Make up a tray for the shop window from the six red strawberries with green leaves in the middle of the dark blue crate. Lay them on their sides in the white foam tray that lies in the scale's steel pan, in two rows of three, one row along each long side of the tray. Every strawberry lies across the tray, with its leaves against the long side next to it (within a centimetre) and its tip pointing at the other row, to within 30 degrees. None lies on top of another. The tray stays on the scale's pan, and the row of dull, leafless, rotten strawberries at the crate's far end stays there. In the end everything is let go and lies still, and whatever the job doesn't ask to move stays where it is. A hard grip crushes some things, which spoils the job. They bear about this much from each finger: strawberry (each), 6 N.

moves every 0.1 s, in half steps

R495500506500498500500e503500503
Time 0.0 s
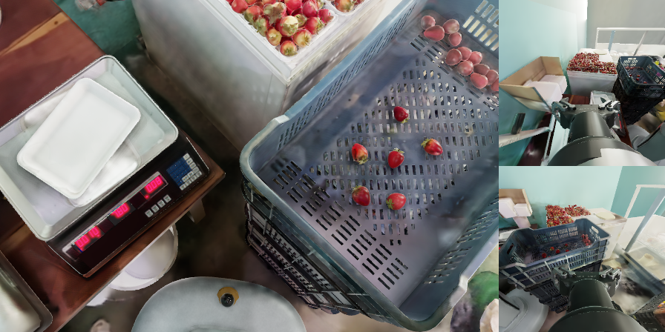C576 R656657270471561574591493541102e619626148 L368616305551558564578499438102e367602182

R485500524501492498500e513496515
R467498549502484496500e528492530
R447494572502476496500e540488547
R428492590503468495500e550482563
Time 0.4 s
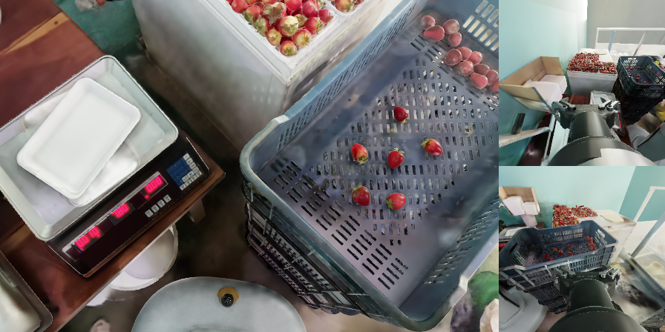C576 R648656280464561571585491552102e625624154 L368616305551558564578499438102e367602182

R409490601502462490500e557474577
R394492605501458487500e560464589
R379490605501452487500e561452603
R369490598499448484500e556440614
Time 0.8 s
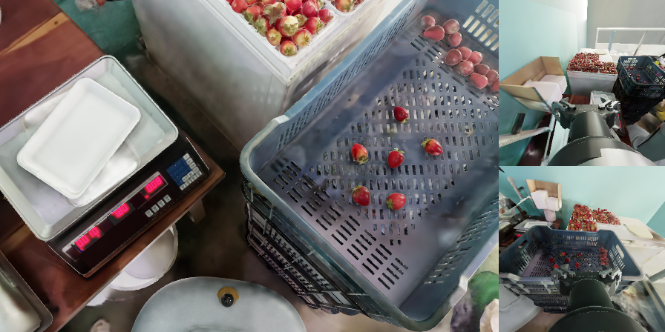C576 R626655301449564557564484575102e636616173 L368616305551558564578499438102e367602182

R366494586498448479500e546426620
R365496572497448477500e534414621
R368504554494448475500e520402624
R376510540493450472500e505392623
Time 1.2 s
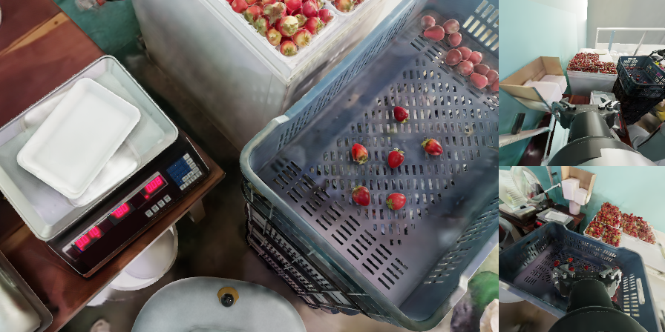C576 R599655315443574536530478593102e642599197 L368616305551558564578499438102e367602182

R399510524493454468500e489378616
R415512512493456468500e470374607
R437518502492460465500e455372598
R460518495491464463500e439372589
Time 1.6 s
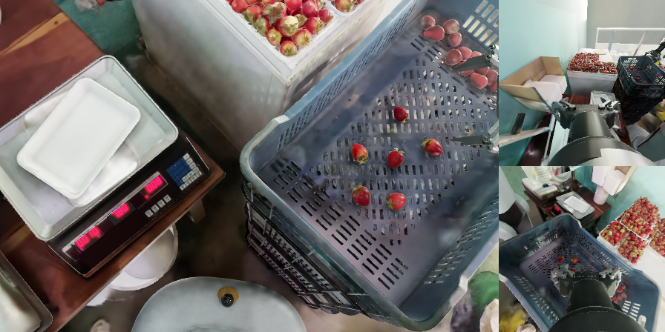C576 R584657318452586518499479598102e638577217 L368616305551558564578499438102e367602182

R481512489491470463500e425376576
R500506487491474463500e417382561
R515500487491478463500e409392549
R526496488493484464500e408404537
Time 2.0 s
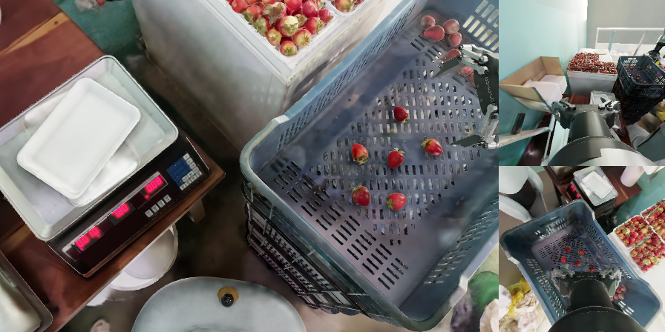C576 R582659315473596505476489596102e621553230 L368616305551558564578499438102e367602182

R534490489495488467500e410416524
R536484488495490472500e416430516
R537482491496494476500e424444511
R532482493498496479500e438456507
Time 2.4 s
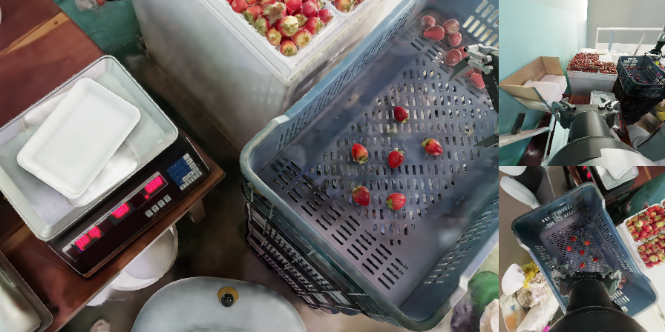C576 R589656313494600500467498595102e604538234 L368616305551558564578499438102e367602182

R526484496499498484500e453470502
R515490496500498491500e472482503
R505496498e488494501
hold
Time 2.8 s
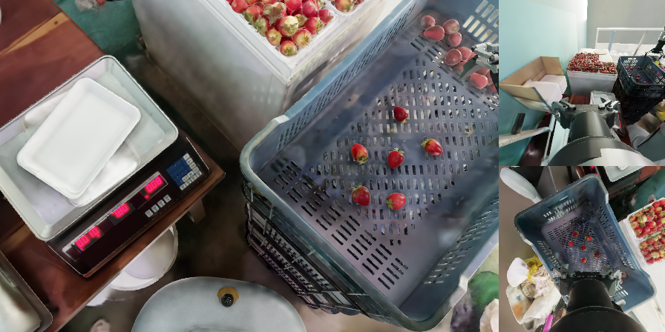C576 R592654313500600500466500594102e598535234 L368616305551558564578499438102e367602182

hold
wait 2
L505504504e498502504
L520516518500508500500e492508518
L544534538500518500500e484516539
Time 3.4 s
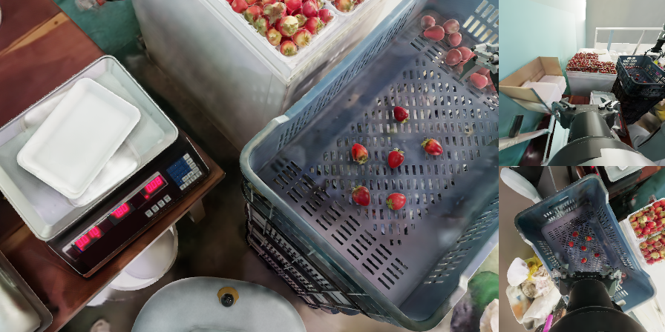C576 R592654313500600500466500594102e598535234 L369617306552558563577499437102e367603183

L569550556502526501500e477524560
L591560566504532502500e475528574
L618564574505540504500e475526592
L645566578506548507500e477518613
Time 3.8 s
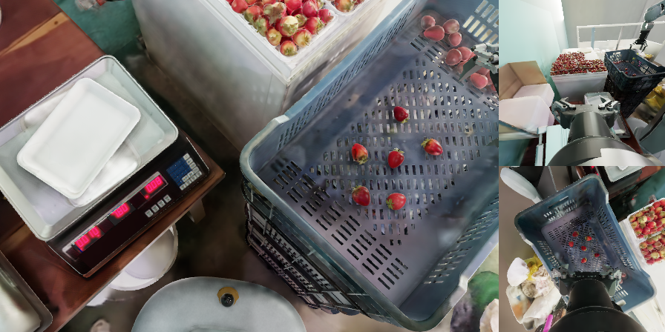C576 R592654313500600500466500594102e598535234 L390630322566558549558503418102e362608202

L664562573507554510500e482510626
L676558563509558515500e490498636
L683552551511560520500e501482641
L683548533512562526500e514462643
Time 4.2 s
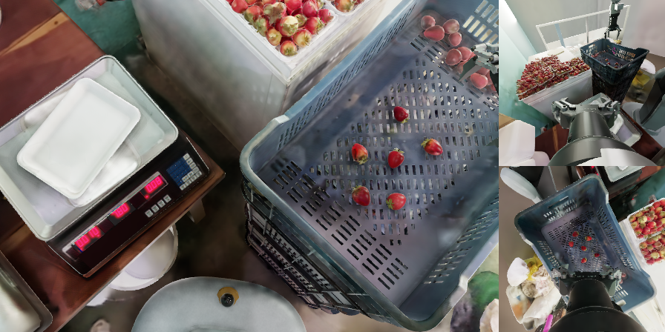C576 R592654313500600500466500594102e598535234 L421640334573563527524512404102e360607226

L671546517515564529500e526444640
L651546501515566534500e539426630
L621544492516562538500e549404617
L590540486517558541500e560394598
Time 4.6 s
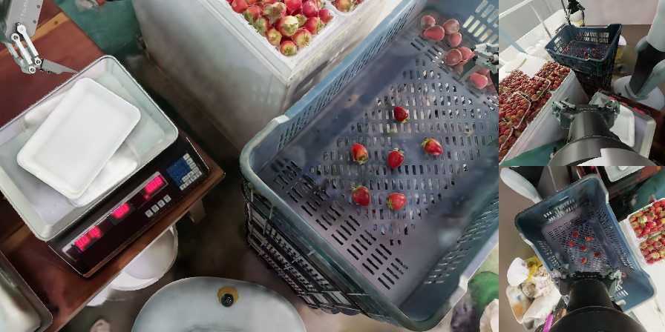C576 R592654313500600500466500594102e598535234 L454650336560580500469524408102e369590254

L554540483515554544500e568386577
L522532486514550546500e574382558
L492522490514542546500e577382538
L467514496513536543500e576388517
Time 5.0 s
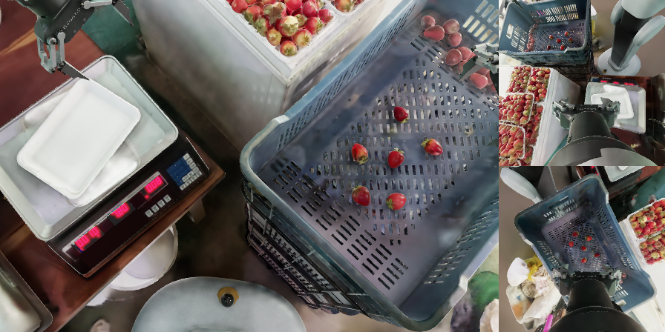C576 R592654313500600500466500594102e598535234 L457655334531595494434517427102e384567266

L453504498510530540500e574396506
L442494502509524537500e569410494
L438486505506518534500e560424488
L446482504505512527500e551440486
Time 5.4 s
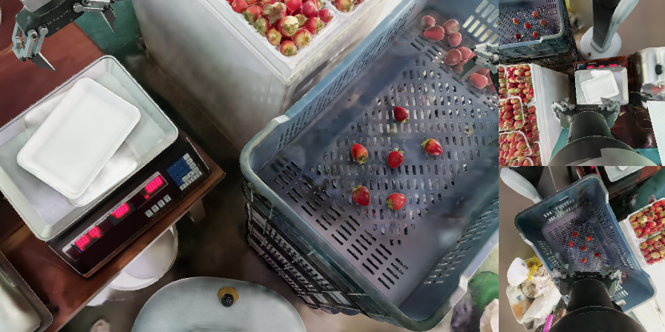C576 R592654313500600500466500594102e598535234 L447653335505600496420502440102e397550265

L456484504504508520500e537456486
L473490501503504512500e522474490
L489496499e509490495
hold
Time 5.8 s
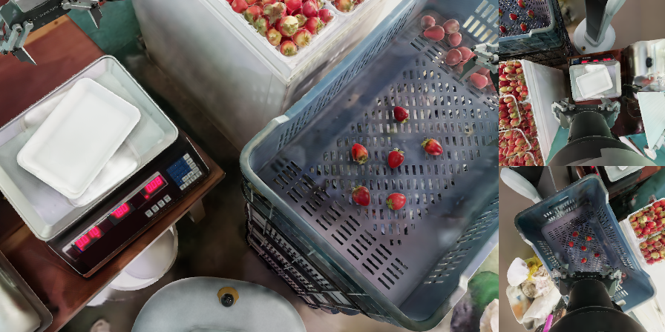C576 R592654313500600500466500594102e598535234 L442652335498600498419497442102e401545264

hold
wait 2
R494512495500500500460 L498500499500500500460
R487522490500500500460 L500500500500500500460
R479538479499496497460 L500500500500500500460
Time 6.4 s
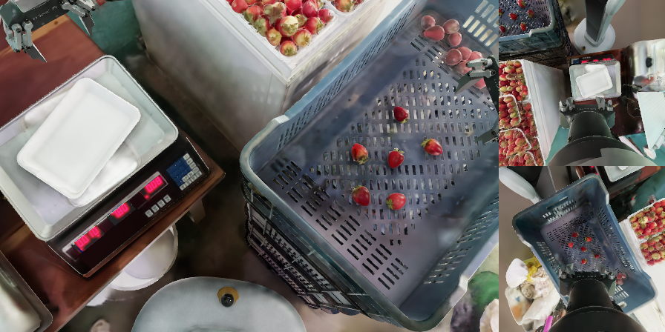C576 R590657312500600501466499594068e598535234 L442651335498600498419497442067e401544264

R473548472499492497473 L500500500500500500468
R467554467499488497486 L500500500500500500479
R469552468501488498494 L500500500500500500489e512490499
R467552467499488497500 Le514488498
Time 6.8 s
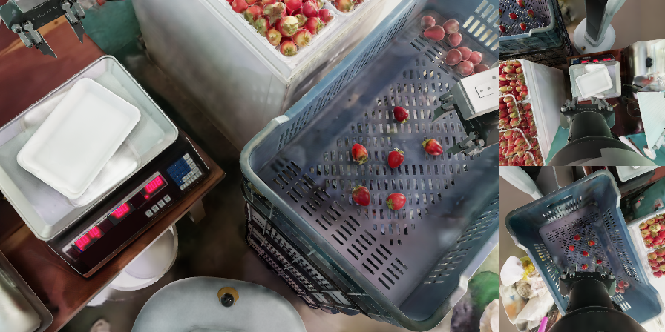C576 R584667307502600502460499591048e597535236 L442651335497600498419497442041e402544263

R467554467500486496500
R467554467500486496500
R468554465499486497500
R469552468499486497500
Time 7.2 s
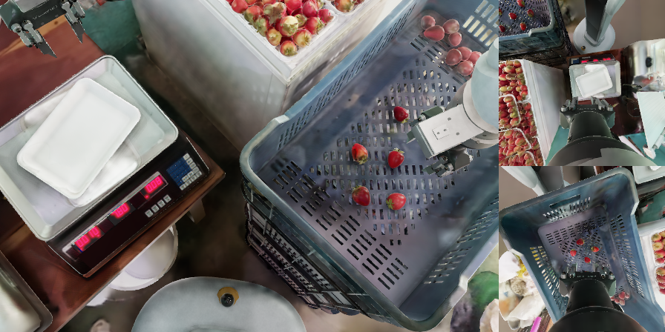C576 R579676302505600504452499588048e595535239 L442651336497600498419497442041e403543263

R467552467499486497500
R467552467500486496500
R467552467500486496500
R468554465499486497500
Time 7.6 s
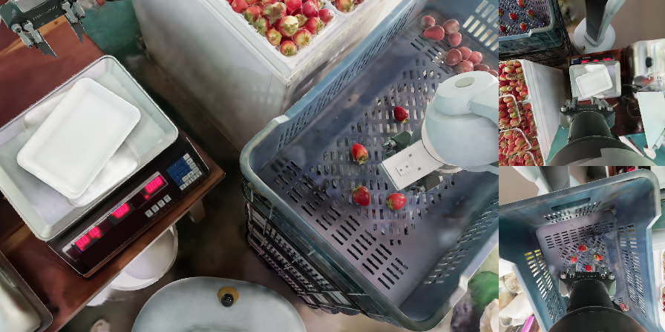C576 R573685297507600506444499583048e593537246 L442651335497600498419497442041e403543263

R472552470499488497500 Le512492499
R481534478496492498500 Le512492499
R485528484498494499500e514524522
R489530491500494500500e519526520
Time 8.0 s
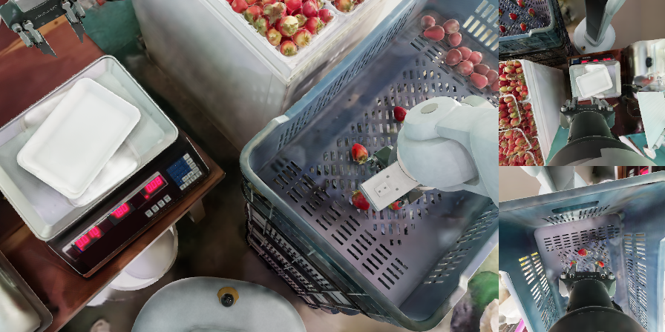C576 R569693294509599507439500579048e592541251 L442651336497600498419497442041e404542263

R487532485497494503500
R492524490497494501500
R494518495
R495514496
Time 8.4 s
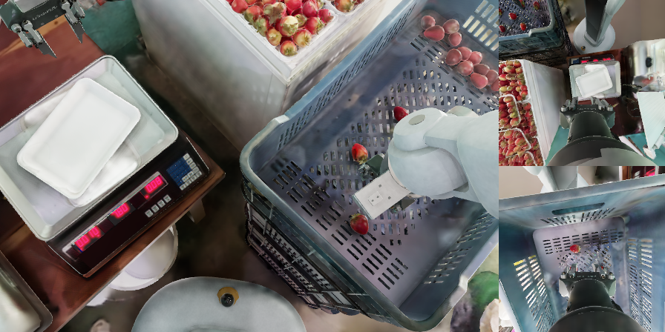C576 R567698292508600506436501577048e593544255 L442651335497600498419497442041e404542263

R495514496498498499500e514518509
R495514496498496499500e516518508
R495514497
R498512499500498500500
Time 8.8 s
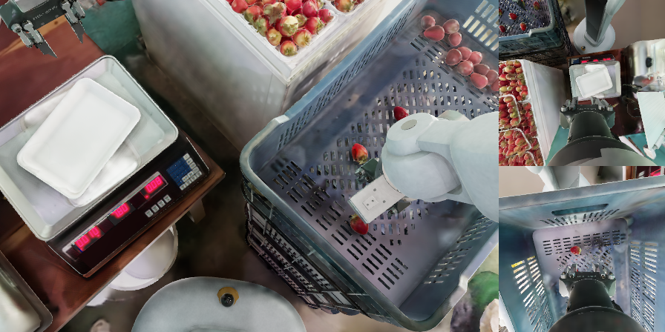C576 R566700291508600505435502576048e594547257 L442651335497600498419497442041e404542263

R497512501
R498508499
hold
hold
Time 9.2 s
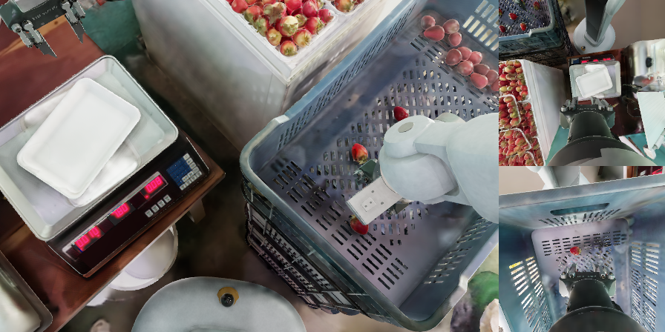C576 R566701291508600505435502576048e594547257 L442651335497600498419497442041e404542263

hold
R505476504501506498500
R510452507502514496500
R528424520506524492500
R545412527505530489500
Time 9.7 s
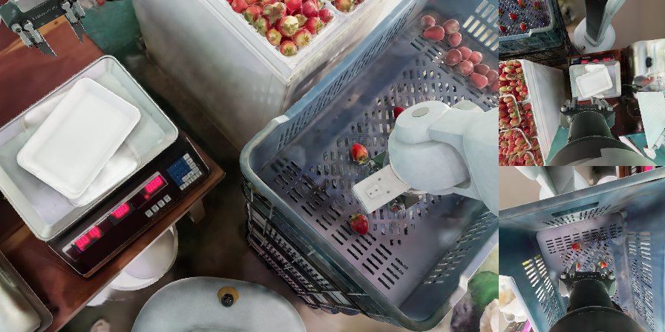C576 R570691292514599504445504583048e594542251 L442651335497600498419497442041e404542263

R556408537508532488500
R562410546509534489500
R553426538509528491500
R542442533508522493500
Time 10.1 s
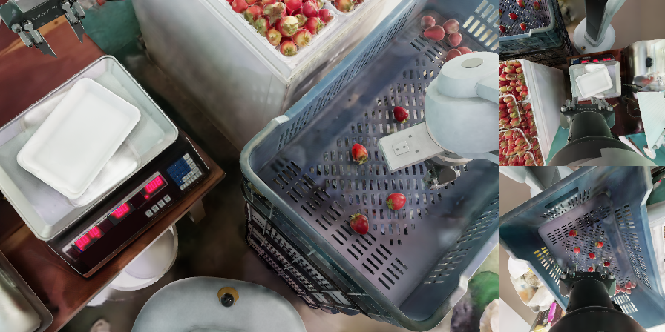C576 R580677298521598505462503592048e593535242 L442651335497600498419497442041e404542263

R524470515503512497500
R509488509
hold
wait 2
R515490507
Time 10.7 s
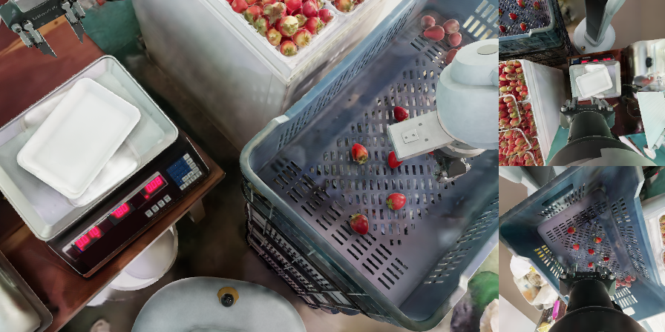C576 R583673300523597506467502594048e593534240 L442651335497600498419497442041e404542263

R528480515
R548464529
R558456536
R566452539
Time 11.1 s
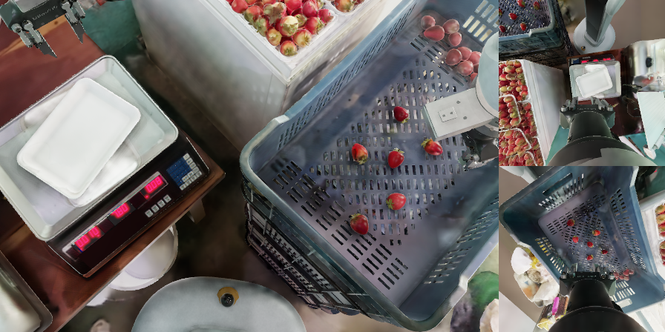C576 R593666305523597505466503594048e595533236 L442651335497600498419497442041e404542263

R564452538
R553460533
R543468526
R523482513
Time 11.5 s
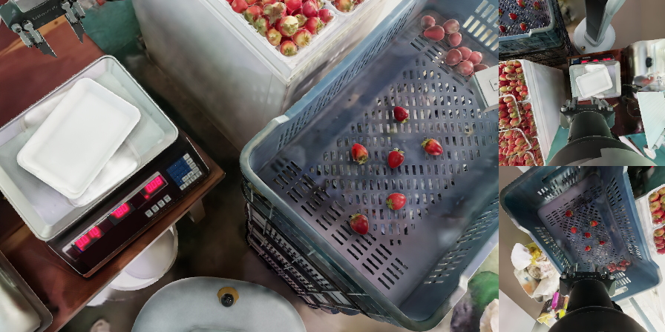C576 R602659310523597505466503594048e597534233 L442651335497600498419497442041e404542263

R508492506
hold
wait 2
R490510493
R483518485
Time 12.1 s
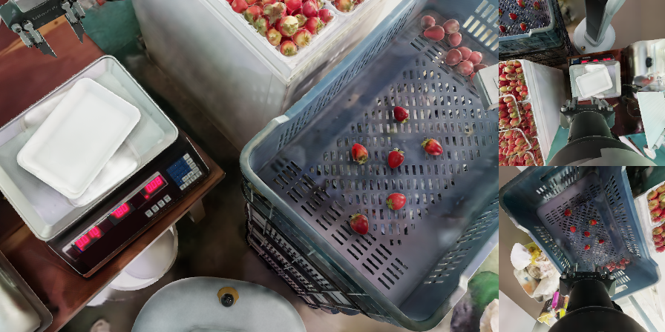C576 R602659310523597506467502594048e598534233 L442651335497600498419497442041e404542263

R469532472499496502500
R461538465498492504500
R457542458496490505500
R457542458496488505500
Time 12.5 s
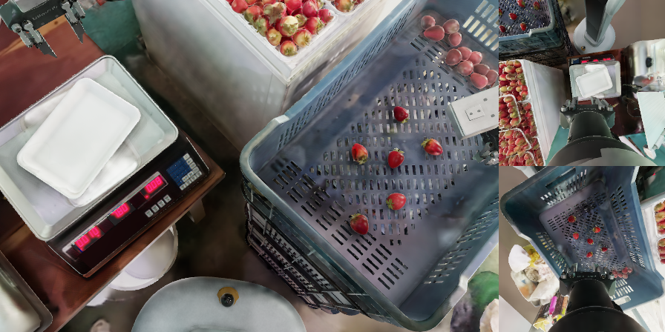C576 R595666304520598506462502593048e598534233 L442651335497600498419497442041e404542263

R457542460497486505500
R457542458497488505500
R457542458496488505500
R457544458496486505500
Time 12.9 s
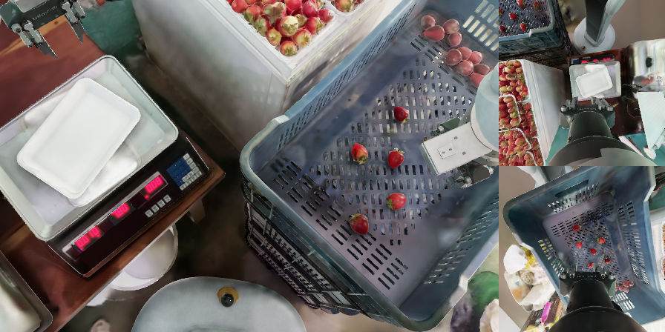C576 R587674297516598507454502589048e599535234 L442651335497600498419497442041e404542263

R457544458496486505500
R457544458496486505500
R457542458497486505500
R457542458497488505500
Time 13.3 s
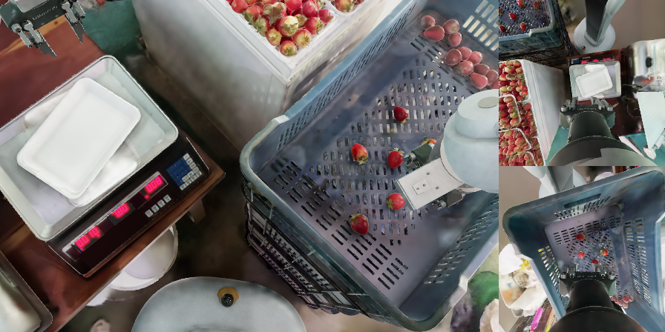C576 R580681291513599507447501584048e600536237 L442651335497600498419497442041e404542263

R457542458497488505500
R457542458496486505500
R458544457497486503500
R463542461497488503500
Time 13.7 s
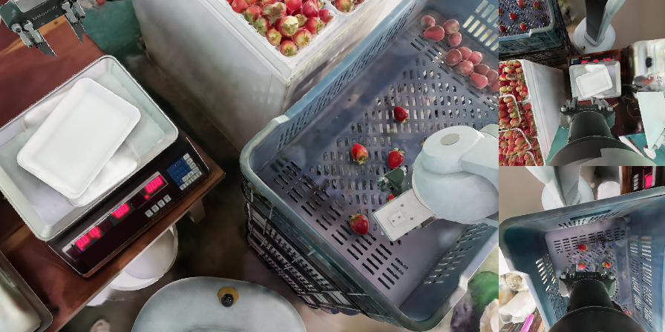C576 R571690284509599507439500579048e600540242 L442651335497600498419497442041e404542263

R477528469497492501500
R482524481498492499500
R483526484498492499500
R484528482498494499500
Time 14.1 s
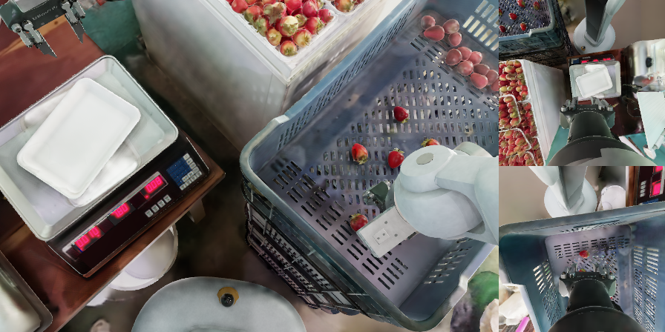C576 R567694280509599507435501576048e599542247 L442651335497600498419497442041e404542263

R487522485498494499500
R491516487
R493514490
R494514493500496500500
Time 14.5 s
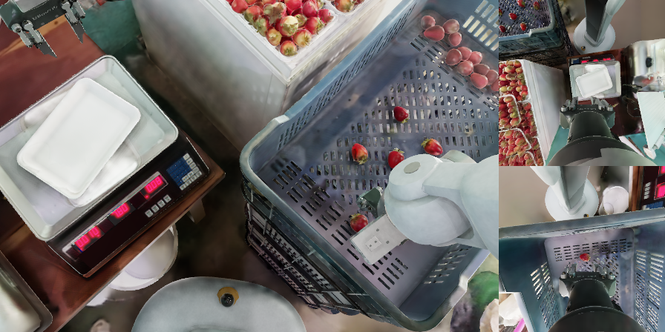C576 R566698279509599506433501574048e598544251 L442651335497600498419497442041e404542263

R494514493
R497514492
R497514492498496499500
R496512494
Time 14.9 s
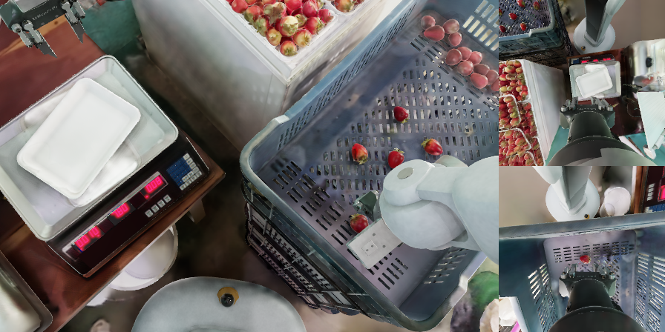C576 R565700278509599506432501573048e597546253 L442651335497600498419497442041e404542263

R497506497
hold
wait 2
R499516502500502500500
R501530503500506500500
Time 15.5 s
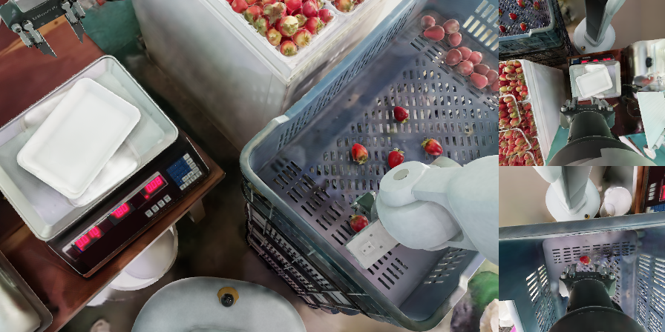C576 R565703278509599506432501574048e597548256 L442651335497600498419497442041e404542263

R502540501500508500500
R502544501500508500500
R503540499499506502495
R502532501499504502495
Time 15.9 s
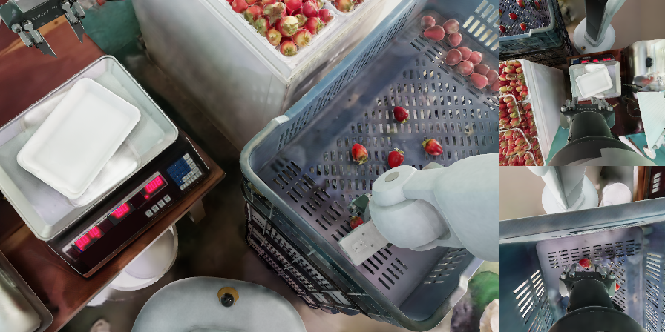C576 R565710278508599506436501576046e597554262 L442651335497600498419497442041e404542263

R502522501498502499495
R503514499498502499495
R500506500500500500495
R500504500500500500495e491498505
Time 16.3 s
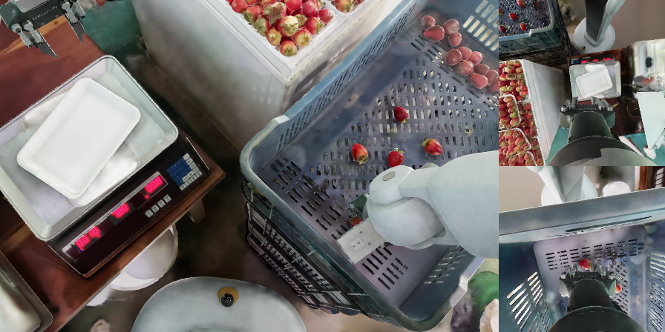C576 R565713279508599506436501577039e597556264 L442651335497600498419497442041e404542263

R501502498500500500495e489496504
R501502498500500500495
R503500499500500500495
R501500498500500500495
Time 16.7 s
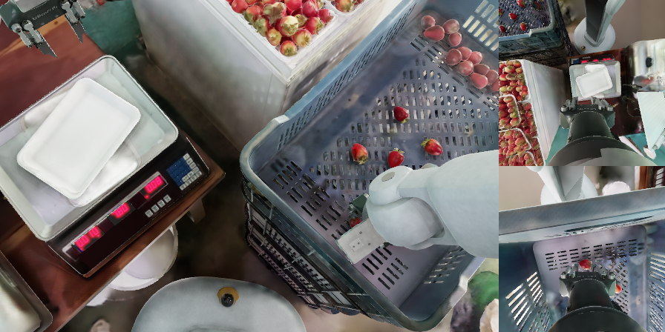C576 R565713279508599506436501577035e596556264 L442651335497600498419497442041e404542263

R501500498500500500495
R501500498500500500495
R501488498500500500509 L513502495
R499474497 L528502491
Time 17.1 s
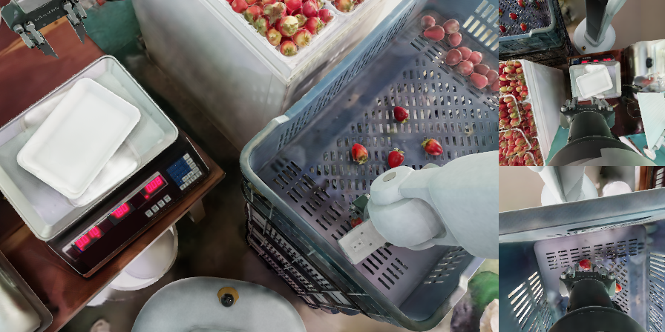C576 R565712278509599506436501577035e596554263 L444652335497600498419497441041e405542263

R495456497500504500500 L548504482501504498500
R490446498500506500500 L561506477500506496500
R484446506499506506500 L565508473501506489500
R481448509499508513500 L566508475505508485500
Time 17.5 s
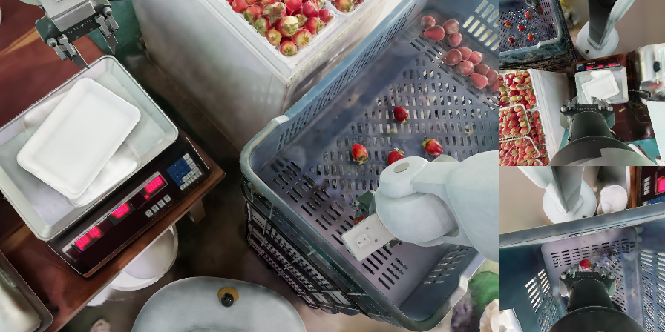C576 R564702278507600504440501580035e598548255 L456653331503600500417502444041e407541263

R479452517498508514500 L563508474506508483500
R476456524497508516500 L565504475506508483500
R472460531498508519500 L565504475506508483500
R471462535498508519500 L565506475506508483500
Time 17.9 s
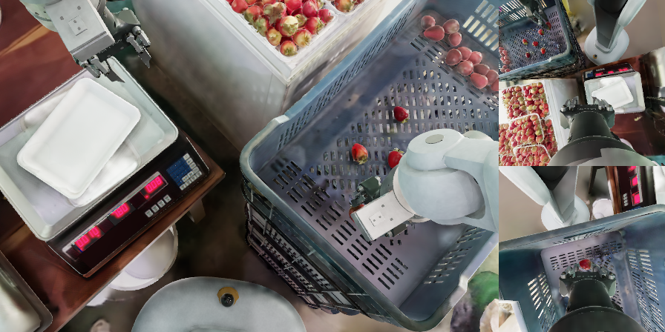C576 R559694280497600500443498582035e602545247 L467654327514599503415513449041e404541262

R469466534497508516500 L563506474506510483500
R468468536497508516500 L563506474506510483500
R468468536494508517500 L565504473506508483500
R470466537494508517500 L565506473506508483500
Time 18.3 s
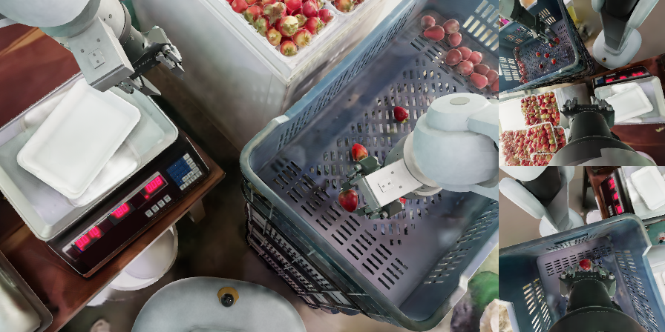C576 R552687286483598496449495586035e606546245 L481655322528596507415528456041e401543261

R469468539497508516500 L564508472508508484500
R469470534495508515500 L562508471508508484500
R467470533494508517500 L564508470506508483500
R468468536494508517500 L564508472506508483500
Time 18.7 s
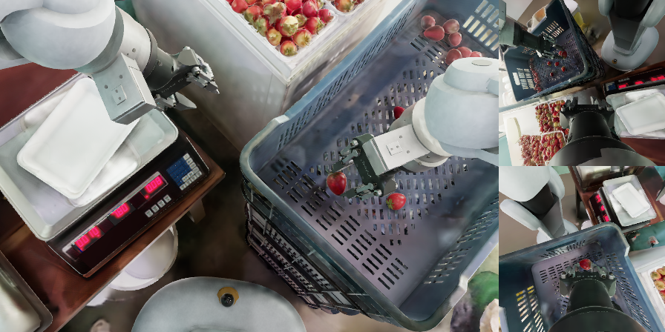C576 R546682291473596493454493589035e608547245 L493656318539592510417539461041e400545262

R469468534492508516500 L563508474508508484500
R469470534492508516500 L564506472508508484500
R469470534494508517500 L564508472508508484500
R469470534492508516500 L564508472508508484500
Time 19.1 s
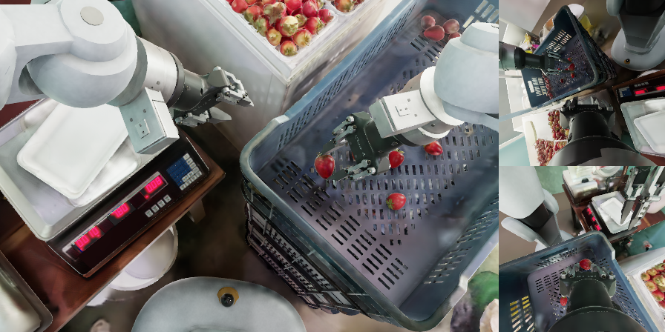C576 R539675298460591489461494592035e609550247 L507657314552585514421553469041e400547266

R469470534492508516500 L562508471507506485500
R472472533493506515500 L559506472509506486500
R482482520496504509500 L538506480506506492500
R485484517497504507500 L530506483503504493500
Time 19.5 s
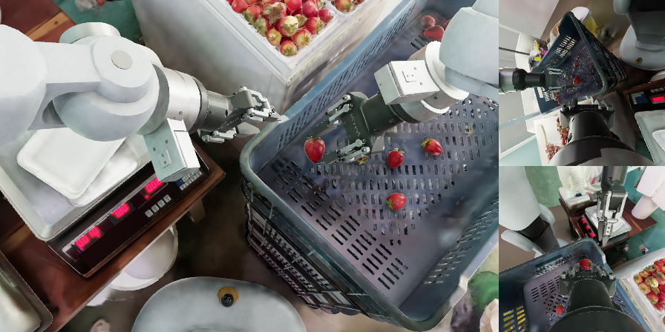C576 R535670302452587487465495594035e610553249 L517659310559579516425561475041e403549270

R483484514497502507500 L532502488504502491500
R483486518497502507500 L529504485503504493500
R487488514497502505500 L524504487503504495500
R491492511498502504500 L519502491
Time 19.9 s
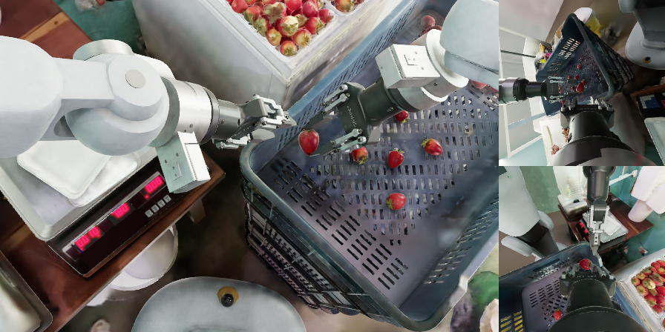C576 R532667305448584485467496594035e609554251 L522659307563576517427565478041e404550273

R491492509500500504500 L514502493502502496500
R492494507500500504500 L513502495
R492492507498500504500 L511502494502500496500
R492492507498500504500 L513500495
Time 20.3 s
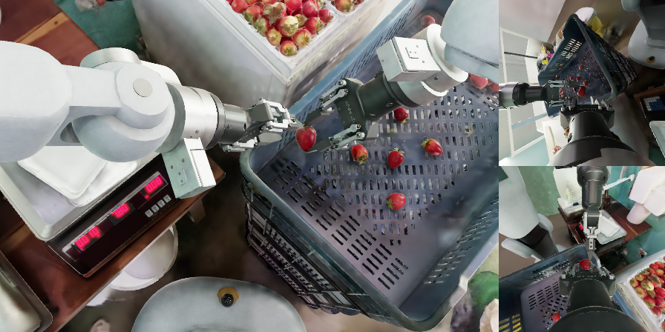C576 R531666306446583485468496595035e609555251 L524659307565574518429567479041e406551274

R491494509500500504500 L512502492503502497500
R490494507 L513502495
R494496504 L507502494
R497498503 L503500497
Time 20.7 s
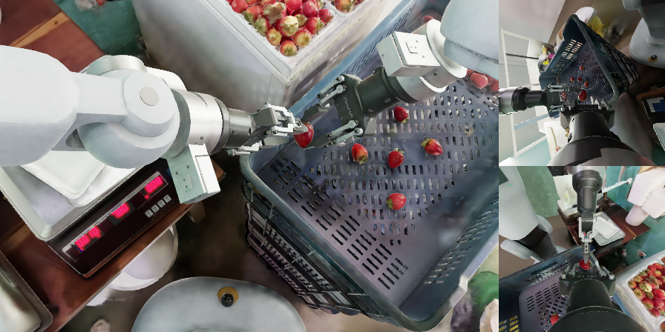C576 R530665307445582485468496595035e609555252 L526660306566573518429568481041e407551275

hold
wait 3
L507504503
L514506509
L516508512500500500495
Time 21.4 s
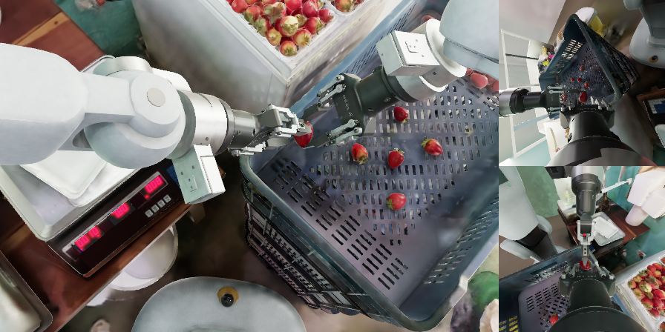C576 R529665307445582485468496594035e609555252 L528661306566573518429568481041e408552277

L518510513501500498495
L512508508501500498495
L506506505500500500495
L502502505500500500495
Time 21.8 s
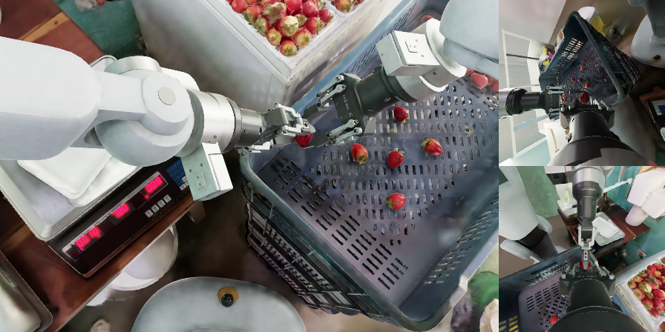C576 R529665307445582485468496594035e609555252 L530662307566573517430569481034e411553279

L500500504500500500495
L500500504500500500495
L500500504500500500495
L500500504500500500495
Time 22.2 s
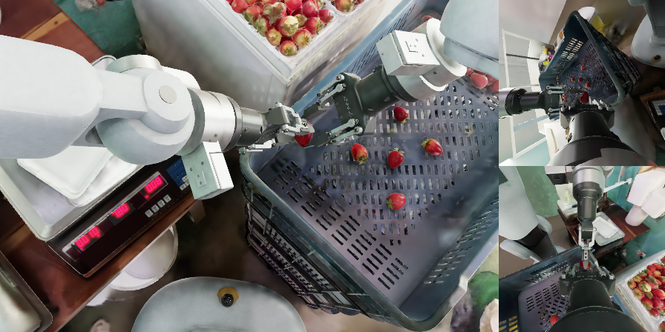C576 R529665307445582485468496595035e609555252 L530662307566573517430568480029e411553279

L499500502502500501495
L499498502502500501495
L499498502500500500509
R501500498499500502514
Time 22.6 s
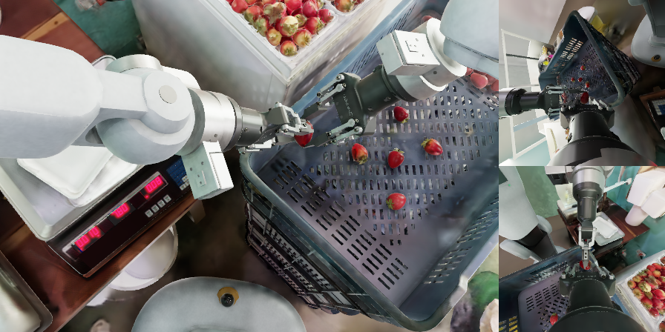C576 R529665307445582485468496594037e609555252 L530662307566573517430568481028e411553279

R501498498499500502511
R506504501499500502508 L486498502
R511508505 L471498502
R519514507500500496500 L448498503
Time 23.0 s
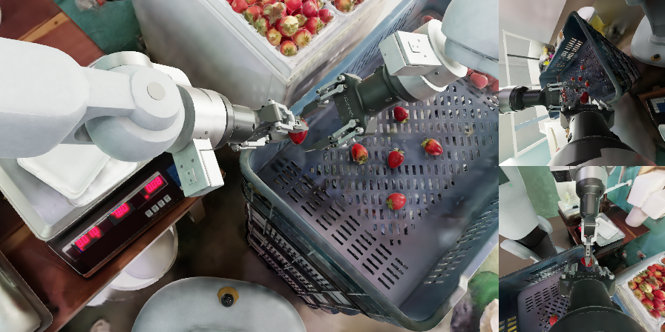C576 R530666307444582484467496594046e610556252 L526661308567573517430569481028e407553277

R526520505502500490500 L435500503
R525520507503502488500 L431502501494496508500
R523518506503502488500 L431504497490494513500
R524518505503500488500 L434504500490492513500
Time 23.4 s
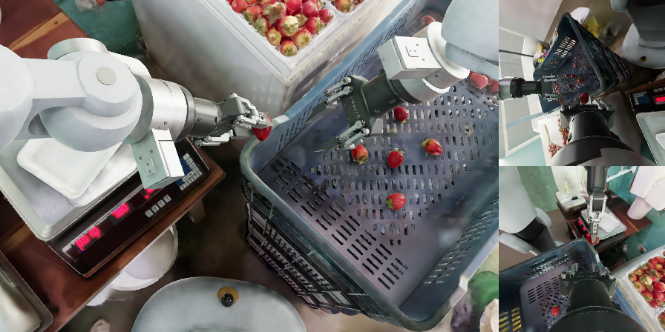C576 R535670308451586486467496594046e608555253 L513661309561577517427563476028e398552269

R524518505501500487500 L433512502488490512500
R523518506502502486500 L436518501487490514500
R523518508504502486500 L436520506489488515500
R523516506503502488500 L436522506490488513500
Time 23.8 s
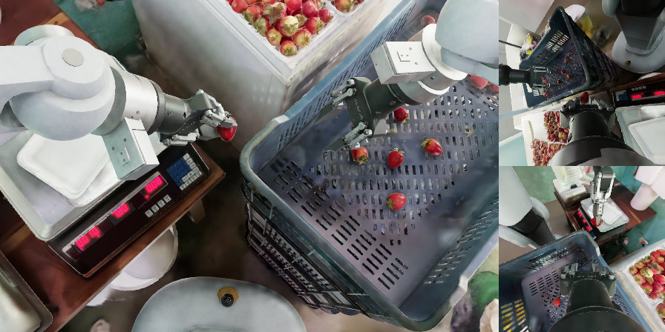C576 R539673309458590488468498595046e606553253 L501664309553584514423555467028e394551265

R524518505503502488500 L437524504490488513500
R524518505504500486500 L437526504490488513500
R524518505503500488500 L437524504490488513500
R524518505503502488500 L437526504490488513500
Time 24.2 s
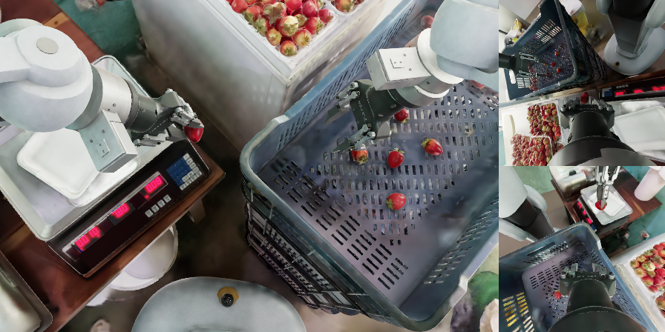C576 R543677310465593490468498595046e604552254 L488669310544589512422544456028e392551262

R524518505504502486500 L437526504490488513500
R522518504502500486500 L437526504490488513500
R524518505501500487500 L436524506491488514500
R525518507503502488500 L436524506491488514500
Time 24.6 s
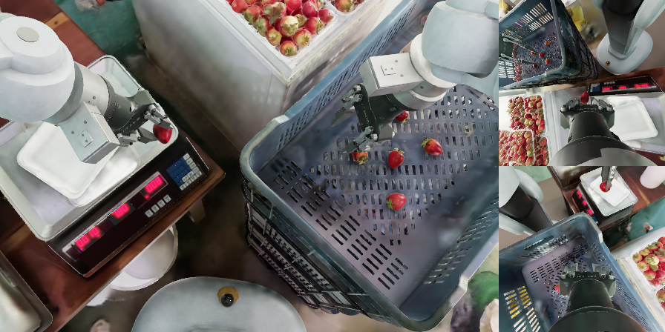C576 R549681311475596492469499595046e601551256 L474675311533594509422532446028e391551260

R525520507503502488500 L436526506491486516500
R522520504503502488500 L436526506491486516500
R523520502503502488500 L437526504493486515500
R523520502501500487500 L435528503493486515500
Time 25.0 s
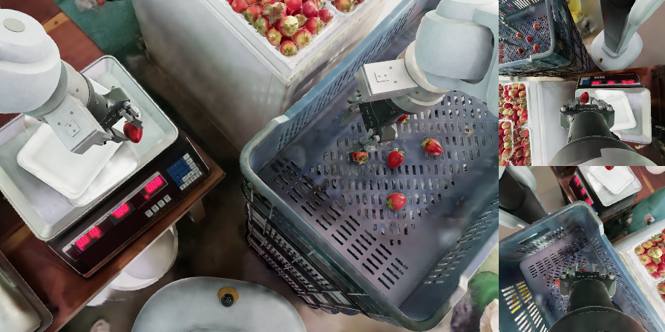C576 R553684313482598495470499595046e599550257 L463679312523597507425522438028e392550260

R525520503501500487500 L436528501491488514500
R524520505504502486500 L435528503493486515500
R526518505504502486500 L433528502492486516500
R523520502503500488500 L436528501492486516500
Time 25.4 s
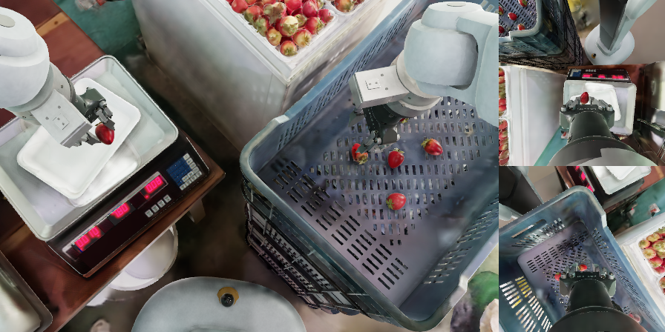C576 R557688314491600497471500596046e596550259 L450684313512599504429512431028e393550261

R524520505503502488500 L435528503493486515500
R523522502501502487500 L436528501493486515500
R522522504501500487500 L433528502495486515500
R521522503501500494500 L435526503495486515500
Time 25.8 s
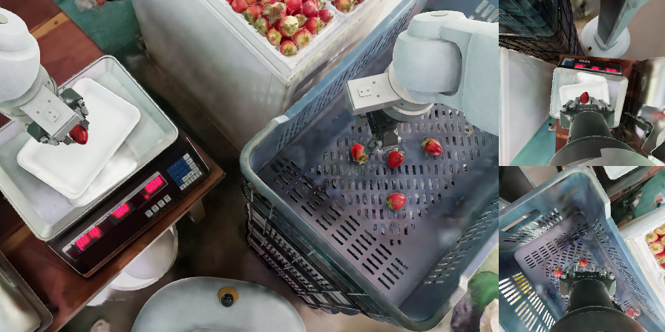C576 R562693314499600499471501596046e593551262 L436689314500600501436501423028e395551264

R521522503e517520506 L434528500495486515500
R522524506500502500500e522524506 L435528503497488507500
R515524505 L440526501499488502500
R511514505 L461518499500490500500
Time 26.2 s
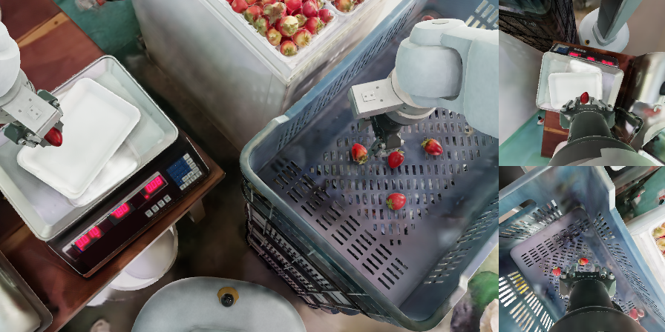C576 R565697315500600499472501596046e595554263 L424694314496600499443497418028e394553265

R511512505 L473516501
R508512506503502499500 L472518503500496500500
R509514504 L472520498
R508512502 L477518498498496499500
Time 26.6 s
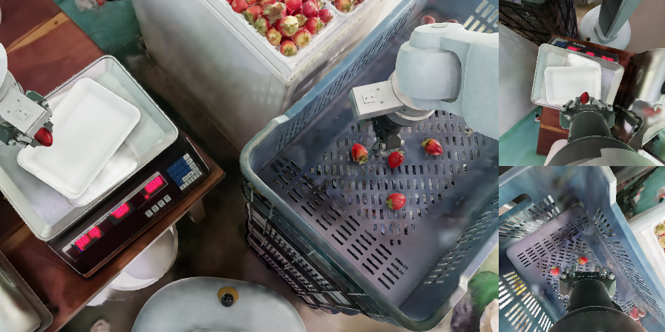C576 R566699316500600500472500596046e596555264 L420697315495600500445497416028e392554265

R507508499 L485514500
R505506503 L487512499
R505506503e513510500 L490512498
R505506503e513512500 L491512496
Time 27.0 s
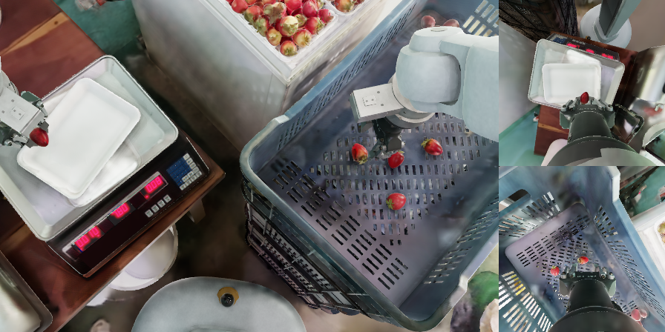C576 R567700315500600500472500596046e597556264 L417699315496600499446497416028e391556265

R504504502 L491512496
R503504503 L491512496
R505504504 L491512496
R505502504 L495508496
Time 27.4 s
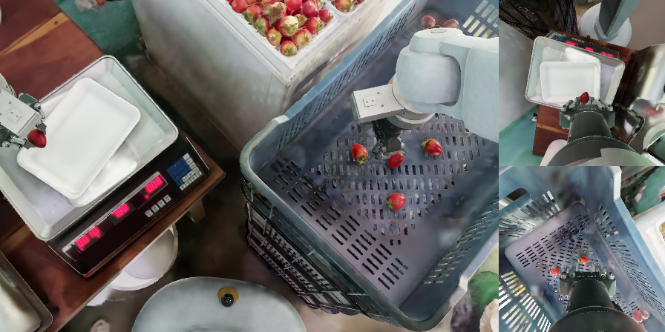C576 R567701315500600499472501596046e597557264 L415701315496600499446497416028e390557265

R503502503 L497506497
R503500503 L499504497
R503500503 L500504496
L500502496
L500502496
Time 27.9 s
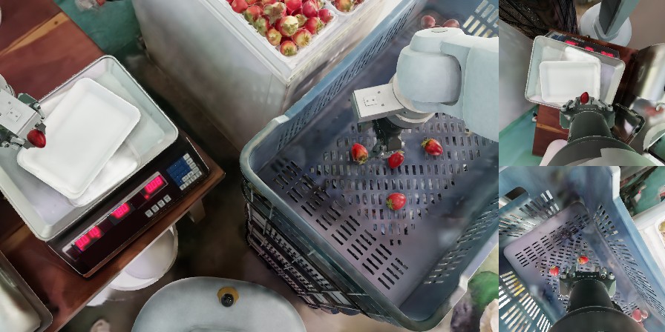C576 R567701316500600500473500596046e598558264 L415701315496600499446497416028e390557266

L500502496
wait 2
R501514498500498500500 L502510496498494499500
R499530497500494500500 L504520495499488497500
R498542495497490501500 L504526500500484496500
R500544496497490501500 L504526502498484495500
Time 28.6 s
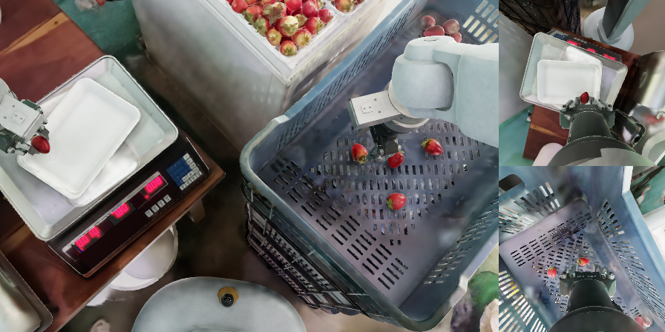C576 R567707315500600500468500595046e597561267 L416706313498600497454497411028e389560267

R501538498500492500495 L501522503499488497500
R499532497500494500495 L500516504501492498500
R496522498500498500495 L500512504
R498514499500500500495 L497510507
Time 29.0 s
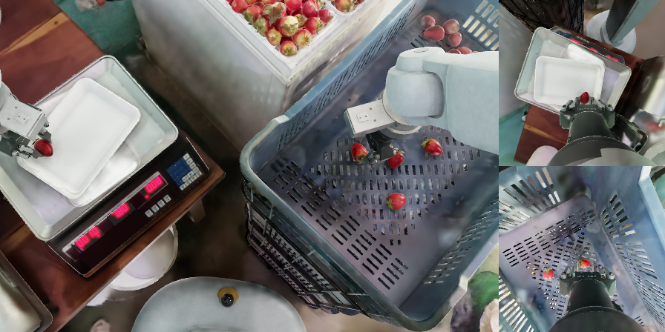C576 R567713315500600500465500594041e597565270 L415709313500600496458497409028e388563268

R500506500500500500495 L498504508
R500502500500500500495 L499502506
R500502500500500500495 L500500504500500500514
R500502500500500500495 L500500504500500500513
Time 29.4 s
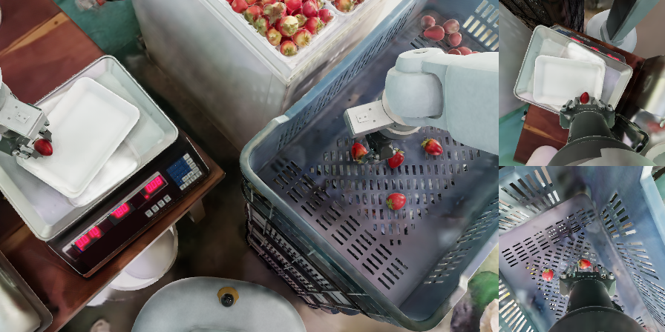C576 R567713315499600500465500594037e597565270 L415710314500600496458497409035e388563269

R500502500500500500495 L500498504500500500509
R500500500500500500495 L501498503
R500500500500500500509
hold
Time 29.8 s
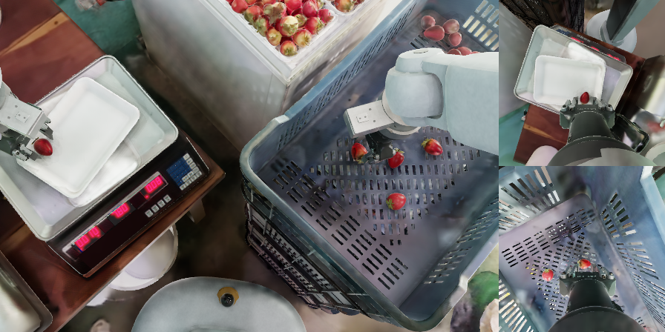C576 R567713315499600500465500594036e597565270 L415710314500600496458497409040e388563269

hold
R500492500 L506474501
R500482500 L511450501
R498472499 L529440500
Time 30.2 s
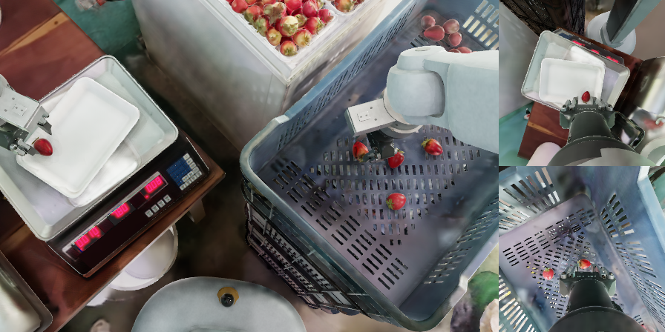C576 R567711315500600500466500594036e597564269 L417703314500600496458497409040e389560266

R496468498 L543446493500504500500
R496468498e512486484 L550446492500506500500
R496470500e512488484 L556450493503508495500
R494470499 L562456493504512491500
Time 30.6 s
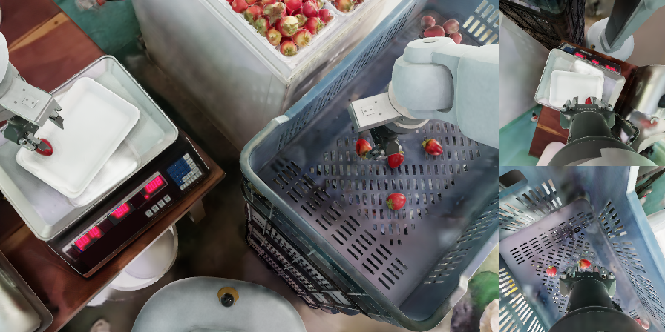C576 R567706315500600500466500594036e598561266 L427693314502600498454499411040e391554263

R494468499499500502500 L564460490502512490500
R496478498 L540476494501508494500
R494480499499500506500 L539476496503508495500
R488476497498500508500 L552468493503510493500
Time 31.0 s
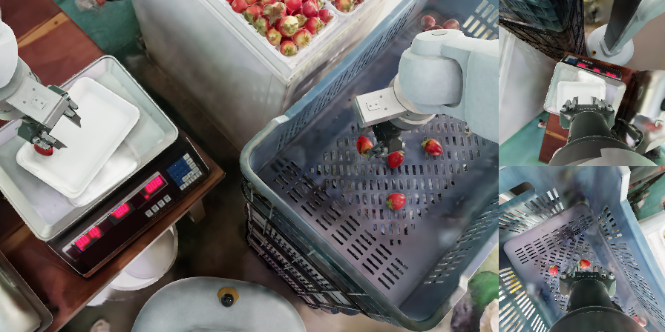C576 R567703315498600499465500594036e599559265 L434688313506600499450502413040e391552261

R487470499498500508500 L565458493505512489500
R492480498 L538474493501508494500
R490482498499500506500 L538474493503508495500
R485478495498500508500 L551468495503510493500
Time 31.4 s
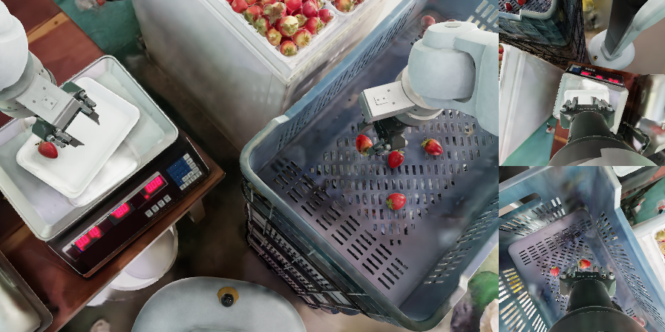C576 R565698314493600498466500594036e601558262 L446681312512599500444507417040e391550259

R482472496498500510500 L565458493505512489500
R487482499497500505500 L537474495503508493500
R487484499497500505500 L538476493503508495500
R483480499498500508500 L552468493503510493500
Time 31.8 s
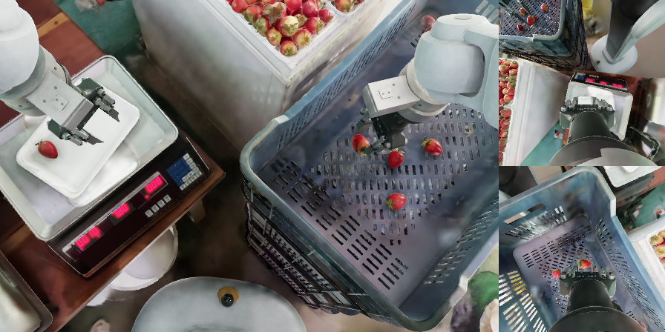C576 R562695313488599496466500594036e602557260 L455675311518598502440512421040e391549257

R480474500500500509500 L565458493507512490500
R488482501 L537474495503506495500
R484484497497500505500 L538476493503508495500
R479482493497500507500 L551468495506510492500
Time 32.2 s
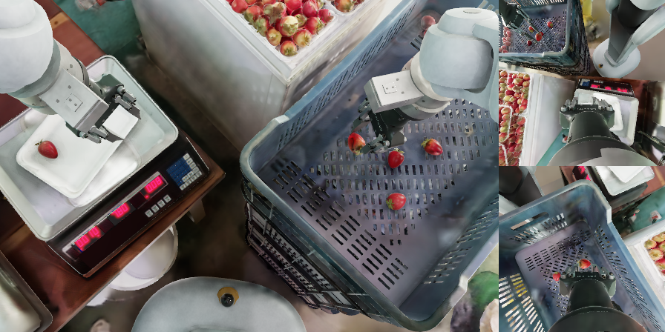C576 R559692313484599495466500594036e604556259 L465668311523597504436518425040e392547256

R478478496498500510500 L564460494507512490500
R487484499499500506500 L540474494504508495500
R483480499499500506500 L539476496505510494500
R473474496498500510500 L553470494508512488500
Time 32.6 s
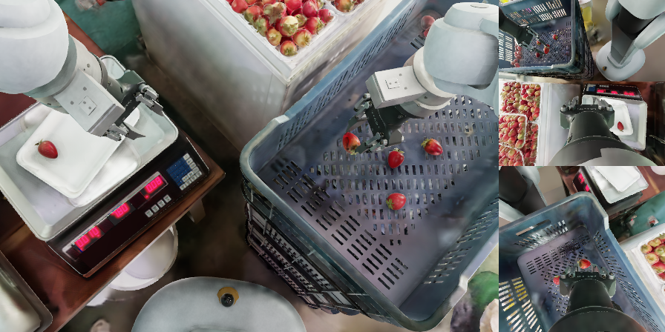C576 R555688312479597493466499594036e605556257 L474662310529596506432524431040e393546255

R479478497498500508500 L539476496506510492500
R481478498500500509500 L538482493506510492500
R473472496499500513500 L551480495508514488500
R466468493496500514500 L563484492511518485500
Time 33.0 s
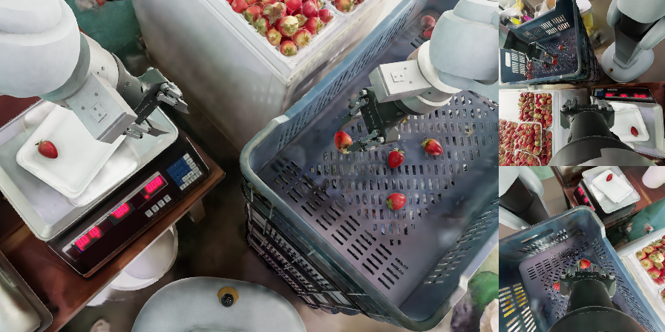C576 R550684311471595491466498594036e607556255 L484658310536593509428534439040e393546256

R468468494496500514500 L563492492511516485500
R469468497499500513500 L563500487510516487500
R469468497499500513500 L565502488510516487500
R468466494498498514500 L563504487510516487500
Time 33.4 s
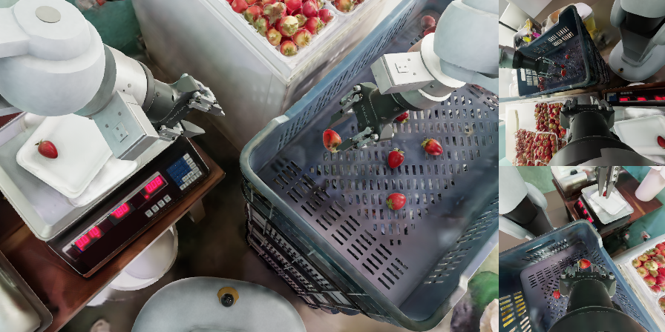C576 R544679310463592489467497594036e609556254 L497657309547588512426546451040e395547260

R468468494496498514500 L563504487512516488500
R469468497496500514500 L563506487512514488500
R467468496499500513500 L563506487512514488500
R468470492499500513500 L562506489512514488500
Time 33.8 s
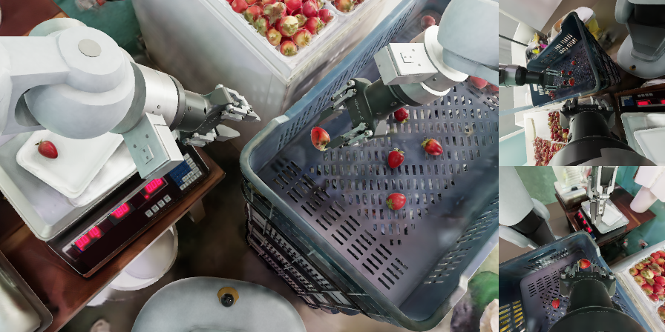C576 R538673309455588487467497594036e610557253 L510658308556582515427557463040e398548265

R469470490497500512500 L560504490511514490500
R480478495497500507500 L537504491507508494500
R484482497498498508500 L529504494507506494500
R484482497498500508500 L531504495508508493500
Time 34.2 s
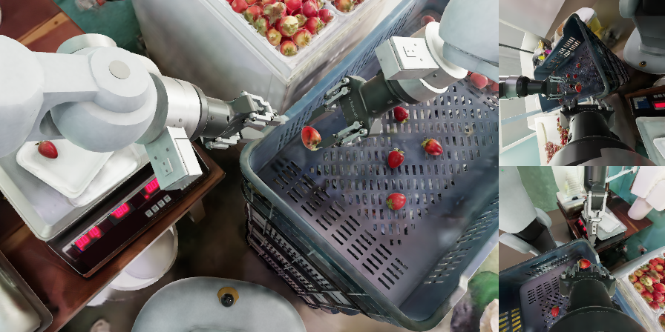C576 R533669308449585486467496594036e611558252 L518658307561577516428563472040e402549270

R484484497499500506500 L530504492507508494500
R486486496500500504500 L523502493506504496500
R491488496 L516502494
R493490497498498504500 L513504495503504499500
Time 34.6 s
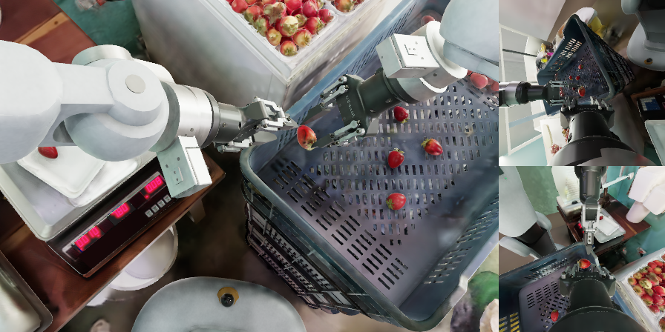C576 R531667307447583485467496594036e612558252 L523658306564575517429566477040e405550272

R492490498 L514502498503504497500
R492492498498500504500 L513502500
R493492497 L512502499503502497500
R493492497 L512500499
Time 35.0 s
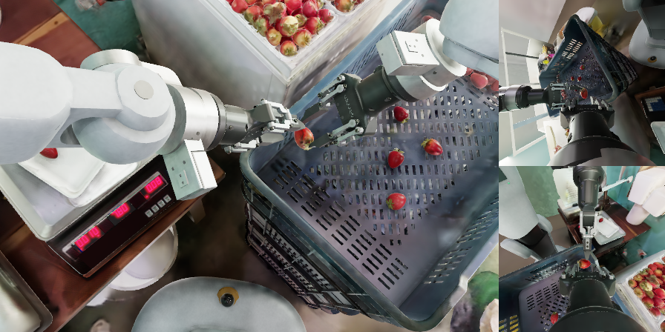C576 R530666307446582484467496594036e612558252 L525658307565574518429568479040e406550274

R492492498500500504500 L510502498501502498500
R495494497 L506502496
R499496497
R499498497
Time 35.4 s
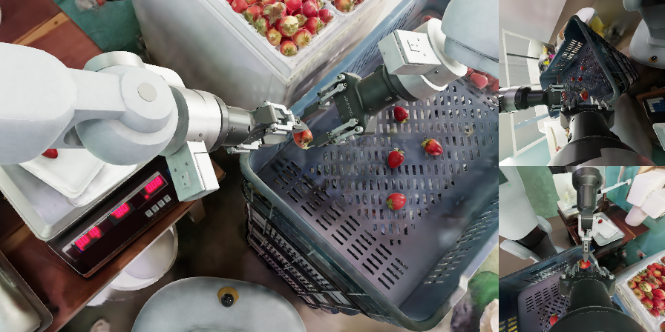C576 R530665307444582485468496595036e612558252 L526659306566573518430568480040e407550274

R499498497
R497498497
R499498497
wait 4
L506506501500500500495
L513514501500500500495
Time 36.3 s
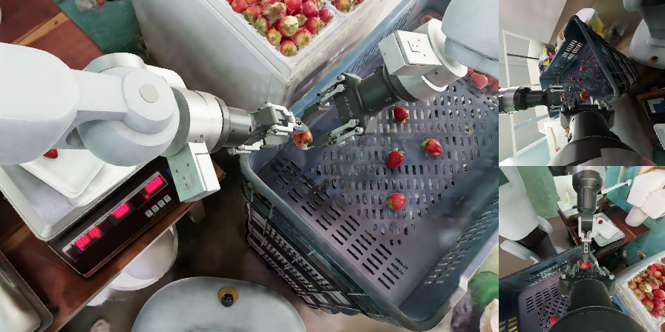C576 R529665307444581484468496594036e612558252 L527660306566573517430568480038e408551275

L515516505502500501495
L516516508503500499495
L513510506501500498495
L507508503500500500495
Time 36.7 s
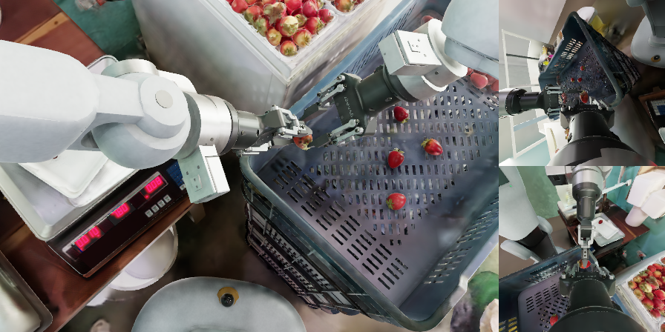C576 R529665307444581484468496594036e612559252 L529663306566573518430569481032e411552279

L505500504500500500495
L503500503500500500495
L501498503500498500495
L500500500500500500495
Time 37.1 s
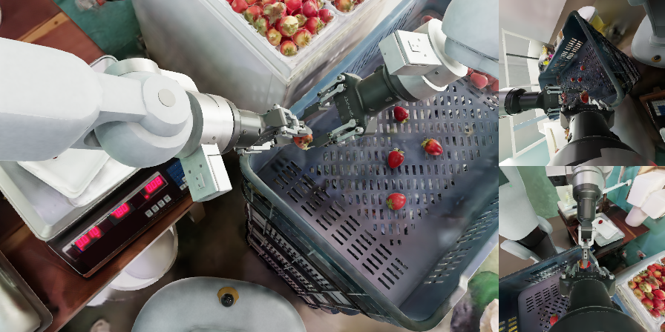C576 R529665307444581485468496594036e612558252 L530663307566573518430569480026e412552279

L502498501502500501495
L500498500500500500495
L500498500500500500495
L500498500500500500509
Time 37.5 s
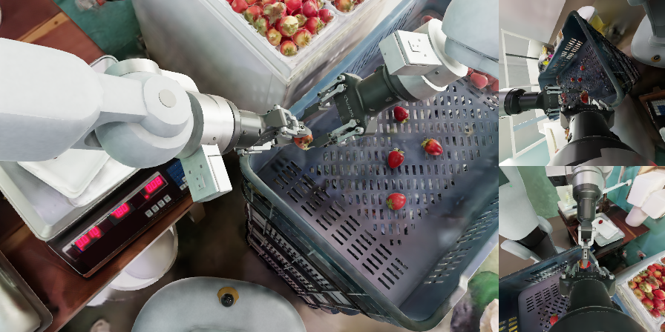C576 R530665307444581484467496594036e613558252 L530663307566573518430568480024e412552279

R498500499500500500514
R500500500500500500511
R508504497501500498507 L487498500
R518510495 L471498500
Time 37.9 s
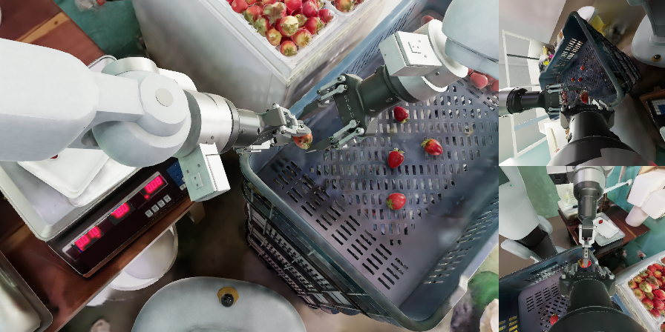C576 R530665307444582485467495594047e613558251 L528662307566573518430569481025e410552278

R532518488503502495500 L447500500
R540522485505506489500 L435500497498500504500
R539522483500514487500 L429502496491494509500
R536520484496522485500 L432504495486492511500
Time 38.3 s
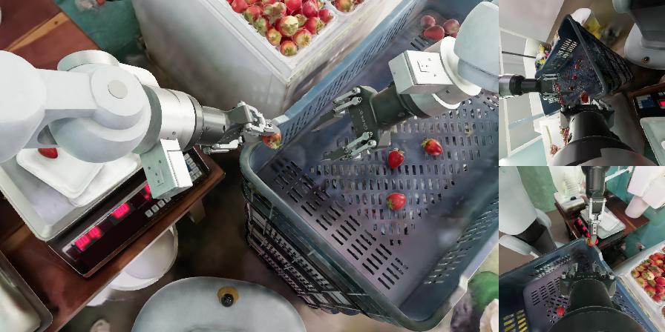C576 R538669304450586489474497596047e615557247 L516662306563576516428565477025e401551271

R535520485493524486500 L433508498486490511500
R534518485495524487500 L434514500485488513500
R535518485495526487500 L436520499485488513500
R536518484495526487500 L437524502487488514500
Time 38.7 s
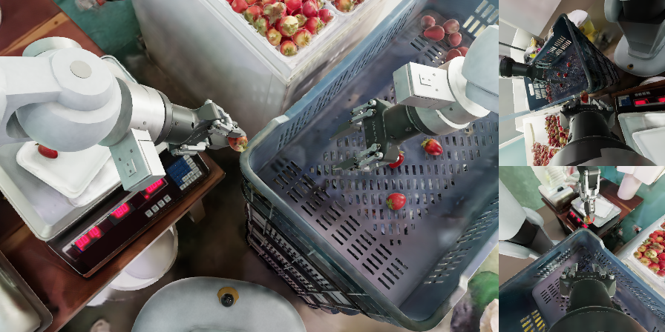C576 R545673302457590495492502600047e616555242 L503665305555583512424555465025e395551265

R536520484497526488500 L435528503487488514500
R534520483497526488500 L437528502486488511500
R534518483496526489500 L437530502486488511500
R536518484496526489500 L437530502487488514500
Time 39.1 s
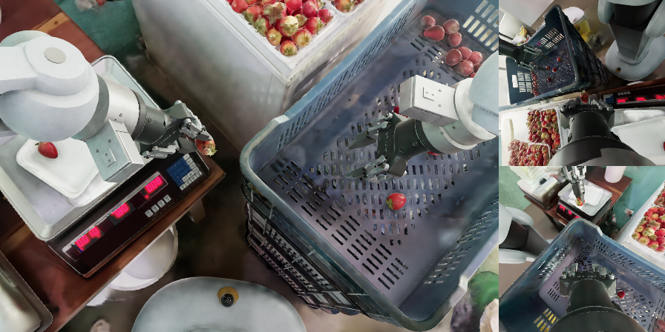C576 R552677300464593501512504599047e618553237 L491670305546588508423544454025e393551263

R536520484498526490500 L437530502487486514500
R534520483499526488500 L437530502487486514500
R534518483500526491500e490478484 L437530502489486515500
R534518485500526491500e482470487 L437530502489486515500
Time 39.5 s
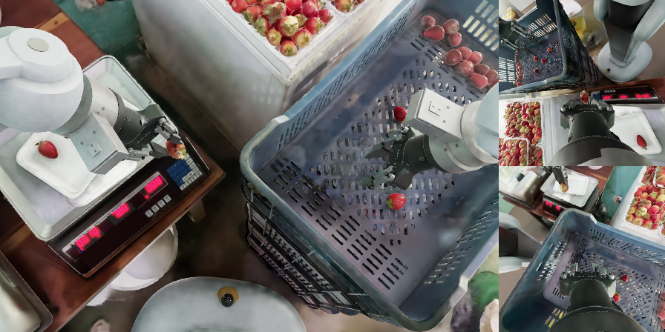C576 R559681298471595507531503595047e619552233 L479676304537593503424532443025e393551262

R541520483499526488500 L436532501489486515500
R537520482501526489500 L435532503489486515500
R534520483502528492500e480474491 L436530501489486515500
R533520480501528494500e468464498 L436532499491486516500
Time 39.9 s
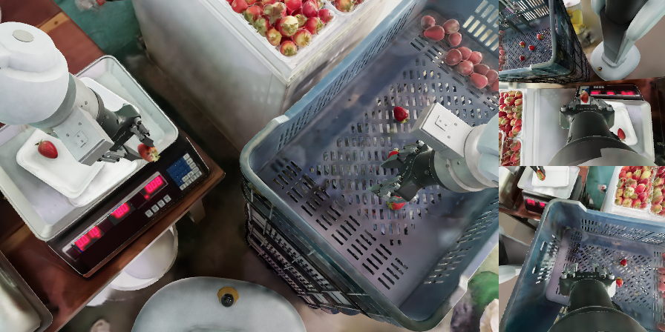C576 R565684296478597512548500588047e617549231 L468681304529596499427521436025e393551262

R541520482501526489500 L436534499491486516500
R537520482502526490500 L435534497489486515500
R535520481503528493500e478480499 L434532500490484517500
R533520480503528495500e472474505 L434532500490484517500
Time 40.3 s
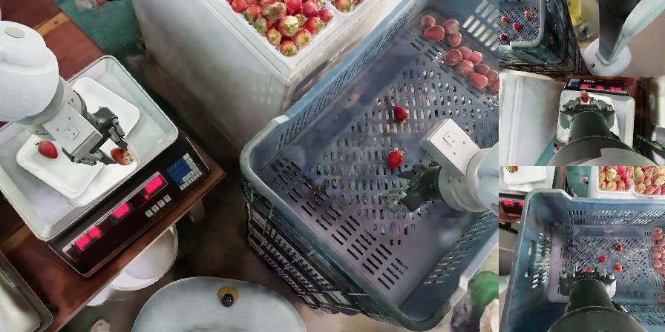C576 R574688293487597519566494575047e614545230 L455687304517598495433508426025e394551264

R541520482501526494500 L436532499491486516500
R537520482501526498500 L435532499492486516500
R534524485498528504500 L435532499494486513500
R531524486497526505500e500502504 L440532497495486506500
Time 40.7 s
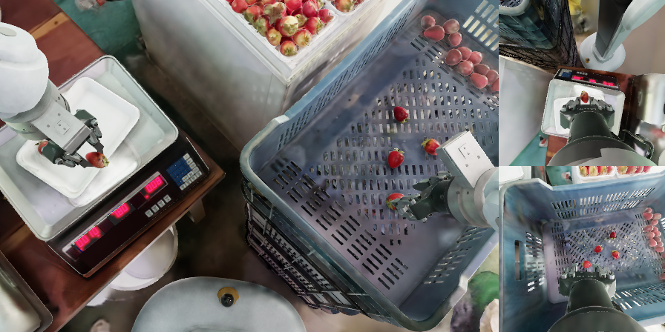C576 R580692290491597521579494560047e614545230 L443693304509599491440498420025e395552266

R523518493498516504500e491496511 L460522497497490503500
R522518495498514499500 L470520499499492502500
R517520497499516502500 L471522500500494500500
R513520495498514504500 L469524497499494502500
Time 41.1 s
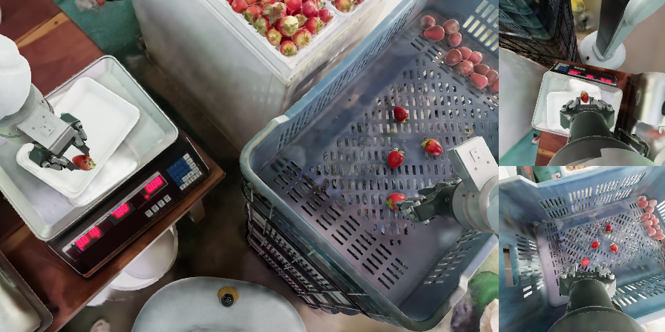C576 R584696289491597521585496552047e614545231 L437697304509599491443498418025e393554266

R512516497499510502500 L477518498499494502500
R512510499499508502500 L483514499
R507510499497506501500 L485514500
R507510499497506501500 L487512499
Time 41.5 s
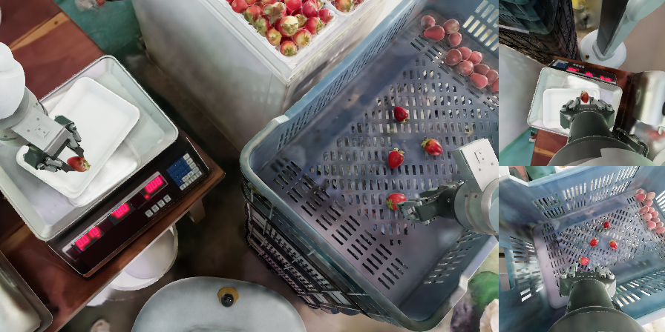C576 R585698289491597521588498547047e616547231 L434699304509599491445497416025e392555266

R507510499500506500500 L487512499
R506508501 L488512497
R503510497499506502500 L488512497
R503510497497506501500 L490512498
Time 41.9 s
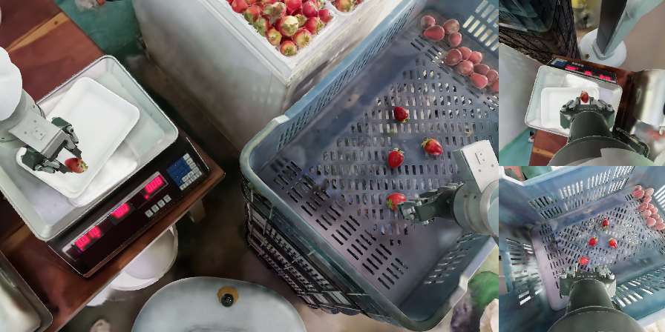C576 R586699289491597521590498544047e616548232 L433701303509599491445497416025e391556266

R504506500 L492510498
R504502502 L494506499
R504500500 L496502498
R504502500 L496502498
L496502498
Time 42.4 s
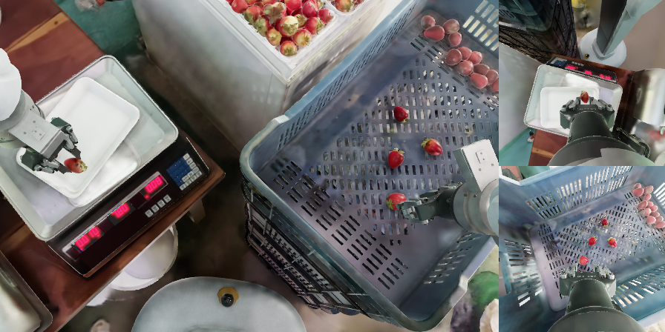C576 R586700289491597521590499543047e617549233 L432702304509599491445497416025e391557266

L496502498
L496502498
hold
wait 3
R499514502500498500500 L500510500502510501500
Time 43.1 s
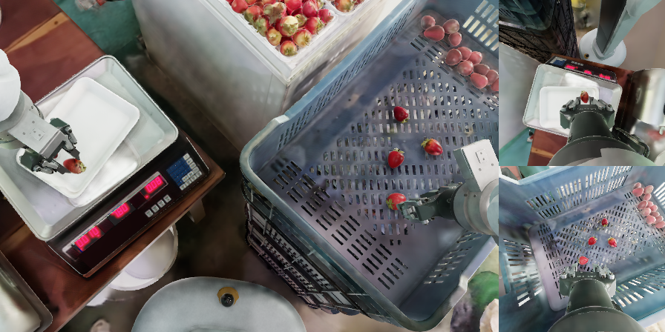C576 R586701289492597521590499543047e617549233 L431703303508599491444497417025e391557267

R496528505500494500500 L500520500505518504500
R495538506502494501500 L503524499506522507500
R494542508502494501500 L505524498506524507500
R494538504499496502495 L504522495505518504500
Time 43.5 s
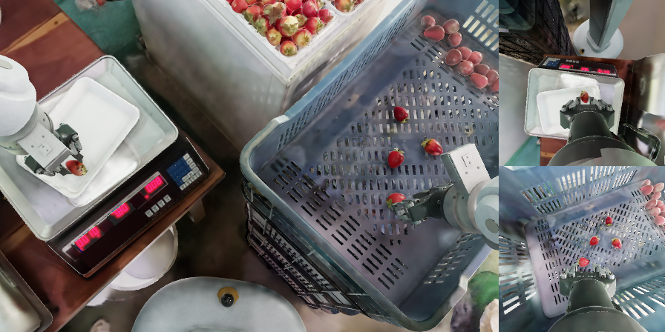C576 R586708290491597521588498547046e618554239 L431707304503600494433498426025e394558271

R495530506499498502495 L504518495504514502500
R497520505500498500495 L506512496502508501500
R498512504500500500495 L508508497
R497506503500500500495 L507504499
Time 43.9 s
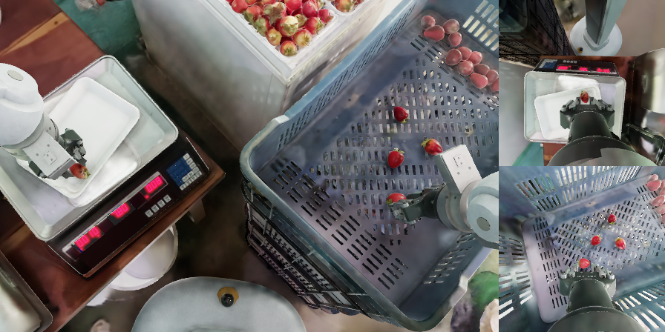C576 R585712290491598520588499548040e618557243 L431710303502600495430498429025e395559273

R498502504502500501495 L504502500
R498500504502500501495 L504502500500500500516
R499500502500500500495 L504500500500500500516
R498500499500500500495 L504498502500500500512
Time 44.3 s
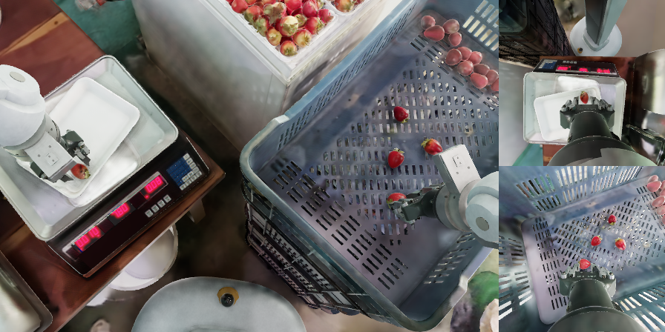C576 R585712291491597521588498548035e618558243 L432710303502600495430498429037e395559273

R498500499500500500495
R500500500500500500495
R498500499500500500495
R498500499499500502509
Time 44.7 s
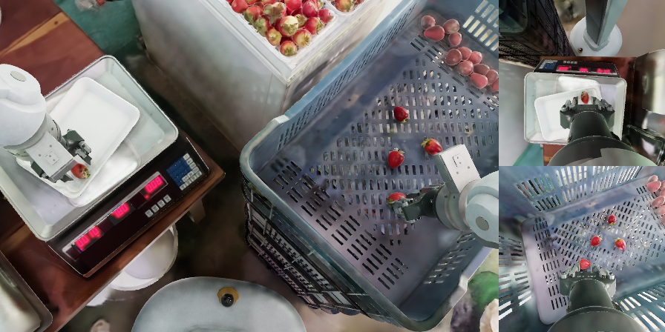C576 R585712291491597521588498548033e618557242 L432710303502600495430498429040e396559273

R500476496 L504476502
R502452490 L510450502
R492422494503488497500 L541428501502504496500
R478408496504474495500 L564422499503506495500
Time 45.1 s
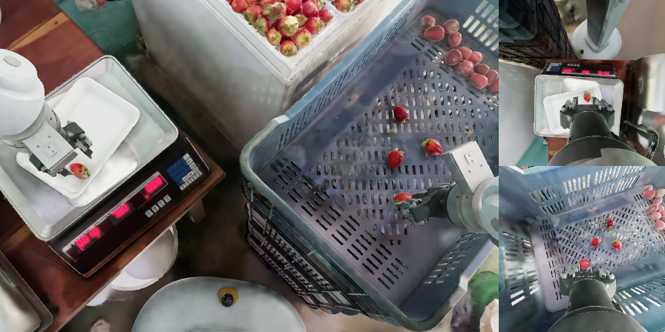C576 R584701289490597520585498553033e616550236 L437700304503600495429499429040e396554269

R466428506502470496500 L573434499504510491500
R464456512500474500500 L566452500505510489500
R460468515499476502500 L563460496503508488500
R478478514500486500500e471480511 L541472497502506492500
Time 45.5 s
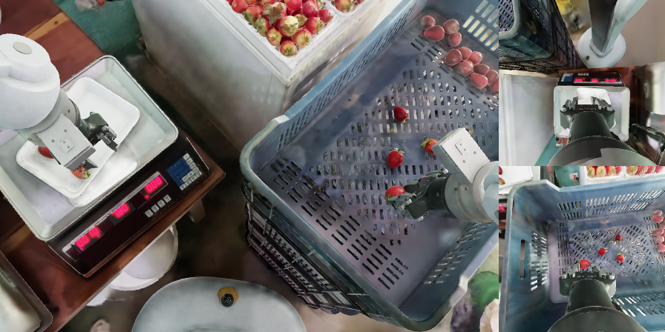C576 R576692291486597518574498567033e611543233 L449690304510600498426506433040e397549265

R483482514499486502500e472482513 L541472497503508493500
R479484512497480503500 L552466497505508489500
R475480517498476504500 L566458500506510487500
R483488512499486502500 L543474498502506492500
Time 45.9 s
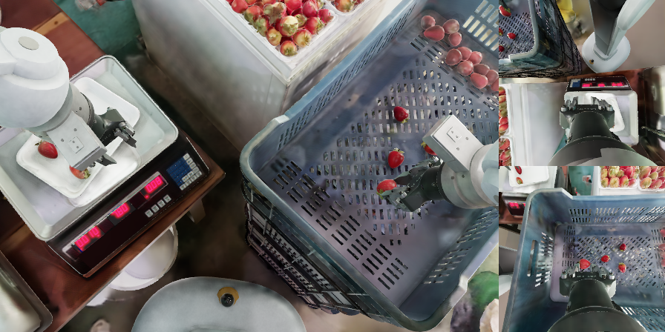C576 R571689292482597514564501577033e606541235 L459683304516599500423513438040e396548262

R483488512501486503500 L543474498503506493500
R475486511500480504500 L551466499505506489500
R471482515499478506500 L564458501506508487500
R483488512498486504500 L540474499503506493500
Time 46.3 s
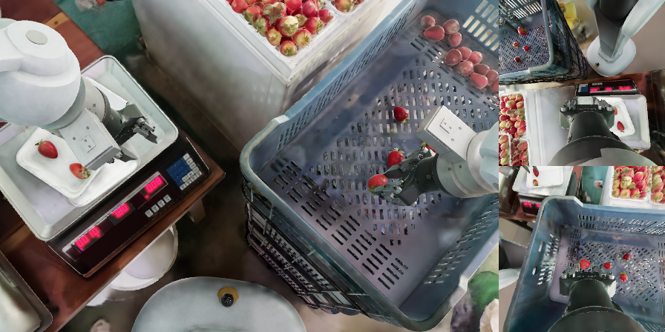C576 R566686294477597510554504584033e605540237 L469677305522597502422519441040e397546261

R485488513501486503500 L542474500503506493500
R477484511500480504500 L554466498505508489500
R470482513499476506500 L566456500508510488500
R483488512500486504500 L541472497505506494500
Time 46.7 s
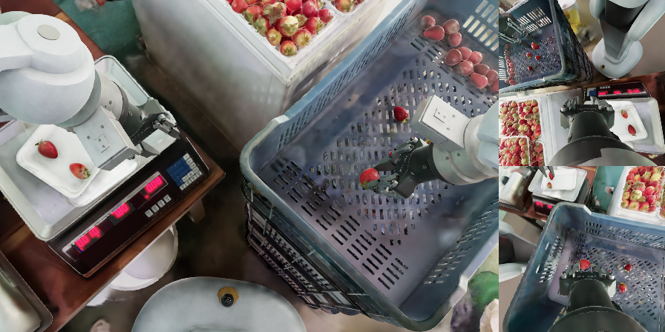C576 R562684295473596507543506590033e604540238 L478672305528596504421526445040e397545260

R483488512500486504500 L540474499505506494500
R475486511502480505500 L553466500505506489500
R471482515502478505500 L564458501508508488500
R482488510500486504500 L540472499506506492500
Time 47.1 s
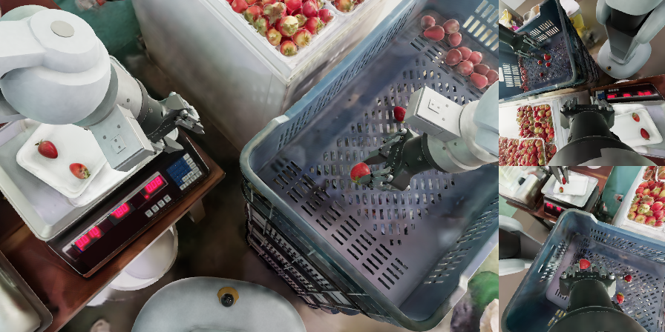C576 R557681297469595504531507595033e603541240 L487665305534594507420533450040e398544260

R478484514501482507500 L542474500507508490500
R465478515502472510500 L555468499509510486500
R473484516504480506500 L541476497505508489500
R473484516503478508500 L539484496507508490500
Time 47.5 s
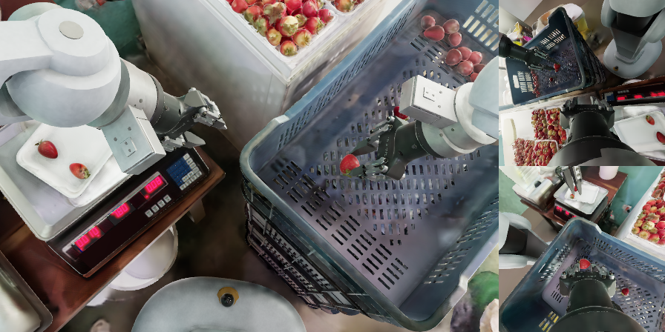C576 R551678299463593499514507599033e602542243 L497659306542590510421542456040e399544260

R462478516503470512500 L554484498509510484500
R456472524507468514500 L563486496512512484500
R457472522507468514500 L564494494512512484500
R455472521507466514500 L564500494511512485500
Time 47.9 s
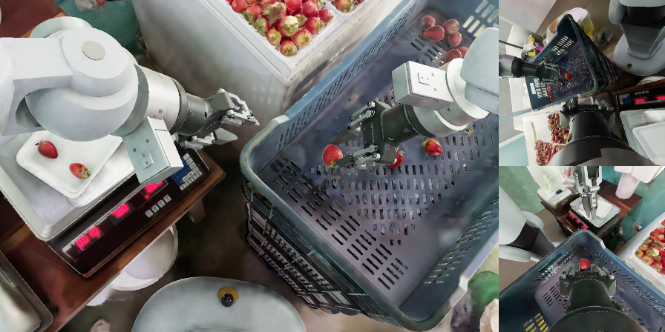C576 R543673302455589493493504600033e602544246 L508657306552584514423554466040e400545263

R460476521507470514500 L560504494509510486500
R474484514505482509500 L537504495507506490500
R479488512504486506500 L531506495506504492500
R477486511505484509500 L533504495506504492500
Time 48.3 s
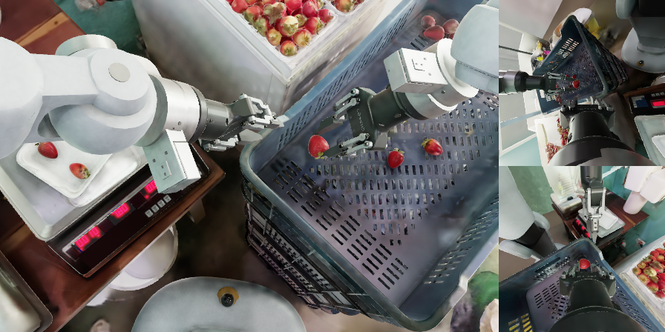C576 R536669304450586489477499597033e602546249 L517657306560579516426562473040e403547268

R479486512505484509500 L531504495505506494500
R485490509504488506500 L524504496504506495500
R490492508503492503500 L519502498504504495500
R491494505 L515502500
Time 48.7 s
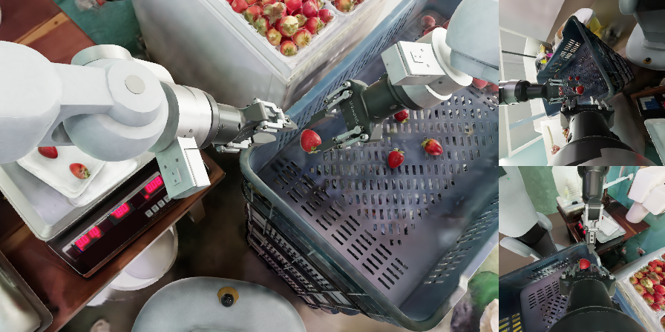C576 R532667306447584486468495595033e602548251 L522658306563575517428566478040e405548272

R491494505499498502500 L514502498502502496500
R489494504498498504500 L512502497
R490494507 L512500499502502496500
R491494505498500504500 L513500500503502497500
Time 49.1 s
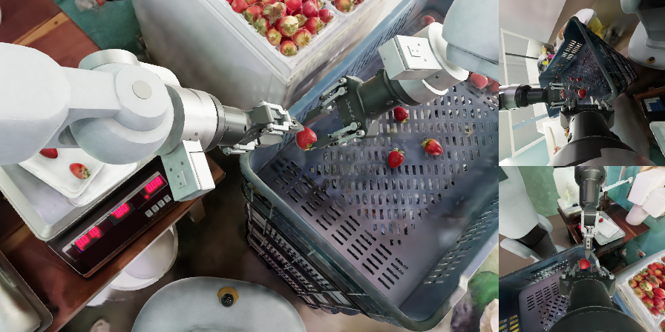C576 R530665306445582485467495594033e602548252 L525658306565574517429567479040e406549273

R491494505 L513502501503502497500
R497496503 L507502499
R499498502
hold
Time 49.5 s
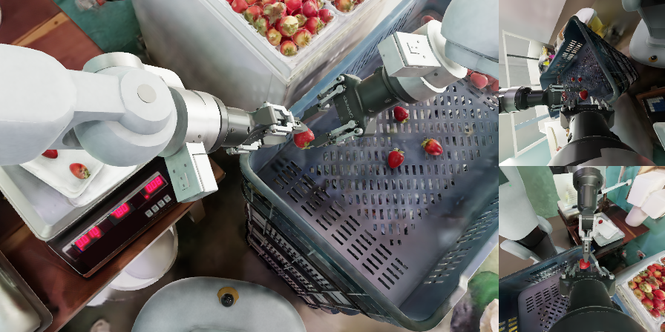C576 R529665307444582485468495594033e601549253 L526659306566573518429568481040e407549274

hold
L509504500
L515510500
L520512500500500500495
L519514502500500500495
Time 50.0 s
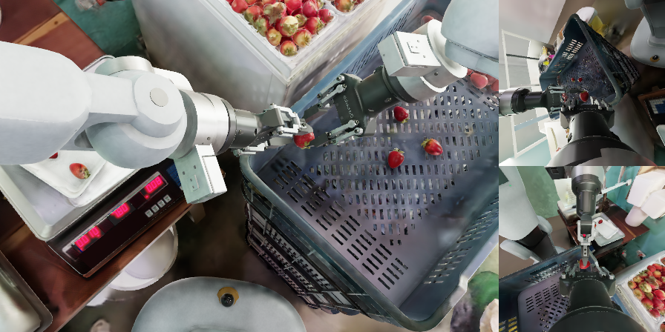C576 R529665307444582485468495594033e601549253 L529661306566573518430568481038e410550276

L513510501500500500495
L507506503500500500495
L504502502500500500495
L502500501500500500495
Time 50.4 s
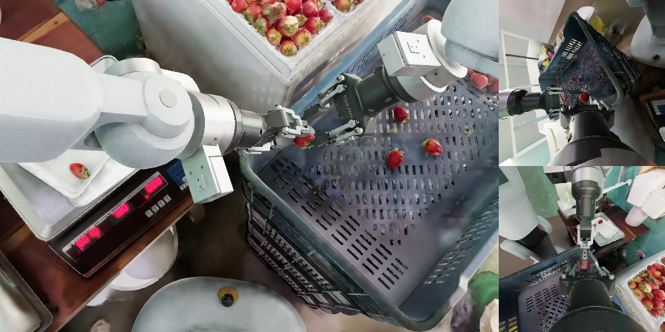C576 R529665307444582485468495594033e601549253 L530662306566573518429568481032e412550278

L500500500500500500495
L500500500500500500495
L503500499498500499495
L503500499500500500495
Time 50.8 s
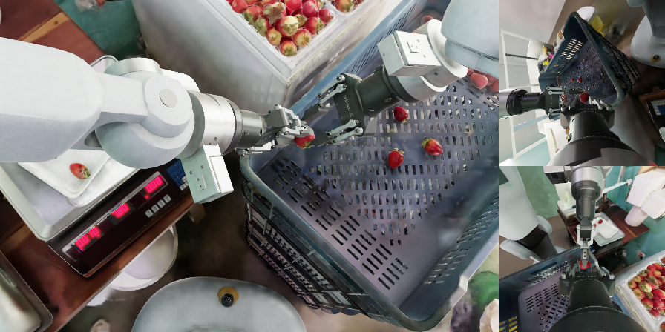C576 R530665307445582485468496595033e601549253 L530662306566573518429568481029e412550278

L500498500501500498495
R498498499500500500514 L500498500501500498509
R498498499500500500512
R509504500500498500508 L485500500
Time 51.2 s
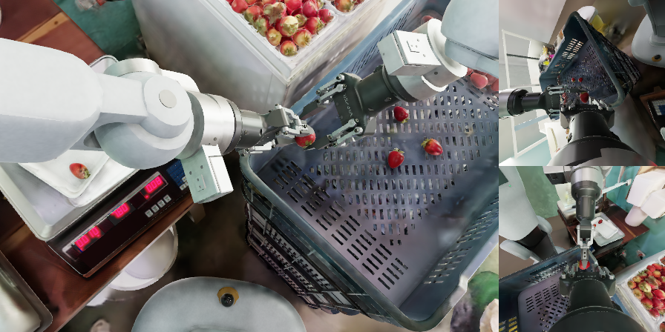C576 R529665307444582485467495594044e601548253 L530662306566573518430569481028e411550278

R517510501 L471498502
R530518503500502496500 L447498504498498504500
R539522502502502490500 L436498506497498505500
R542522504501506487500 L430500508493494510500
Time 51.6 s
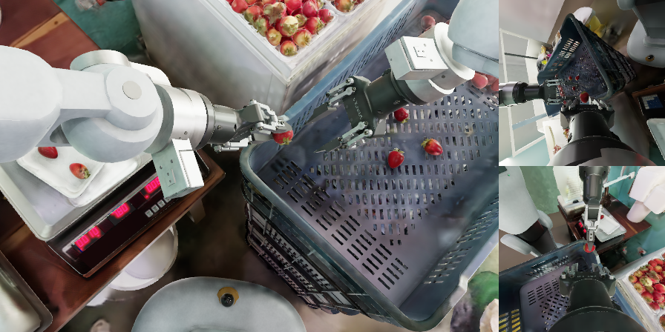C576 R535668307448584486468496595044e602549253 L520661307564575517428566479029e404550272

R541520501499512488500 L429504507487490514500
R541520501500512487500 L432508508486488516500
R540520499498512486500 L432514513486486516500
R539520501498512486500 L436520510488486516500
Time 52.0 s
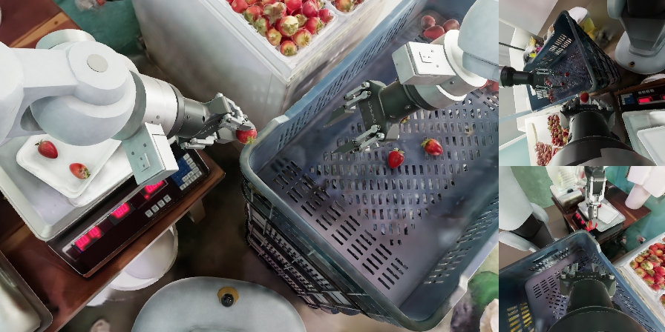C576 R543672308455589489476499597044e601547251 L506663308554583514423555467029e400548267

R539522501500512487500 L436524510489486515500
R539522501500512487500 L438530511489486515500
R540522499500512487500 L438532511488486516500
R542520500500512487500 L438532511488486516500
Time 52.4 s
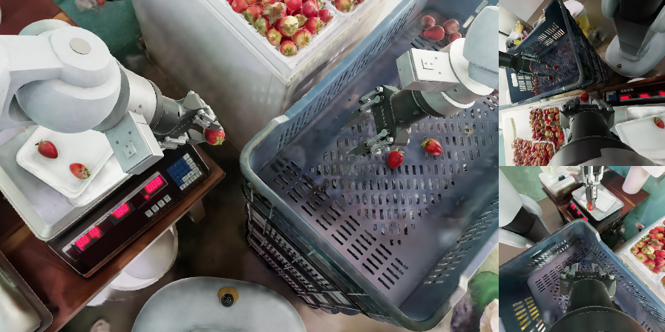C576 R551677309462592493484501599044e600546251 L494669309543590511422543455029e399547265

R542520500499512488500 L438532511490486517500
R541522501501514487500 L436532510490484517500
R540522499501514487500 L439532509490484517500
R539520496499512488500 L436534510490484517500
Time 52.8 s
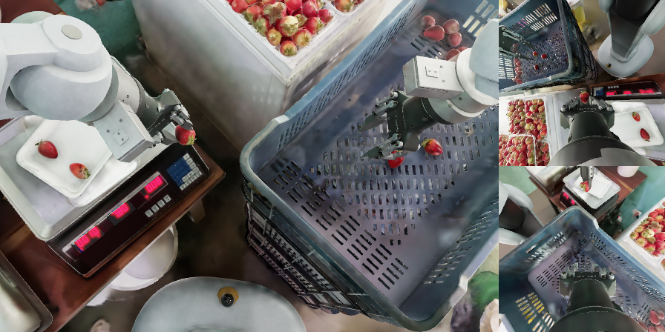C576 R559681309470595496494502600044e599545250 L482675310531595507423530444029e401547266

R540520499500512487500 L436536510492484518500
R541522501501514487500 L437536508492484518500
R538522498501514487500 L438534507492484518500
R540520499501514487500 L435534507492484518500
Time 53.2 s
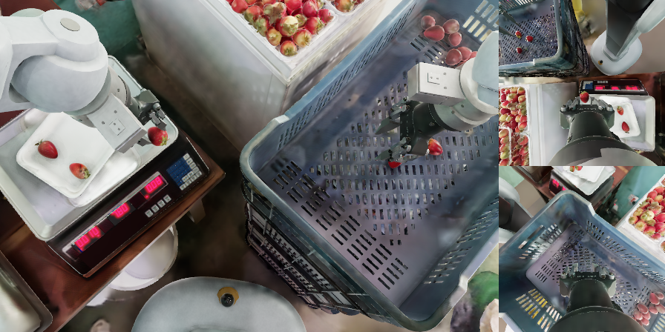C576 R567685310478598500503501600044e598544251 L470681312518598504426516434029e404546269

R538520498501512489500 L435534507492484518500
R540520499502514490500 L435534507493484519500
R540522499503514488500 L437534508494484517500
R539524496500514491500 L436534506494484517500
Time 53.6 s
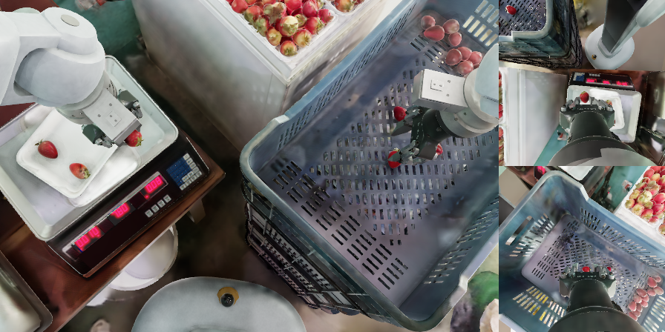C576 R575689310486599504513498599044e598545251 L458688313506600501433504426029e408547272

R539524496499514493500 L433534507493484519500
R539528501500514496500 L438534507496484514500
R535526501500512500500 L441534508498484508500
R524518500497508501500 L459524503498490504500
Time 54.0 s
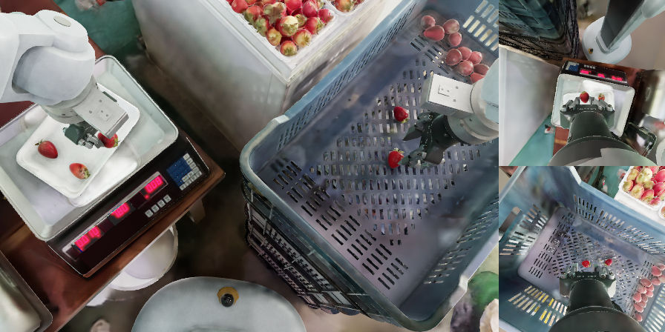C576 R582694310488599504521498598044e600547253 L448694314497600498441497420029e409549275

R517516501498508499500 L470520504499492502500
R514518502500508500500 L472522505500492500500
R513520500500506500500e516516503 L469524501500492500500
R513516500500506500500 L475520502
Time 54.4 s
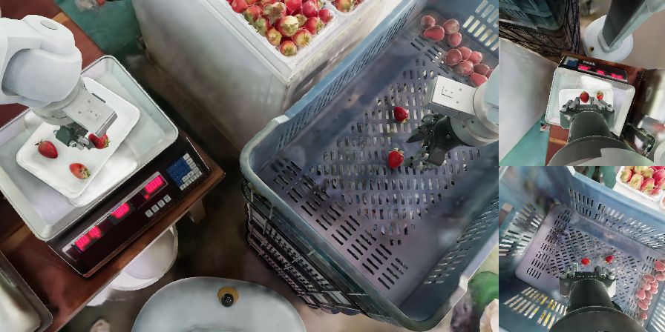C576 R584697310489599504525499597044e602549254 L443698314498600498444497417029e407552276

R508512502 L482514501
R506510501500504500500 L487512500
R506508501 L488512501
R506508501499504502500 L487512500
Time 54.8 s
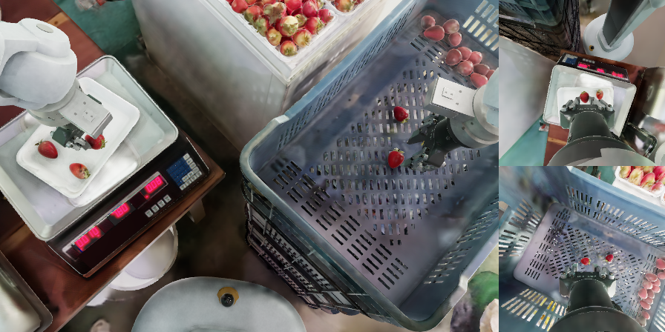C576 R585699310488599504527499596044e603551254 L441700315498600498444497417029e406553276

R505508503 L487512499
R506510501 L489512499
R506508501498504499500 L489512499
R504506500 L491508500
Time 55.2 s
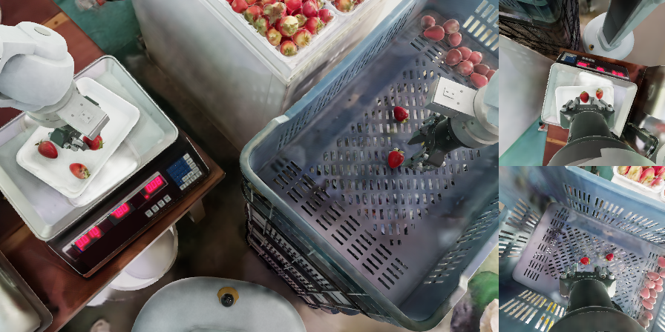C576 R585700310488599504528500596044e603552255 L440701315498600498444497417029e405554277

R504502500 L494504499
L496502500
L496502498
hold
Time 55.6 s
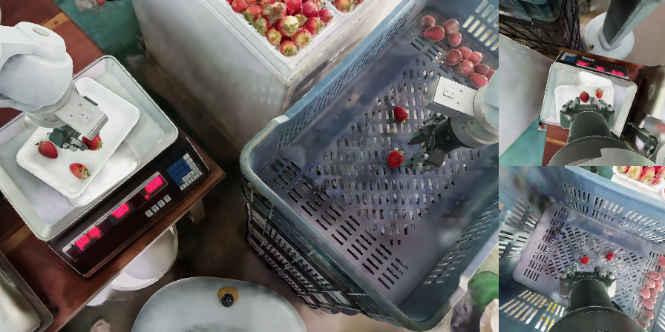C576 R586700310488599504529500596044e603552255 L439702315497600498445497417029e406554277

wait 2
R499516502 L500510500501504503500
R499530502500502500500 L501520498502512505500
R496542500500504500500 L503524497502516505500
R496544500500506500500 L506526496501516503500
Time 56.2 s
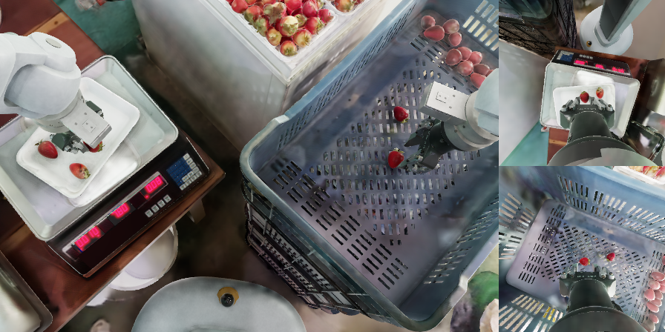C576 R586706311489599505531499595044e604556258 L439706315495600500438497421029e408556280

R494538499499504502495 L506522496501512503500
R496532500500502500495 L505518498501508503500
R497522503500500500495 L507512499
R496514498499500502495 L505510498
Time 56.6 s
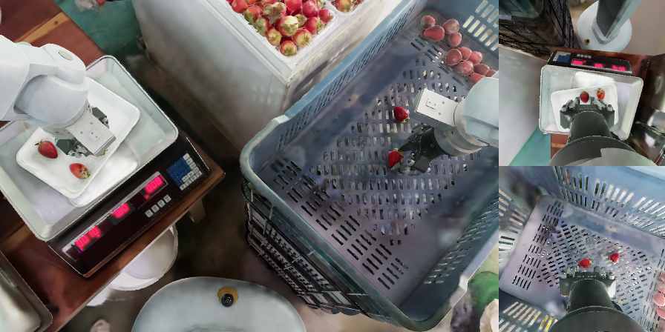C576 R585712311489599504532500595039e604560261 L439709314493600501435496424029e410557283

R497506501500500500495 L505506498
R497502501500500500495 L505504498
R498502499500500500495 L504500500500502500514
R498500499500500500495 L504500500500502500512
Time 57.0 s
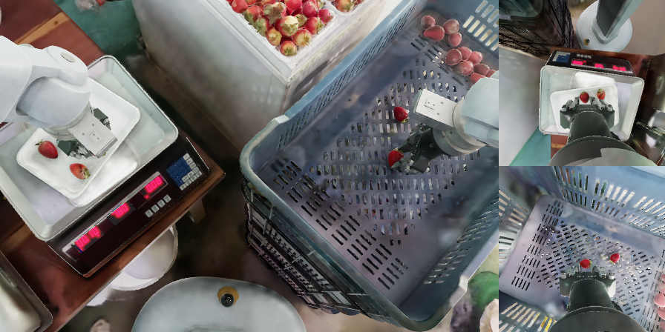C576 R585712311489599504533499595034e604560261 L439710314493600501435496424032e410558283

R498500499500500500495 L504500500500502500508
R498500499500500500495 L504500500
R498500499500500500495
R498500499500500500495
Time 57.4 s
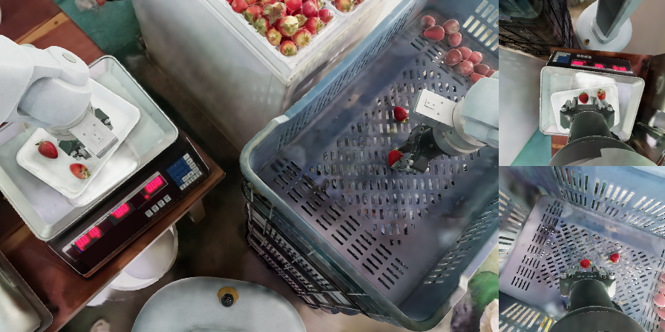C576 R585712311489599505533499595031e604560261 L440710314493600501434496425040e411558283

R498500499500500500509
R501478498 L507474499
R503454497 L512450497
R496422500502494501500 L541426497502504496500
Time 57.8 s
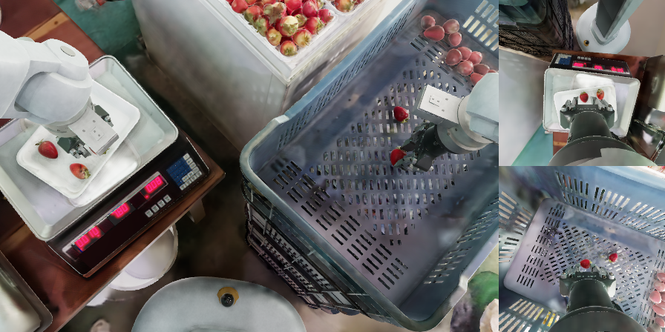C576 R585706310489599504532500595031e603556259 L442703314493600501434496425040e410554280

R486406498502486501500 L565416493502508492500
R470426499503484503500 L571428493503512488500
R458452500502486505500 L564446494504512486500
R454466494498488508500 L560456490502510486500
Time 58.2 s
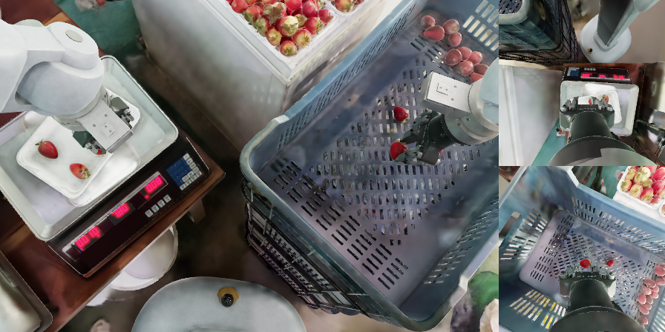C576 R578693310485599503523500597031e601548252 L455691313502600503428503430040e409547273

R471476500500492504500 L537470495502506490500
R477482503500492504500 L537470495502506490500
R470482499498488508500 L549462494503508488500
R466478502498488508500 L562454495504510486500
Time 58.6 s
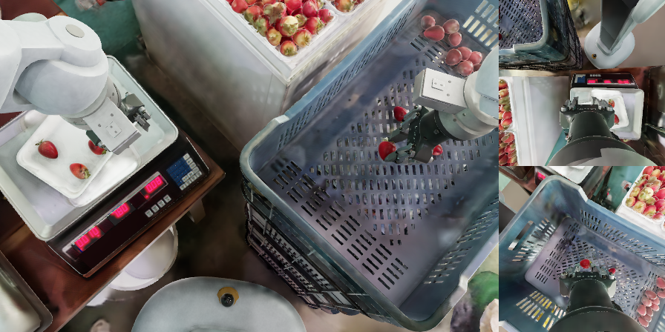C576 R572690309480598501516503599031e601547251 L464684312510599505425510434040e407545270

R482484505500492504500 L539470496502506490500
R480484504500492504500 L539470496504506491500
R474482504500490509500 L551462495505508489500
R467478505500488509500 L562452493505512485500
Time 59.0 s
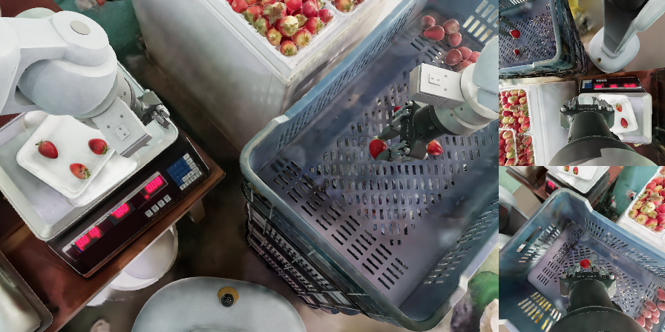C576 R566687308476597498509504600031e600546251 L474677310517598507423518439040e406543267

R480484504500492504500 L539468496502508490500
R480484504501492507500 L539470496504506491500
R474482504500490509500 L551462495505508489500
R470478504500488509500 L562452493507510485500
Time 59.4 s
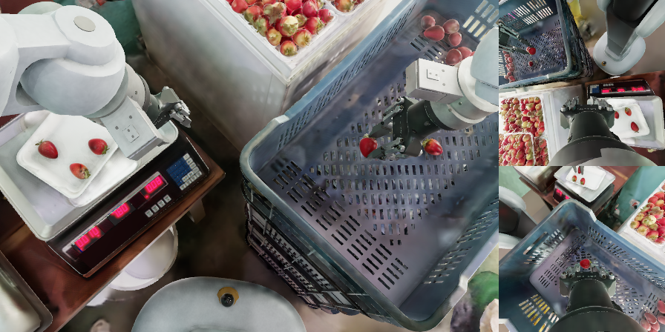C576 R561684308471596496501505600031e600546251 L483670309525596508421525444040e405542264

R480484504502492505500 L538468498504506491500
R480486504502492505500 L539470496504506491500
R472482503500490509500 L551462495505508489500
R468478503500488509500 L562454495507510485500
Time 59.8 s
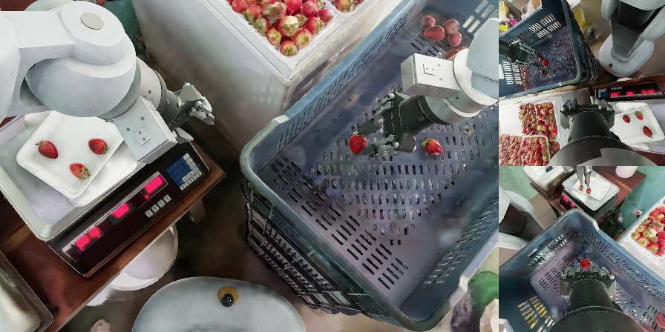C576 R556680308466594494494504600031e600546251 L493663309533594510420533450040e404542263

R481486502501492507500 L538470498504506491500
R473482501502490510500 L539476496508508488500
R458476500500486513500 L553472496510512483500
R448470503501482516500 L564476490512514479500
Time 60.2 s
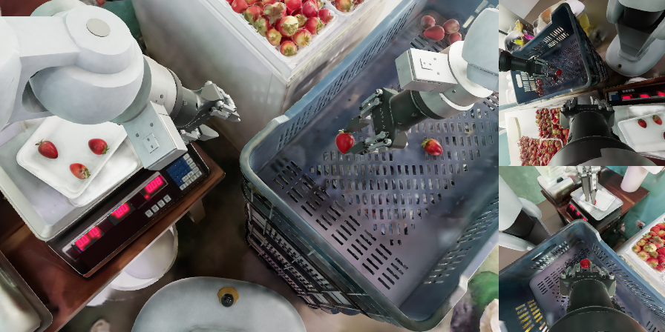C576 R548676308460591491485503599031e601547251 L503658308543589513421545458040e404542263

R448470503503482517500 L563484492512514479500
R451468502504484515500 L563496487511514481500
R455472501504486515500 L560500490510512483500
R471482502502490510500 L537502491507508490500
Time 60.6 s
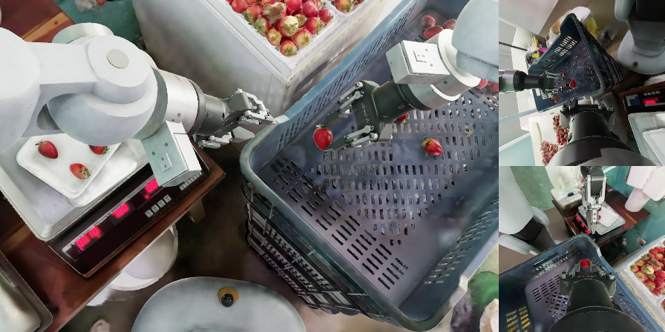C576 R538670307452587488474499596031e602548252 L515657307556582516424558469040e404545267

R478486501501492507500 L529504494506506492500
R475484502503492508500 L532502497507506490500
R475484502502492510500 L529504494506506492500
R479488502501494507500 L524502496505504494500
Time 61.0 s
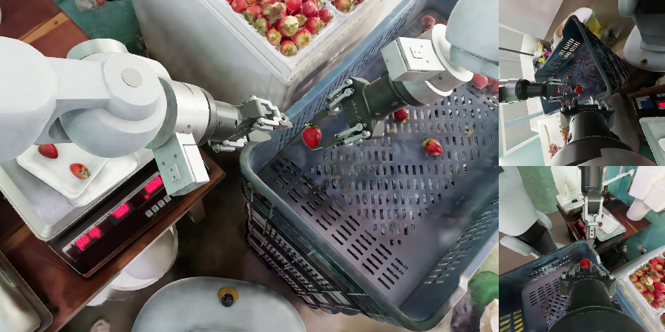C576 R533667307448584486468497595031e602548252 L521657306561577517427564475040e405547270

R488490503 L517502497504504495500
R490492502500498504500 L512502497503504497500
R490492502 L512502499502502496500
R492494503 L512500499502502496500
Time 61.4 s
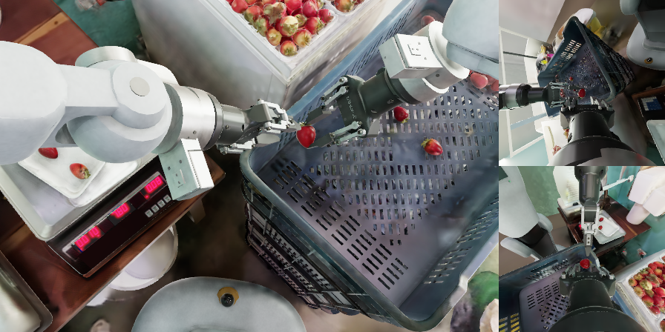C576 R531666307446583485467496594031e602549253 L523658306564575517428566478040e406548272

R493494501499500502500 L512502499503502497500
R493494501498500504500 L513500500504502495500
R492494503 L512502499
R495496502 L504502500
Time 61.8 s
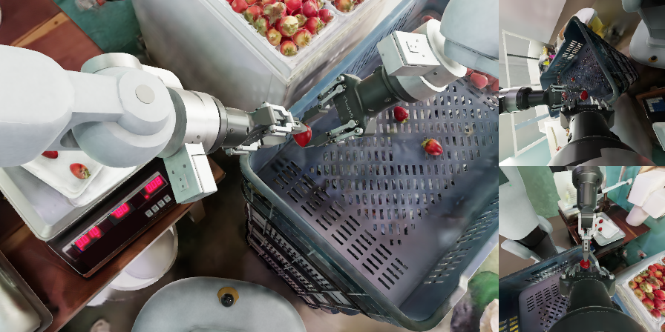C576 R529665307445582484467496594031e602549253 L526658305566573518430568481040e407548273

hold
hold
hold
L506504505
L512512508
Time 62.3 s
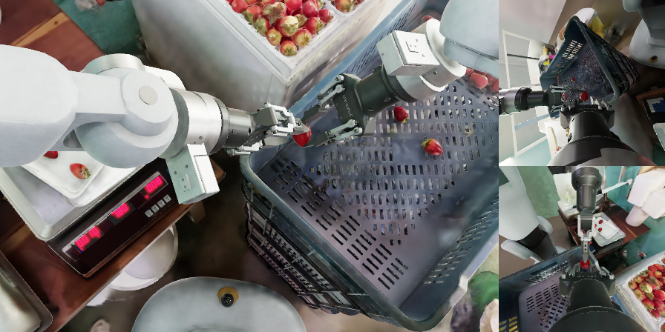C576 R529665307445582484467496594031e602549253 L527659306566573518430568480040e408549274

L516516509500500500495
L515516511500500500495
L511510509501500498495
L507506508501500498495
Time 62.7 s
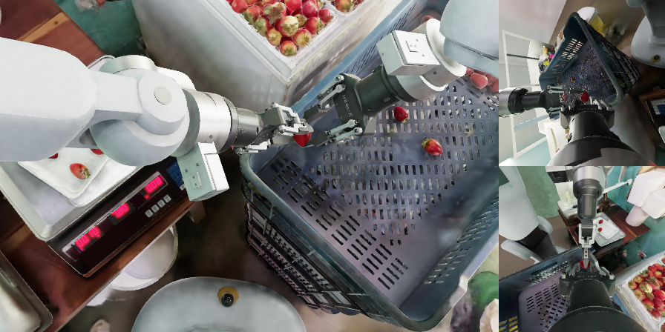C576 R529665307445582484467496594031e602549253 L529662307566573517430569481035e412550277

L503502503500500500495
L501500503502500501495
L501498503502500501495
L501500503500500500495
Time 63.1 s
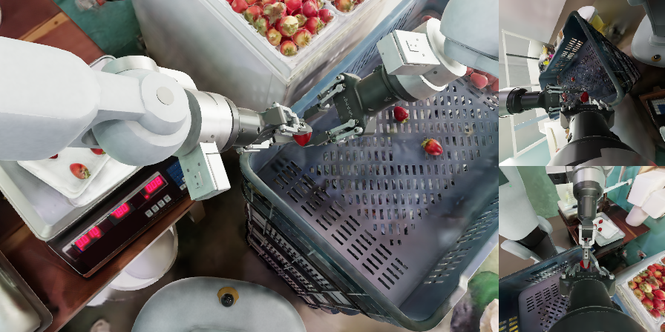C576 R529665307445582484467496594031e602549253 L529662307566573518430569481029e412550278

L500498500500500500495
L500498500500500500495
L500498500500500500495
L502498501500500500495
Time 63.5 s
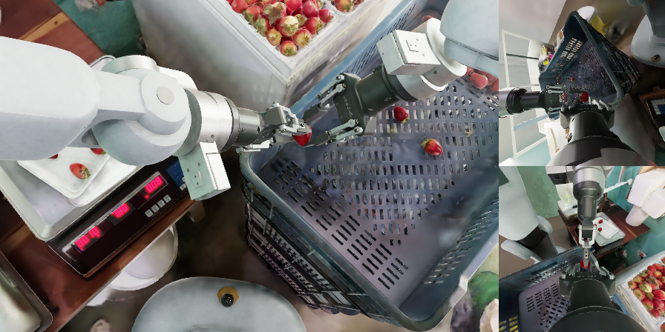C576 R529665307445582484467496594031e602549253 L529662307566573518430568481027e412550278

R500500500500500500514 L502498501500500500509
R502500501500500500513
R509504504500500500509 L485498504
R515508507 L471500506
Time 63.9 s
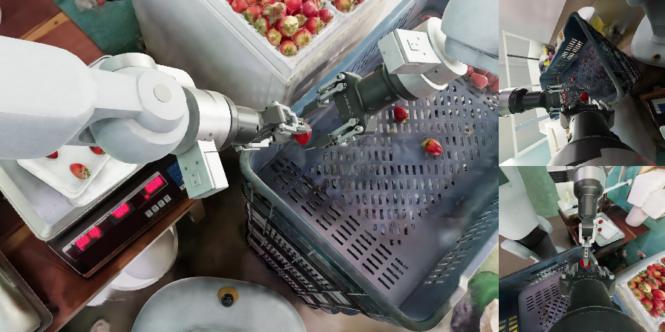C576 R530665307445582484467496594043e602549253 L529661307567573517430569481027e411550277

R525516512502500496500 L449500510
R535518514502500492500 L437500508
R536518517503500488500 L431502512493496506500
R536520517503500488500 L431506510489494510500
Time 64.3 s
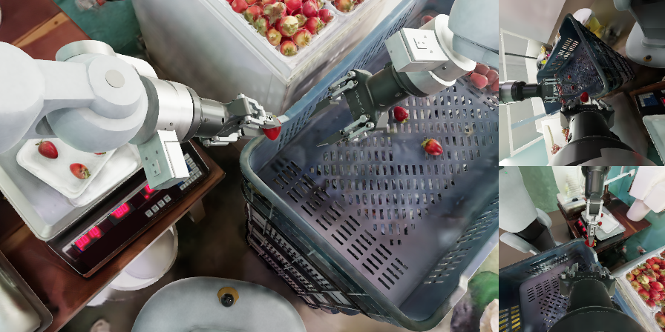C576 R536668310450585486466496594043e601549254 L516661309564575516428566479027e401551270

R536520517503500488500 L436506515488492512500
R536520517504500486500 L435510516486490511500
R535520516504498486500 L435516516487488509500
R536518517504498486500 L434522518489488510500
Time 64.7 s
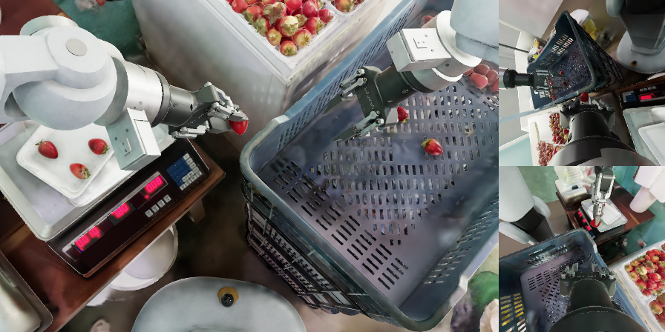C576 R543672313458590488465496594043e599549255 L503663312558581513425558468027e396550266

R537518519506500487500 L436526515488490512500
R536520517506500487500 L438526515486490511500
R535520514504498486500 L438528515486488511500
R536518517504498486500 L438528515488488512500
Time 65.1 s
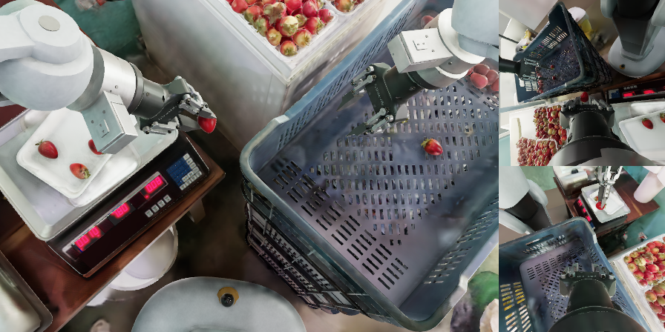C576 R550675317466594491463496593043e597548256 L491668314550586508423548458027e395551264

R536520517504500486500 L439528514488488512500
R536520517503500488500 L439526514489488510500
R535520514503498488500 L436528515489488510500
R536520517504498486500 L436528515488488512500
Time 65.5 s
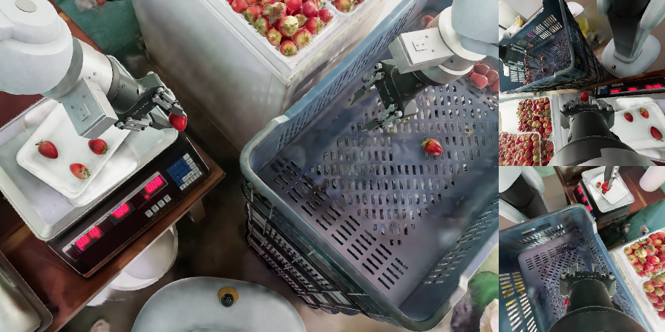C576 R556678320473596493462496592043e595548258 L481673316544590505423540449027e394551264

R536520517504498486500 L437528513488488512500
R536520517504498486500 L437530513490488513500
R537520515504500486500e503512508 L438530511490488513500
R535520514501500487500e507514510 L438530511490488513500
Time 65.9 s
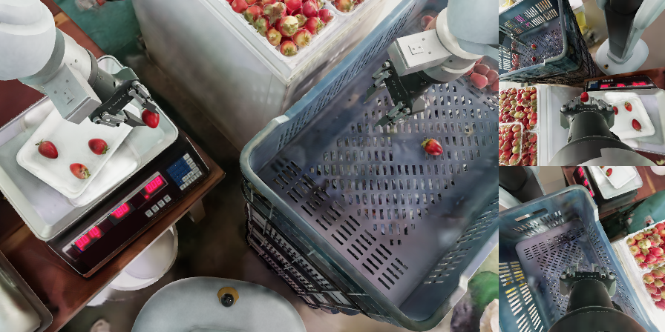C576 R564683323484599496460498592043e593549260 L468678318535594501425528440027e395551265

R531520514503498488500 L435530512489488515500
R535520516504498486500 L435530512487488514500
R535518514503498488500 L435530512490488513500
R537520515503498488500e504514511 L435532512490488513500
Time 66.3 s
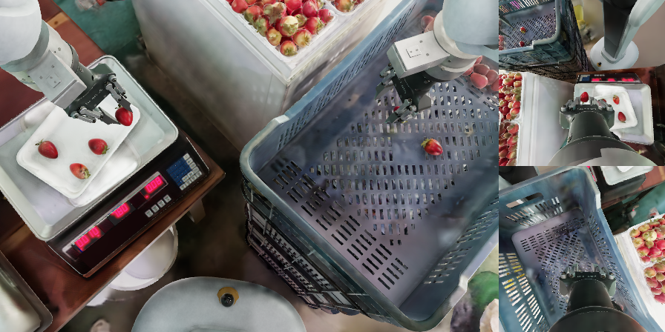C576 R570686326492600498459498591043e592550262 L457682320527596497428518433027e396552267

R537520515504500486500e507516510 L436532510490488513500
R533520515503500488500 L435530512491486514500
R533518515503498488500 L436530510491486516500
R535520516503498488500 L436530510491488516500
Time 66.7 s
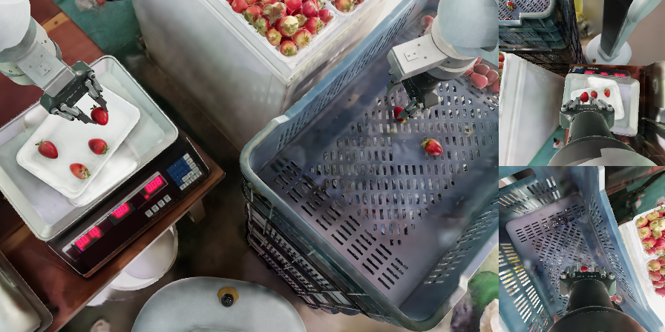C576 R578689330502600501457500590043e592553264 L444688323518598492433506426027e398554271

R535520514502498492500 L435530512491488514500
R536522512e524528509 L433530511492486512500
R535524514e530532507 L433530511496486509500
R527526513499500502500 L439528509497486505500
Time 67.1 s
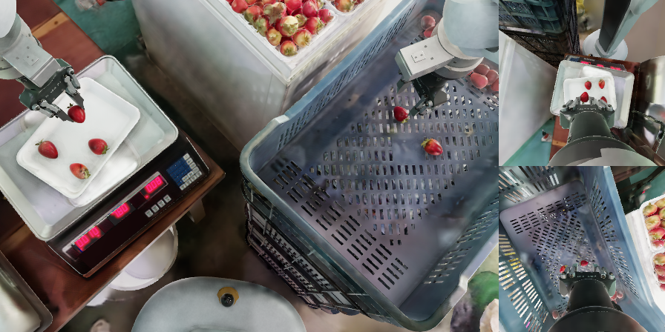C576 R584694333504600502456500590043e594557266 L433693325512599489440498420027e399556273

R518518508 L458520505497490501500
R515516505 L468520503497494501500
R515518505 L471522502
R514518502 L470524499499496502500
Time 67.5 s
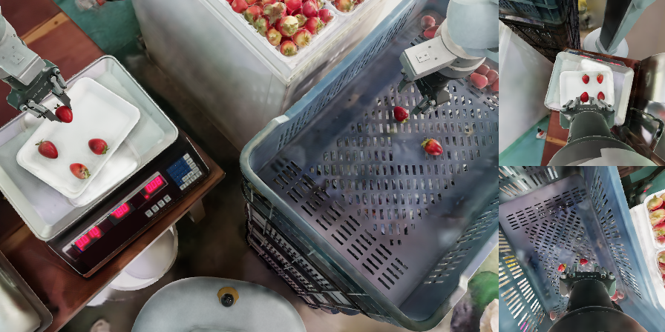C576 R586696334504600502456500590043e595560267 L427696326512599489443498418027e397559274

R513516501 L475520502
R510512502 L480514500499496502500
R508510502 L485512500
R508508502500498500500e513514500 L487514499
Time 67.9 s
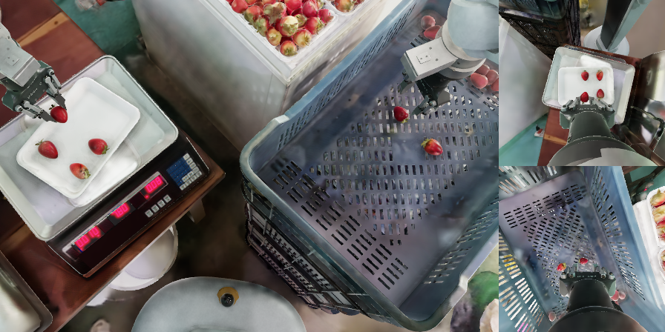C576 R588698335504600502455500589043e596561268 L424699327512599489444498417027e396560274

R509510500e515514500 L486514498
R504510500 L486514498
R504510500 L487514499
R504508500 L488512497
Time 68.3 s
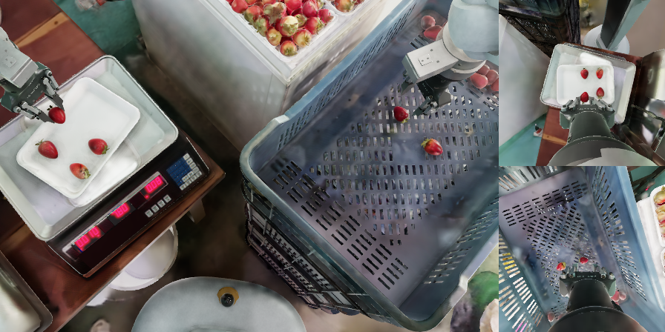C576 R588700335504600502455500589043e597563268 L422701327511599489444497417027e396561275

R504506500 L491508496
R504504500 L493506497
R503502499 L495506496
L495504496
L495504496
L495504496
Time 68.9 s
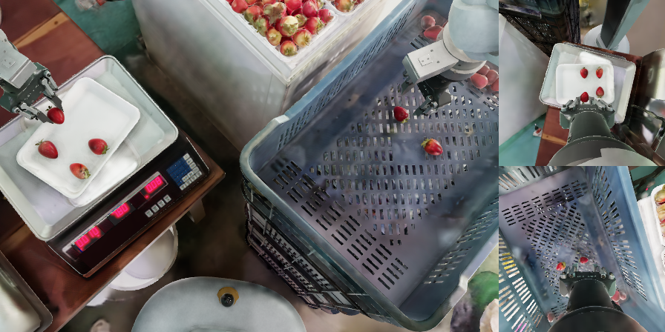C576 R589700335504600502455500589043e598563268 L422702327511599489445497417027e395562275

L497504497
hold
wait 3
R502514501500496500500 L500510500498494499500
R502530501500494500500 L501520498496488498500
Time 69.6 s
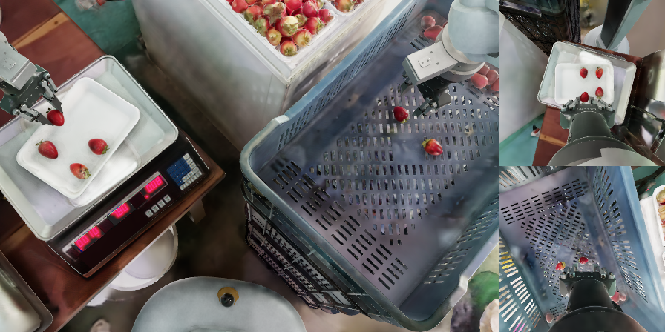C576 R589702335504600502453500588043e598564269 L421703326512599488447496415027e395563276

R503542499498494499500 L501524498496486498500
R503544499498492499500 L504524502496486498500
R502538501500492500495 L503520503497490497500
R502530501500496500495 L501518503499492497500
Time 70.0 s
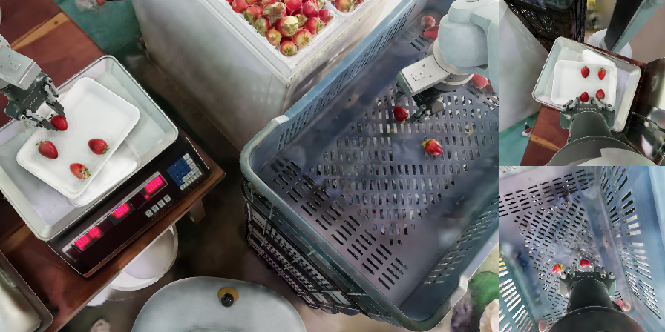C576 R589710335504600502449501586041e597569272 L421708326514598487454495411027e395566278

R499520502500498500495 L500512504
R499512502500498500495 L502508505
R499506502500500500495 L502504505
R501502503501500498495 L502502505
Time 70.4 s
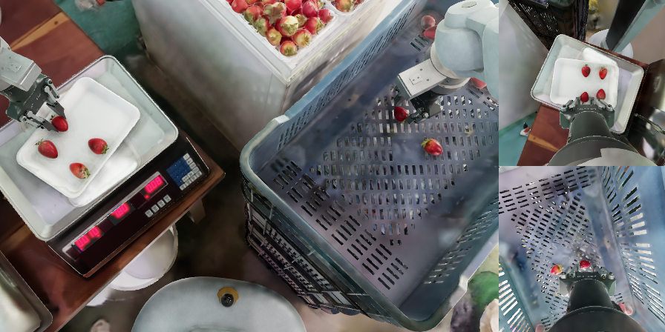C576 R589712335503600501449501586035e597571273 L421710326515598487456495411027e395568279

R499500502501500498495 L503500503500500500514
R499500502500500500495e505504498 L503500503500500500514
R498500499500500500495e508504497 L503500503500500500510
R500500500500500500495 L503498503
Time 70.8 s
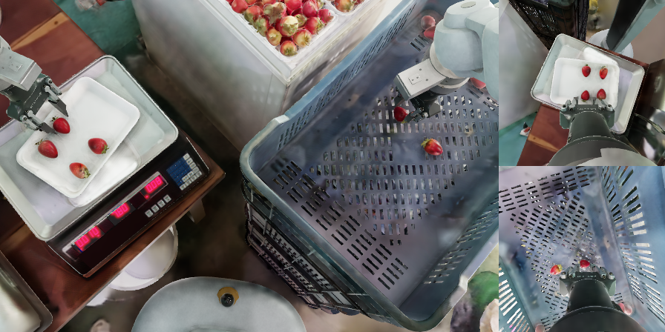C576 R590713335504600502449500586030e598571273 L421710326515598487456495410040e395568279

R500500500500500500495
R498500499500500500495
R498500499500500500509
R498478499 L504474502
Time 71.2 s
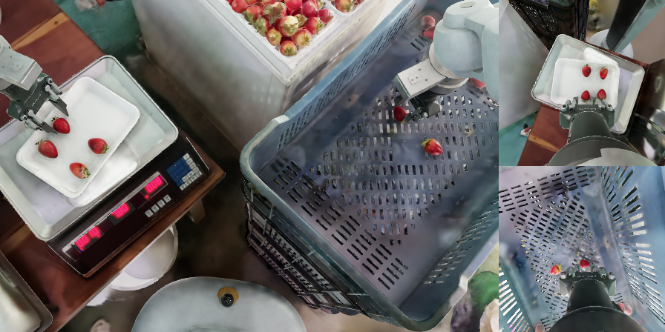C576 R589713335504600502449500586029e598571273 L421710326515598487456495410040e395568279

R498458499 L505450503
R487430499 L534428498503504499500
R478414494502502501500 L559420486503506499500
R469430490501502503500 L572434482503510495500
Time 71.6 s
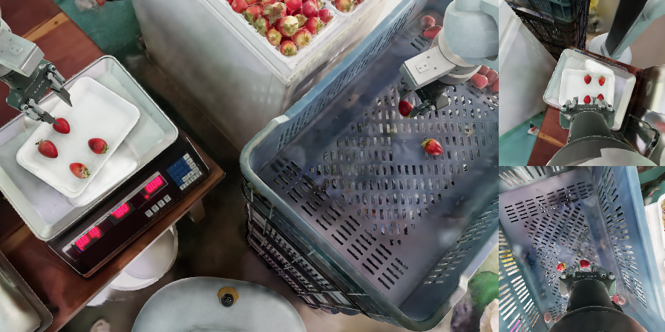C576 R587699334504600502450501586029e598563268 L429695326515598488454496412040e396560274

R466452489500502504500 L567452483504512491500
R463468481498504504500 L562460480505512489500
R476478489 L543474487505508494500
R477484492500500504500 L543474489505508494500
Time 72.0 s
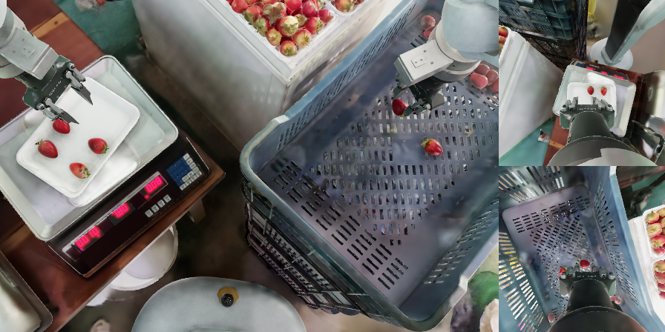C576 R581694331502600501451500587029e598558265 L439688324520598490448502415040e395555270

R475484488498502508500 L551468484506510492500
R470480488498502510500 L564458485507512490500
R483486494499502506500 L541474488503508493500
R481488493499502506500 L543472489505508494500
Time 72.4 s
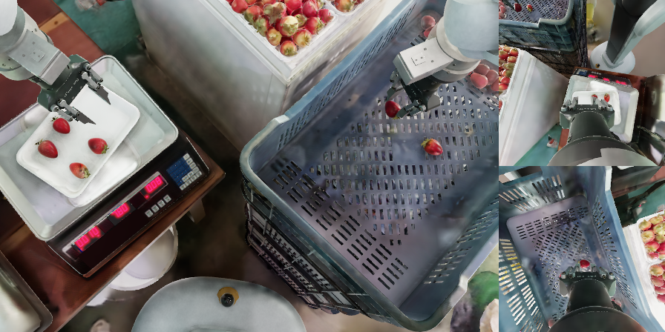C576 R576691329496600499453499588029e599557263 L448682322524597492443508418040e395553266

R475486488498502510500 L552466487506508492500
R470482488498502510500 L565458484507510490500
R483486494497502505500 L541474488505508494500
R481486493497502505500 L543474489505508494500
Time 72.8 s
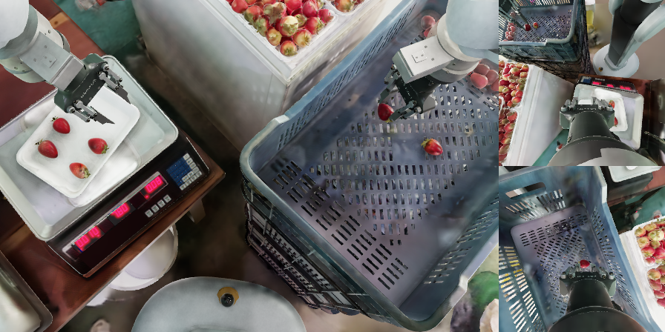C576 R572689327492600497454498589029e600557262 L457676320529596495439514422040e395550264

R476486491498502508500 L552466488508508493500
R472482489499502511500 L564456485509512491500
R482488492499502506500 L541474488504508495500
R481486493499502506500 L541474488505508494500
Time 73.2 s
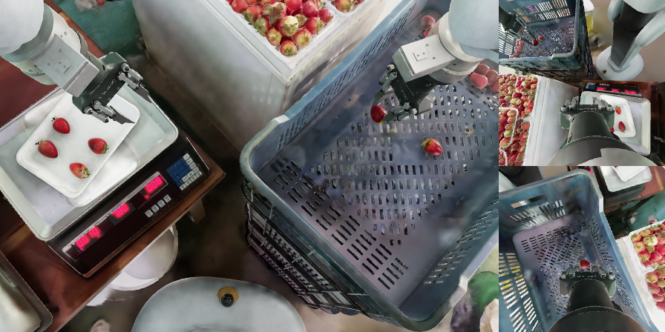C576 R568686325486599497455497589029e602556260 L467670318533594497435520426040e395548262

R474484490497502507500 L552466488508508493500
R470482488498502510500 L564456485509510491500
R481488493499500506500 L541474488506508496500
R476484489498502508500 L541476488508510493500
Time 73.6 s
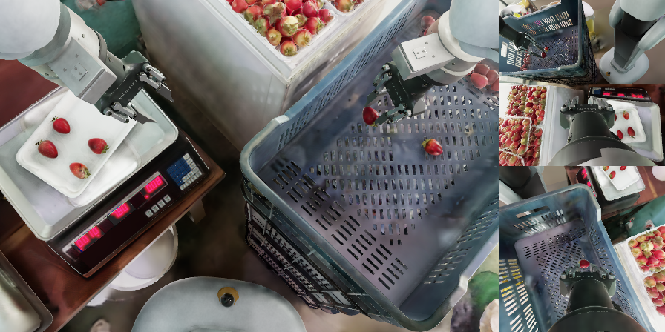C576 R563684322480598495457496590029e603556259 L477663316537593500432527432040e396546260

R464478483497504512500 L552468487511512490500
R473482487498502510500 L543474489508510493500
R473482487496502509500 L541482488510510493500
R463478485494504513500 L552482487514514489500
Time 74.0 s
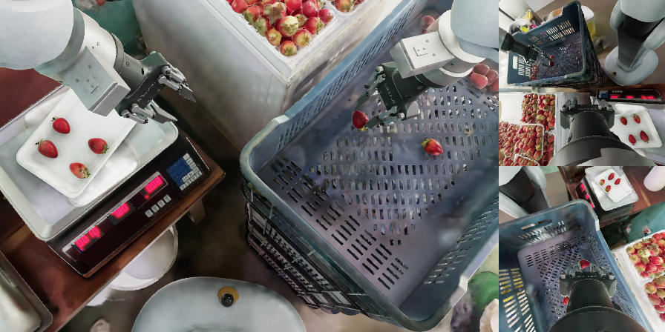C576 R556680319473596492459496591029e605555257 L486658314543590504429537439040e396546259

R456474482496504514500 L564484481515516487500
R456474480496504514500 L564490481515516487500
R455474479495504515500 L565498479514516489500
R456474482495504515500 L565504477513514491500
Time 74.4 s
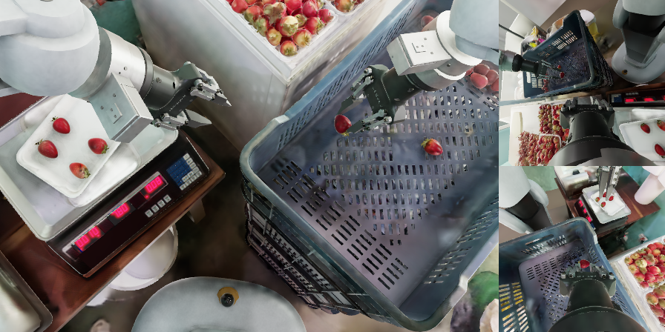C576 R547675315463592490463495593029e607555255 L499656312552585509427550452040e397546261

R456474480496502514500 L565504479514514489500
R456472480496502514500 L563506478516514490500
R456472480493504515500 L563506478516514490500
R460476482494504513500 L561506477515514491500
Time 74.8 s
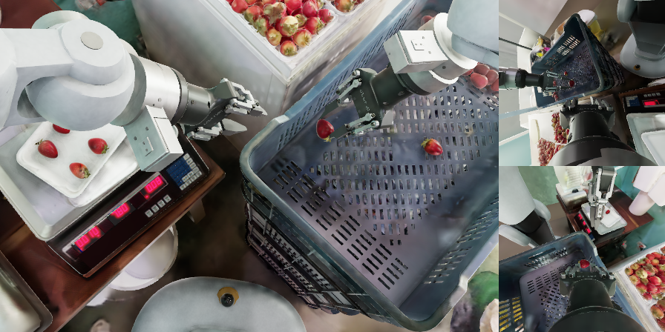C576 R539670311453588487465496594029e608556253 L512657310559579514428560466040e401546265

R475486488497502507500 L536506484509508495500
R478488490497502507500 L531504486506508496500
R478486490498502508500 L531502490507508494500
R481488489497500507500 L532502488507506494500
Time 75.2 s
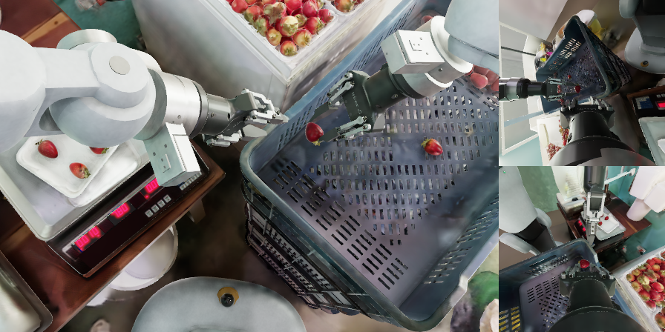C576 R534668309449585485467496594029e610556253 L519657308563576516429565473040e404547269

R482488492 L525504489506504496500
R486492496500502504500 L518504490505504498500
R490494498 L514502493503504497500
R491492496498500504500 L512502492
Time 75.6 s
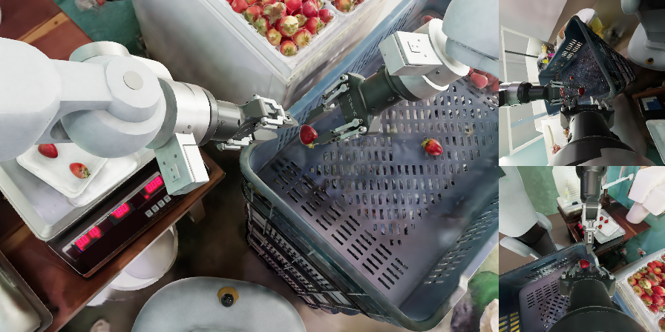C576 R532666308446583485467496594029e610556252 L523657307565574517429567477040e406547271

R490492498 L512502492503502499500
R492494498 L511502494505502498500
R492494498501500503500 L512502492
R490494498 L510502492503504499500
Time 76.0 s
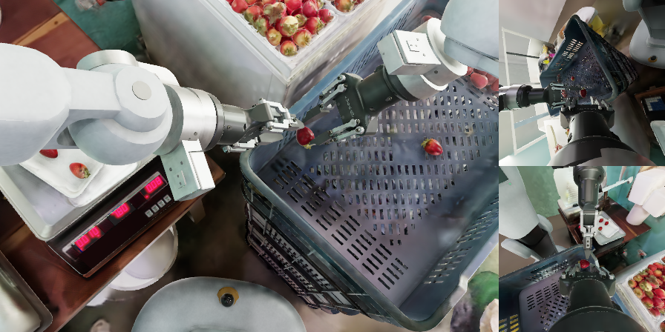C576 R530665307445582484467496594029e610556252 L525658306566573518430568480040e408547272

R494496499 L509500495
R497496501 L503502497
hold
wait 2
L508508497498500499495
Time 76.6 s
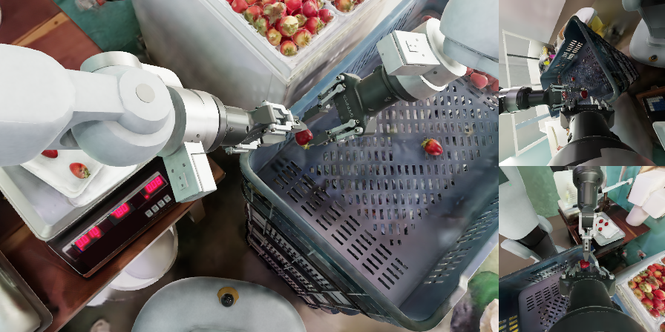C576 R530665307445582484467496594029e610556252 L526658306566573518430568481040e409547273

L516516499498500499495
L519520502500500500495
L520518505500500500495
L514514504500500500495
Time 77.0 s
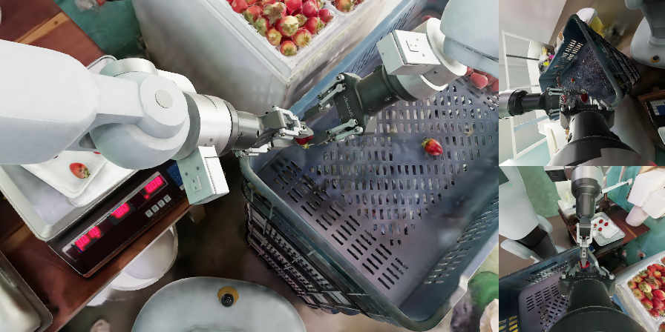C576 R529665307445582485467496594029e610556252 L529661305566573517430568481034e413548277

L508508506500498500495
L503502503500498500495
L501500503500500500495
L499500502500500500495
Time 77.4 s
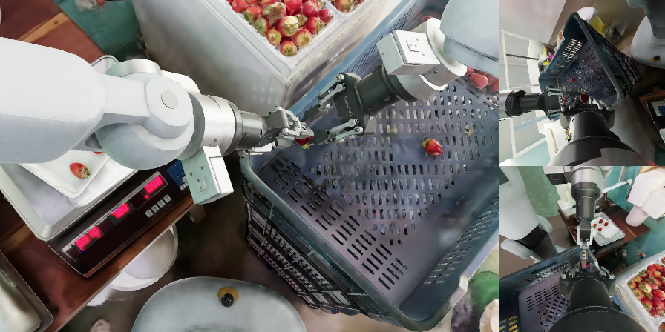C576 R529665307445582485467496594029e610556252 L530662306566573517430568481027e414549278

L499500502500500500495
L499500502500500500495
L499500502500500500495
L500500500500500500495
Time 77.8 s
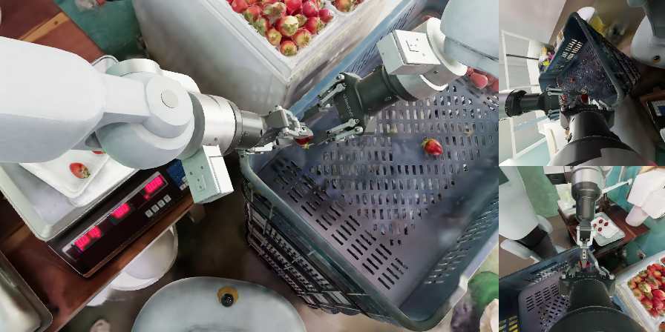C576 R529665307445582485467496594029e610556252 L530662306566573517430568481024e414549278

L500500500500500500495
R500500500499500502518 L500500500500500500509
R500500500499500502518
R511506501500500500514 L485500504
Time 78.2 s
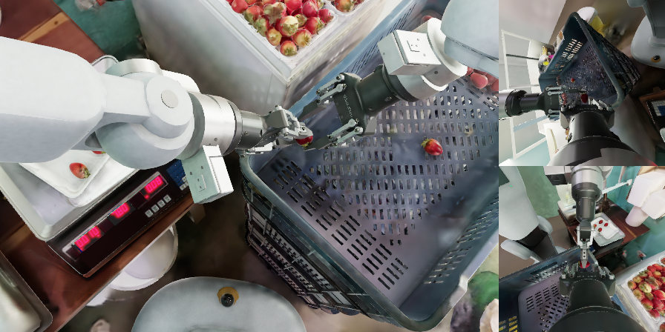C576 R529665307444582485467496594043e610556252 L530662306566573517430568481024e414549278

R523510502 L472498507
R538516504501500494500 L452496513501498503500
R548522505503502488500 L441496513499498506500
R552522506509496484500 L437500513492494512500
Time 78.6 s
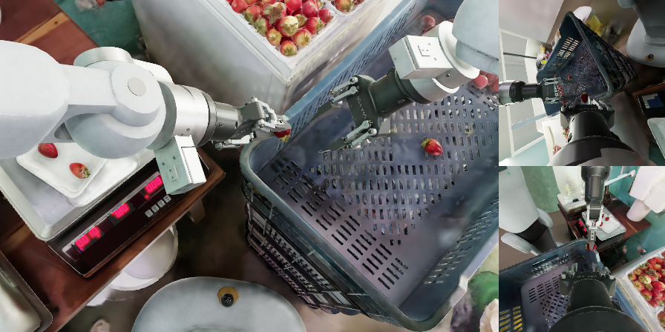C576 R537668308450585486466495594047e611556251 L520662308564575517428566479024e407548273

R550520506513492486500 L436500515488490516500
R547518504513490486500 L438502520490486517500
R550518501511488485500 L440508521490484517500
R549518503511488485500 L441520517489486519500
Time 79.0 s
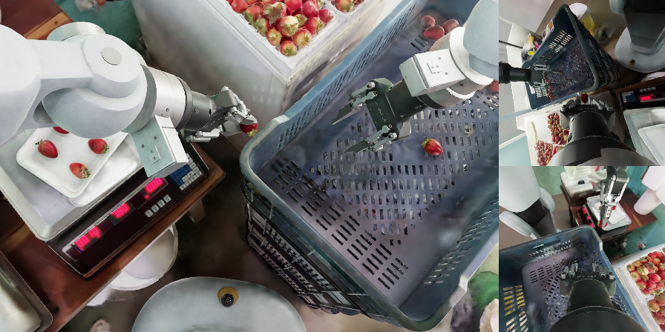C576 R546672309459591490459491591047e612554248 L509663311553583515423555468024e405546268

R549520503511488485500 L443524518490486517500
R547520502511488485500 L443528518492486518500
R547520502511488485500 L443530518491484520500
R547518502511488485500 L446530517491484520500
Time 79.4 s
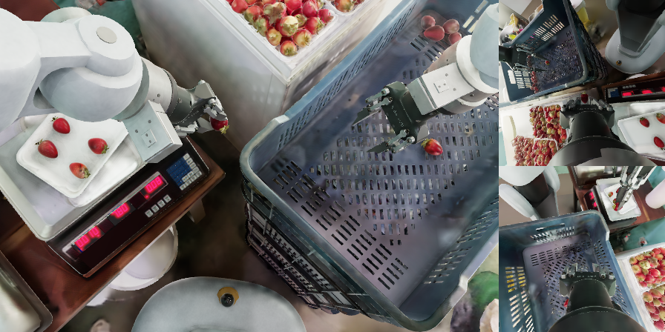C576 R558676310471596496449488585047e611552246 L497669314538591514420540455024e408544268

R548518500509488484500 L446532517492484518500
R548520500509488484500 L442534515492484518500
R547520502509488484500 L442534515493484519500
R548520500508488484500 L445534514493484519500
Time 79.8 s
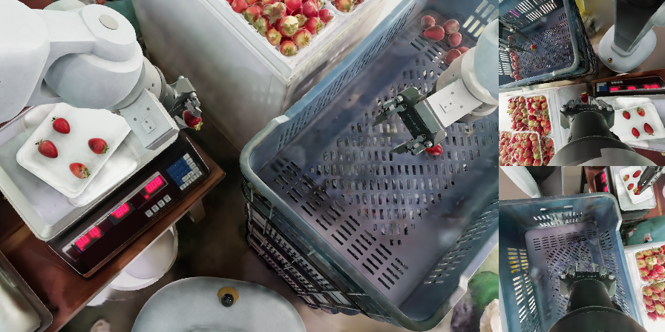C576 R567680311481598501442488580047e611551245 L487675316527596512421529445024e411543270

R548520500508488484500 L446534512493484521500
R548520500508486484500 L442534515493484521500
R548520500508486484500 L444532516495484520500
R547520502506488483500 L442534515495482520500
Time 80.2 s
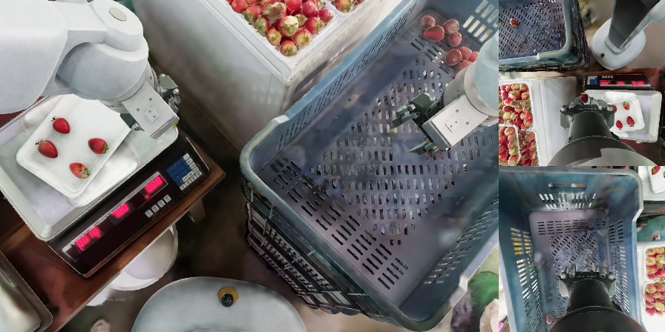C576 R578684312494600506432491573047e611550245 L475682319510599509426513434024e418543274

R550520501506488483500 L443534513495482520500
R550522501506488483500 L442534515497482521500
R549522498506488483500 L445532514498484519500
R548522500505486485500 L446532512498484519500
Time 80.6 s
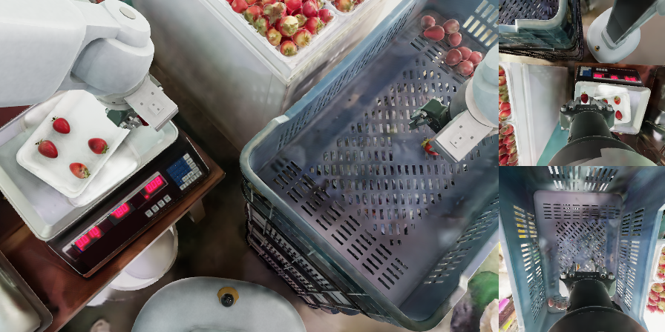C576 R588688314506599512425497566047e610550245 L464688322495600508433502426024e423545279

R547524498501488487500 L443532513497482521500
R547526498499488493500 L445534514498482514500
R544526500497488497500 L449532514501484507500
R532518502498494499500 L465520508501490503500
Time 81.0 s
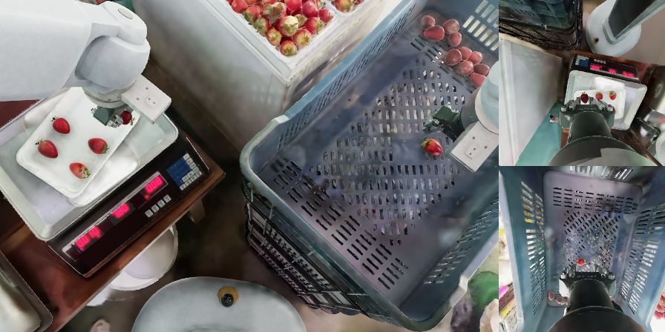C576 R597693313510599512419500559047e611552246 L454695324486599506442496419024e426549283

R523518502498496499500 L473520505500494500500
R521518503498494499500 L477522507502494501500
R520520500498494499500 L474522504500492500500
R517516501 L481516502
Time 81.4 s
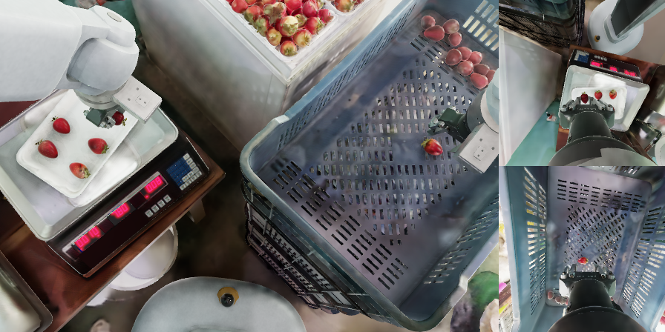C576 R600695314510599512417501556047e612554247 L451698325485599506445497417024e425551284

R513512500500496500500 L485512504500496500500
R511512501 L490512502
R509512500 L492510503
R507512499498498499500 L490510502
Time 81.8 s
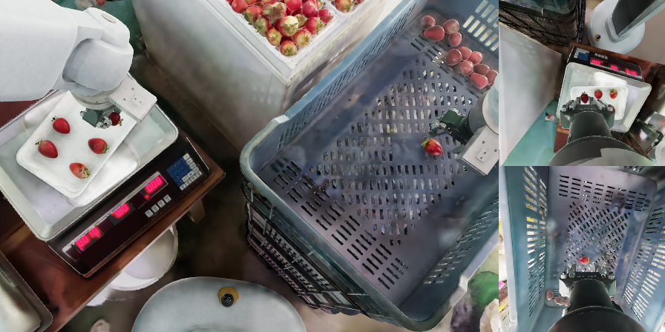C576 R602698314509599513416501554047e613555248 L448700326485599505446497416024e424553285

R509510500 L491510500
R507510499498498499500 L491510500
R509508500 L493510501
R504506500 L496506500
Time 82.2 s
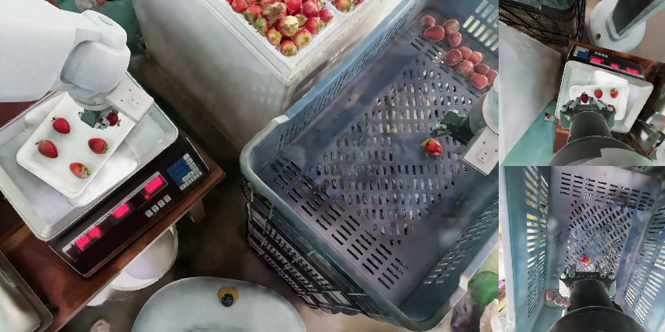C576 R603699314509599512415502553047e613556249 L447702326485599506446497416024e423554286

R504504500
hold
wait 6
R501514503 L501510498500504500500
R502528505 L503520499499508502500
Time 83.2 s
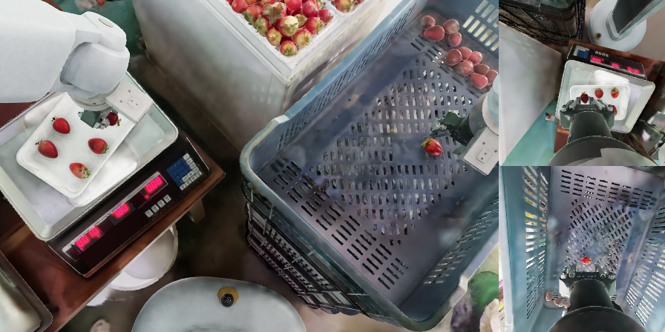C576 R603701315510599512415502553047e613557250 L447704326485599506445497417024e424554287

R504540506 L504528495498510504500
R503542508500502500500 L507528499501512503500
R503538508500504500495 L507522499499510502500
R501530507500502500495 L506518496499506502500
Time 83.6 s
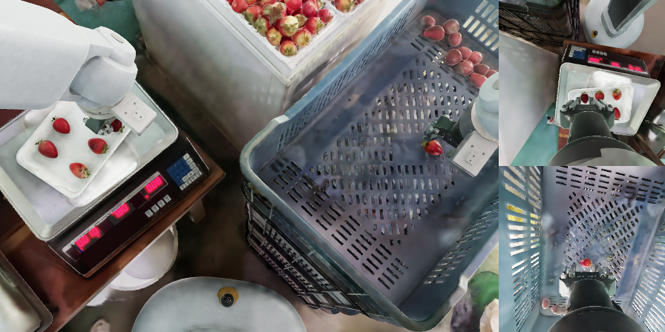C576 R604709316510599511416502554045e613562255 L447709325484599506439495421024e426557289

R502520505500500500495 L504514500
R500512504502500501495 L506510501
R500506504502500501495 L506506501
R499502502500500500495 L506504501
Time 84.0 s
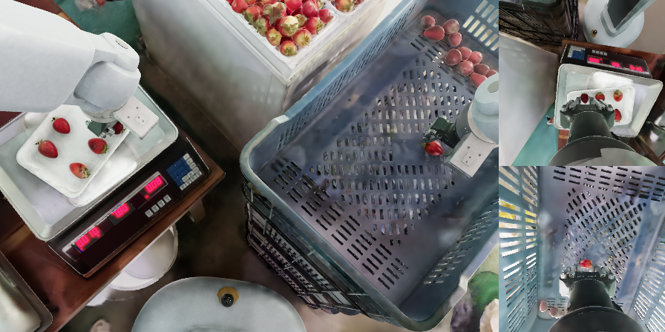C576 R604711316509599512416501554040e613564256 L448710325484598507439495421024e427559291

R500500500500500500495 L505502503500500500517
R500500500500500500495 L505500503500500500517
R500500500500500500495 L504500502501500498512
R500500500500500500495 L504498502
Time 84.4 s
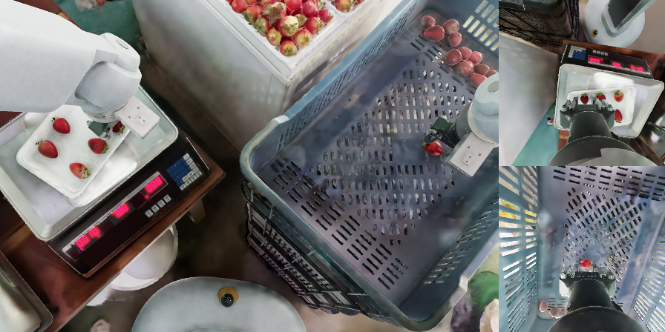C576 R604711316509599512416502554036e613564256 L448711325484598507439496421040e427559291

R500500500500500500495
R500500500500500500509
hold
R497474497 L508478497
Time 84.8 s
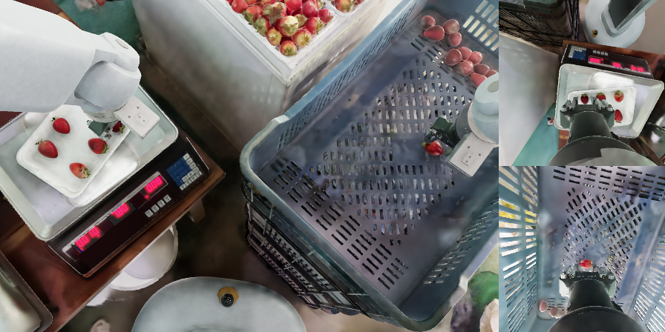C576 R604711316509599512416502554035e613564256 L448711325484598507439496421040e427559291

R492448494 L514458493
R468418492502506501500 L535434490499506497500
R449404486502512501500 L551424486500510496500
R442428491501512507500 L559432487501512489500
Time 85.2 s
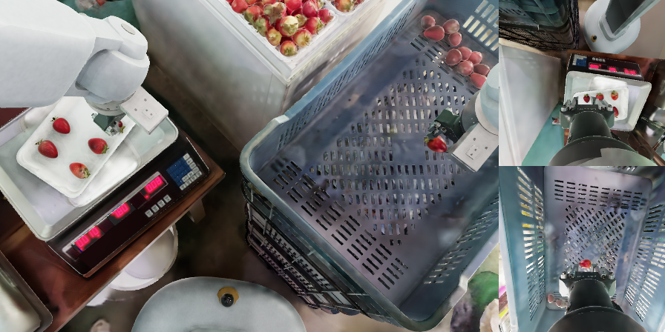C576 R598696314509599511419501559036e611555249 L456697323487599507435497424040e426550284

R446458497499510511500 L556446484500512485500
R459478494498508510500 L545458483502510486500
R458478496498508510500 L549456485502510486500
R454478494494510513500 L553456485502512486500
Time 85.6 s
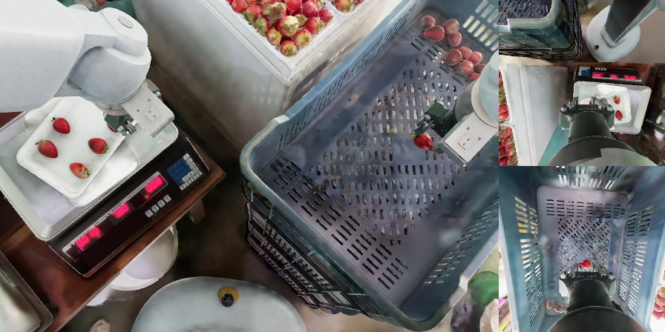C576 R589691313502600508424496565036e611552247 L466688320498600509430505429040e422545278

R458480496494510513500 L550458488502512486500
R460480501497510512500 L549458485502512486500
R458478500496510514500 L552454487502512486500
R461478499497510512500 L550456488504510486500
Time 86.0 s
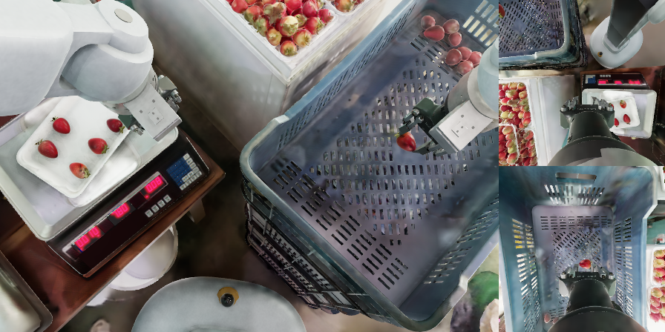C576 R580687312493600504430492571036e611552246 L476679318509599510425513435040e418541272

R462478500497510512500 L548458487504510486500
R457478498494512513500 L553454485503512484500
R461480499494510513500 L552456488504512486500
R460480501495510511500 L550456488504510486500
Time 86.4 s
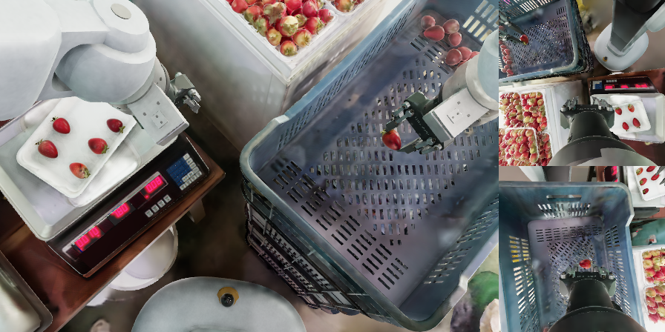C576 R571683311484599501436489576036e611551246 L485671315519597512422522442040e414539268

R457480498494510513500 L553454485505510485500
R461482499493510510500 L550456488505510485500
R459482499492510512500 L552460487505512485500
R453480498491512514500 L557458487508512484500
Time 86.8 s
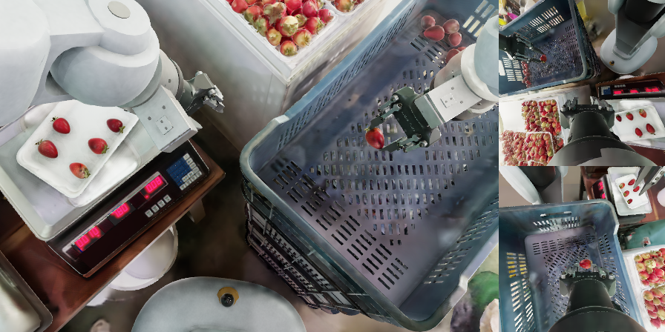C576 R563680310476597498443488581036e611552246 L494663313529595513421531448040e412539265

R461484498493510510500 L545466488506510487500
R457482498492510512500 L543476487507512485500
R445476495489512515500 L550480488508514482500
R440472497488514516500 L554486483509516480500
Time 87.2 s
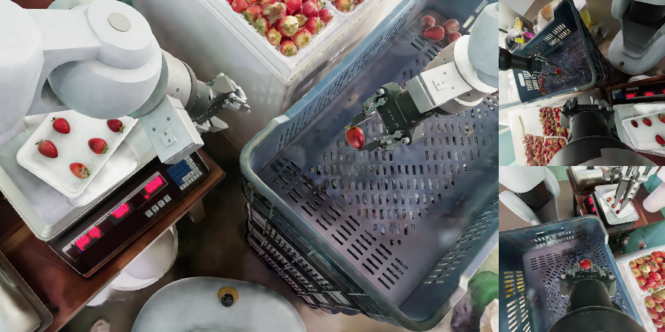C576 R552675309465593493452488587036e611552248 L506657311542589516421545459040e408540264

R440474497488514516500 L555494481509514480500
R441474495486514516500 L555502481509514480500
R443476494487514514500 L550504481508514482500
R463486499491508509500 L530506487505508489500
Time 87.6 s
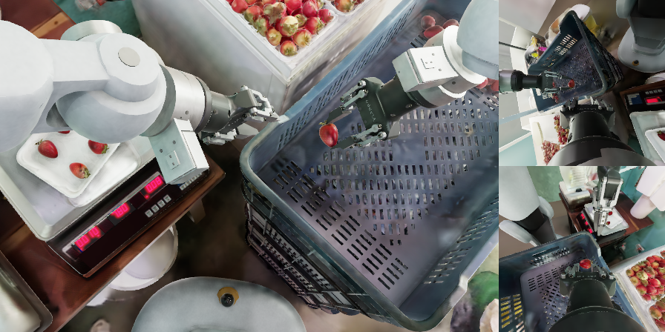C576 R541670308454588489462491592036e610553249 L515657308554582517424557470040e407543267

R470488497492506507500 L527504490504506491500
R470488499492506507500 L528502491505506489500
R470488497493504506500 L527504490505506489500
R477490498493504506500 L521504492503504493500
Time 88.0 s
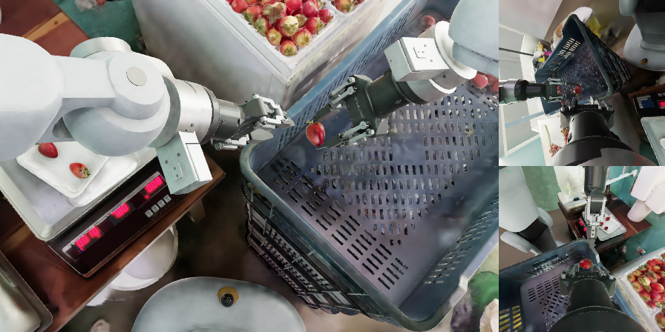C576 R535667307449585486466495594036e610554251 L521657307561577517427563475040e407545269

R483492499496504505500 L513504495503502495500
R487496500 L512502497504502495500
R487496499498500504500 L511502496502502496500
R486496496 L511502496502504496500
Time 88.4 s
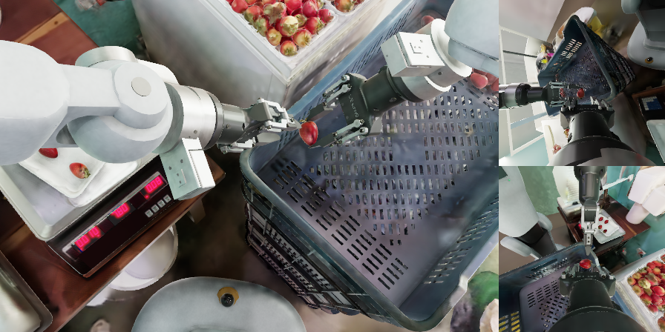C576 R532666307446583485467496594036e609555252 L524657306564575518428566478040e408546271

R488496497498500504500 L511502496
R487494499 L511502496502502496500
R487496499498500504500 L510502498
R492498498 L505504498
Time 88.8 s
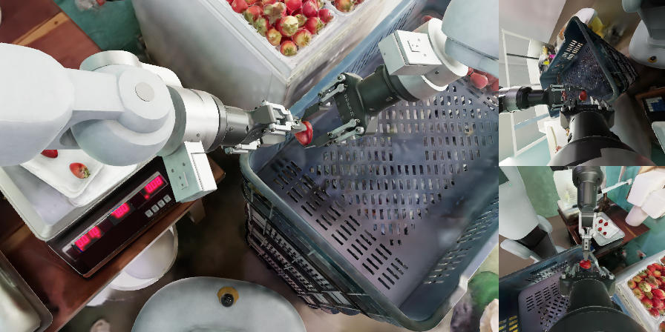C576 R530665307445582485467496594036e610555252 L525658306566573518429568480040e408547272

hold
hold
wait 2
L509506504
L516510509
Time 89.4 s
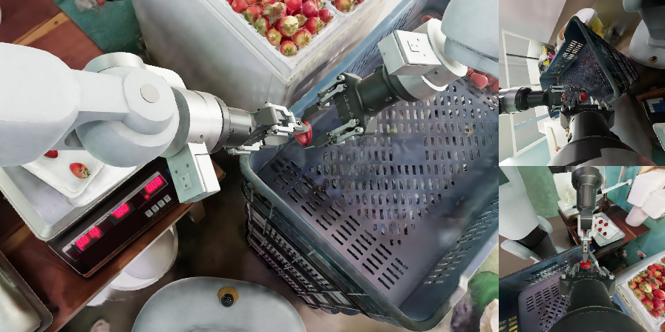C576 R529665307444582484467496594036e610555252 L527659306566573517429568480040e410547274

L516514512501500498495
L518514513501500498495
L512512508500500500495
L508506506502500501495
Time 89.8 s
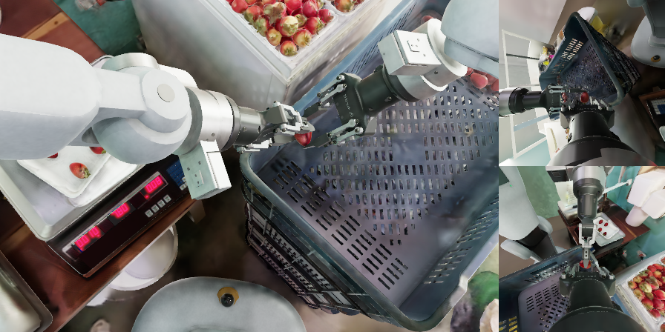C576 R529665307444582484467496594036e609555252 L530661307566573517430568481034e413548277

L505502504500500500495
L502500501500500500495
L499498502500500500495
L499500502500500500495
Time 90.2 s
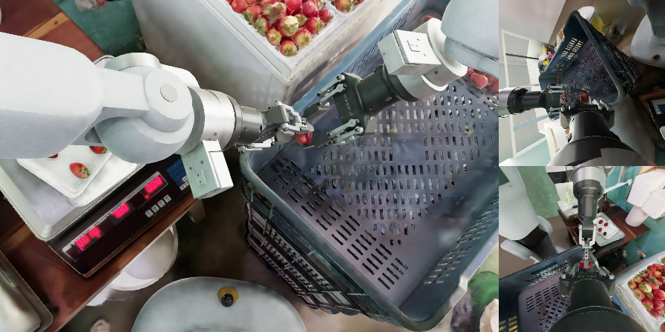C576 R529665307444582484467496594036e609555252 L530662307566573517429568481028e414548277

L499500502500500500495
L501498503501500498495
L502498501501500498495
L502498501500500500495
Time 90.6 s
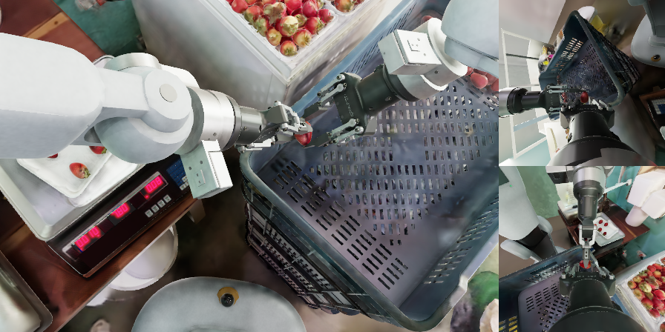C576 R530665307444582484467496594036e609555252 L530662307566573517430568481026e414549277

L502498501500500500495
R500500500500500500514 L500498500500500500509
R500500500500500500511
R508494502500500500507 L487498505
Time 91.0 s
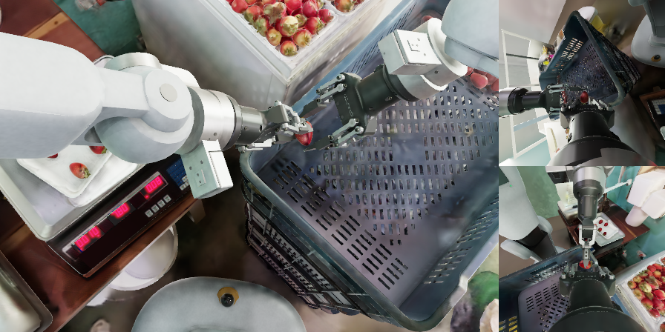C576 R530665307444582484467496594046e610555252 L530661307566573517430569481025e413549277

R516490503 L472498509
R528482511 L449500516
R539478511 L433504522500498504500
R540474514 L428504522495494511500
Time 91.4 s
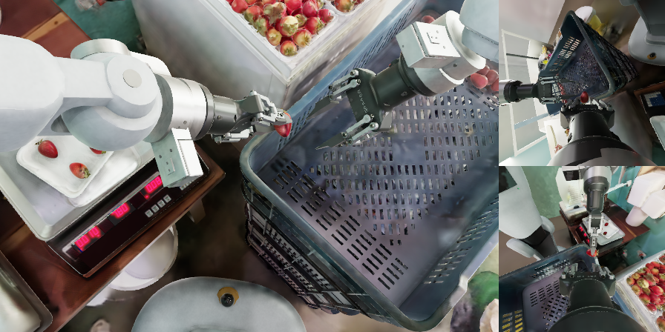C576 R534662307444581483467496594046e611555250 L520661311565574517429567480026e406549272

R539474516 L432504519491490516500
R542474515 L435506523491488516500
R542474515 L435512523488488516500
R541474517 L435520521488488516500
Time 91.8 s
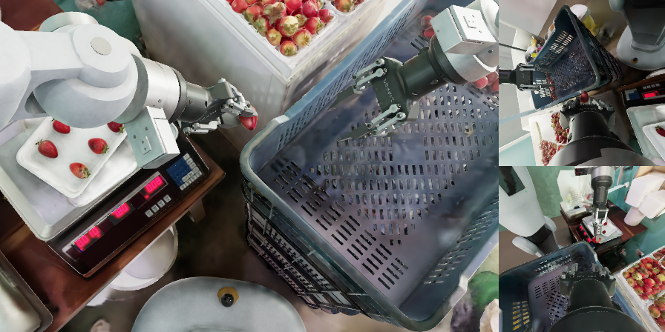C576 R542657309444581483467496594046e613555247 L507662314555582515423557470026e403547268

R539474516 L435524525491488516500
R542474515 L435528521491486516500
R542474515 L437528522490486517500
R534480513 L438530520490486517500
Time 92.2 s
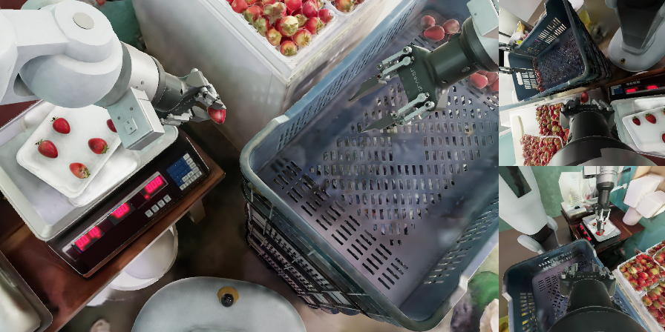C576 R549652311444582484467496594046e615555244 L495667318544589514421546459026e403546267

R526484510 L440530521491486516500
R516490508 L436532519492486516500
R508494506e492488498 L436532519492486518500
R504498502e488486501 L437532517492486518500
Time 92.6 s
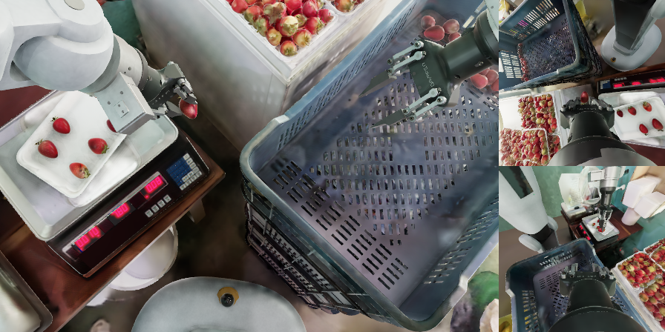C576 R551651312444581484467496594046e615554244 L485672321534593512421536451026e405545267

R505498503 L436532519492486518500
L434532518492484518500
L436532519492484516500
L436532519494486517500
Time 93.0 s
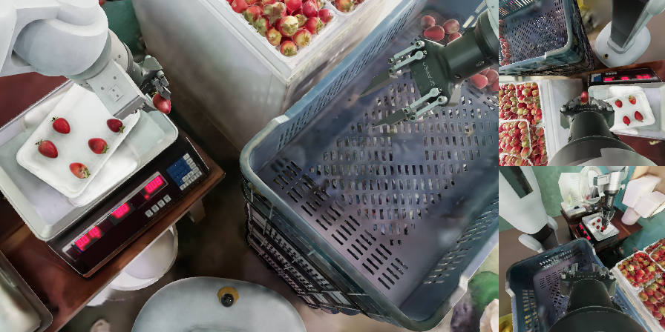C576 R551651312444582484467496594046e614553244 L472678325521597510423522440026e408545270

L434532518493486519500
L435532516493484519500
L434532518494484517500
Re488490503 L435532516494484517500
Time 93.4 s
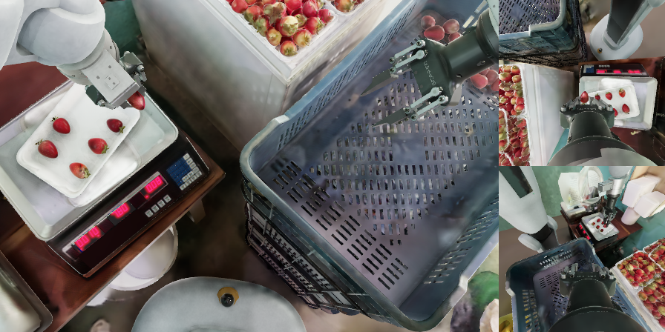C576 R552650312444582484467496594046e614553244 L460683329508599508428511432026e412546274

Re488488503 L435530516496484518500
L437530517496486518500
L435532516496486518500
L435532516496484518500
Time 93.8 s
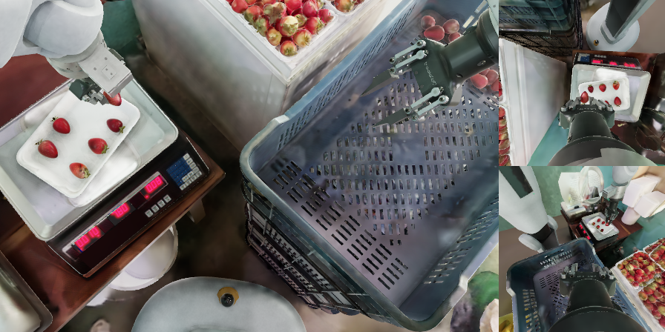C576 R552650312445582484467496594046e613552244 L450688332497600506433502426026e416548278

L435530516496484518500
L435530516499484513500
L441528514500486504500
L459520508500490500500
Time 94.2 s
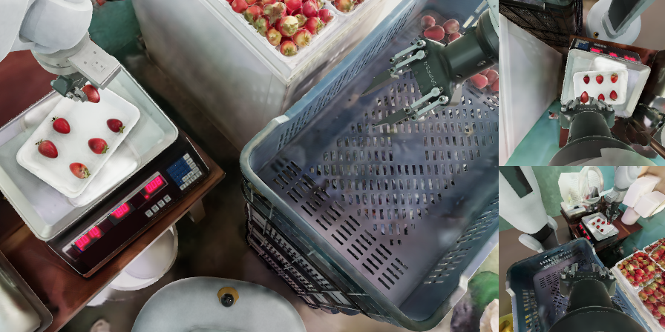C576 R552650312444582484467496594046e613552244 L438694335489599504442497419026e417552282

Re488490503 L468520507500494500500
Re488488503 L472522507500496500500
L468524503499494502500
L475518502
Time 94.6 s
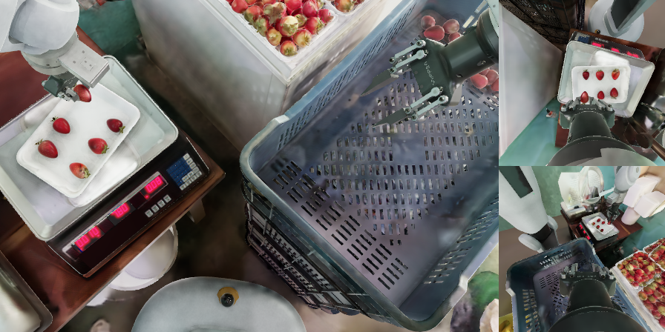C576 R552650312445582484467496594046e611551244 L434697337489599504444498417026e415554283

L480512500
L482512501
L485514500
L487514499
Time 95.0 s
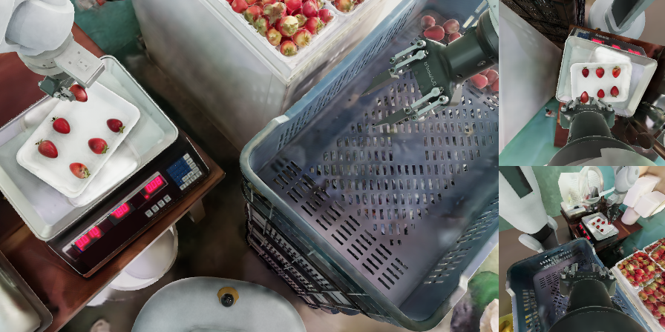C576 R552650312444582484467496594046e611550244 L431700338489599505445498417026e414556284

L487512499
L487512499
Re488490503 L486512498
Re489490504 L490508498
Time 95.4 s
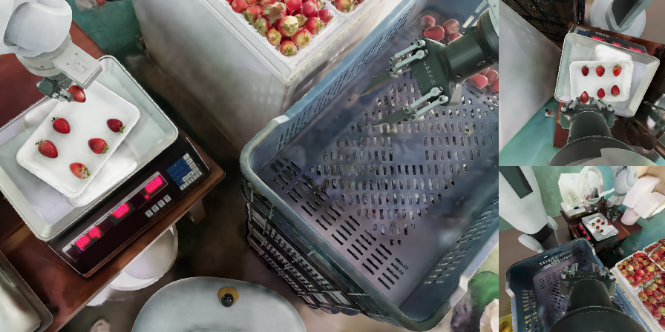C576 R551650312444581484467496594046e610550244 L430701338489599505445498417026e414557284

L493504497
L495502496
L495502496
L495502496
L495502496
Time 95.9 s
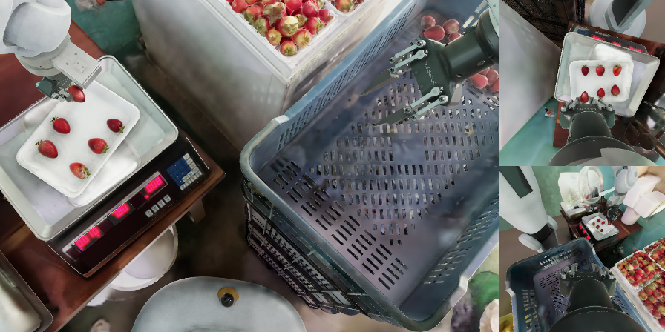C576 R552650312444582484467496594046e610549244 L430701338488599505445497417026e414557284

L495502496
L497502497
hold
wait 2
L499510497500494500500
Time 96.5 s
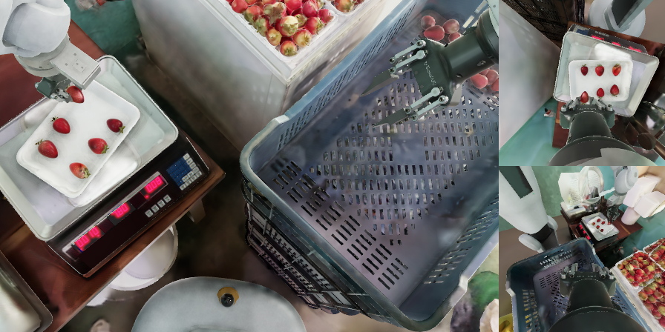C576 R552650312444582484467496594046e610549244 L429702338488599504445497417026e414557284

L499520497499490497500
L501526498499488497500
L503526503501488498500
L505522504503492499500
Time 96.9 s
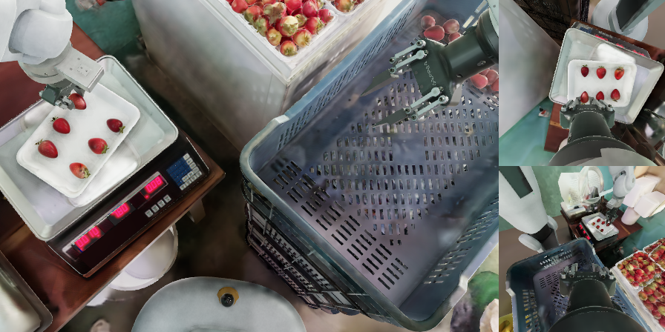C576 R552650312444582484467496594046e610549244 L429707336489599502452497412026e413561286

L501518503503494499500
L500512504
L500510504
L501506507
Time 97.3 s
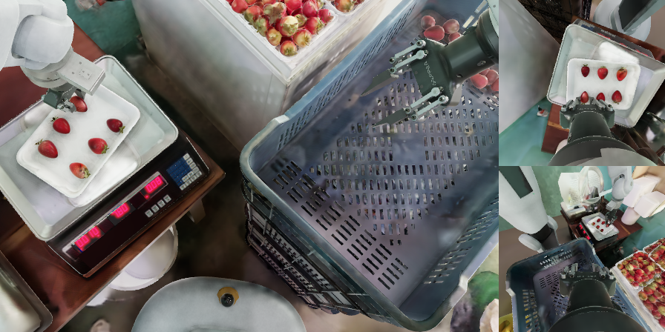C576 R552650312444582484467496594046e610549244 L429710336489599502454497411026e413563288

L501502507
L501500507501500498515
L502500505501500498515
L502500505501500498511
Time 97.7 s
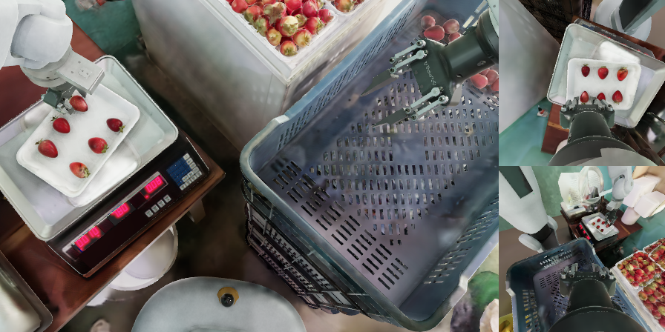C576 R552650312444582484467496594046e610549244 L428710337490599502454497411038e413563288

L503500503
L501500503
L501498503
hold
L503472499
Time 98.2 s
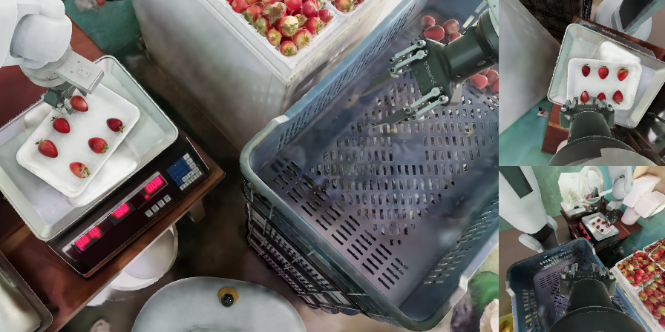C576 R552650312444582484467496594046e610549244 L428709337490599503454498411040e412562286

L503446497
L496414485499504497500
L484398468495506496500
L472394461493508492500
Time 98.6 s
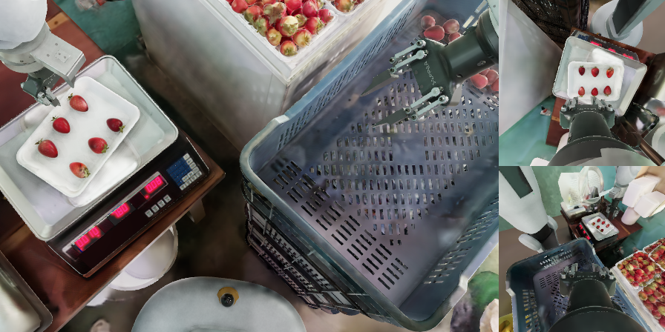C576 R552650312444582484467496594046e610549244 L427695335492600502452497413040e408553278

L465398455492510490500
L465418462495508491500
L474436470496506494500
L488468479
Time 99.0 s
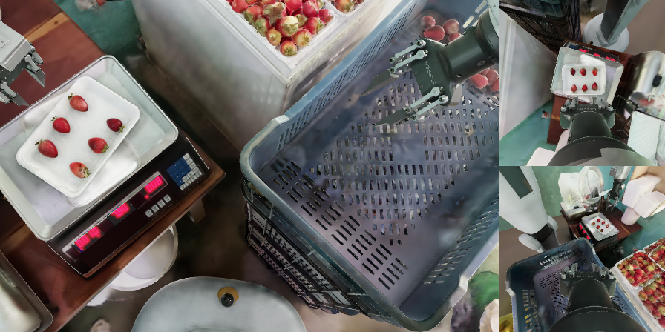C576 R552650312444582484467496594046e610549244 L421677327498600498446497416040e400545263

L496490494
L500502496
L499502497
L499502497
L500502496
L499500497
hold
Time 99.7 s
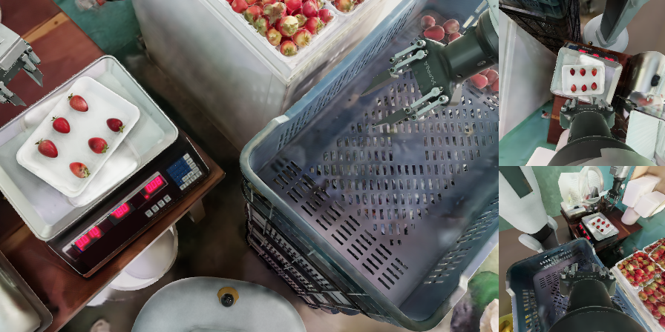C576 R552650312444582484467496594046e610549244 L421676327498600497446497416040e399545262

hold
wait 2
L497512492
L494524484500502500500
L491540472500504500500
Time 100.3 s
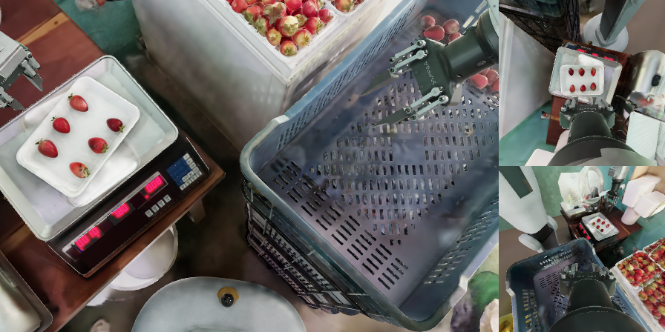C576 R552650312444582484467496594046e610549244 L420679325498600498445497417040e398546262

L490548465500504500500
L488554459498504499500
L491550463498506499500
L494534475
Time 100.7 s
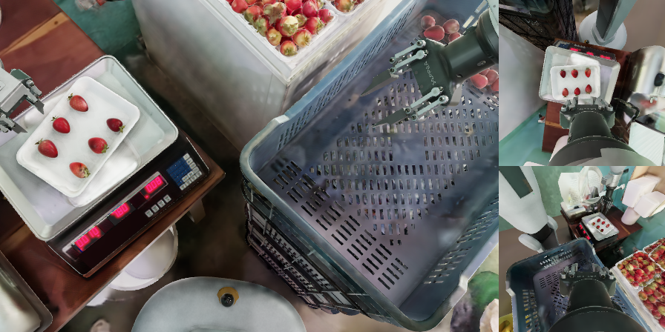C576 R552650312444582484467496594046e610549244 L418688319498600498442497418040e395549262

L498528481
L496528485500502500500
L495528482
L495522487
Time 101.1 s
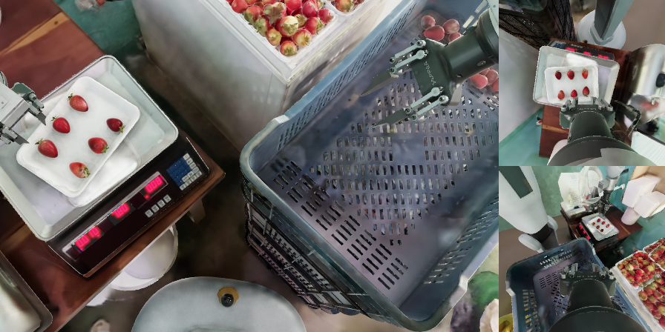C576 R552650312444582484467496594046e610549244 L417693316498600497441497419040e394551263

L498516490500502500500
L499514493
L499512493
L498512495
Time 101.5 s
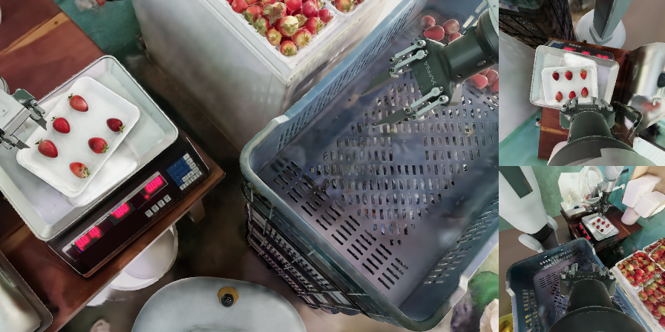C576 R552650312444582484467496594046e610549244 L416696314498600497440497420040e393552264

L498512495
L498512495500502500500
L500512496
L500508496
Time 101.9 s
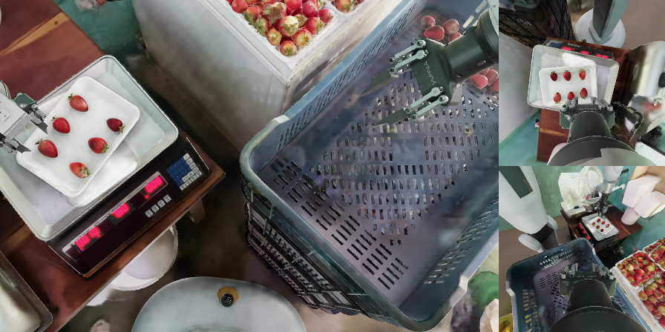C576 R552650312444582484467496594046e610549244 L416698313498600497440496420040e393553265

hold
hold
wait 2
L501514503
L501530503500502500500
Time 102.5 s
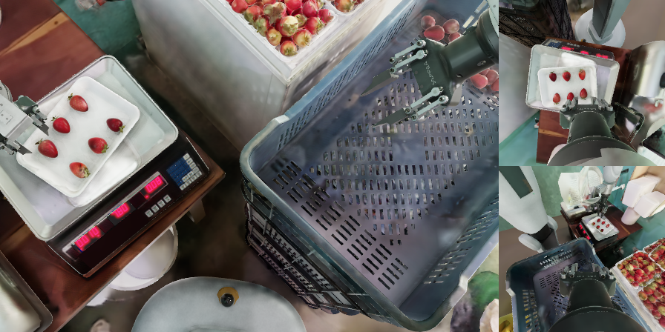C576 R552650312444582484467496594046e610549244 L416700313498600497439496420040e393554266

L500540504500504500500
L499542506
L499536506502502501495
L500530504500502500495
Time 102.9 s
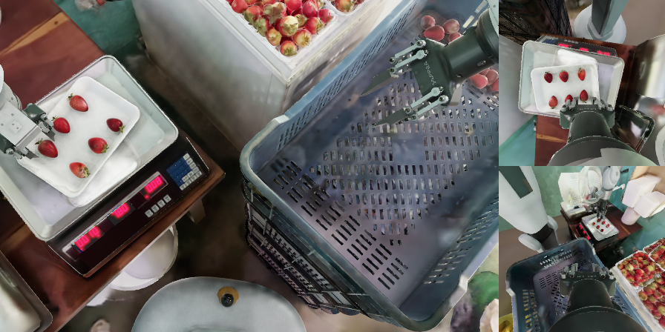C576 R552650312444582484467496594046e610549244 L416708313498600497438496422038e393558270

L502520505500502500495
L500512504501500498495
L500504504503500499495
L500502504500500500495
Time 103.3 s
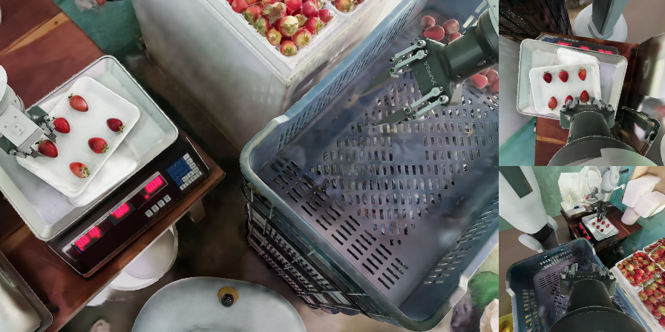C576 R552650312444582484467496594046e610549244 L416710314499600498438497422032e393560272

L499502502500500500495
L499500502500500500495
L501498503500500500495
L502498501500500500495
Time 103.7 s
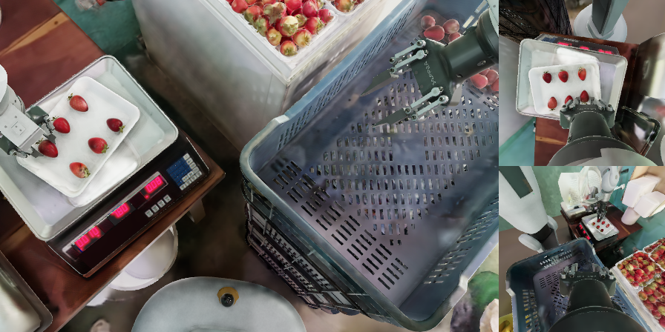C576 R552650312444582484467496594046e610549244 L416711314499600497438497422029e393560272

L500500500500500500495
L499476502500496500509
L499454502500490500500
L497454505502486501500
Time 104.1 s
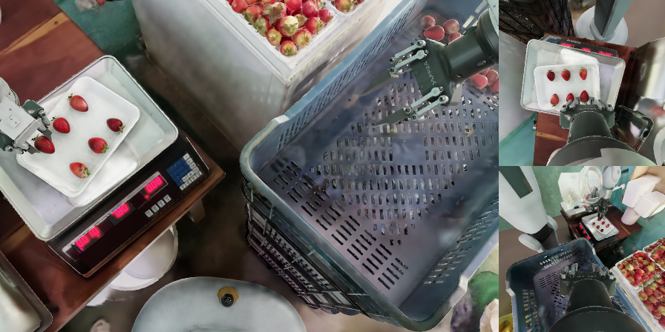C576 R552650312444582484467496594046e610549244 L416705314499600497442497419028e393558269

L489466504500486500500
L490484502500492500500
L497496503
hold
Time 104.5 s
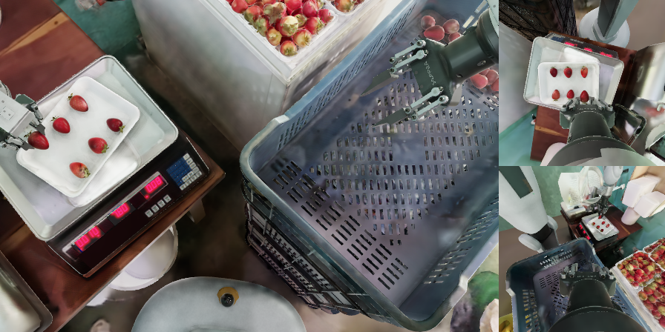C576 R552650312444582484467496594046e610549244 L414702315498600497446497416029e392556267

hold
hold
L500510500
L497518501
L497526501
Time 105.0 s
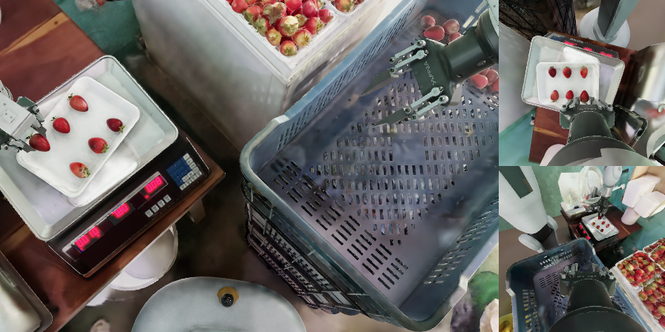C576 R552650312444582484467496594046e610549244 L414704314499600497446497416029e392557268

L497526505
L497524505
L497520505500502500500
L497514505
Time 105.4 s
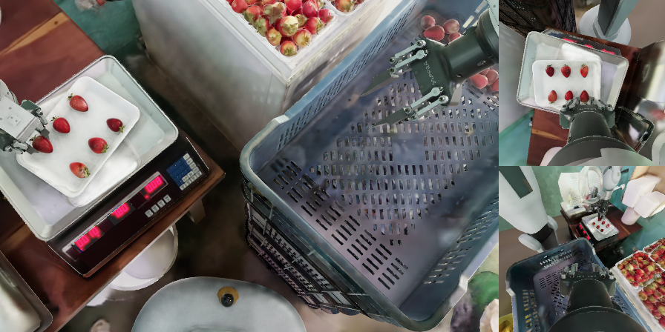C576 R552650312444582484467496594046e610549244 L414709315499600497445497416029e392560271

L497510505
L497506505
L498504504
L499502502500500500514
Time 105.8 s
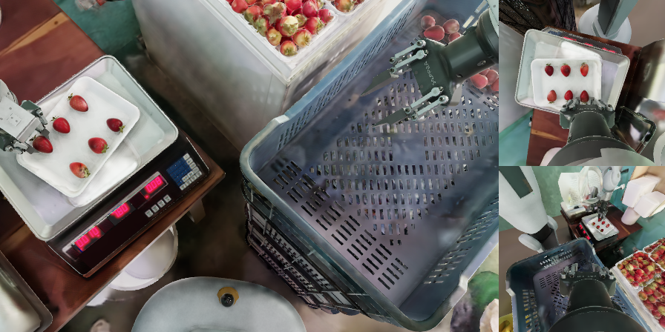C576 R552650312444582484467496594046e610549244 L413710315499600497445497416029e392561271

L499500502500500500512
L501500503500500500509
hold
hold
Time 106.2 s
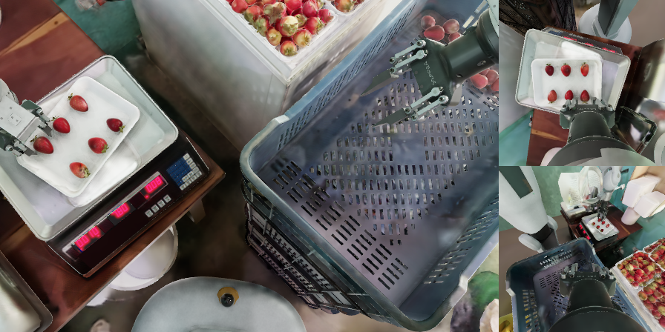C576 R552650312444582484467496594046e610549244 L413710316499600497445497416040e392561271

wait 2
L500474500
L501446503
L510414516
L517398525
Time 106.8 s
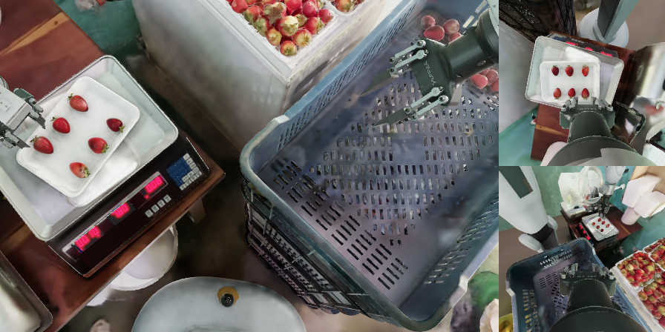C576 R552650312444582484467496594046e610549244 L414698317499600496446496416041e393555266

L526392543
L530394554
L527414552
L518434541
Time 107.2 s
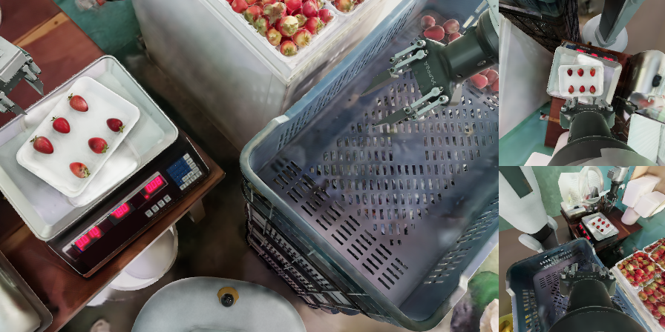C576 R552650312444582484467496594046e610549244 L420680325499600496445496416041e397547262

L508466521
L503486512
hold
hold
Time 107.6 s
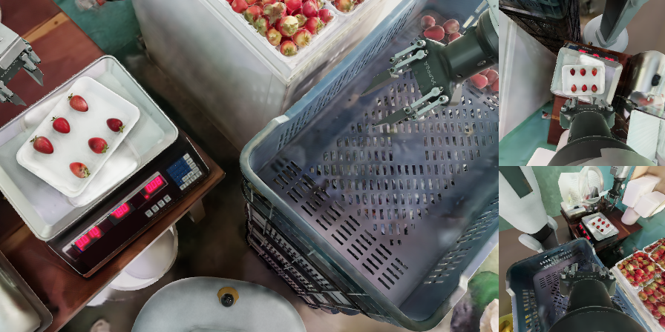C576 R552650312444582484467496594046e610549244 L421676327499600497445497416041e398546262

hold
hold
hold
hold
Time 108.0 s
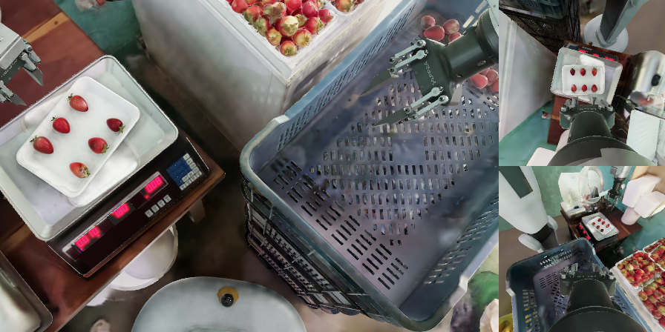C576 R552650312444582484467496594046e610549244 L421676327499600497445497416041e398546262

hold
hold
hold
hold
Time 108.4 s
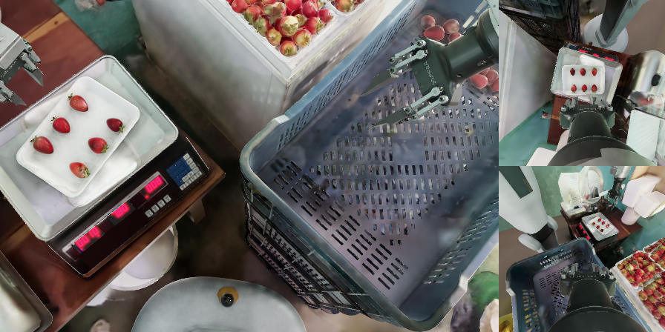C576 R552650312444582484467496594046e610549244 L421676327499600497445497416041e398546262

hold
hold
hold
hold
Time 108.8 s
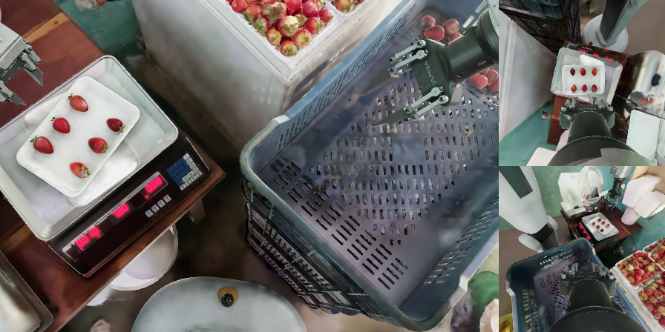C576 R552650312444582484467496594046e610549244 L421676327499600497445497416041e398546262

done
